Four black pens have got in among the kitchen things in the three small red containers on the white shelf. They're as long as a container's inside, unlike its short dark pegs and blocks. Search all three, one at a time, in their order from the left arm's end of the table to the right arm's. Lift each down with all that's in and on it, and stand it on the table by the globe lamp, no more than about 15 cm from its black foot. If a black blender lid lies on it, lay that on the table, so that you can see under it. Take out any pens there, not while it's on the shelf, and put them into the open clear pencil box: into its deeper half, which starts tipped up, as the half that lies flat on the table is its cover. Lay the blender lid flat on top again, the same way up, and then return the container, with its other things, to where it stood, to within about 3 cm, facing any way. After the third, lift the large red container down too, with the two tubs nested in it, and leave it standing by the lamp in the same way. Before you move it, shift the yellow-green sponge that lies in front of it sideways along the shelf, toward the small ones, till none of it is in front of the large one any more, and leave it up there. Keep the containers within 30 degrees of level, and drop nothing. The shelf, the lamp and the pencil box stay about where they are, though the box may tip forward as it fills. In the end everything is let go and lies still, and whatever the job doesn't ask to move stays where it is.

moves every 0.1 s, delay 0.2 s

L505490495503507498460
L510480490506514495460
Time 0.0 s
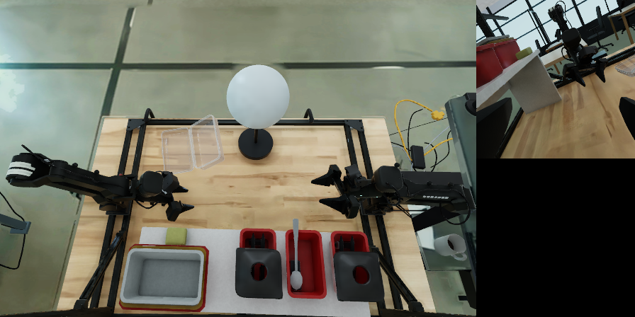C564 R560706321400495495493545589080 L458750329578563507463536586080

L519465482509524492460
L523457477512530490472
L526451474514534489484
L526450473514535488494
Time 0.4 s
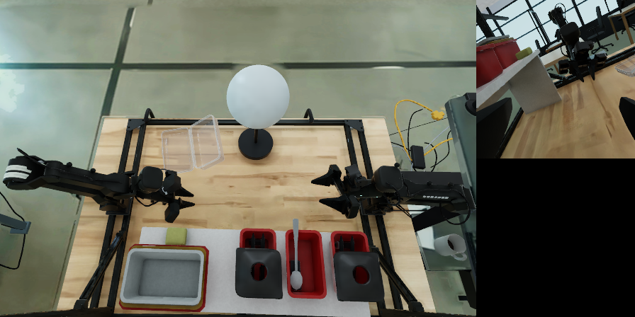C564 R560706321400495495493545589080 L463740324582556493487530594031

L526450473514535488500
L526450473514535488500
L525450472514535488500
L525451473514535488500
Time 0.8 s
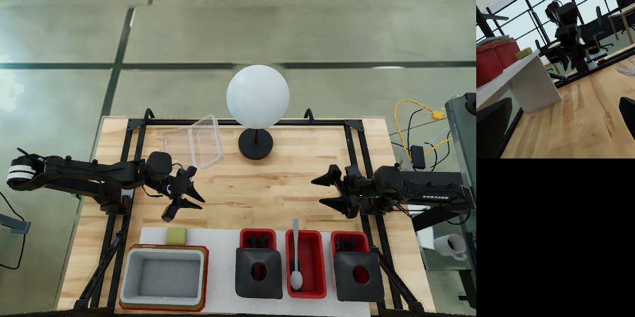C564 R560706321400495495493545589080 L474720314580546462537511592020

L525452473515535488500
L525451472514536487500
L523454473513534488500
L522457475512532489500
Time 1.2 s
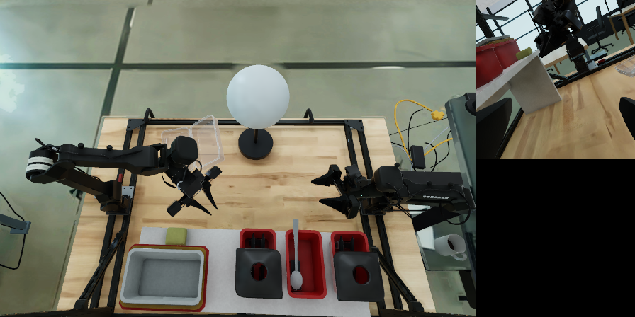C564 R560706321400495495493545589080 L485700303561544434577487563020

L520463476512528490500
L519468477510525491500
L517475478509522493500
L517481478508520493500
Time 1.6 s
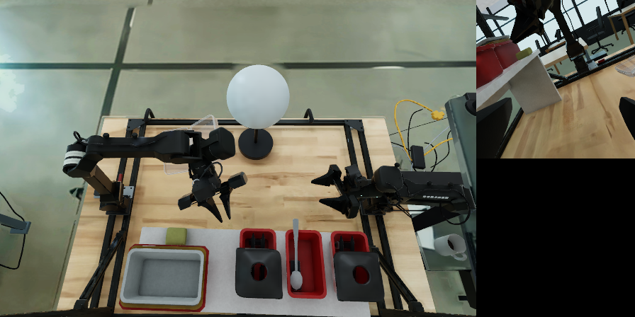C564 R560706321400495495493545589080 L494684293536548420592467522020

L514492478506514495500
L511500479504510497500
L507503488502504499500
L502501497
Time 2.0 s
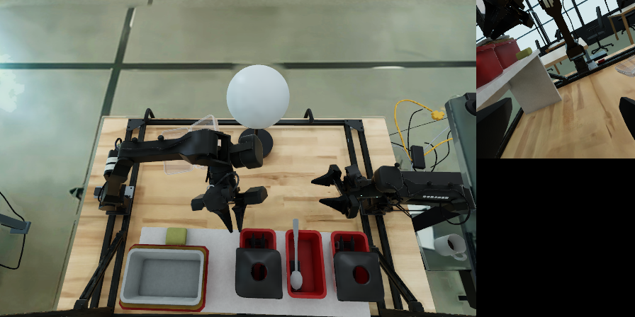C564 R560706321400495495493545589080 L500678284520553417591458496020

hold
hold
hold
hold
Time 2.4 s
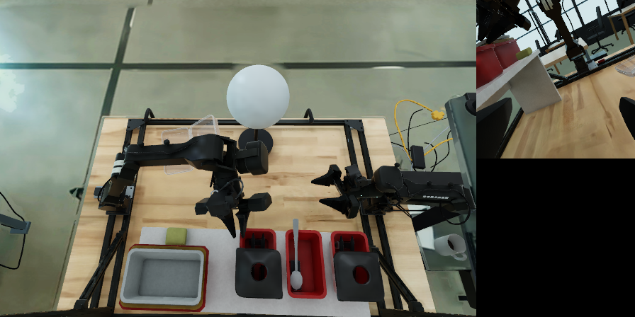C564 R560706321400495495493545589080 L502679282519553418590458493020

L502506496505498500500
L504511491510496500500
L506514487510495500500
L507515486508496499500
L507514487507496499500
L506513488507496500500
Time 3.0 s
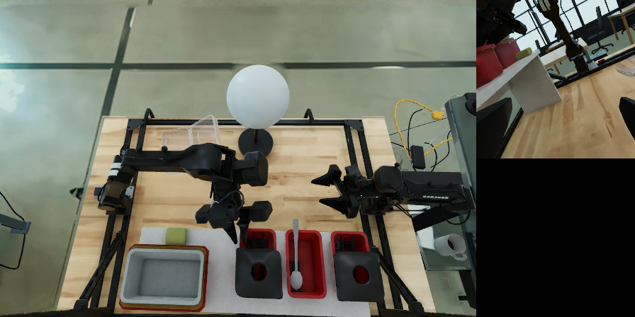C564 R560706321400495495493545589080 L503683278522562425591458492020

L503507493504498500481
L501503497501500500481
L500502499500500500492
L500501500500500500492
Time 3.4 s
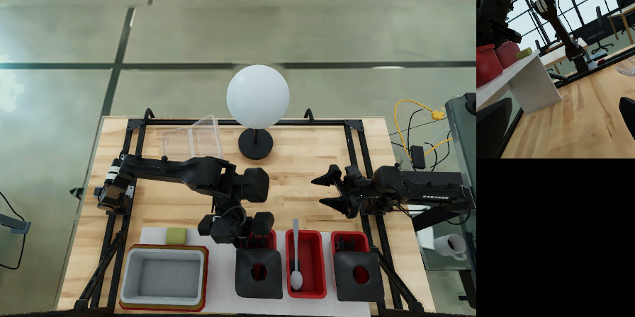C564 R560706321400495495493545589080 L504687274525568431591458492009

L501501500500500500492
hold
hold
hold
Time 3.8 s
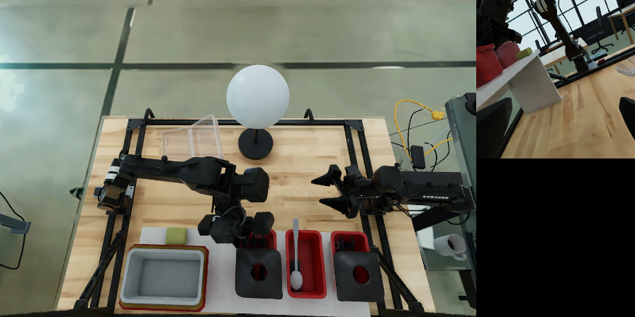C564 R560706321400495495493545589080 L505687274525568431590458492009

L495490502500499500492
L490480502
L489477513500493500492
L490477522499488500492
L496485540499478500492
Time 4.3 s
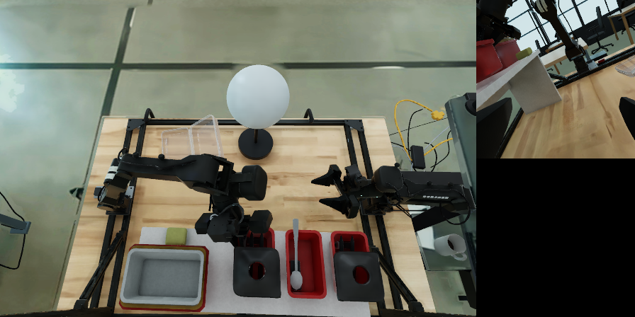C564 R560706321400495495493545589080 L502684275526568432591459493009

L500491552499472500492
L504502560499467500492
L506509563499465499492
L507522556499468499492
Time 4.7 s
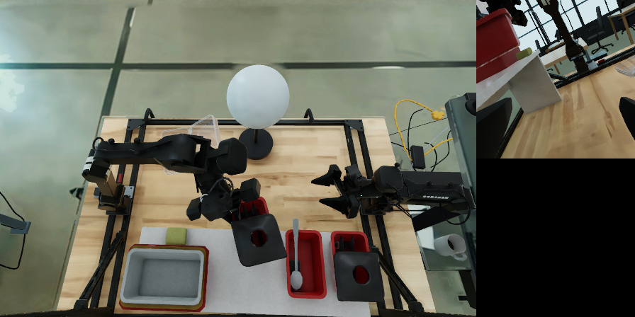C564 R560706321400495495493545589080 L501679292546568443588459522009

L507529548499471500492
L508542540500474500492
L508550537499474499492
L508556533499475499492
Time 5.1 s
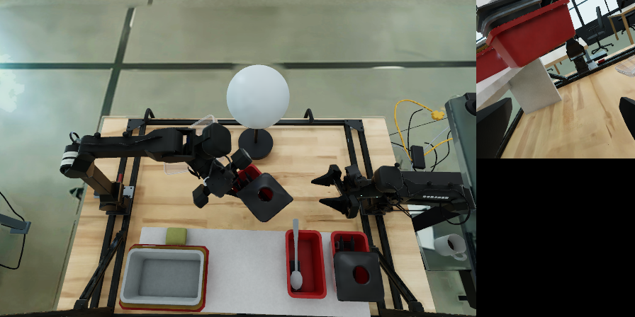C564 R560706321400495495493545589080 L504689313565569468571459557009

L507556530499476499492
L507557527500478499492
L507558525499479499492
L506560522499482499492
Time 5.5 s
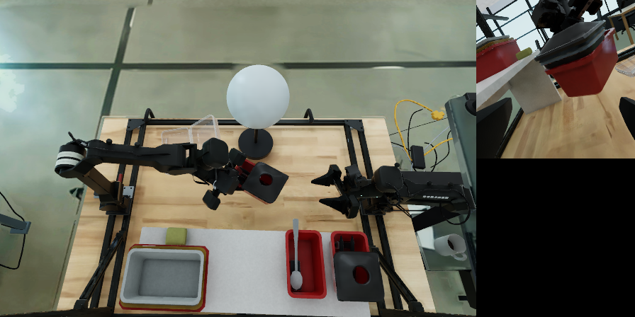C564 R560706321400495495493545589080 L506712326572569492548459577009

L506559520499483499492
L504551513500488500492
L503542509500493500492
L503529504500497499492
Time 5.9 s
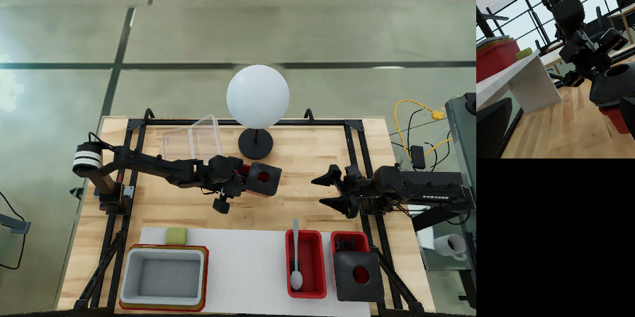C564 R560706321400495495493545589080 L508734334572569508530459586009

L502521501
L502509501
hold
hold
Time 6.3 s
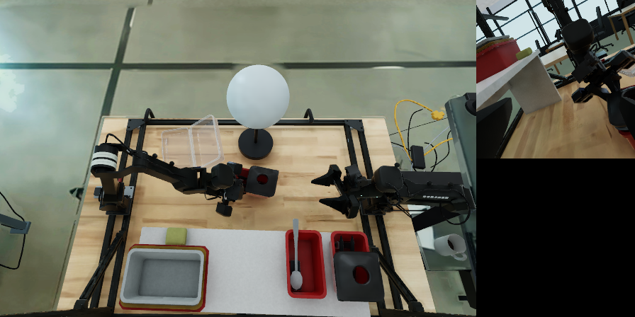C564 R560706321400495495493545589080 L508748336572569513524458588009

hold
R493503502501499493471 L499499500500500500514
R485506504503499485471 L499499499500500500512
R476508506505498476482 L490493498500500500510
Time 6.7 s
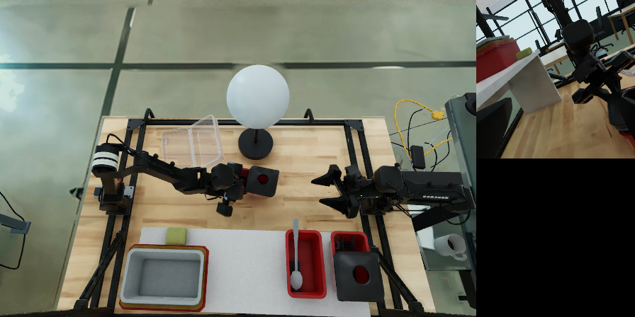C564 R559706321400497495494545589074 L509748336572568513524458588010

R471510508506497470500 L484484497
R466513511507498464500 L476478496
R464516510507497461500 L472475496
R464517511507497460500 L475476497
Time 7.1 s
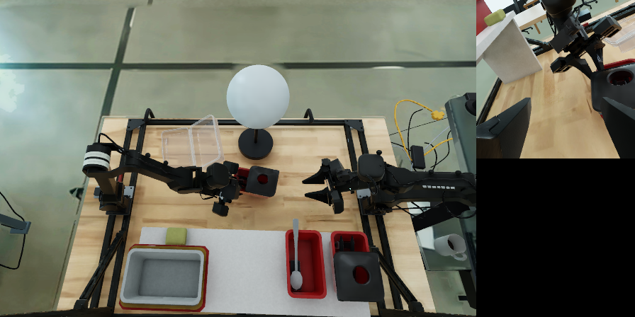C564 R550709324405532493507539592051 L504744335572568513524458588020

R465517511507497460500 L479479499
R466517510507497461500 L488488500
R468518511507497462500 L496497500
R470520510506498465500
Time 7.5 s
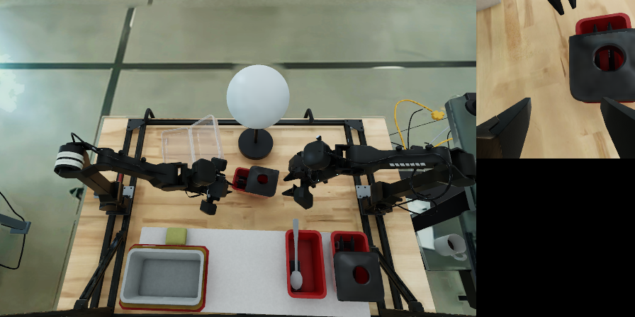C564 R538716328433574494519525595051 L496736334572568513524458588020

R471521509506498468500
R479523507505498476500
R486522506503498483500
R492514503501499492500
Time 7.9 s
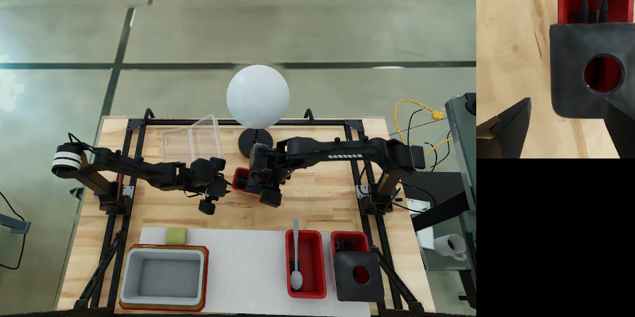C564 R526723332477597500524505597051 L495735334572568513524458588020

R497504501
hold
hold
hold
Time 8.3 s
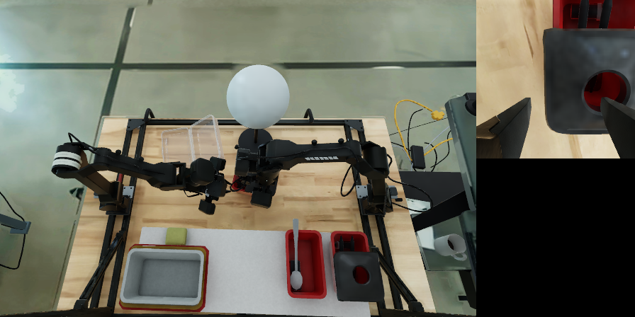C564 R522729333491600503523499597051 L495735334572568513524458588020

R499510499500501499500
R498520500
R499526500
R499524501
R499515500500500500460
R500507500500500500460
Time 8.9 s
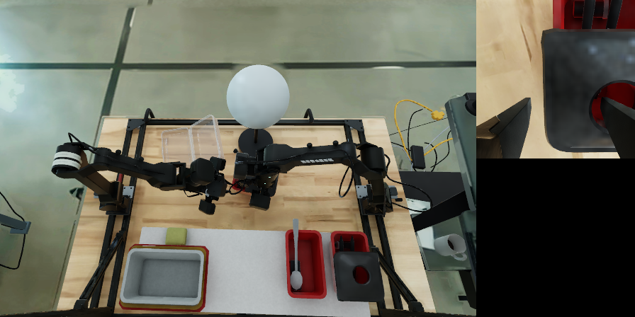C564 R521736333492600502523499597051 L495735334572568513524458588020

R501502500500500499462
R501501500500500499462
R501502500500500499462
hold
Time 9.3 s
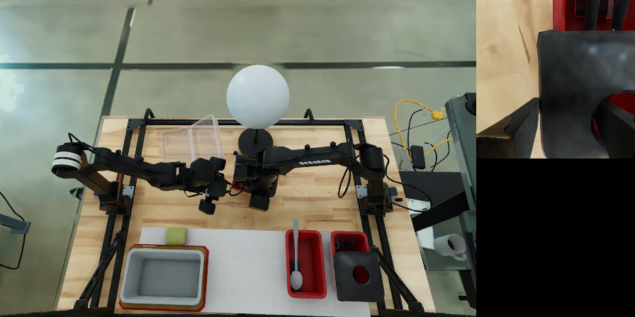C564 R521739333492600502524500597039 L495735334572568513524458588020

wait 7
R502492500
R503483499
R512480496
R521483493
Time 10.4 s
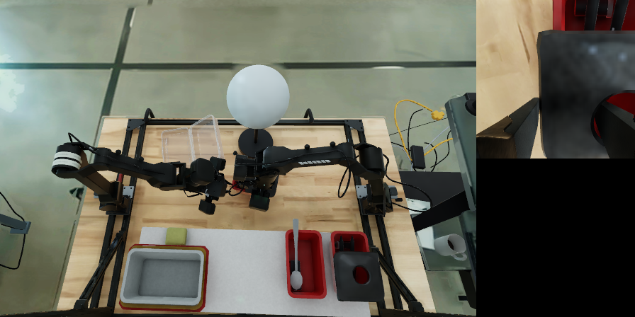C564 R522738333493600502524499597039 L495735334572568513524458588020

R535493488500501501490 L504500503497499507500
R545500485 L507501507495497514500
R550510483 L512500510491496520500
R549518484 L515501511489495524500
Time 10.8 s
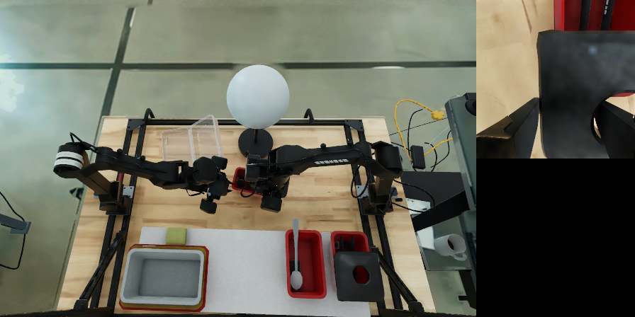C564 R533733330493600503524499597039 L496735335568572513525461589020

R542528486 L516501513489494526500
R535534488 L514502512489494527500
R523534492 L514503510489495525500
R514531494 L513504510490495523500
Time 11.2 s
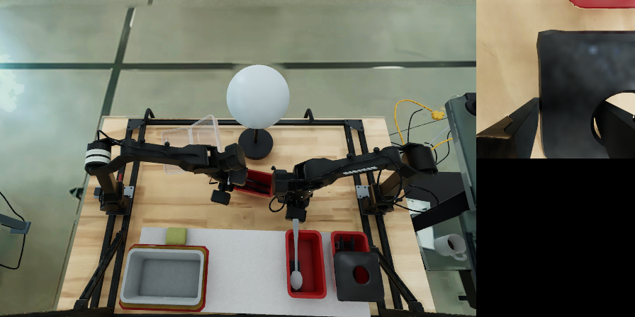C564 R552742324493600503524499597039 L501736340538592505527483595020

R505524497 L511509508492496519500
R501519499 L510511506493497516500
R498509501 L505508503496498509500
R499502500 L502502501499499503500
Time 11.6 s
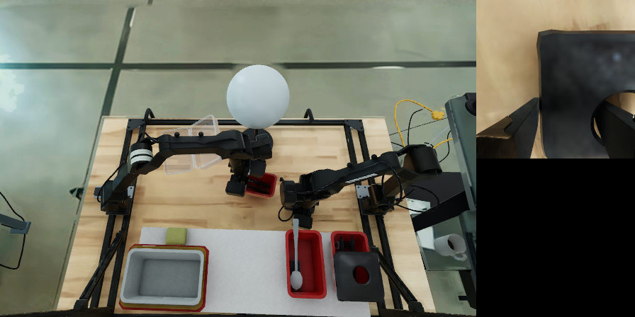C564 R557754322493600503524499597039 L506738344509599495523503597020

hold
hold
hold
hold
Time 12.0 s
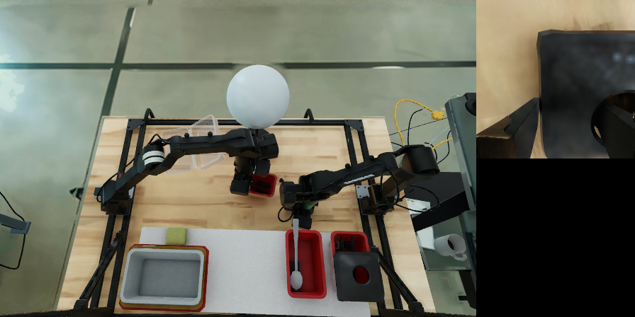C564 R557755322492600503524499597039 L507739344504600492522507597020

R498499500500499500514 L501509498499500499500
R499498500500499500513 L501517496
R499490500500500500511 L502522496
R500483500 L502522498
R499479500 L502521498
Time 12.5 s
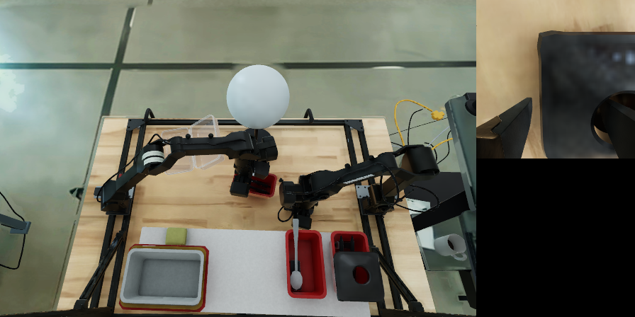C564 R557754322492600503524499597050 L507744343504600492521507597020

R500480500 L501520498
R500488500 L501512499500500500481
R500496500 L500505499500500500481
L501500500500500500491
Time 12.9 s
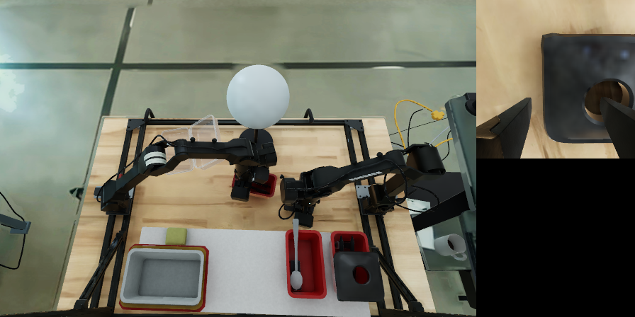C564 R557747322493600503524499597050 L508752343504600492521507597015

L500501500500500500491
L500500500500500500491
hold
hold
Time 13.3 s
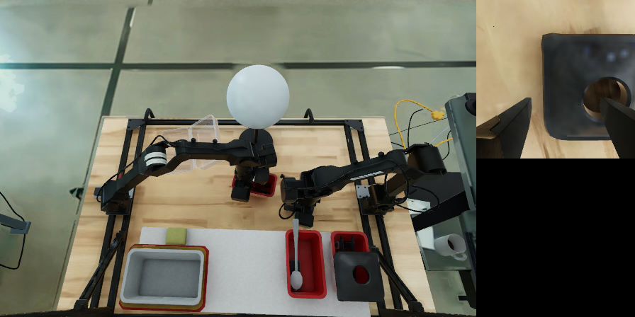C564 R557747322492600503524499597050 L508752342504600492521507597010

hold
L500487500
L499475500
L499463500
L498460500501501499491
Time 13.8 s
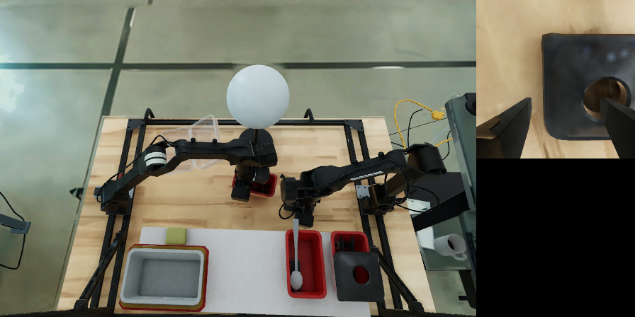C564 R557747322492600503524499597050 L508750342504600492521507597010

L489467503504505496491
L482475506508509492491
L470484514511516488491
L462488520514521485491
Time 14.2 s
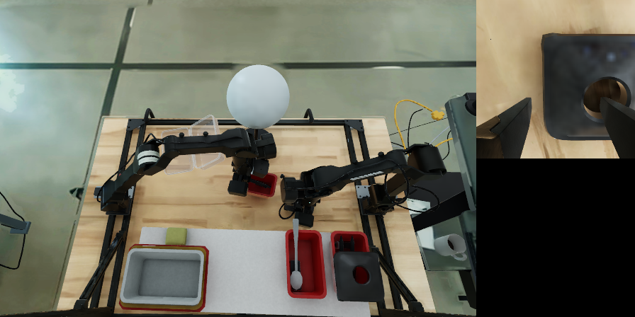C564 R557747322492600503524499597050 L506735343508600494525503597010

L455494530513528485491
L452497536512531485491
L455501541507531488491
L460504541505530491491
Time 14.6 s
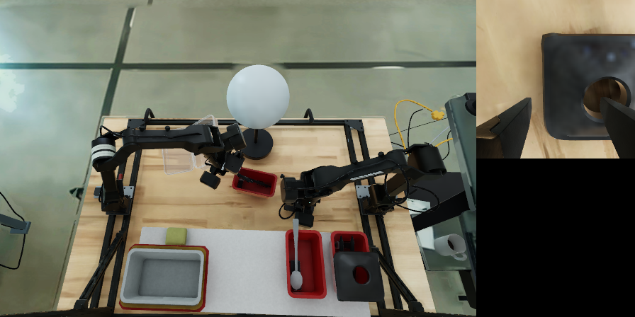C564 R557747322492600503524499597050 L490731352528596504553481583010

L466504541502529492491
L467506541501528492491
L468508541499528493491
L469509541498527493491
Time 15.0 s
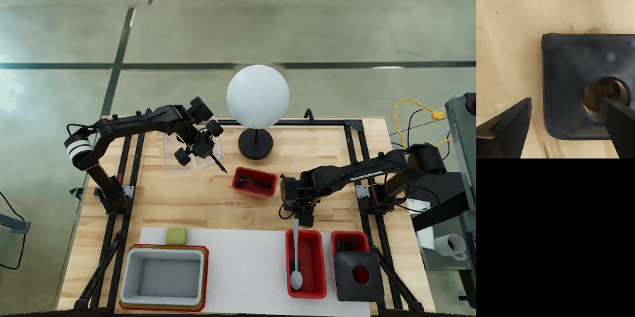C564 R557747322492600503524499597050 L474732369542591493578469555010

L474513539498525494491
L477516536498523494491
L487521526498516496491
L496522517498510497491
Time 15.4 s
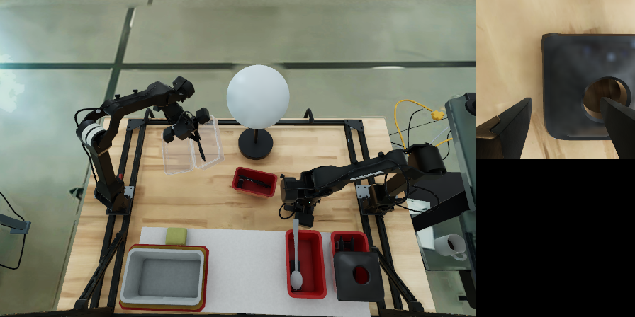C564 R557747322492600503524499597050 L463737385545585473588461526010

L507529509499504499491
L512534506
L512531503
L510524502
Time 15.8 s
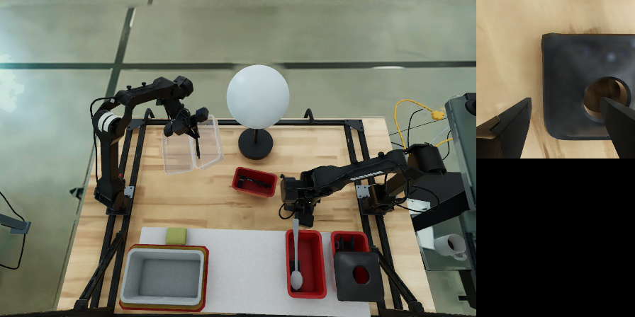C564 R557747322492600503524499597050 L462747392545583466590458516010

L505512501
L502504500
hold
hold
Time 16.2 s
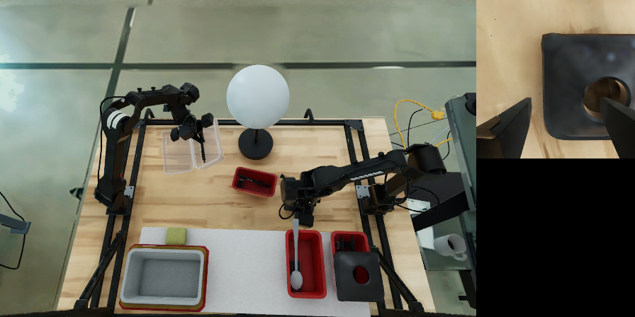C564 R557747322492600503524499597050 L465755392544583466590459516010

hold
L500499500500500499514
L499499500500500499511
L495488499500500500509
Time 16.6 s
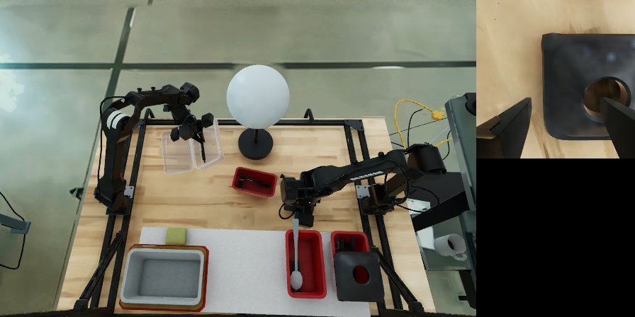C564 R557747322492600503524499597050 L465755392545583466589458516011

L491477498
L489470497
L489468496
L496472490501494501500
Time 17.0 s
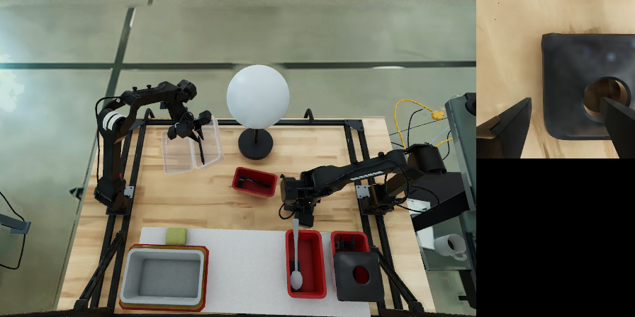C564 R557747322492600503524499597050 L463749391545582466589458517020

L504475485502490502500
L516480474502482503500
L523481469503478504500
L529486465503474504500
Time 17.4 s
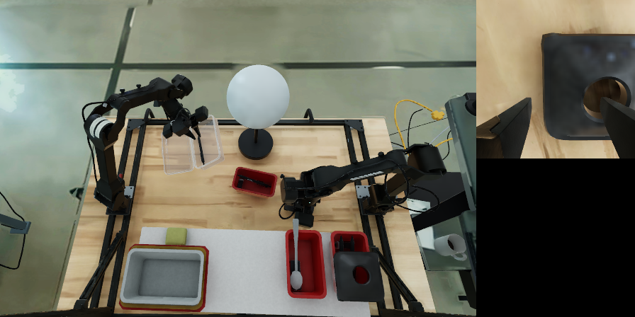C564 R557747322492600503524499597050 L462739388546584470589459522020

L530488465503474504500
L530491464502473504500
L531491463501472505500
L534495462500471506500
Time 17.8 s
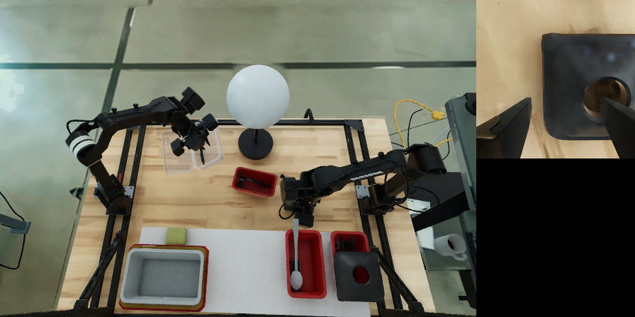C564 R557747322492600503524499597050 L474733373545589492578465551020

L537497462499471507500
L542501465496470510500
L546505469493470512500
L545510477492475514500
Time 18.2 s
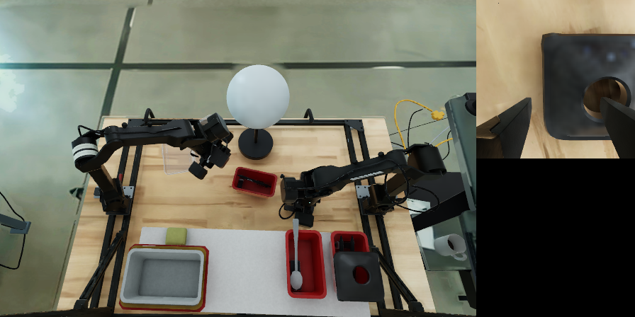C564 R557747322492600503524499597050 L486731359537593508559470575020

L541513484491479514500
L530517492492487510500
L520519496494492507500
L509512499497497503500
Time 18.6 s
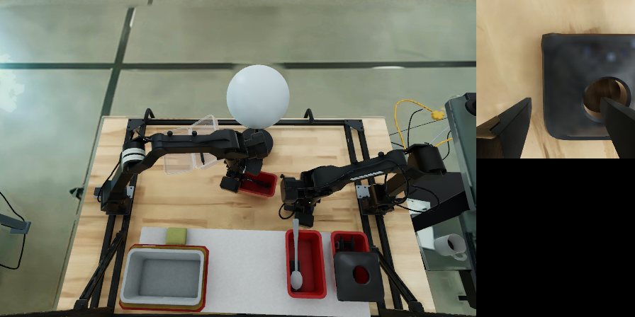C564 R557747322492600503524499597050 L505736349512599509531488594020

L503504500
hold
hold
hold
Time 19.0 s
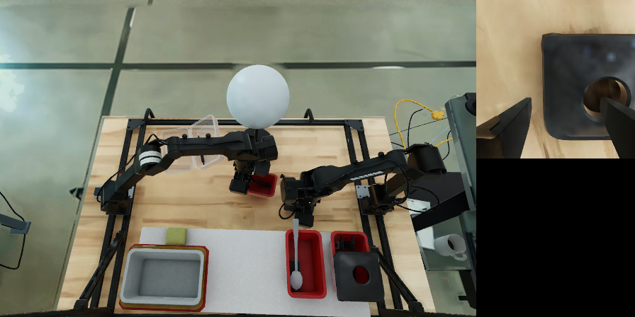C564 R557747322492600503524499597050 L508740348507600505526493596020

L502508501499500500500
L503516501498501501500
L503521501
L502522502
L502521502
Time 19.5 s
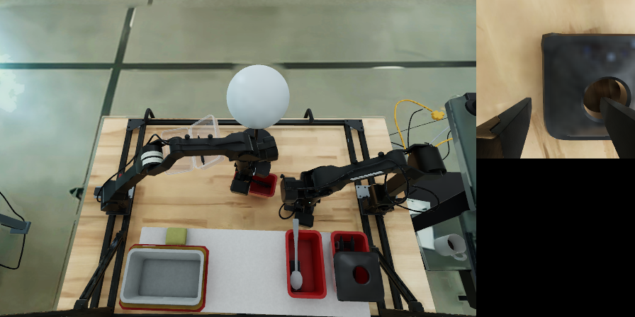C564 R557747322492600503524499597050 L509744349507600504527494596020

L502520501
L501511500500500500480
L500505500500500500480
L500501500500500500491
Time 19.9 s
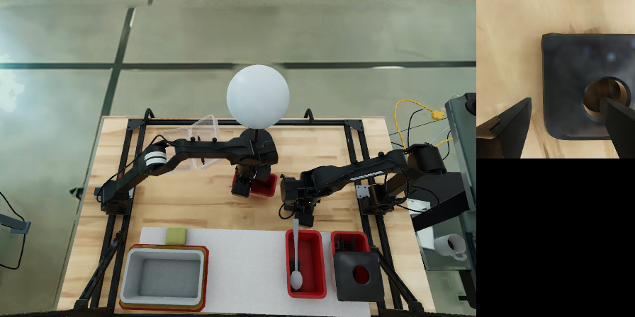C564 R557747322492600503524499597050 L510752349507600504527495596015

L500500500500500500491
L500500500500500500491
hold
L500488500
L499475500
L499465500
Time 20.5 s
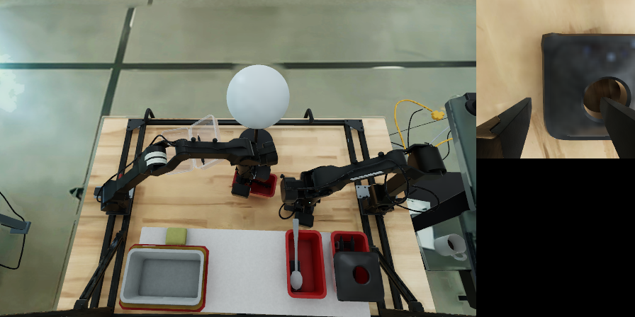C564 R557747322492600503524499597050 L510752349507600504527495596010

L498462500
L491468501504504496491
L482477501507507494491
L471485506509514490491
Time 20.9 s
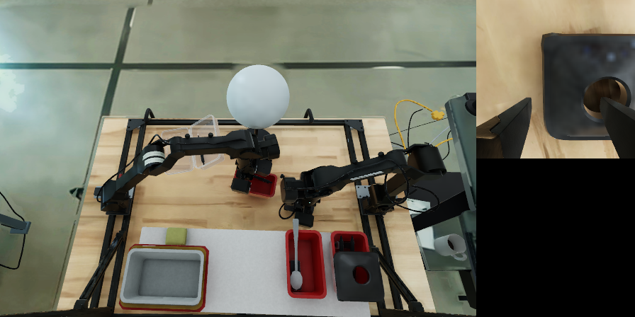C564 R557747322492600503524499597050 L509738349508600504528494596010

L462489511510520488491
L454492523510526487491
L451494530508529487491
L453498535504531489491
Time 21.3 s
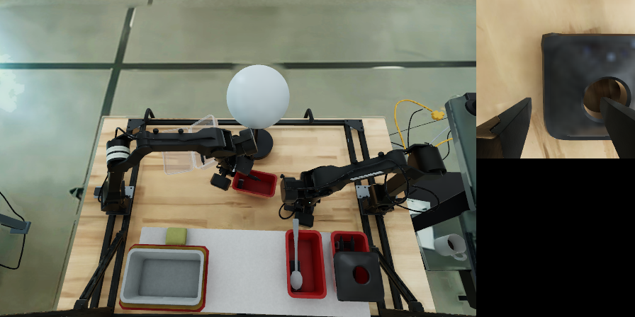C564 R557747322492600503524499597050 L497732352524596512546478586010

L457500538502531491491
L462502539500529493491
L464504539499527494491
L468507539497527495491
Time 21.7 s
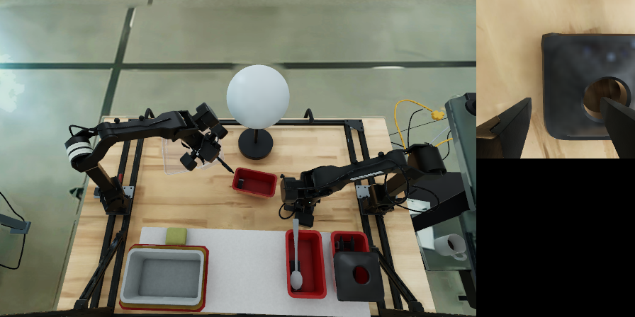C564 R557747322492600503524499597050 L479731367542591500573467560010

L470509539497527495491
L475513537496525495491
L479516535496522495491
R500508501 L489521525497515497491
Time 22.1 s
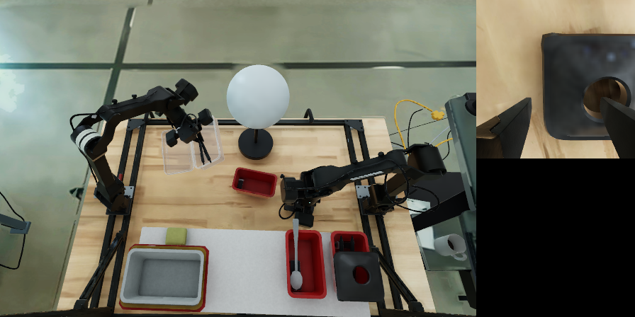C564 R557747322492600503524499597050 L466734382546586479587462532010

R501517501499501500500 L497523517499510498491
R501522501 L507529508499504499491
R499521500 L512533505
R499512500500500500460 L512530503
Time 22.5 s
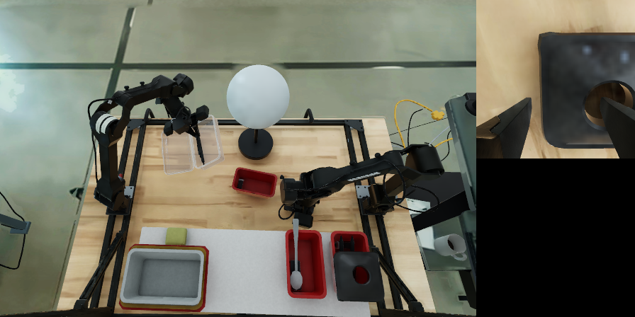C564 R557751322492600503525499597050 L462743391545583467589459517010

R500505500500500500460 L509524502
R500501500500500500461 L505512501
R501501500500500500461 L501505500
R500501500500500500461
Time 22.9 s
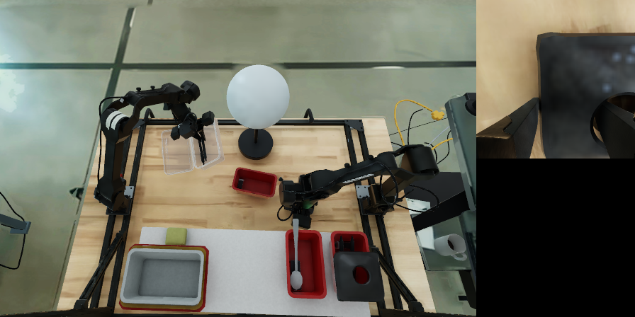C564 R557755322492600503525499597040 L466753392545583466589458516010

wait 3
R498487501 L500499500500500500514
R497473502 L500498500500500500511
R484459506 L495487500500500500509
R475453509 L490476498
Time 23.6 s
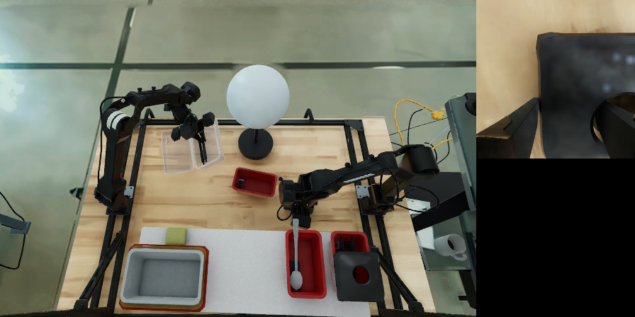C564 R556752322493600503525499597040 L466754392545583466589458517016

R461458514 L488471498
R454466516500499501490 L489473498
R447479518 L494484498
R443486518500498501490 L498494499
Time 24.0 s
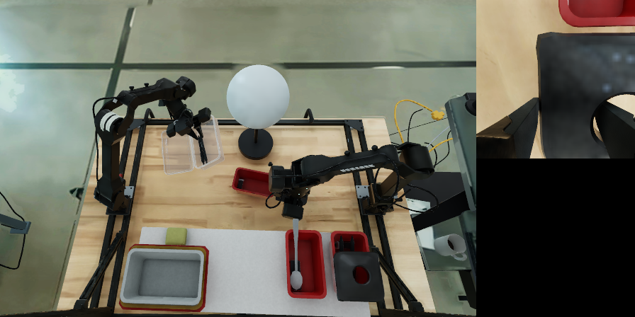C564 R545736327493600503525499597040 L463745392545582466589458517020

R454500515
R465507511
R481515506
R491517503
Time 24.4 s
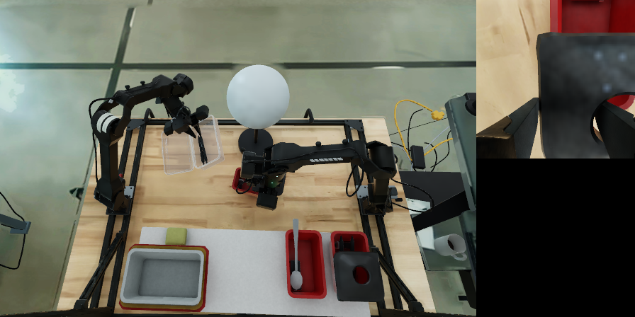C564 R527733333492600502523499597040 L462742391545582466589458517020

R497510501
R499503500
hold
hold
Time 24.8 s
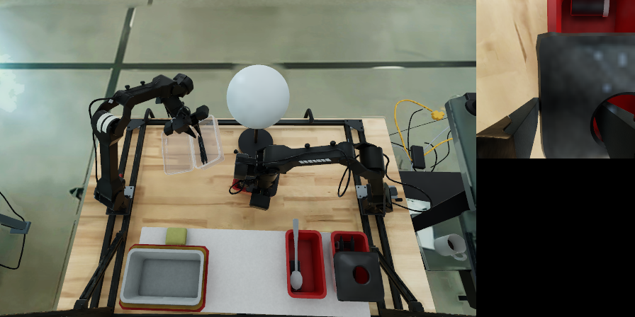C564 R522739334493600502523499597040 L462742391545582466589458517020

R500499500500500501514 L505497488499494499500
R500498500500500501512 L511493476498488497500
R500486500500500500511 L517488460495481495500
R500472500 L521485452494477494500
R505463497500497501500 L524485448494476493500
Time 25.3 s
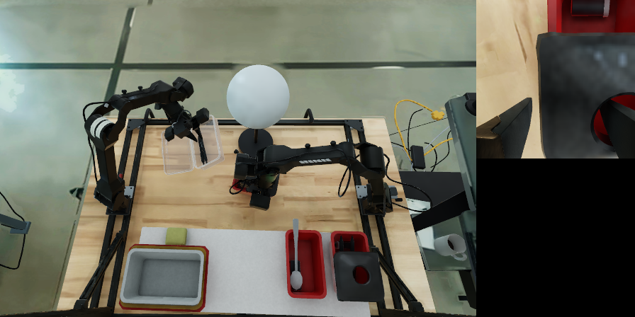C564 R522738334492600502523500597050 L465740385550581470586457527020

R510461493500494502500 L524486449494476493500
R522460483498486505500 L526490450494476494500
R531459474497480508500 L528494450493476494500
R540463468496475509500 L534498449492475494500
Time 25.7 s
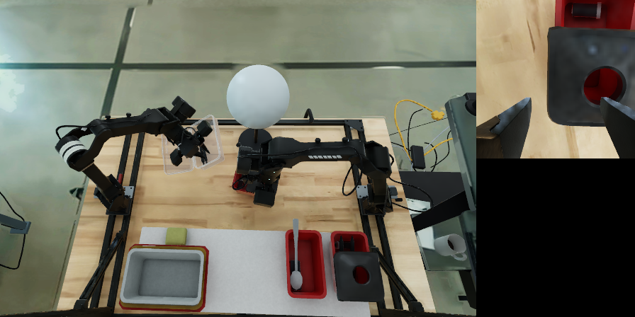C564 R525724332491600501517500599051 L474735364564575484569454556020

R543466465496474510500 L537502449492474494500
R546469463495472510500 L541507453493476494500
R546470462495472510500 L542514459494478495500
R545472464496473510500 L536515473496486497500
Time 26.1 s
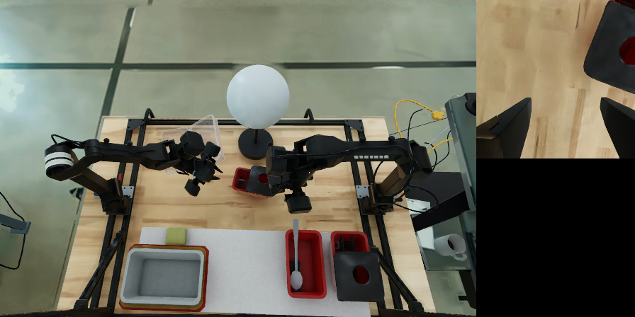C564 R540709320480597490483506598051 L488735344571571501543456579020

R544473465496473510500 L529514485497491498500
R535479473496479508500 L515509496499496499500
R526485480497484506500 L505503498
R513493490499492503500
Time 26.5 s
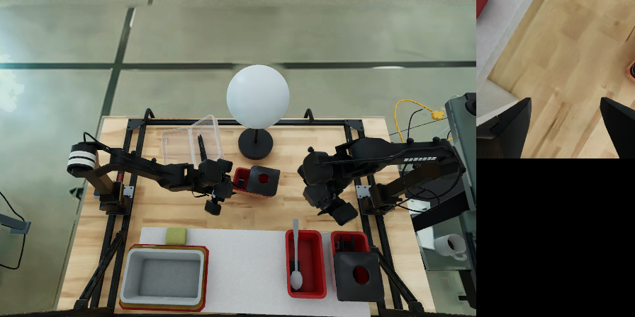C564 R557698306473593475447508584051 L500741334572569512526458587020

R505498497
hold
hold
hold
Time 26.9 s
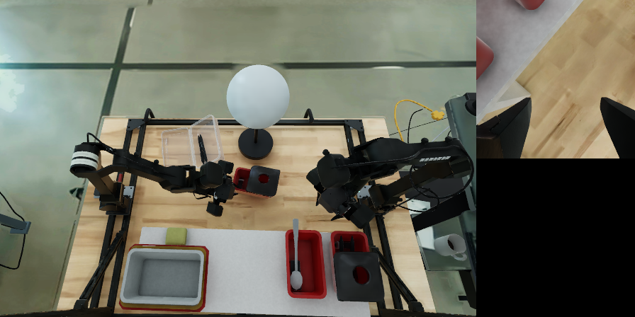C564 R562695302473592470438507578051 L501742334572568513525458587020

hold
L509507503
L518515505500501500500
L522517505
L520516504
L512510502500500500480
L505504501500500500480
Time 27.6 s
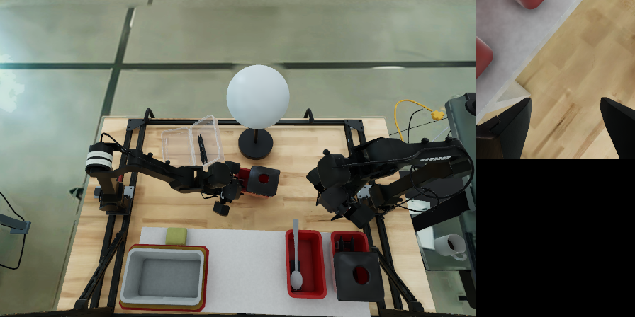C564 R562695302473592470438507578051 L506746336572569512526458587020

L501501500500500500491
L501500501500500500493
L500501500500500500493
L501500500500500500493
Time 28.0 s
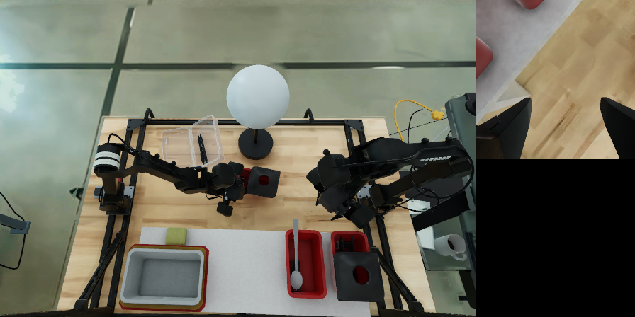C564 R562695302473591470438507578051 L509749336572569512526458587008

hold
hold
hold
hold
L500487499
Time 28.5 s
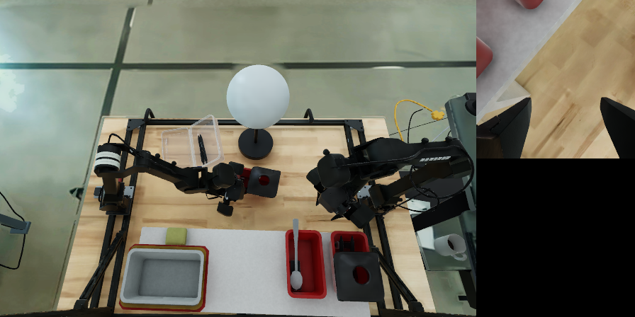C564 R562695302473592470438507578051 L509749336572568512526458587008

L499474499500501500493
L498456494500505500493
L497444491500509499493
L496438484500514500493
L495437481500517500493
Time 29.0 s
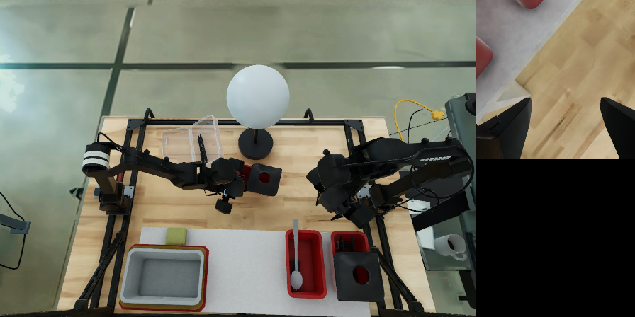C564 R562695302473592470438507578051 L509738335572569509530458586008

L493438477501520500493
L492438476501521500493
L493440473501522500493
L493439471500523499493
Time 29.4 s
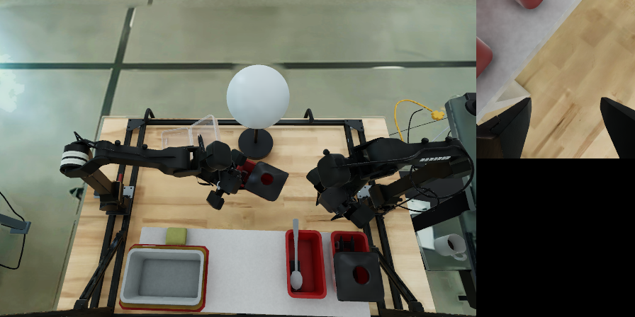C564 R562695302473592470438507578051 L507713327571569491550459576008

L492444467500524499493
L492448463500525499493
L493462455501527500493
L493470449501528500493
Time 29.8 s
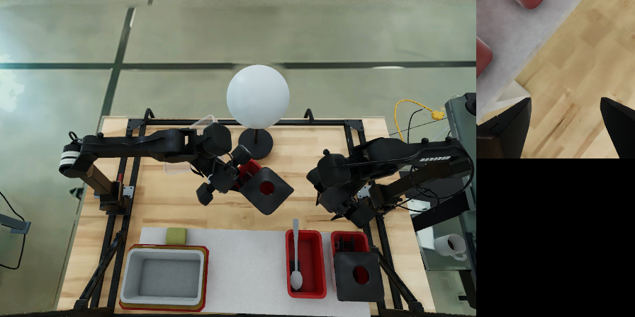C564 R562695302473592470438507578051 L505690315565569468571459557008

L495482441501530500493
L495488437500532500493
L497498441500529499493
L499505448500526499493
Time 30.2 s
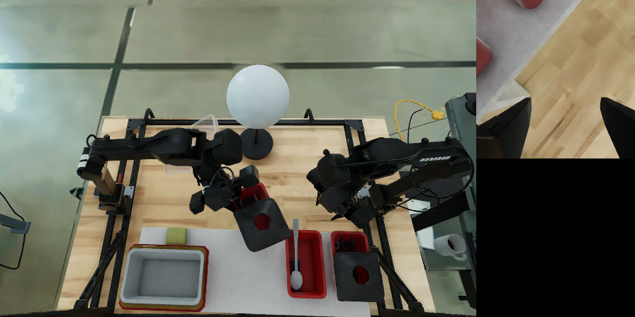C564 R562695302473592470438507578051 L503679297551569448586459529008

L502513464500519499493
L503517478500513500493
L506518491500506500493
L507517497
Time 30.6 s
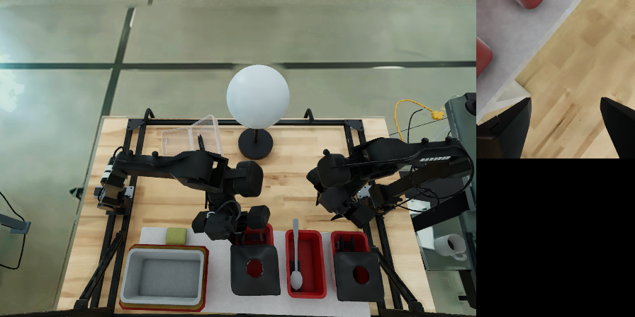C564 R562695302473592470438507578051 L503682275527568432591458495008

L505509500
L501502500
hold
hold
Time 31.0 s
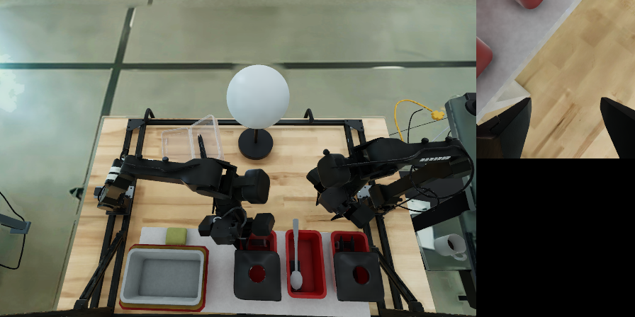C564 R562695302473592470438507578051 L505688274525568431591459492008

hold
hold
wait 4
R498493497498494503464 L500500500500500500514
R496487493497487506464 L500499502500499500510
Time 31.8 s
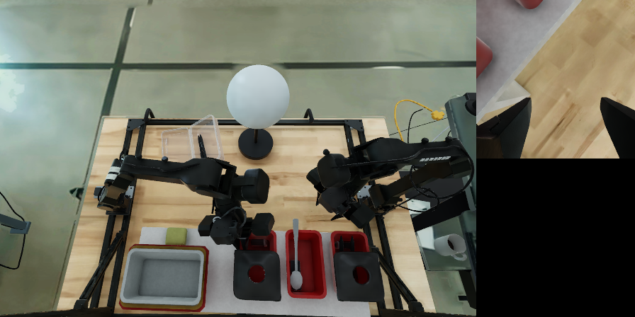C564 R562695302473592470438507578051 L505688274525568431591458492008

R494478488496478510476 L496490509494503501508
R492473485495472513495 L492484517489506502500
R491471480494468515500 L491480523487505502500
R490473476495467515500 L491481525488502502500
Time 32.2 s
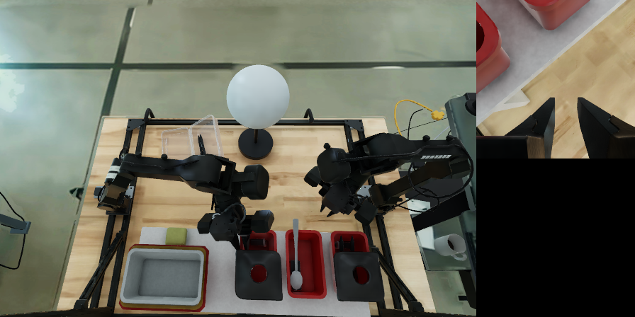C564 R560689299471587460423503563016 L504685276523564427591459493018

R491480469496468513500 L495491528492490504500
R491486466497470511500 L499501530496480506500
R493494469498477506500 L502515530497469510500
R494500474499483503500 L504523533497463512500
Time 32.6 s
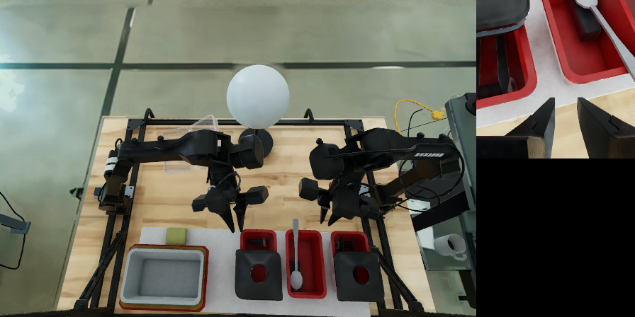C564 R556680288477579443403490524016 L501679287526554420592461503018

R497502485500491501500 L506529533497460513500
R499501495 L506531531496460513500
L506531529496461512500
L506531528497462512500
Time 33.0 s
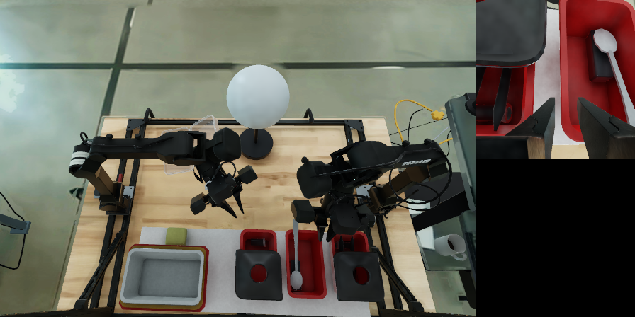C564 R553680280487577438401486504016 L502688299553559439584477550018

L504524521498471509500
L503519515498479507500
L501509508499490503500
L500503503499496501500
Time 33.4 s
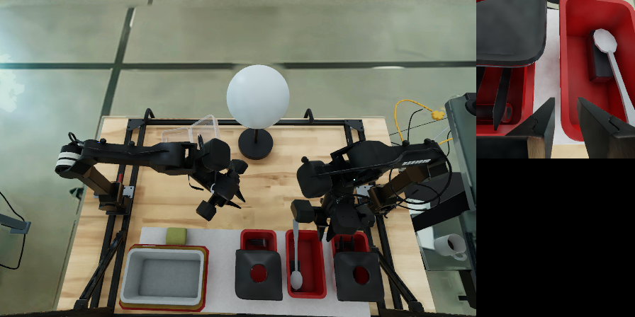C564 R553680280487577438401486504016 L504699308566567466555488583018

hold
hold
hold
hold
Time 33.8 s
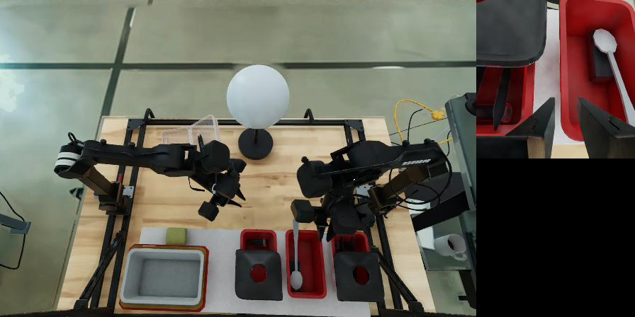C564 R553679280487577438401486504016 L504700310567568469550490586018

R498510493
R496519486500501499500
R496523483
R496521483
R498513490500500500484
R499505496500500500484
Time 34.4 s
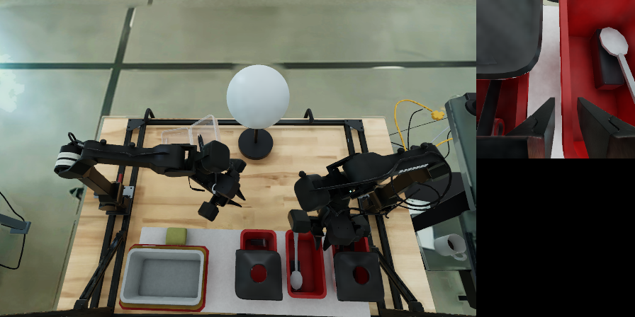C564 R552686275487578438401487504016 L504700310567568469550490586018

R500500500500500500494
R500501500500500500494
R500500500500500500494
R500500500
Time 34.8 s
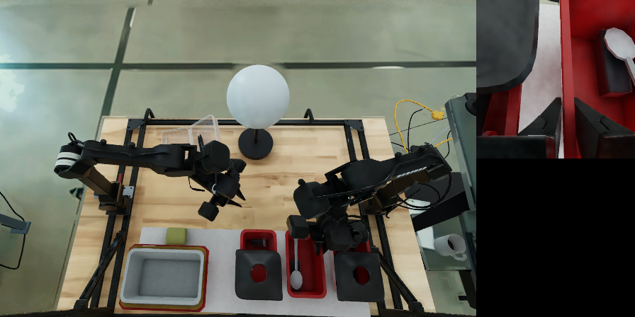C564 R552689273487578438401487505007 L504700310567568469550490586018

hold
R500489501
R501479502
R504474512500504500494
R506475520500508500494
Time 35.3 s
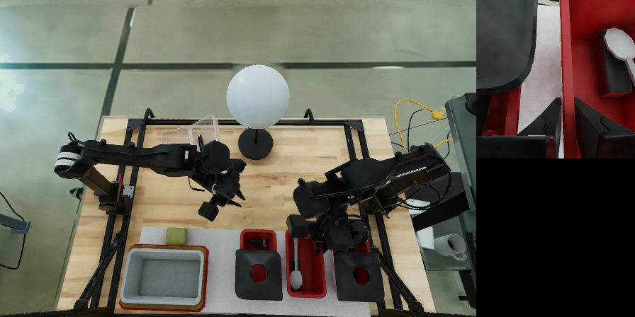C564 R552686273487578439401487505007 L504700310567568469550490586018

R506483534499513500494
R507487543499516501494
R503499553500520500494
R500508556500521500494
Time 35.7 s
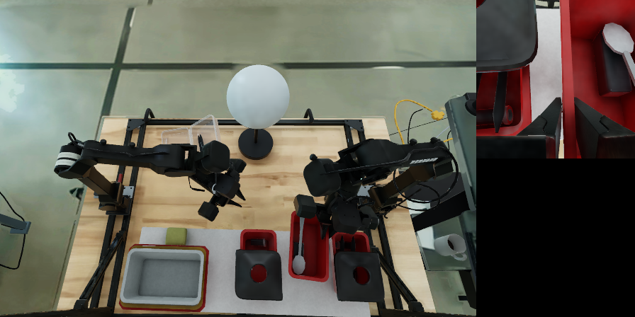C564 R554678283479578440402487518007 L504700310567568469550490586018

R493520558500521500494
R488526555500520500494
R485535548500519500494
R483541542500517500494
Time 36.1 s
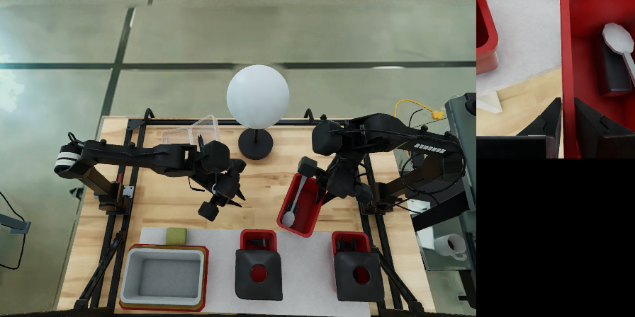C564 R554681303464578448410487542007 L504700310567568469550490586018

R482547536500515500494
R482549533500514500494
R482551528500513500494
R482553527500513500494
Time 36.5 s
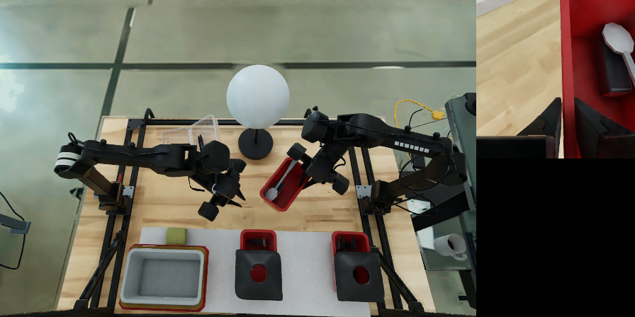C564 R547700322452578459424487564007 L504700310567568469550490586018

R482555525500512500494
R483555524500512501494
R485556521500510500494
R486556519500509500494
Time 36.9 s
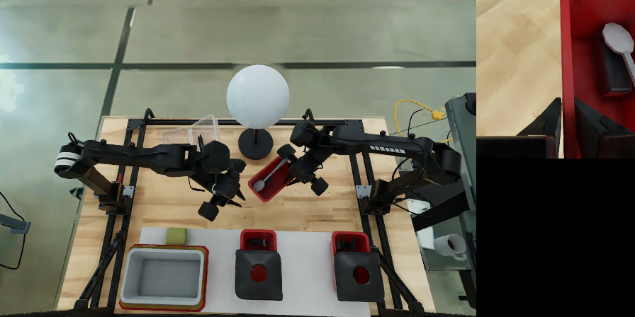C564 R540722333446578468437487576007 L504700310567568469550490586018

R490547513500506500494
R493538508500504501494
R497527503
R499522501
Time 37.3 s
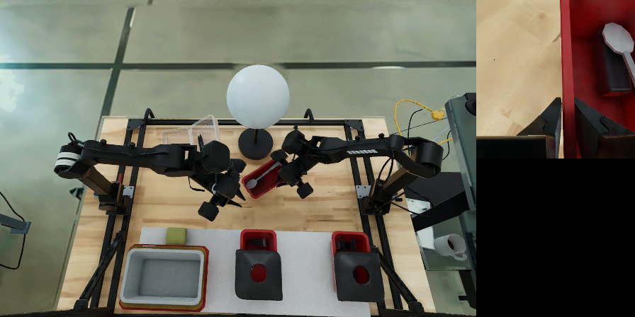C564 R536742339443578475446487583007 L504700310567568469550490586018

R500511500
R500503500
hold
hold
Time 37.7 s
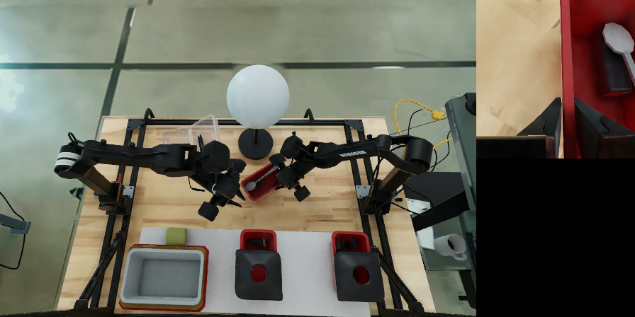C564 R535749340442577475446486583007 L504700310567568469550490586018

hold
R500499500500500500514
R501499500499500500513
R504493502500500500511
R510489504
R511486505
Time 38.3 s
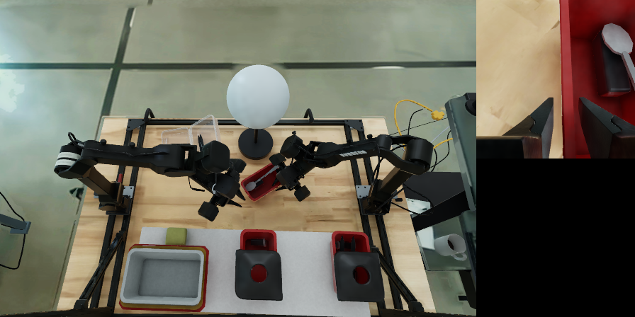C564 R535749340442577475447487583018 L504700310567568469550490586018

R511487505
R506492502
R501497500
hold
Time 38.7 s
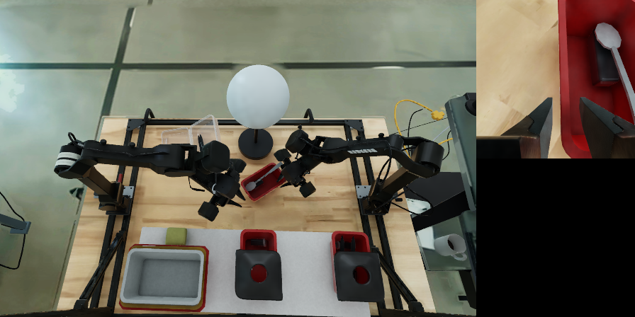C564 R539744341442578475447487584019 L504700310567568469550490586018

hold
hold
R496505499
R492511498
R490515496
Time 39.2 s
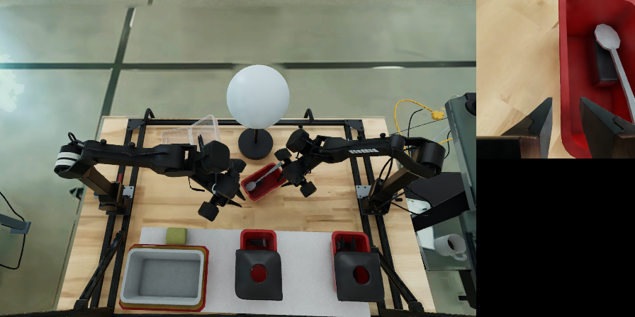C564 R539744341442577475446486583019 L504700310567568469550490586018

R491515496
R495510498500500500481
R498504499500500500481
R500502499500500500492
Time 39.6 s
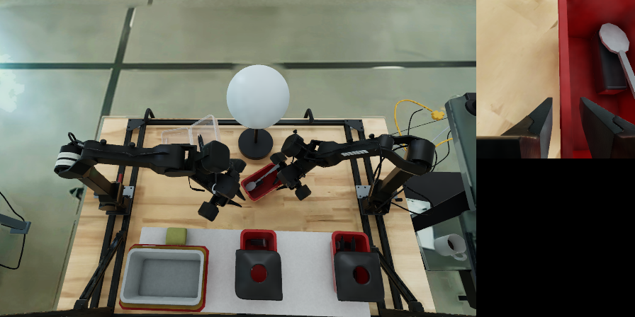C564 R535748340442577475446486583014 L504700310567568469550490586018

R500501500500500500494
R501502500500500500494
R501501500500500500494
R502502499
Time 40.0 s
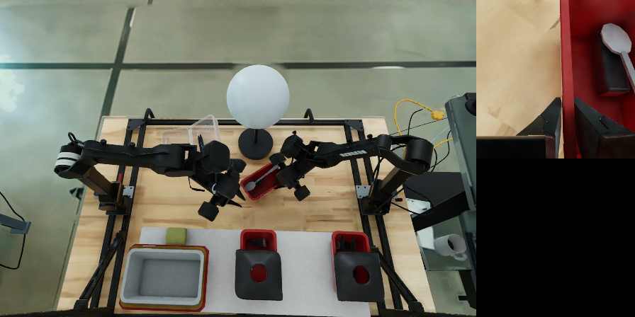C564 R535749340441577476446486583007 L504700310567568469550490586018

hold
hold
R502487499
R501473499
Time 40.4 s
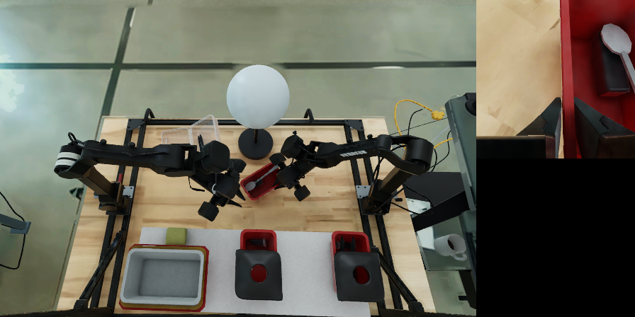C564 R535749340441577476447485583007 L504700310567568469550490586018

R504454494500496500494
R507442488500493501494
R512436481501490501494
R515437477501489501494
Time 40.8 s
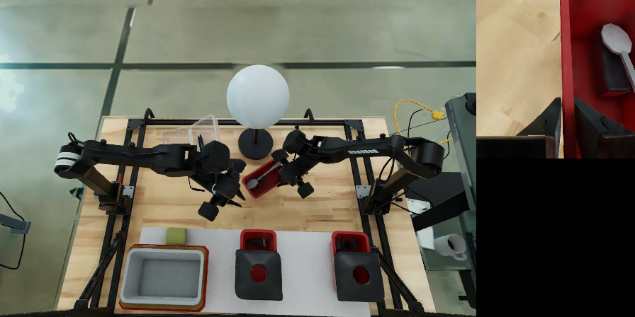C564 R537737338443578474444487582007 L504700310567568469550490586018

R517437475500488502494
R518438472500487501494
R518439469500485501494
R519440468500485501494
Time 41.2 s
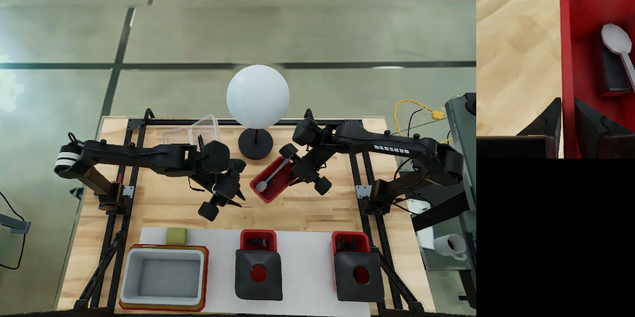C564 R543713329448578465432487573007 L504700310567568469550490586018

R518444462500483501494
R517447459500482501494
R515456451500480502494
R514463444500479502494
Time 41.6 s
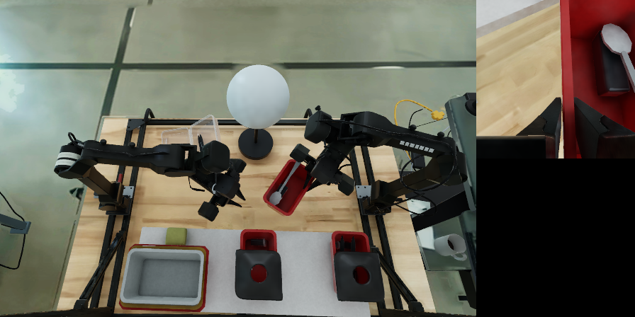C564 R550690316457578455418487556007 L504700310567568469550490586018

R508476439499477501494
R504484438500477501494
R496497443500479501494
R491504448500481501494
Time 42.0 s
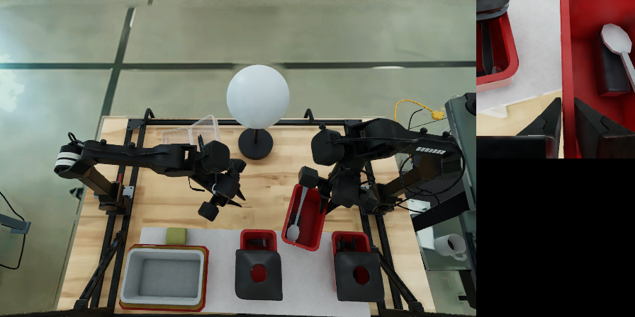C564 R554678293472578444405487529007 L504700310567568469550490586018

R490515464500487500494
R493521475499491501494
R496521488499495501494
R498519495
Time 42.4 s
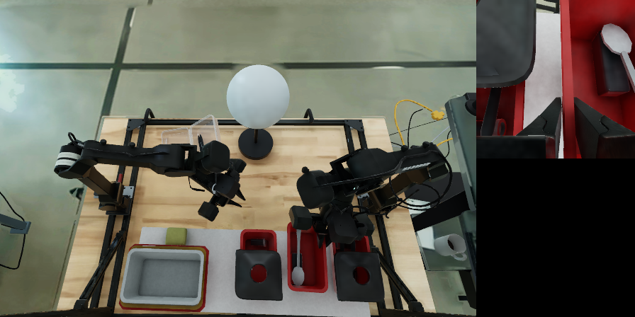C564 R552682275486578439401487507007 L504700310567568469550490586018

R499509499
hold
hold
hold
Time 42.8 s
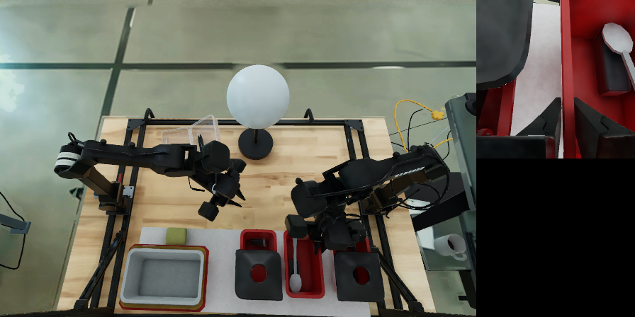C564 R551688273487577438401487504007 L504700310567568469550490586018

R500499500500500500514
R500498501500500501511
R501489508498500501508
R503482514497500500500
R505477518496500500500
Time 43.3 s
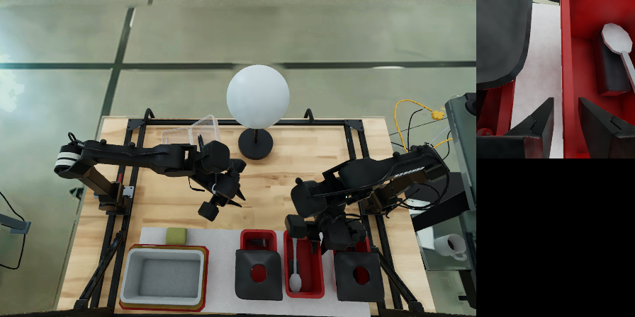C564 R551688274487577438401486504017 L504700310567568469550490586018

R507478517496500500500
R516483513498501502500
R524487509499503503500
R539492505500504503500
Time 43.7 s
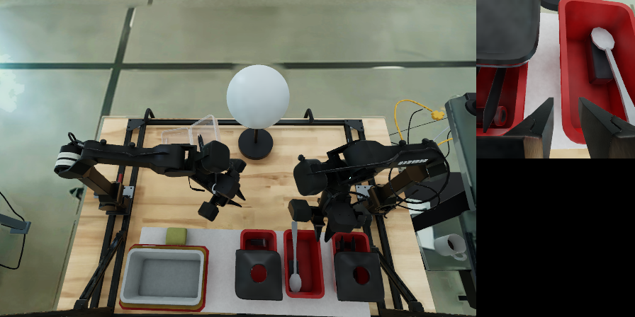C564 R553679280486574434401486505017 L504700310567568469550490586018

R549496502501504501500
R551501498503502499500
R547504495503500498500
R535508493503499497500
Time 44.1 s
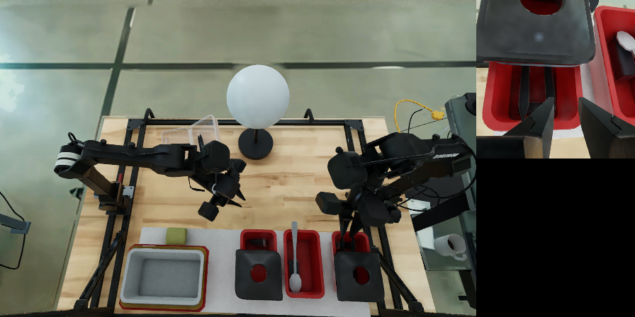C564 R569676282481574436402483509017 L504700310567568469550490586018

R525510491503499497500
R511507495
R504502499
hold
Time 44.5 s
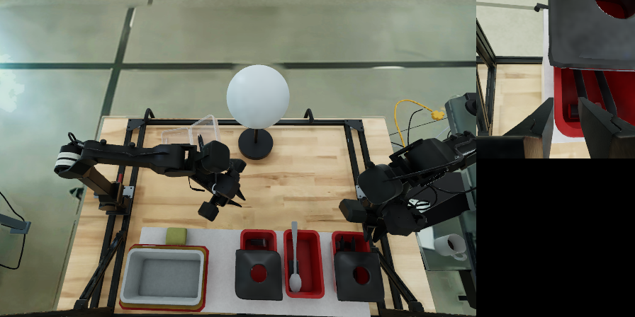C564 R582679279485578439401486507017 L504700310567568469550490586018

hold
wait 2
R499509492499499500500
R498518484
R497523482
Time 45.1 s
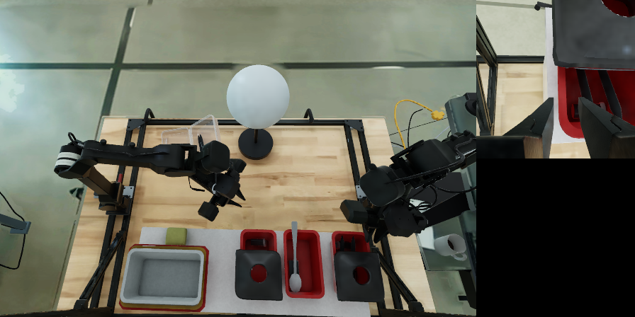C564 R582680278485578439401486507017 L504700310567568469550490586018

R496521483
R497513490500500500483
R499505496499500500483
R500501500500500500493
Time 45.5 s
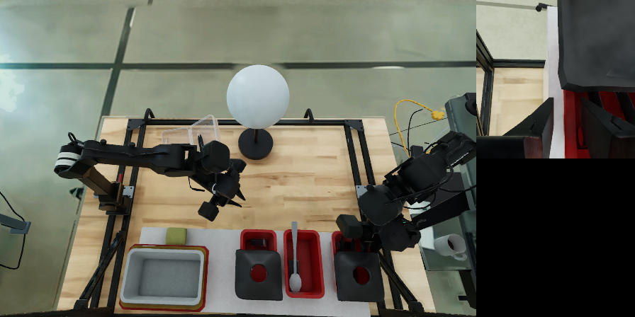C564 R581688272485577438401486506012 L504700310567568469550490586018

R500501500500500499494
R500500500500500500494
hold
hold
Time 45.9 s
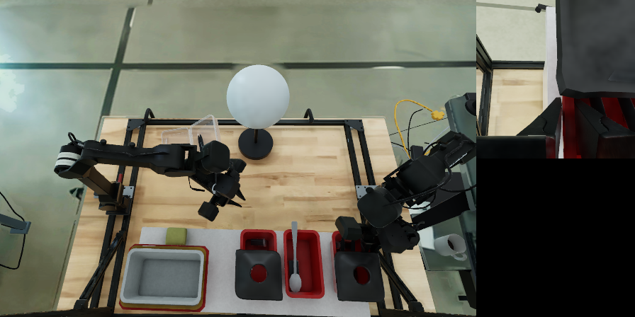C564 R581688271485577438401486506007 L504700310567568469550490586018

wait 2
R500488502500501500494
R500476503500502500494
R502472513500508500494
R504476523500513500494
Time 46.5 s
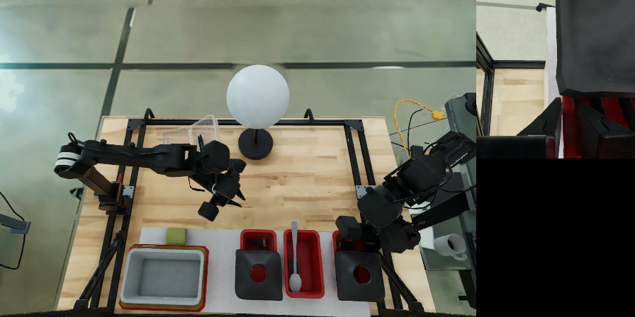C564 R581686272485577438401486507007 L504700310567568469550490586018

R505486540500522500494
R505492552499528501494
R497503557500530501494
R490510556500528501494
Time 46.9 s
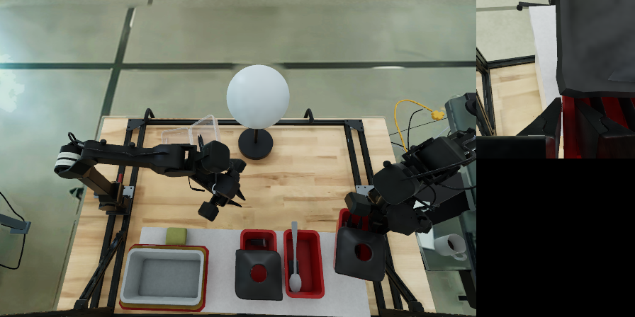C564 R583678284472577443405487529007 L504700310567568469550490586018

R477521553500524501494
R469527550500520501494
R464535544500515500494
R462539539500512500494
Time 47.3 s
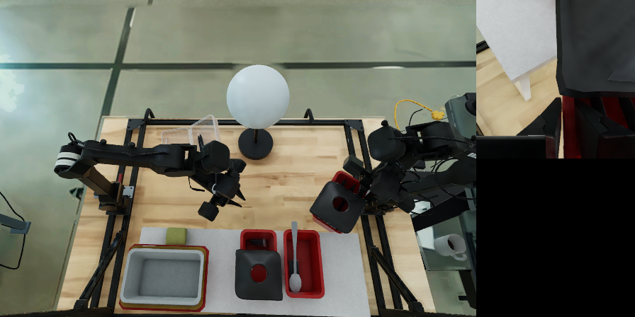C564 R577684306453577458423486562007 L504700310567568469550490586018

R461543533500510501494
R460544531500509501494
R460546529500507501494
R460547528500507501494
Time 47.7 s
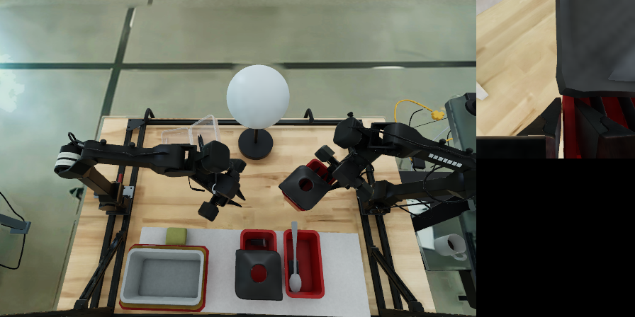C564 R564699319447577465433487573007 L504700310567568469550490586018

R461548526501506501494
R462548525501506501494
R465551524500505501494
R466553523500505501494
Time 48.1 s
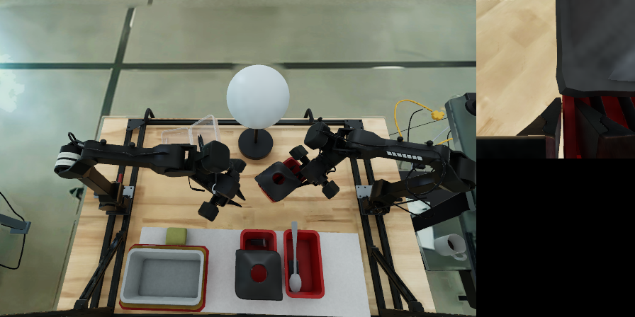C564 R547721331444577471441486579007 L504700310567568469550490586018

R476548516500503500494
R484541510500502501494
R492530504
R496523502
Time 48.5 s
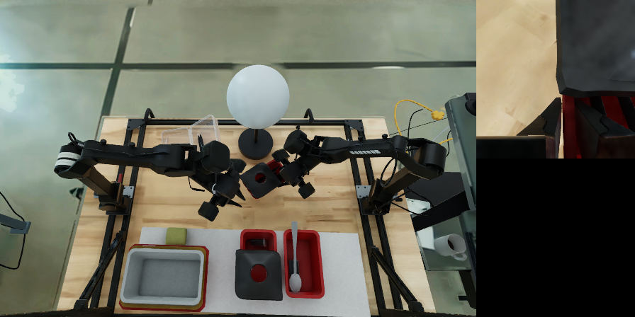C564 R537740339442577474445486583007 L504700310567568469550490586018

R498510501
R499502501
hold
hold
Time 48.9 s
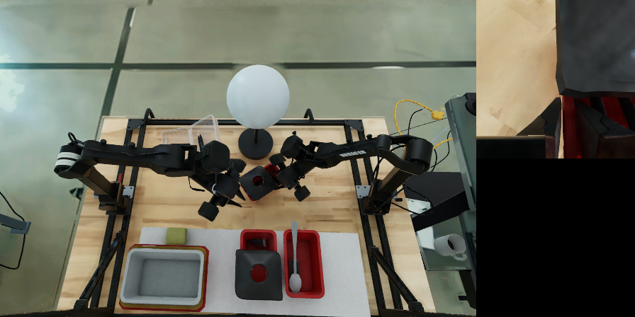C564 R535749339441577475446486583007 L504700310567568469550490586018

R499499501500501500514 L495502506499491503500
R500499501500501500513 L490506511499482506500
R507490503500500500511 L484510518498470510500
R513482506 L480512521497464512500
R516477508501500499500 L482510519497468510500
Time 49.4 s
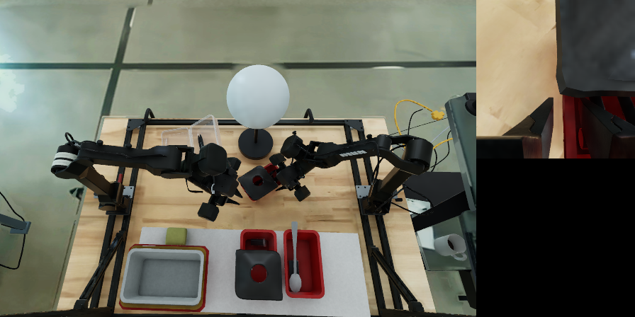C564 R535749340441577475446486583018 L503701312567570477540492591018

R516476507 L486508515497476507500
R506476502503501494532 L493504507499488503500
R496477497505501489532 L498501501499496501500
R482477491508502481520
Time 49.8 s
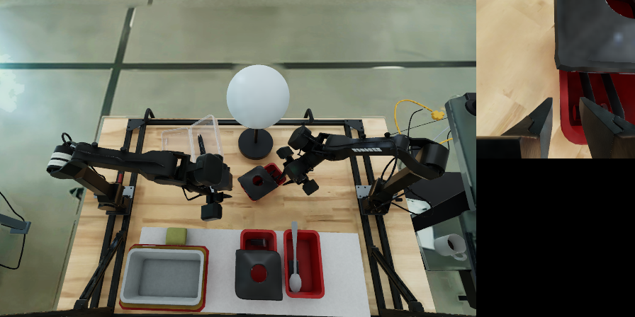C564 R541740342443578475446487583025 L495705319560580504498497600018

R475478488510503475500
R469481485510503474500
R470488484510502475500
R475497487507502480500
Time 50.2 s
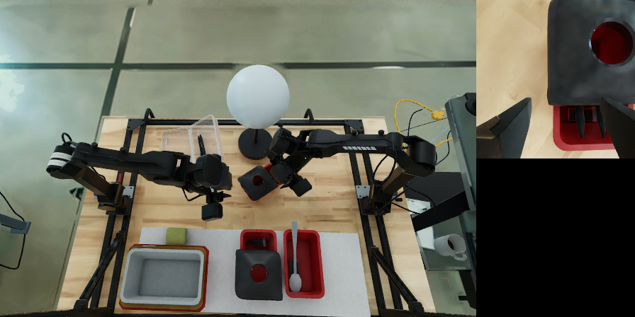C564 R535732339462591484445491583051 L495705319560580505496497600018

R480503490506501485500
R489504495503501492500
R497501498501500497500
hold
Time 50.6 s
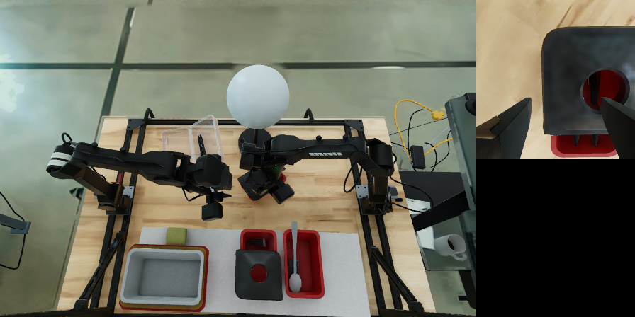C564 R525730334492600496445499583051 L495705319560580505496497600018

hold
hold
hold
hold
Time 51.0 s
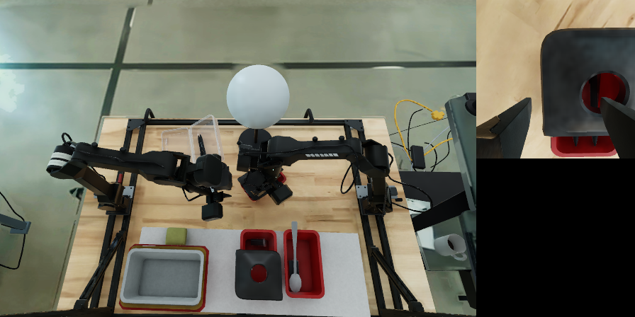C564 R524730334493600496445499584051 L495705319560580505496497600018

hold
R499509498
R498518497
R499523497
R499521499
R499513500500500500460
R500506500500500500460
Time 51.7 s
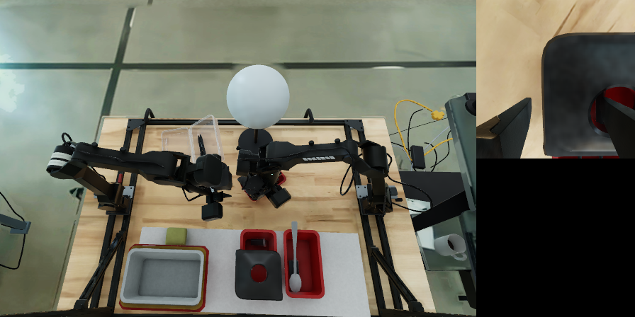C564 R524737333493600496445499583051 L495705319560580505496497600018

R500501500500501500461
R500501500500501500461
R500501500500500500461
hold
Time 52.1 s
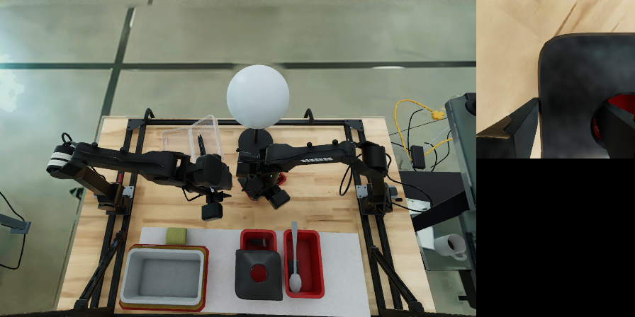C564 R524739333493600496445499583039 L495705319560580505496497600018

hold
R503491499
R505481499
R514478498
R522481497
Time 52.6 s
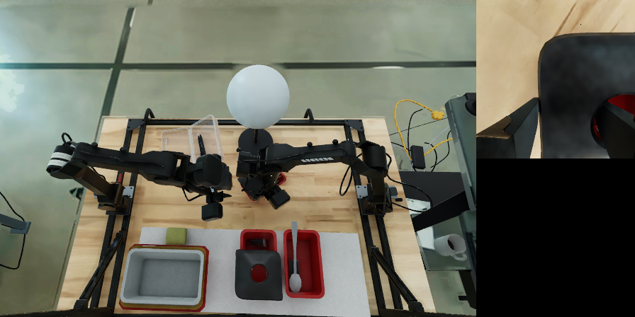C564 R524737333493600496445499584039 L495705319560580505496497600018

R539491495
R551496494
R559504493 L507506506500496501500
R560510493 L514511513500492502500
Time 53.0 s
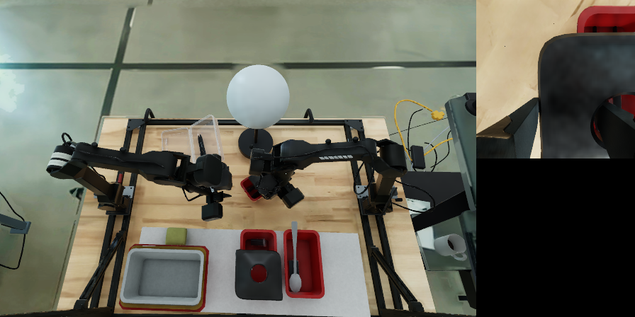C564 R536731332493600496445499583039 L495705319560580505496497600018

R559517494500500499490 L523521522499487504500
R558522495 L528526527499483505500
R552529497 L533531531499481505500
R548534498 L535532533499480505500
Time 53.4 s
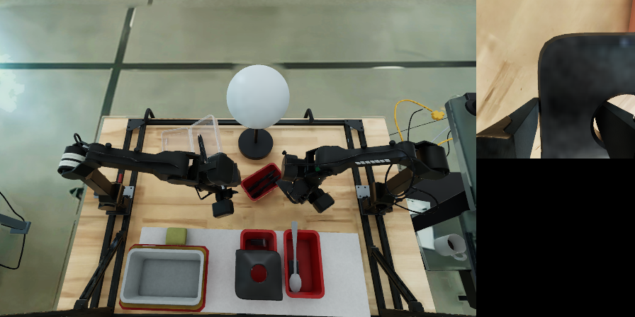C564 R560736329494600496445500584039 L502711325556582511484497599018

R533534499 L534533532499480505500
R522531500 L533535532499481505500
R508524500 L531535529499484504500
R502520500 L528535525499487504500
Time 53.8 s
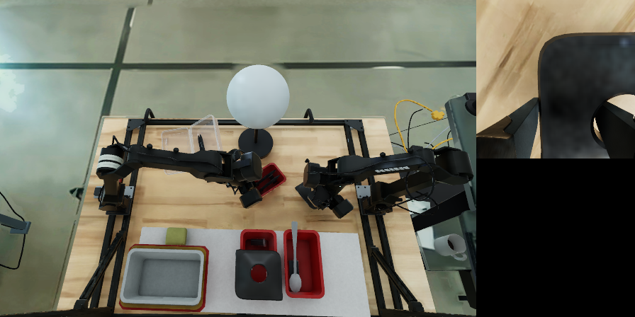C564 R577749328494600496445500584039 L515725338544586525458496591018

R499510500 L520528519499492503500
R500503500 L514522513500496501500
L507511507
L502504502
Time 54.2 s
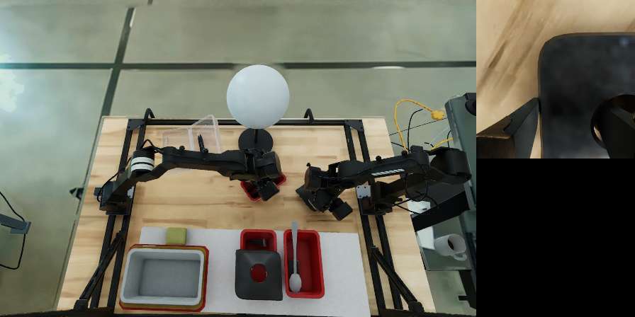C564 R578755328493600496445499584039 L525738347536588530445494583018

hold
hold
hold
hold
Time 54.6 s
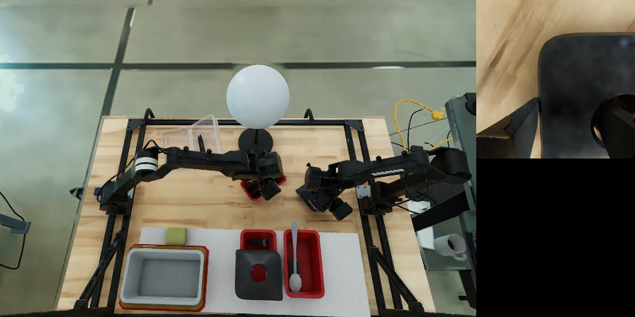C564 R579755328493600496445499584039 L526740348536588530444494583018

R499499500500500500514 L503507503499499501500
R500499500500500500512 L506515504
R500491500500500500511 L508519506
R500483500 L508520507
R499479501 L509518506
R500481500 L508517506
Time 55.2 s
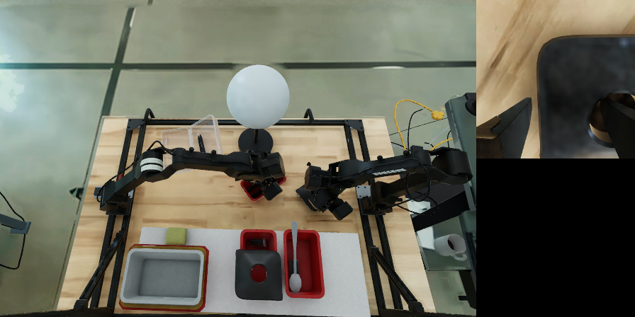C564 R578753328493600497445499584050 L528746350535589530444494582018

R500488500 L505511504500500500483
R500496500 L502505501500500500483
L501501500500500500492
L500501500500500500492
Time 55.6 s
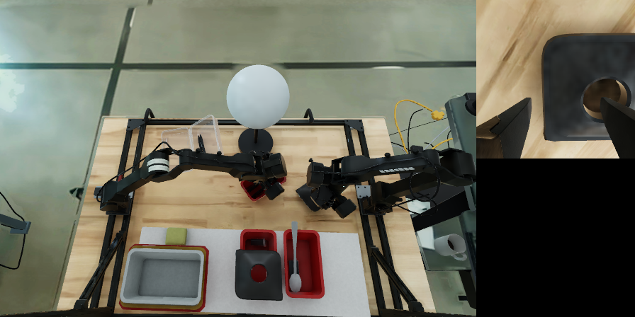C564 R579747328493600496445499584051 L530751352534589530443494582010

L500500500500500500492
hold
L500487500
L499474500
L498464500
L497461500
L487469502499496498492
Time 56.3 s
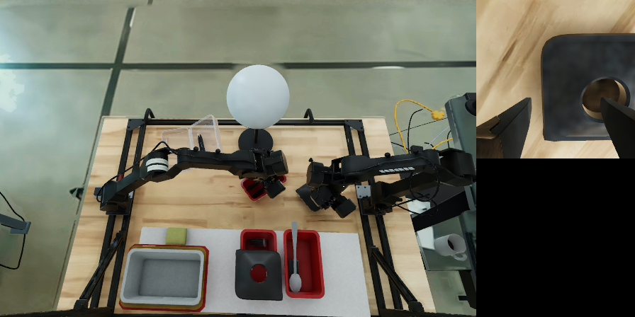C564 R578747328493600496445499584051 L530747352534589530443494582010

L478477503499492496492
L461487505497486492492
L448492509496482489492
L441495515493479488492
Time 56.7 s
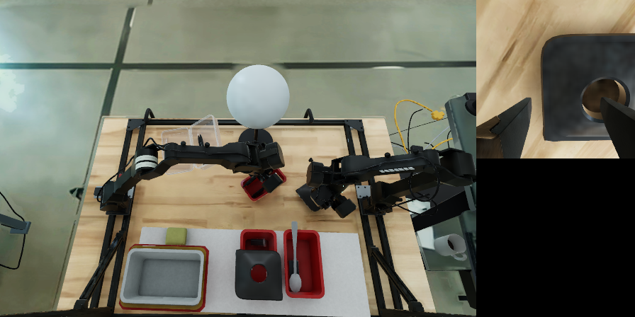C564 R578747328493600496445499584051 L524733352536588532438497578010

L439498521491477489492
L441497529488477489492
L444498534485478490492
L447499538484479491492
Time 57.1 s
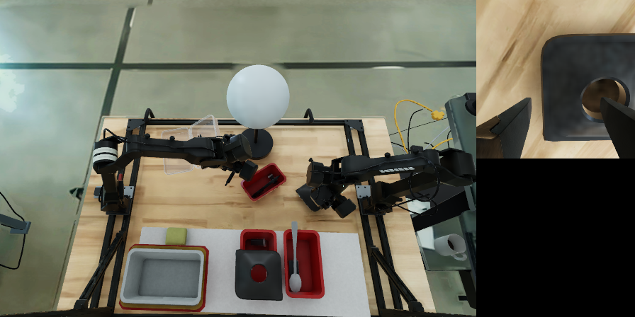C564 R578747328493600496445499584051 L501730360539585535418514555010

L449500540483479492492
L451504543483479493492
L453508545482478493492
L461514541484481494492
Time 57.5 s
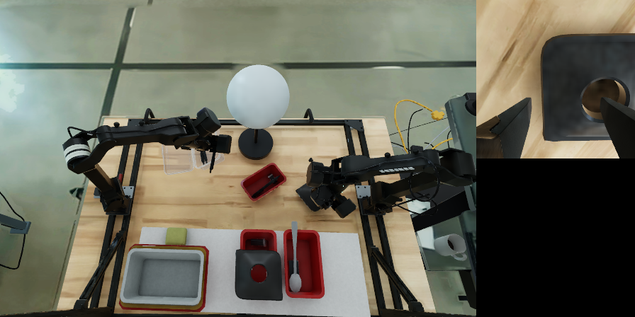C564 R578747328493600496445499584051 L480730375539588528409534522010

L467518537486483495492
L482522525490488497492
L492525517494492498492
L505530508497497499492
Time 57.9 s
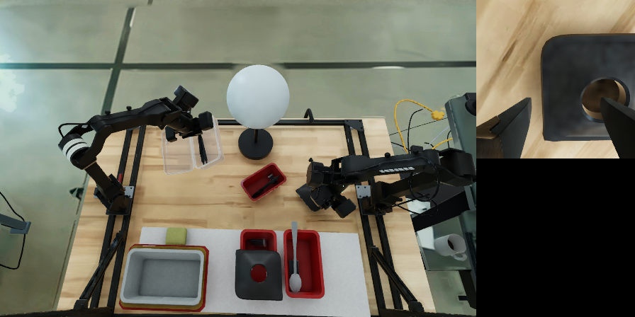C564 R578747328493600496445499584051 L465735391539590520410542490010

L512535505
L513532502
L510525502
L505512502
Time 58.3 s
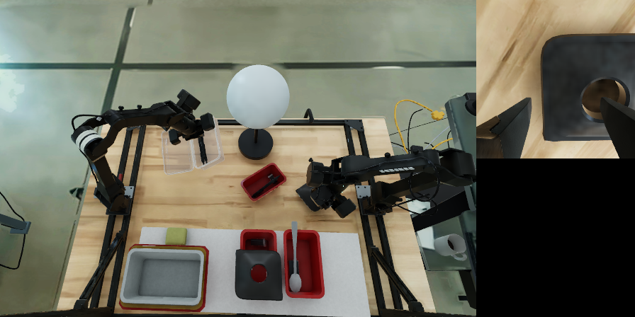C564 R578747328493600496445499584051 L467747394540590518411542484010

L501505500
hold
hold
hold
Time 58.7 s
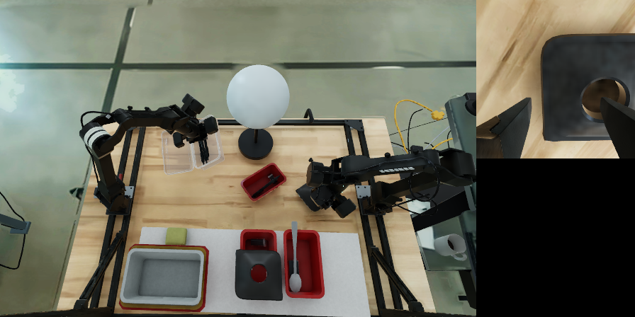C564 R578747328493600496445499584051 L469752395540590518411543484010

hold
L499499500500500500514
L499499500500500500512
L495487499500500500509
L491475498
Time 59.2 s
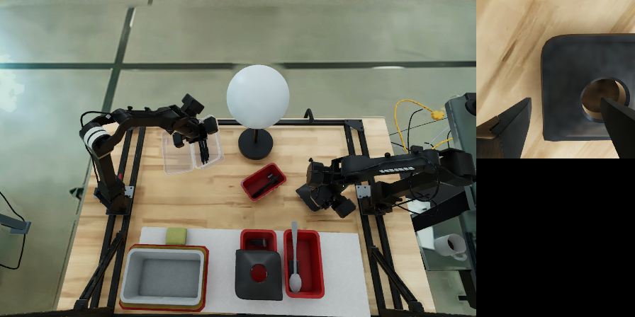C564 R578747328493600496445499584051 L469752395540590518411542484016

L488467497501500500500
L489466495
L498470488503505501500
L507473481505509502500
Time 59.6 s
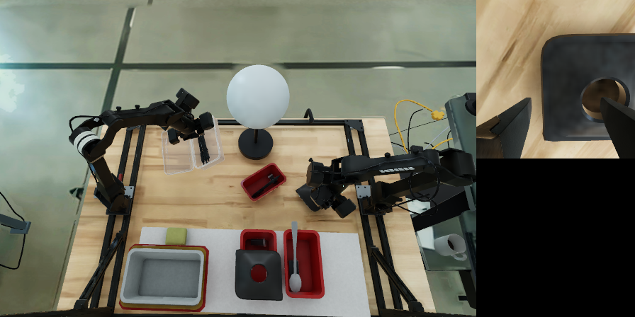C564 R578747328493600496445499584051 L465742394539590519411542484020

L523477469509516502500
L533479460511519503500
L540485455513522504500
L543489454513523504500
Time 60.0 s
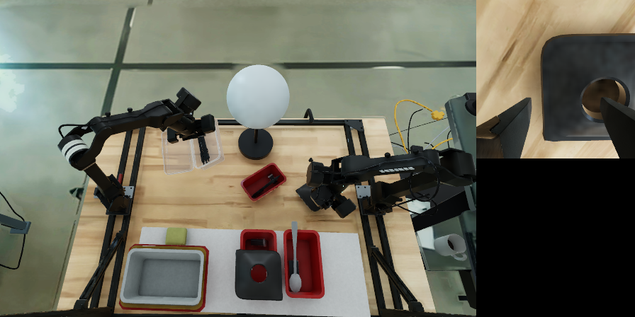C564 R578747328493600496445499584051 L470732384540589520409541502020

L547495455513524504500
L548499457513523505500
L550502459513523505500
L552504461512523505500
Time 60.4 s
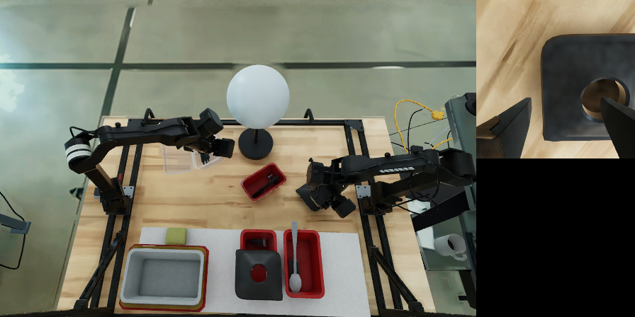C564 R578747328493600496445499584051 L488729366543588522413533538020

L554507464511523505500
L555508467510523506500
L553512473509522506500
L552515477507520506500
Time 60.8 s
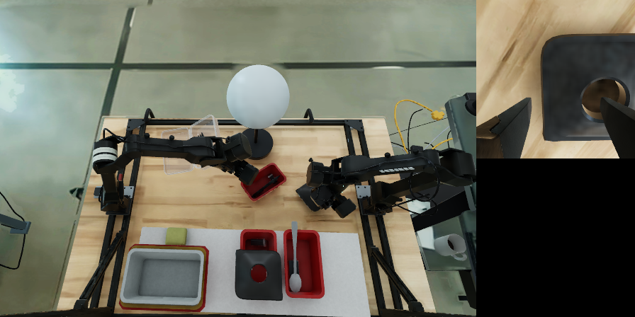C564 R578747328493600496445499584051 L509732351544587522429518568020

L539518488505513504500
L528518495503508502500
L513512499501503501500
L505503499
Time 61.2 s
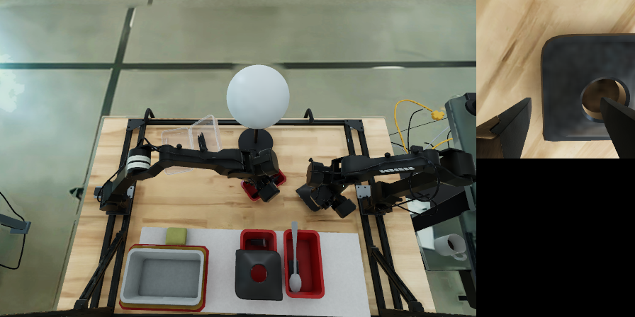C564 R578747328493600496445499584051 L527739343542589519447508585020

hold
hold
hold
hold
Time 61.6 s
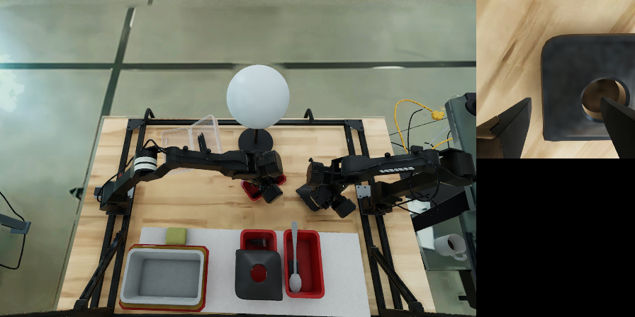C564 R578747328493600496445499584051 L529741343542589519448507585020

L504507502500501500500
L508514504500502500500
L510519505
L510519505
L510518504
L509517504
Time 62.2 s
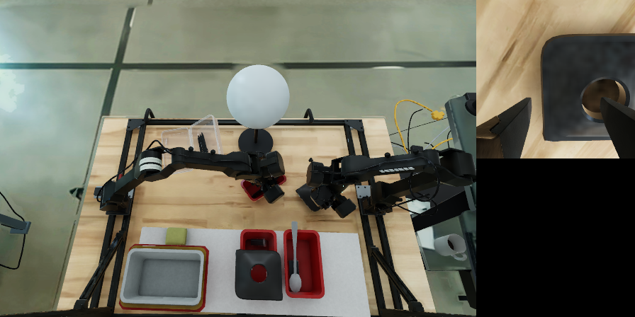C564 R578747328493600496445499584051 L531746344542589518449507586020

L506510503500500500480
L503503502500500500480
L501499500500500500491
L500501500500500500491
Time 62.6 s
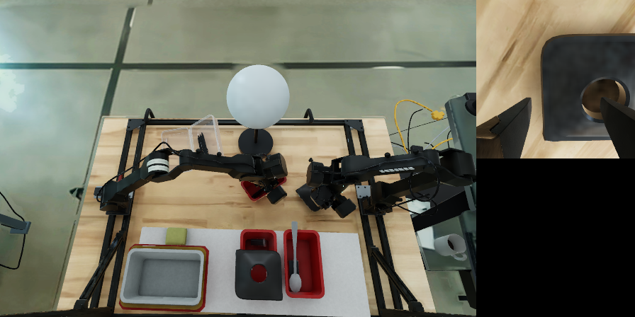C564 R578747328493600496445499584051 L534752346542589518449507586010

L500501500500500500491
hold
hold
hold
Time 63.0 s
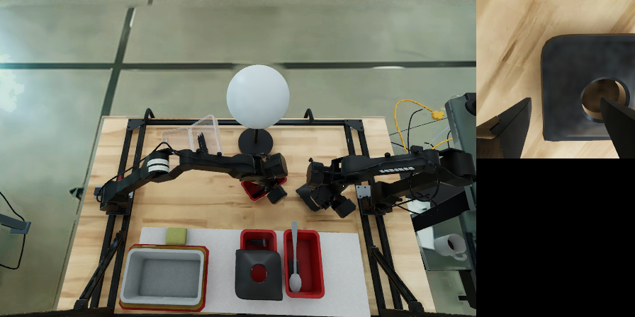C564 R578747328493600496445499584051 L534752346542589518449507586010

L499488500
L499476500
L499464500
L498461500501501500491
L489467501504506500491
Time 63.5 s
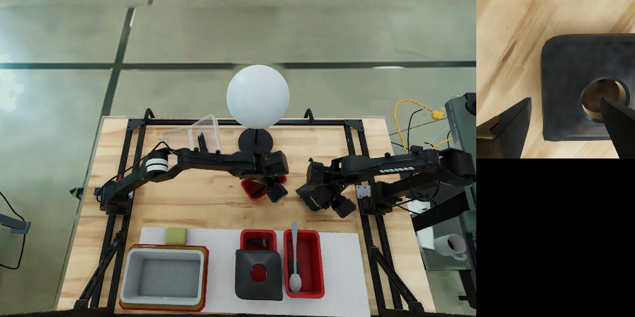C564 R578747328493600496445499584051 L534746346542589518449507586010

L481474502507510500491
L465482504512519502491
L452485507517526503491
L443490510520533505491
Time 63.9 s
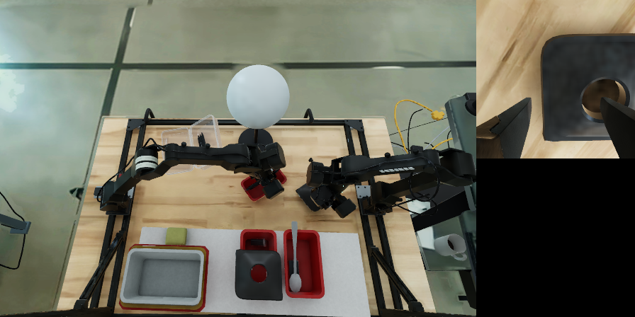C564 R578747328493600496445499584051 L529734346544588518459501591010

L441494512520536506491
L444496516519537507491
L447497520518536507491
L453499523516536507491
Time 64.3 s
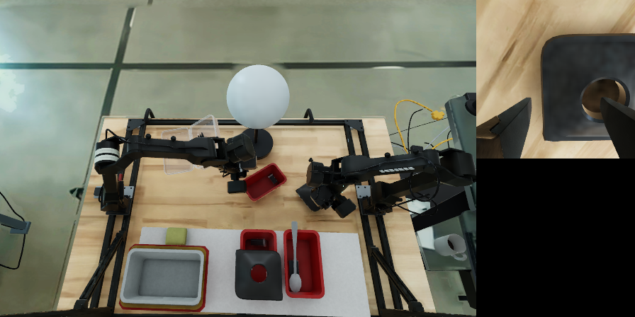C564 R578747328493600496445499584051 L510729349547586519498479598010

L457501525514535506491
L461504527512534506491
L462506528511533506491
L464508528510532505491
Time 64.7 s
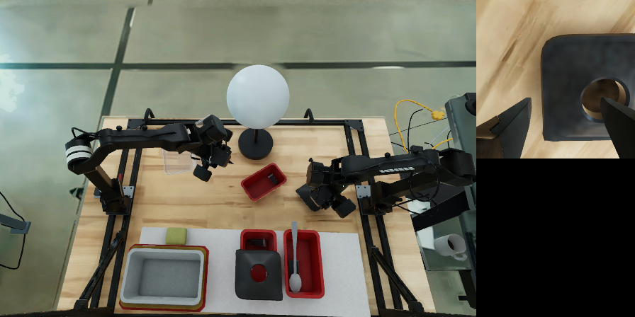C564 R578747328493600496445499584051 L488728360548587510552462576010

L465510528510532505491
L470514527509530504491
L473517525508528503491
R501508500 L485520518505519502491
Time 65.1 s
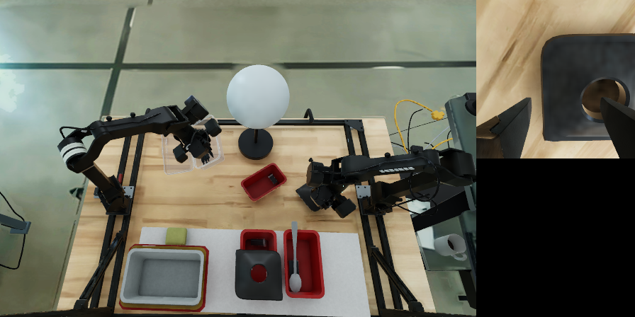C564 R578747328493600496445499584051 L475731370546589501579459546010

R502517500499500500500 L495523513504512501491
R501521499 L506529507501505501491
R499520499 L511534504
R499512499500500500460 L512530502
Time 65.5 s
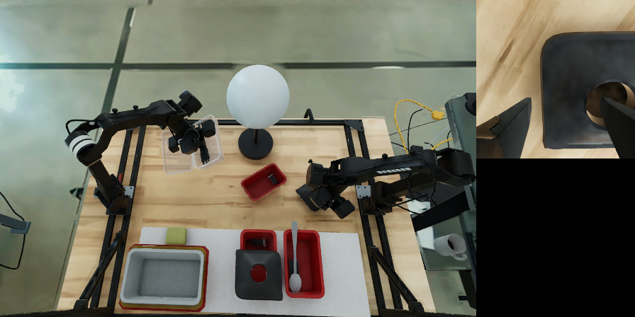C564 R579751328493600496445500584051 L469740378543590494589458517010

R500506499500500500460 L509523502
R499501500500500501461 L505512501
R502501500500500500461 L501504500
R502501500500500499461
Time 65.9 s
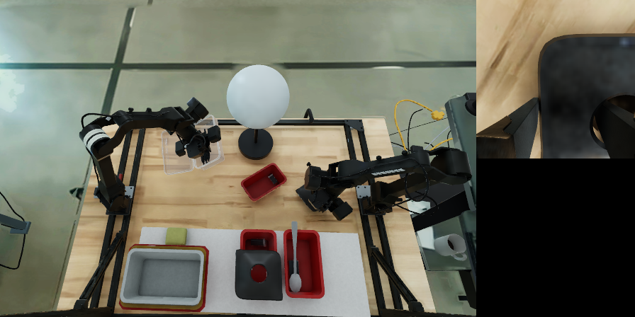C564 R578755328493600496445500583040 L472750379543590493590458516010

hold
hold
hold
hold
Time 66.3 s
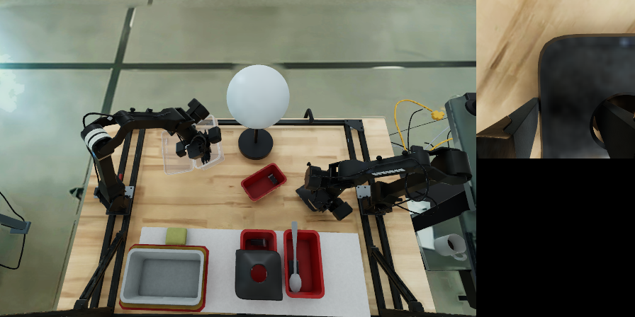C564 R578755328492600495445500583040 L473751378543590493590459516010

R499490500 L499500500500500500514
R497479499 L499499500500500500511
R485468500 L495487499500500500509
R476464500 L490476498
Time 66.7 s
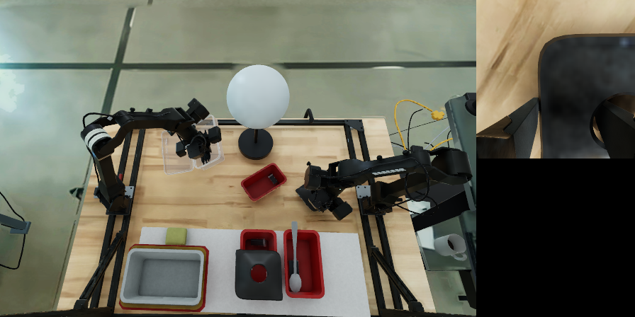C564 R578753328493600495445500583040 L473751379543590494590459516016

R462463502 L489471498
R454465502 L489473497
R447472504500500501490 L494484499
R445478506 L497495499
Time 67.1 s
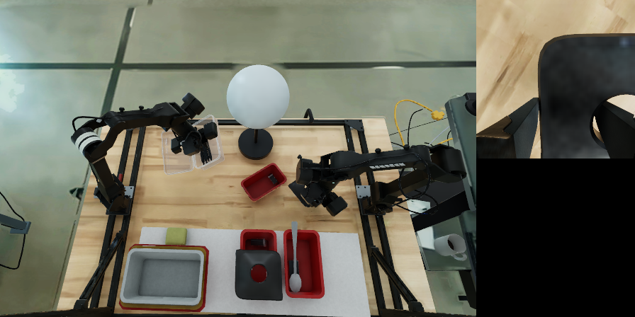C564 R566739328493600495445500583040 L469742378543590494590459517020

R443485508
R442488508500501501490
R445495508
R450501507
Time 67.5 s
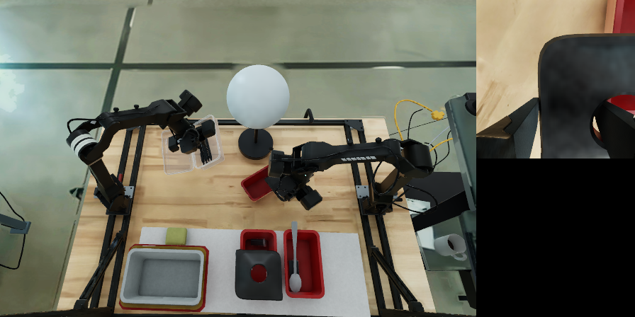C564 R544731331493600495445500584040 L468739378543590494590459516020

R463510506
R474515504
R487518502
R494517501
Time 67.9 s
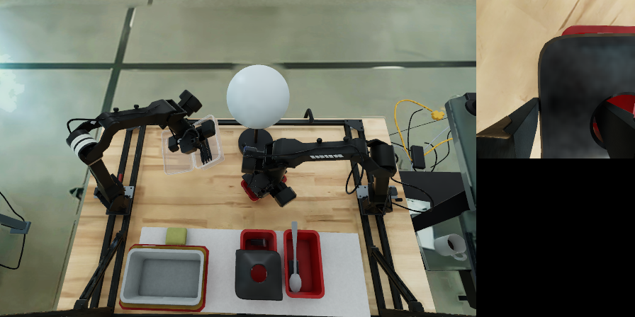C564 R527732333492600495446500584040 L468739378543590493590459516020

R499511500
R500504500
hold
hold
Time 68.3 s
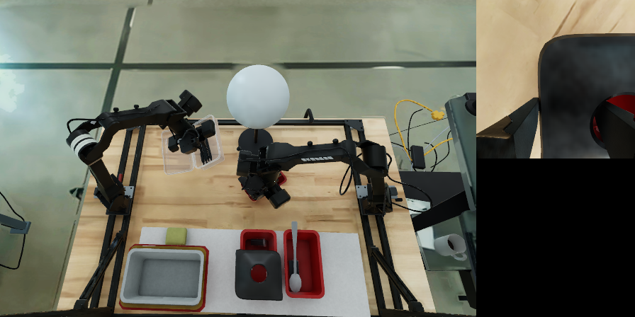C564 R524739334492600495446500584040 L468739378543590493590459516020

R500499500500501500514
R500499500500501500512
R500485500500500500511
R500473500
R505473502499500503500
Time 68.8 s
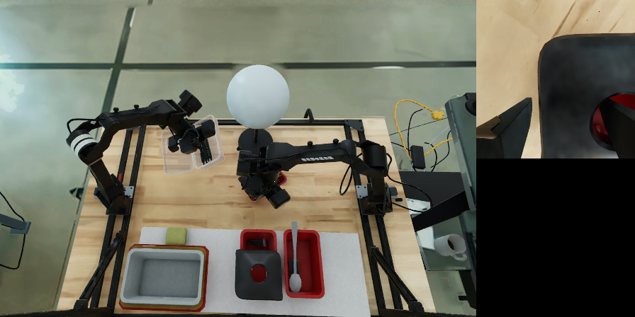C564 R524738334492600495446500584050 L468739378543590493590459516020

R511480504498500506500
R522494510495500515469
R531504515492499523469
R536518518490498528480
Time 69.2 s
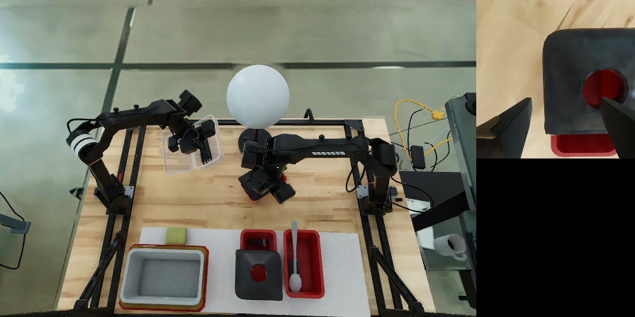C564 R526729335488599494446499584050 L468739378543590493590459516020

R536524517490498530500
R526526511491498524500
R515526506494498518500
R505515502497499509500
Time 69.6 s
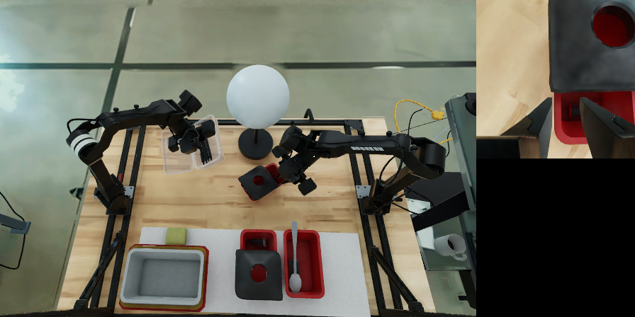C564 R540736341451585480447489584020 L468739378543590493590459516020

R502505501499500503500
hold
hold
hold
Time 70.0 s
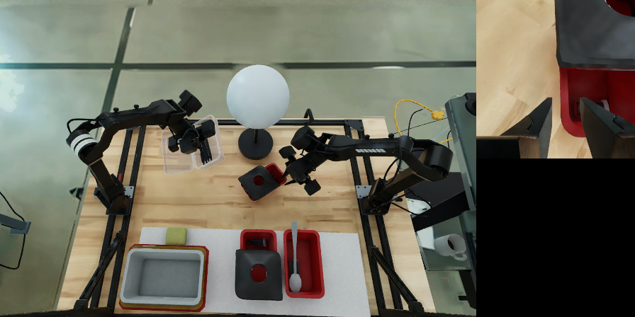C564 R542741342441577476448486584020 L468739378543590493590459516020

hold
R493509497
R486518494
R483522493
R484521493
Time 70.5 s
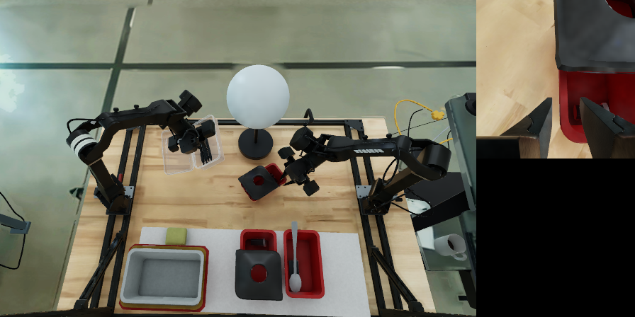C564 R541742342441577476448486584020 L468739378543590493590459516020

R491513496500500500481
R497506498500500500481
R500501500500500500492
R500502500500500500494
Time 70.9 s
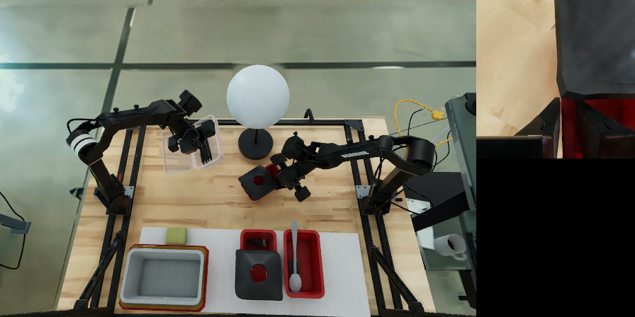C564 R535749340441577476448486584008 L468739378543590493590459516020

R501502500500500499494
R501502499500500499494
hold
hold
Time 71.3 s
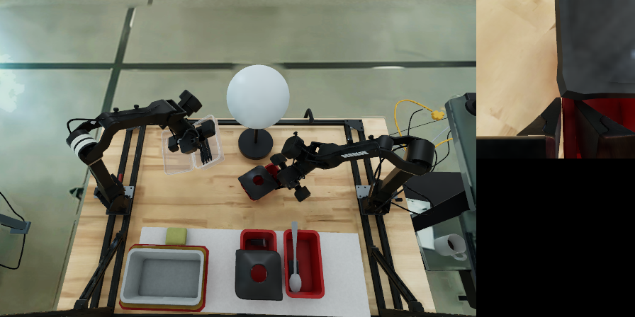C564 R535749340441577476448486584007 L468739378543590493590459516020

R502487500
R503474499
R510456493500498501494
R516445488500497502494
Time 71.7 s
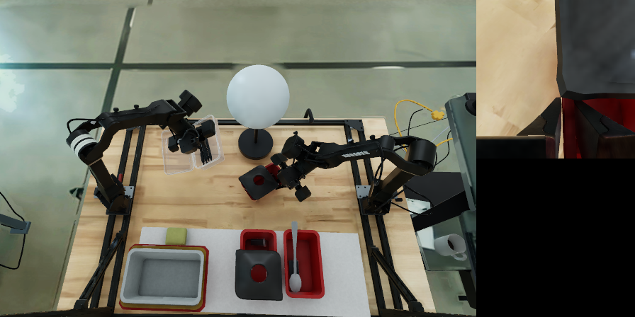C564 R536748340441578477448486584007 L468739378543590493590459516020

R526443481500495501494
R531444478501495500494
R535446476501494501494 L499494490498501500540
R537448475500494501494 L499487479495503500540
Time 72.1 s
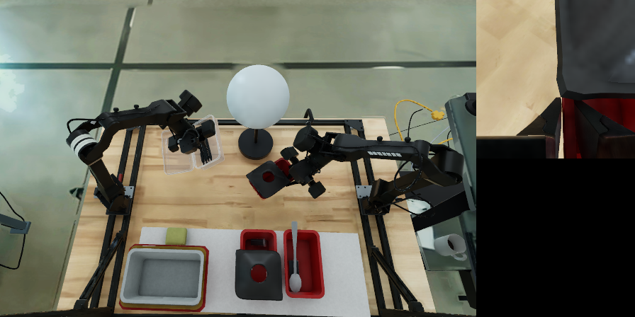C564 R542729335442578475445487583007 L468739378543590493590459516020

R538450473500493501494 L498476464491505500538
R538450472500492501494 L497469455488506501519
R539452470500491500494 L496464449486507501508
R539453468500491500494 L495464447486508501500
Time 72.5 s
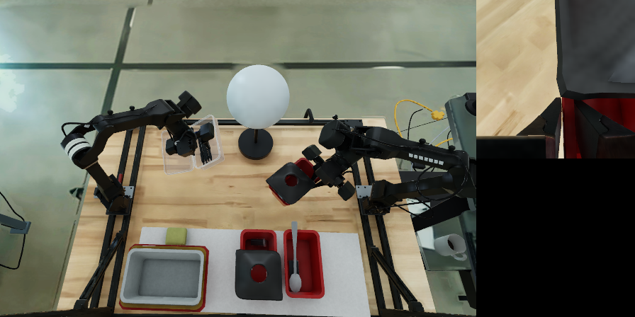C564 R559707324445578469437487577007 L467732368542589484591460515067

R539456464500489501494 L495463446486508500500
R538458461500487501494 L495463446486508500500
R533464454500482501494 L495463445486508500500
R529469449499479501494 L495463446486508500500
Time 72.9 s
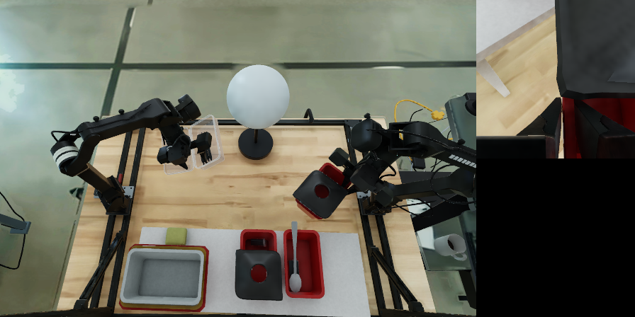C564 R574689311451578461427487567007 L466718347538585463592464513071

R518479445499474501494 L494463446486509501500
R509486445500472501494 L494463446486509501500
R500496449500472501494 L494464445486509501500
R494504452500473501494 L494465444486510501500
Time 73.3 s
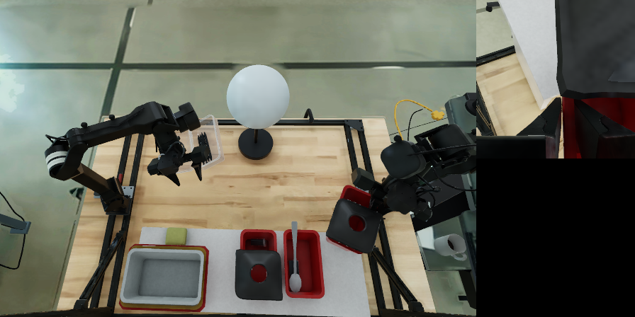C564 R584678290464577447410485541007 L464703325532576443594467509071

R493515466499480501494 L494470446487511502500
R496520477499486501494 L493474448488511503500
R498522489500494500494 L494486459491509505500
R500519495 L495496468494508505500
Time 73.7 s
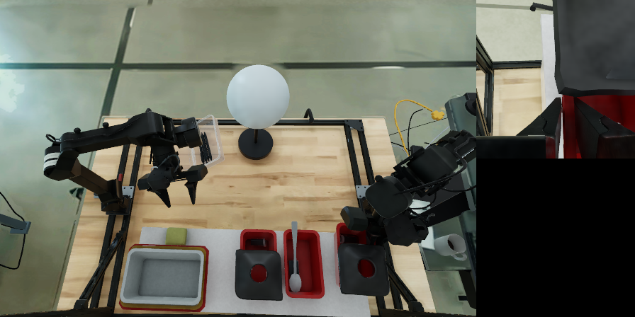C564 R581682274483578439401486510007 L461690304521564426595470501071

R500510499 L498501484497504503500
L500500495
hold
hold
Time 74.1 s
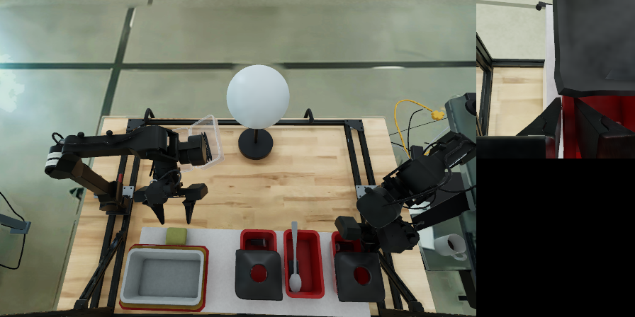C564 R581688272485578439401486506007 L460687293511560421597475495071

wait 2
R501499501500500500514 L499508491
R500499501500500500511 L498514481500499501500
R501491506497499500508 L499517477
R502485511494499501500 L499516479
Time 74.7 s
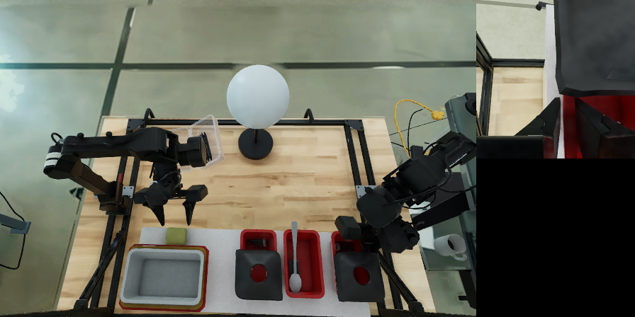C564 R581688272485578439401486506013 L460689291511560420597475495071

R505479515492498501500 L500510488500500500476
R505477518491499500500 L500504495500500500476
R504478516492499501500 L500501499500500500486
R503482513493499501500
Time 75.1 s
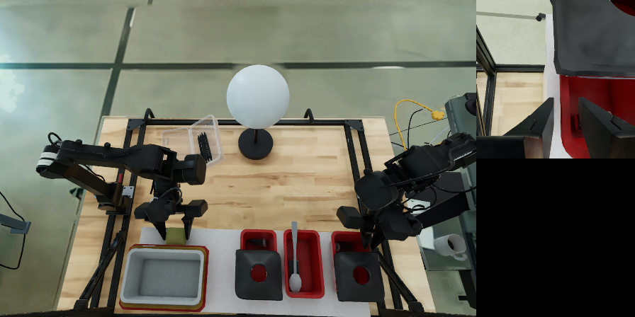C564 R582682277486572433401486506017 L459694284511560421597477496056

R502490507496499500500 L509499500
R501496503 L519497499
L530498499
L537499499
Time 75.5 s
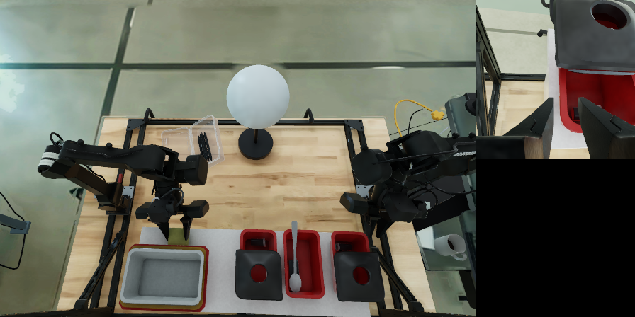C564 R583676281486567427401486506017 L460695284511560421597477496049

L540499499
L540499499
L540498499
L540498498
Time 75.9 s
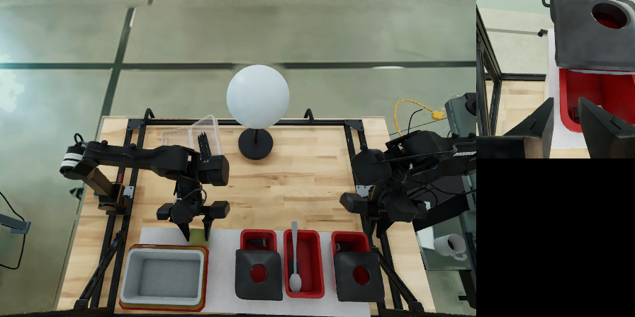C564 R583676281486567427401486506017 L474694283511560421597477496049

L532500499500500499500
L525502499
L513501500
L504500500
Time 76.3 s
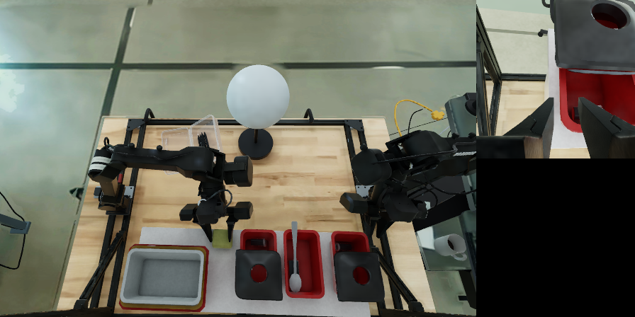C564 R583676281486567427401486506017 L490694282511560421597476496049

hold
hold
hold
L500500501500500500510
L500500501500500500510
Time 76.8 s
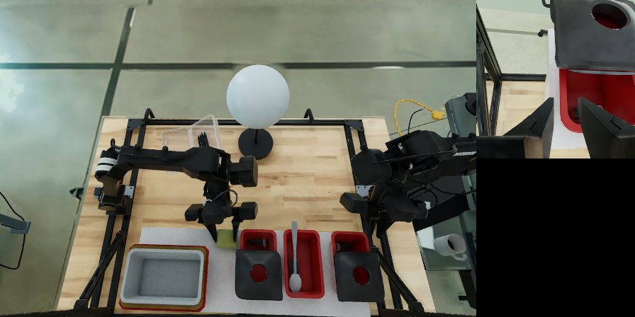C564 R583676281486567427401486506017 L492695282511560421597476496049

L500492511500500500507
L500485519
L498481524
L497481523501499499500
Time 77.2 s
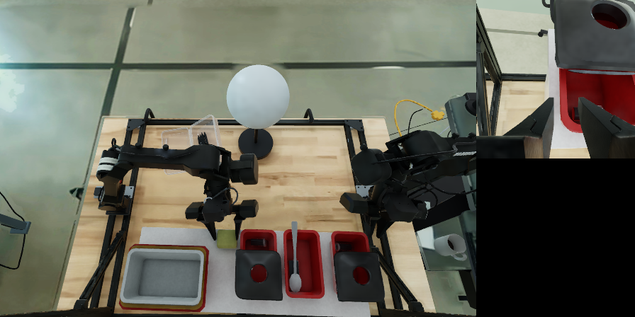C564 R583676281486567427401486506017 L493693285511560421597476496058

L488480517501497498482
L479479510501496497482
L464478500503496498489
L454477494504496499500
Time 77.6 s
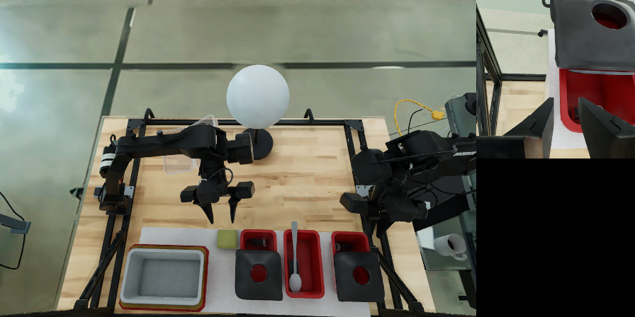C564 R583676281486567427401486506017 L489685293514560421597474498047

L447478487505496500500
L446480484505497500500
L445484480505498502500
L445486478505498502500
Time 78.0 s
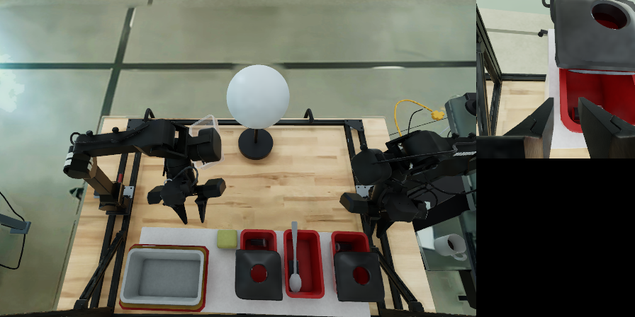C564 R583676281486567427401486506017 L471675290519565426596473501041

L445490475506499503500
L446492473506500504500
L454497472506501505500
L462501474506501506500
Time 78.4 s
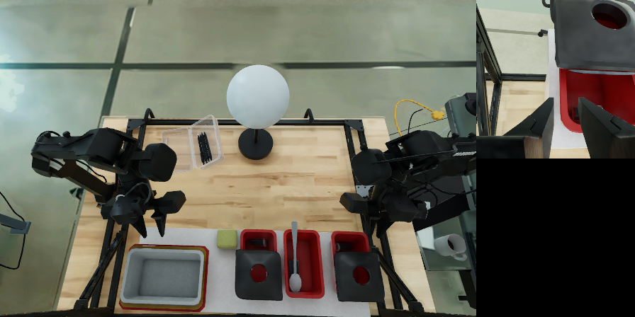C564 R583676281486567427401486506017 L451670281518570431597475500041

L476507477505501505500
L486511480503501503500
L494508489
L498503496
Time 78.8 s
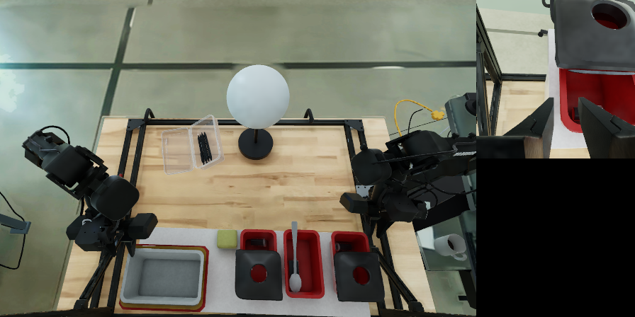C564 R583676281486567427401486506017 L435671270511578438598483496041

hold
hold
hold
L502506495
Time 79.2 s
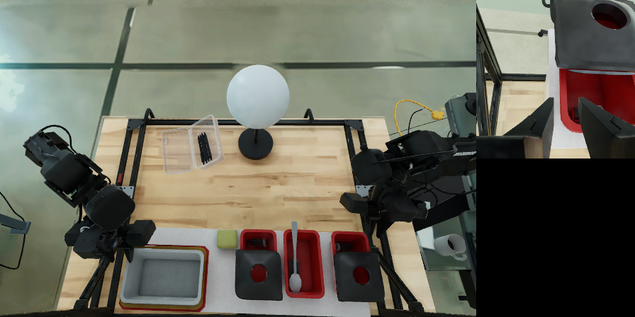C564 R583676281486567427401486506017 L434673268511578439599484496041

L503514490500501499500
L504518486
L504518485
L503516486
L502516486
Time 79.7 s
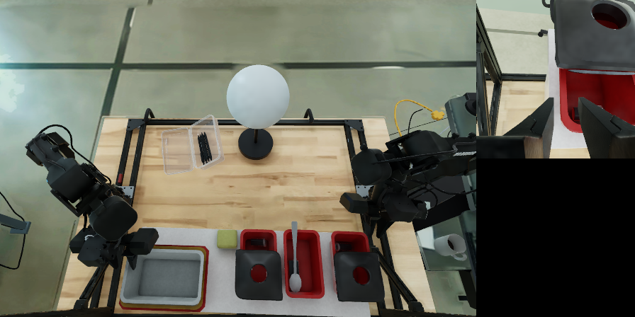C564 R583676281486567427401486506017 L435678264511578439598482495041

L502510492500500501460
L501504497500500501460
L501502499500500500473
L500501498500500500488
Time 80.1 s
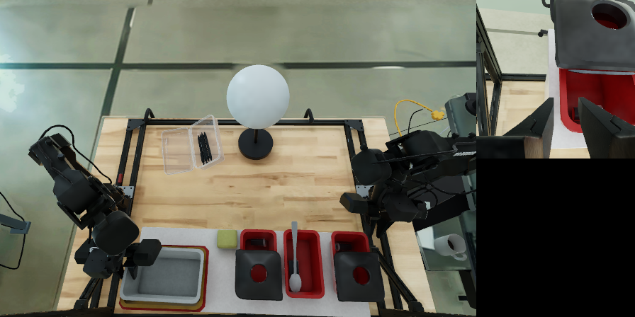C564 R583676281486567427401486506017 L436683260511578438598483495021

L499502499500500500488
L500501499500500500488
hold
hold
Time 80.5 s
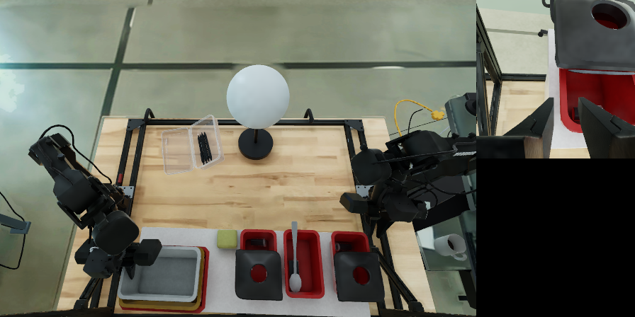C564 R583676281486567427401486506017 L436683260511578438598482495013

hold
L500490502
L501478503
L505473511500496500490
L509472519499494499490
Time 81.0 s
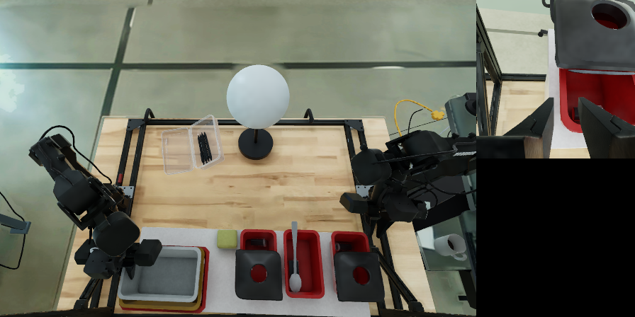C564 R583676281486567427401486506017 L436682260510579439599484496013

L518480533500489499490
L524485545500486499490
L528492552500484499490
L529498555500484499490
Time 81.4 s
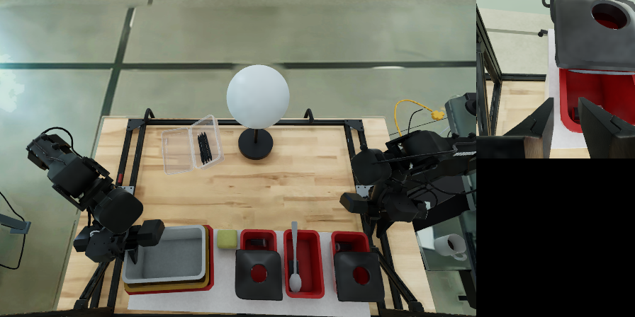C564 R583676281486567427401486506017 L441673270517579441598484507013

L530506555500486499490
L531511554500487499490
L531519550500490499490
L530526547500491499490
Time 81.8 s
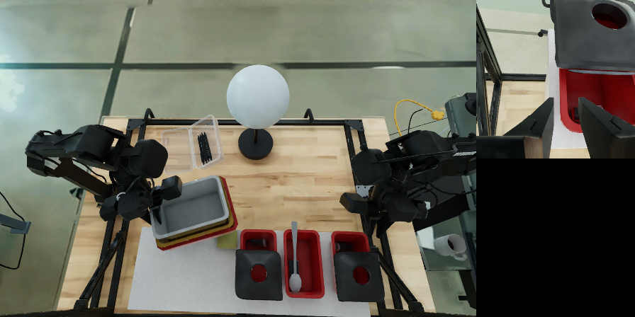C564 R583676281486567427401486506017 L454673292530579446595484528013

L530534542500494499490
L530540537500495499490
L529544532500497499490
L528546530500497499490
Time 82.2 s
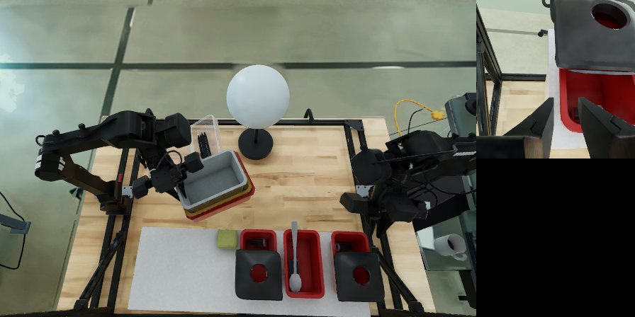C564 R583676281486567427401486506017 L465686310536579450591484539013

L528548528
L528549527500498499490
L527550525501498498490
L526551524500498499490
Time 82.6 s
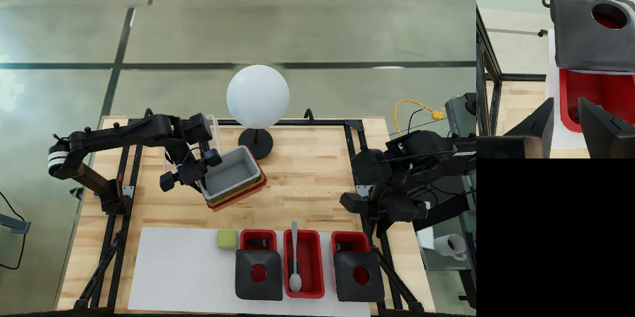C564 R583676281486567427401486506017 L476706322537579451589485543013

L523552521
L521554520500499499490
L515546513
L511538508
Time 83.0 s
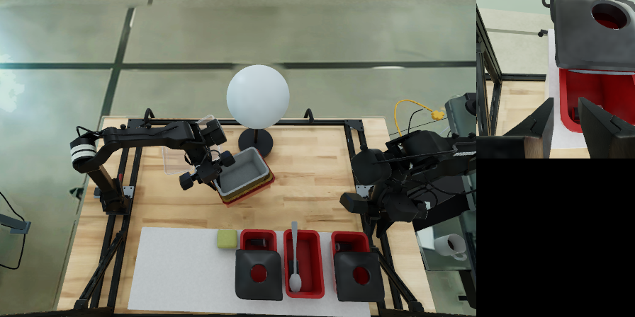C564 R583676281486567427401486506017 L484725330538579452588485545013

L506526504
L503520501
L502508500
L502501500
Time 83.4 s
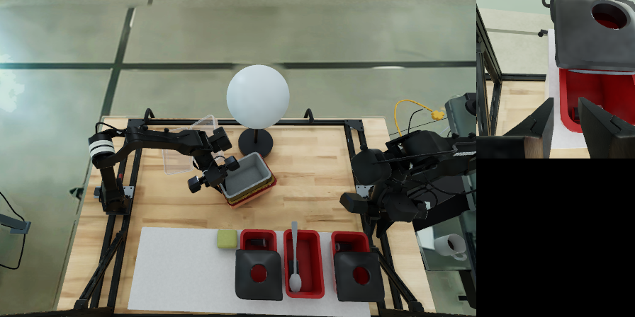C564 R583676281486567427401486506017 L488743334539579452588485546013

hold
hold
L501499501500500499524
L500498501500500499524
L500498500500500500519
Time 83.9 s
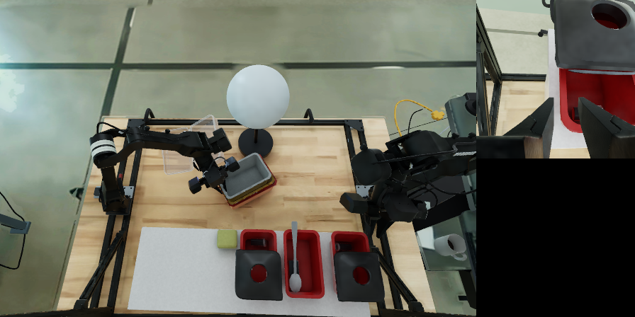C564 R583676281486567427401486506017 L488744334540578452587483546015

L499499501
L495490506
L490482511
L487474516
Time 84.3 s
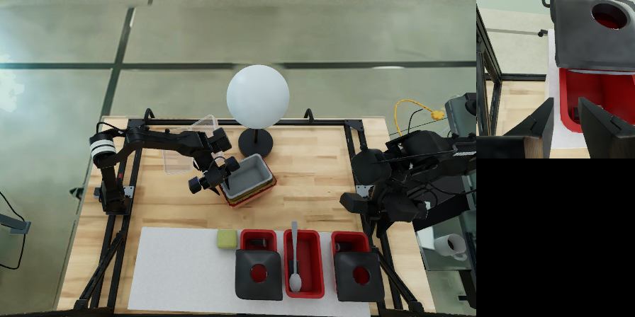C564 R583676281486567427401486506017 L488743334540578452587483546036

L485472517
L486474516
L488479513
L494488507
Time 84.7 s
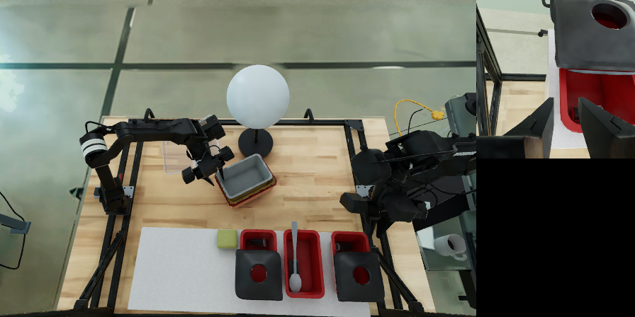C564 R583676281486567427401486506017 L484735340540578452587483546036

L498495502
hold
hold
hold
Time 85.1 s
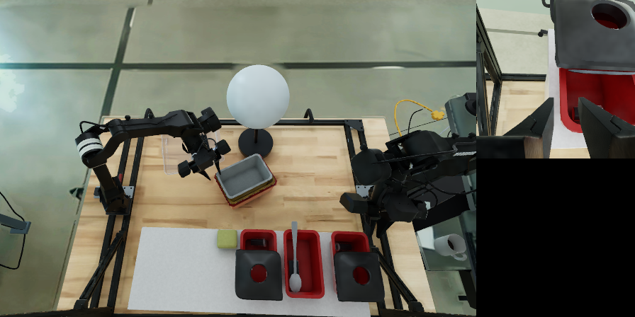C564 R583676281486567427401486506017 L481729343540578452587483545036

hold
hold
hold
hold
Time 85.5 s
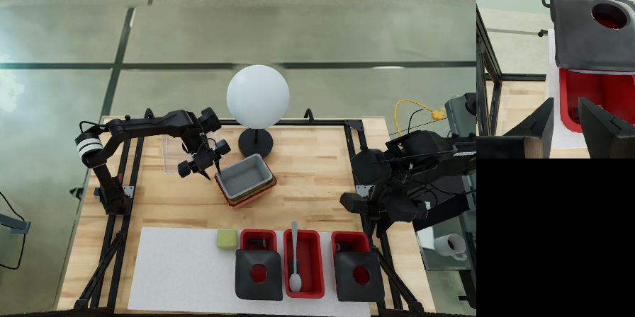C564 R583676281486567427401486506017 L481729343540578452587483545036

hold
hold
hold
hold
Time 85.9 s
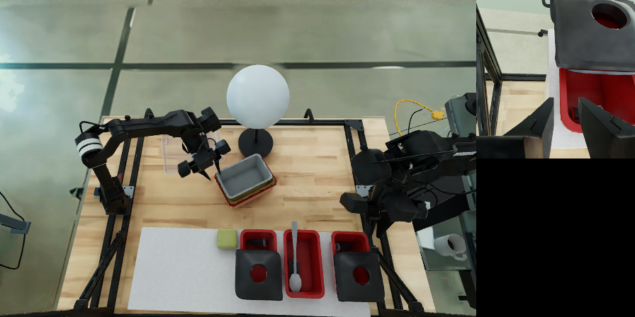C564 R583676281486567427401486506017 L481729343540578452587483545036

hold
hold
hold
hold
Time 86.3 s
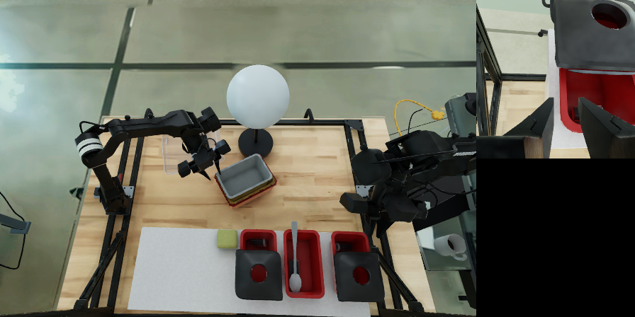C564 R583676281486567427401486506017 L481729343540578452587483545036

done
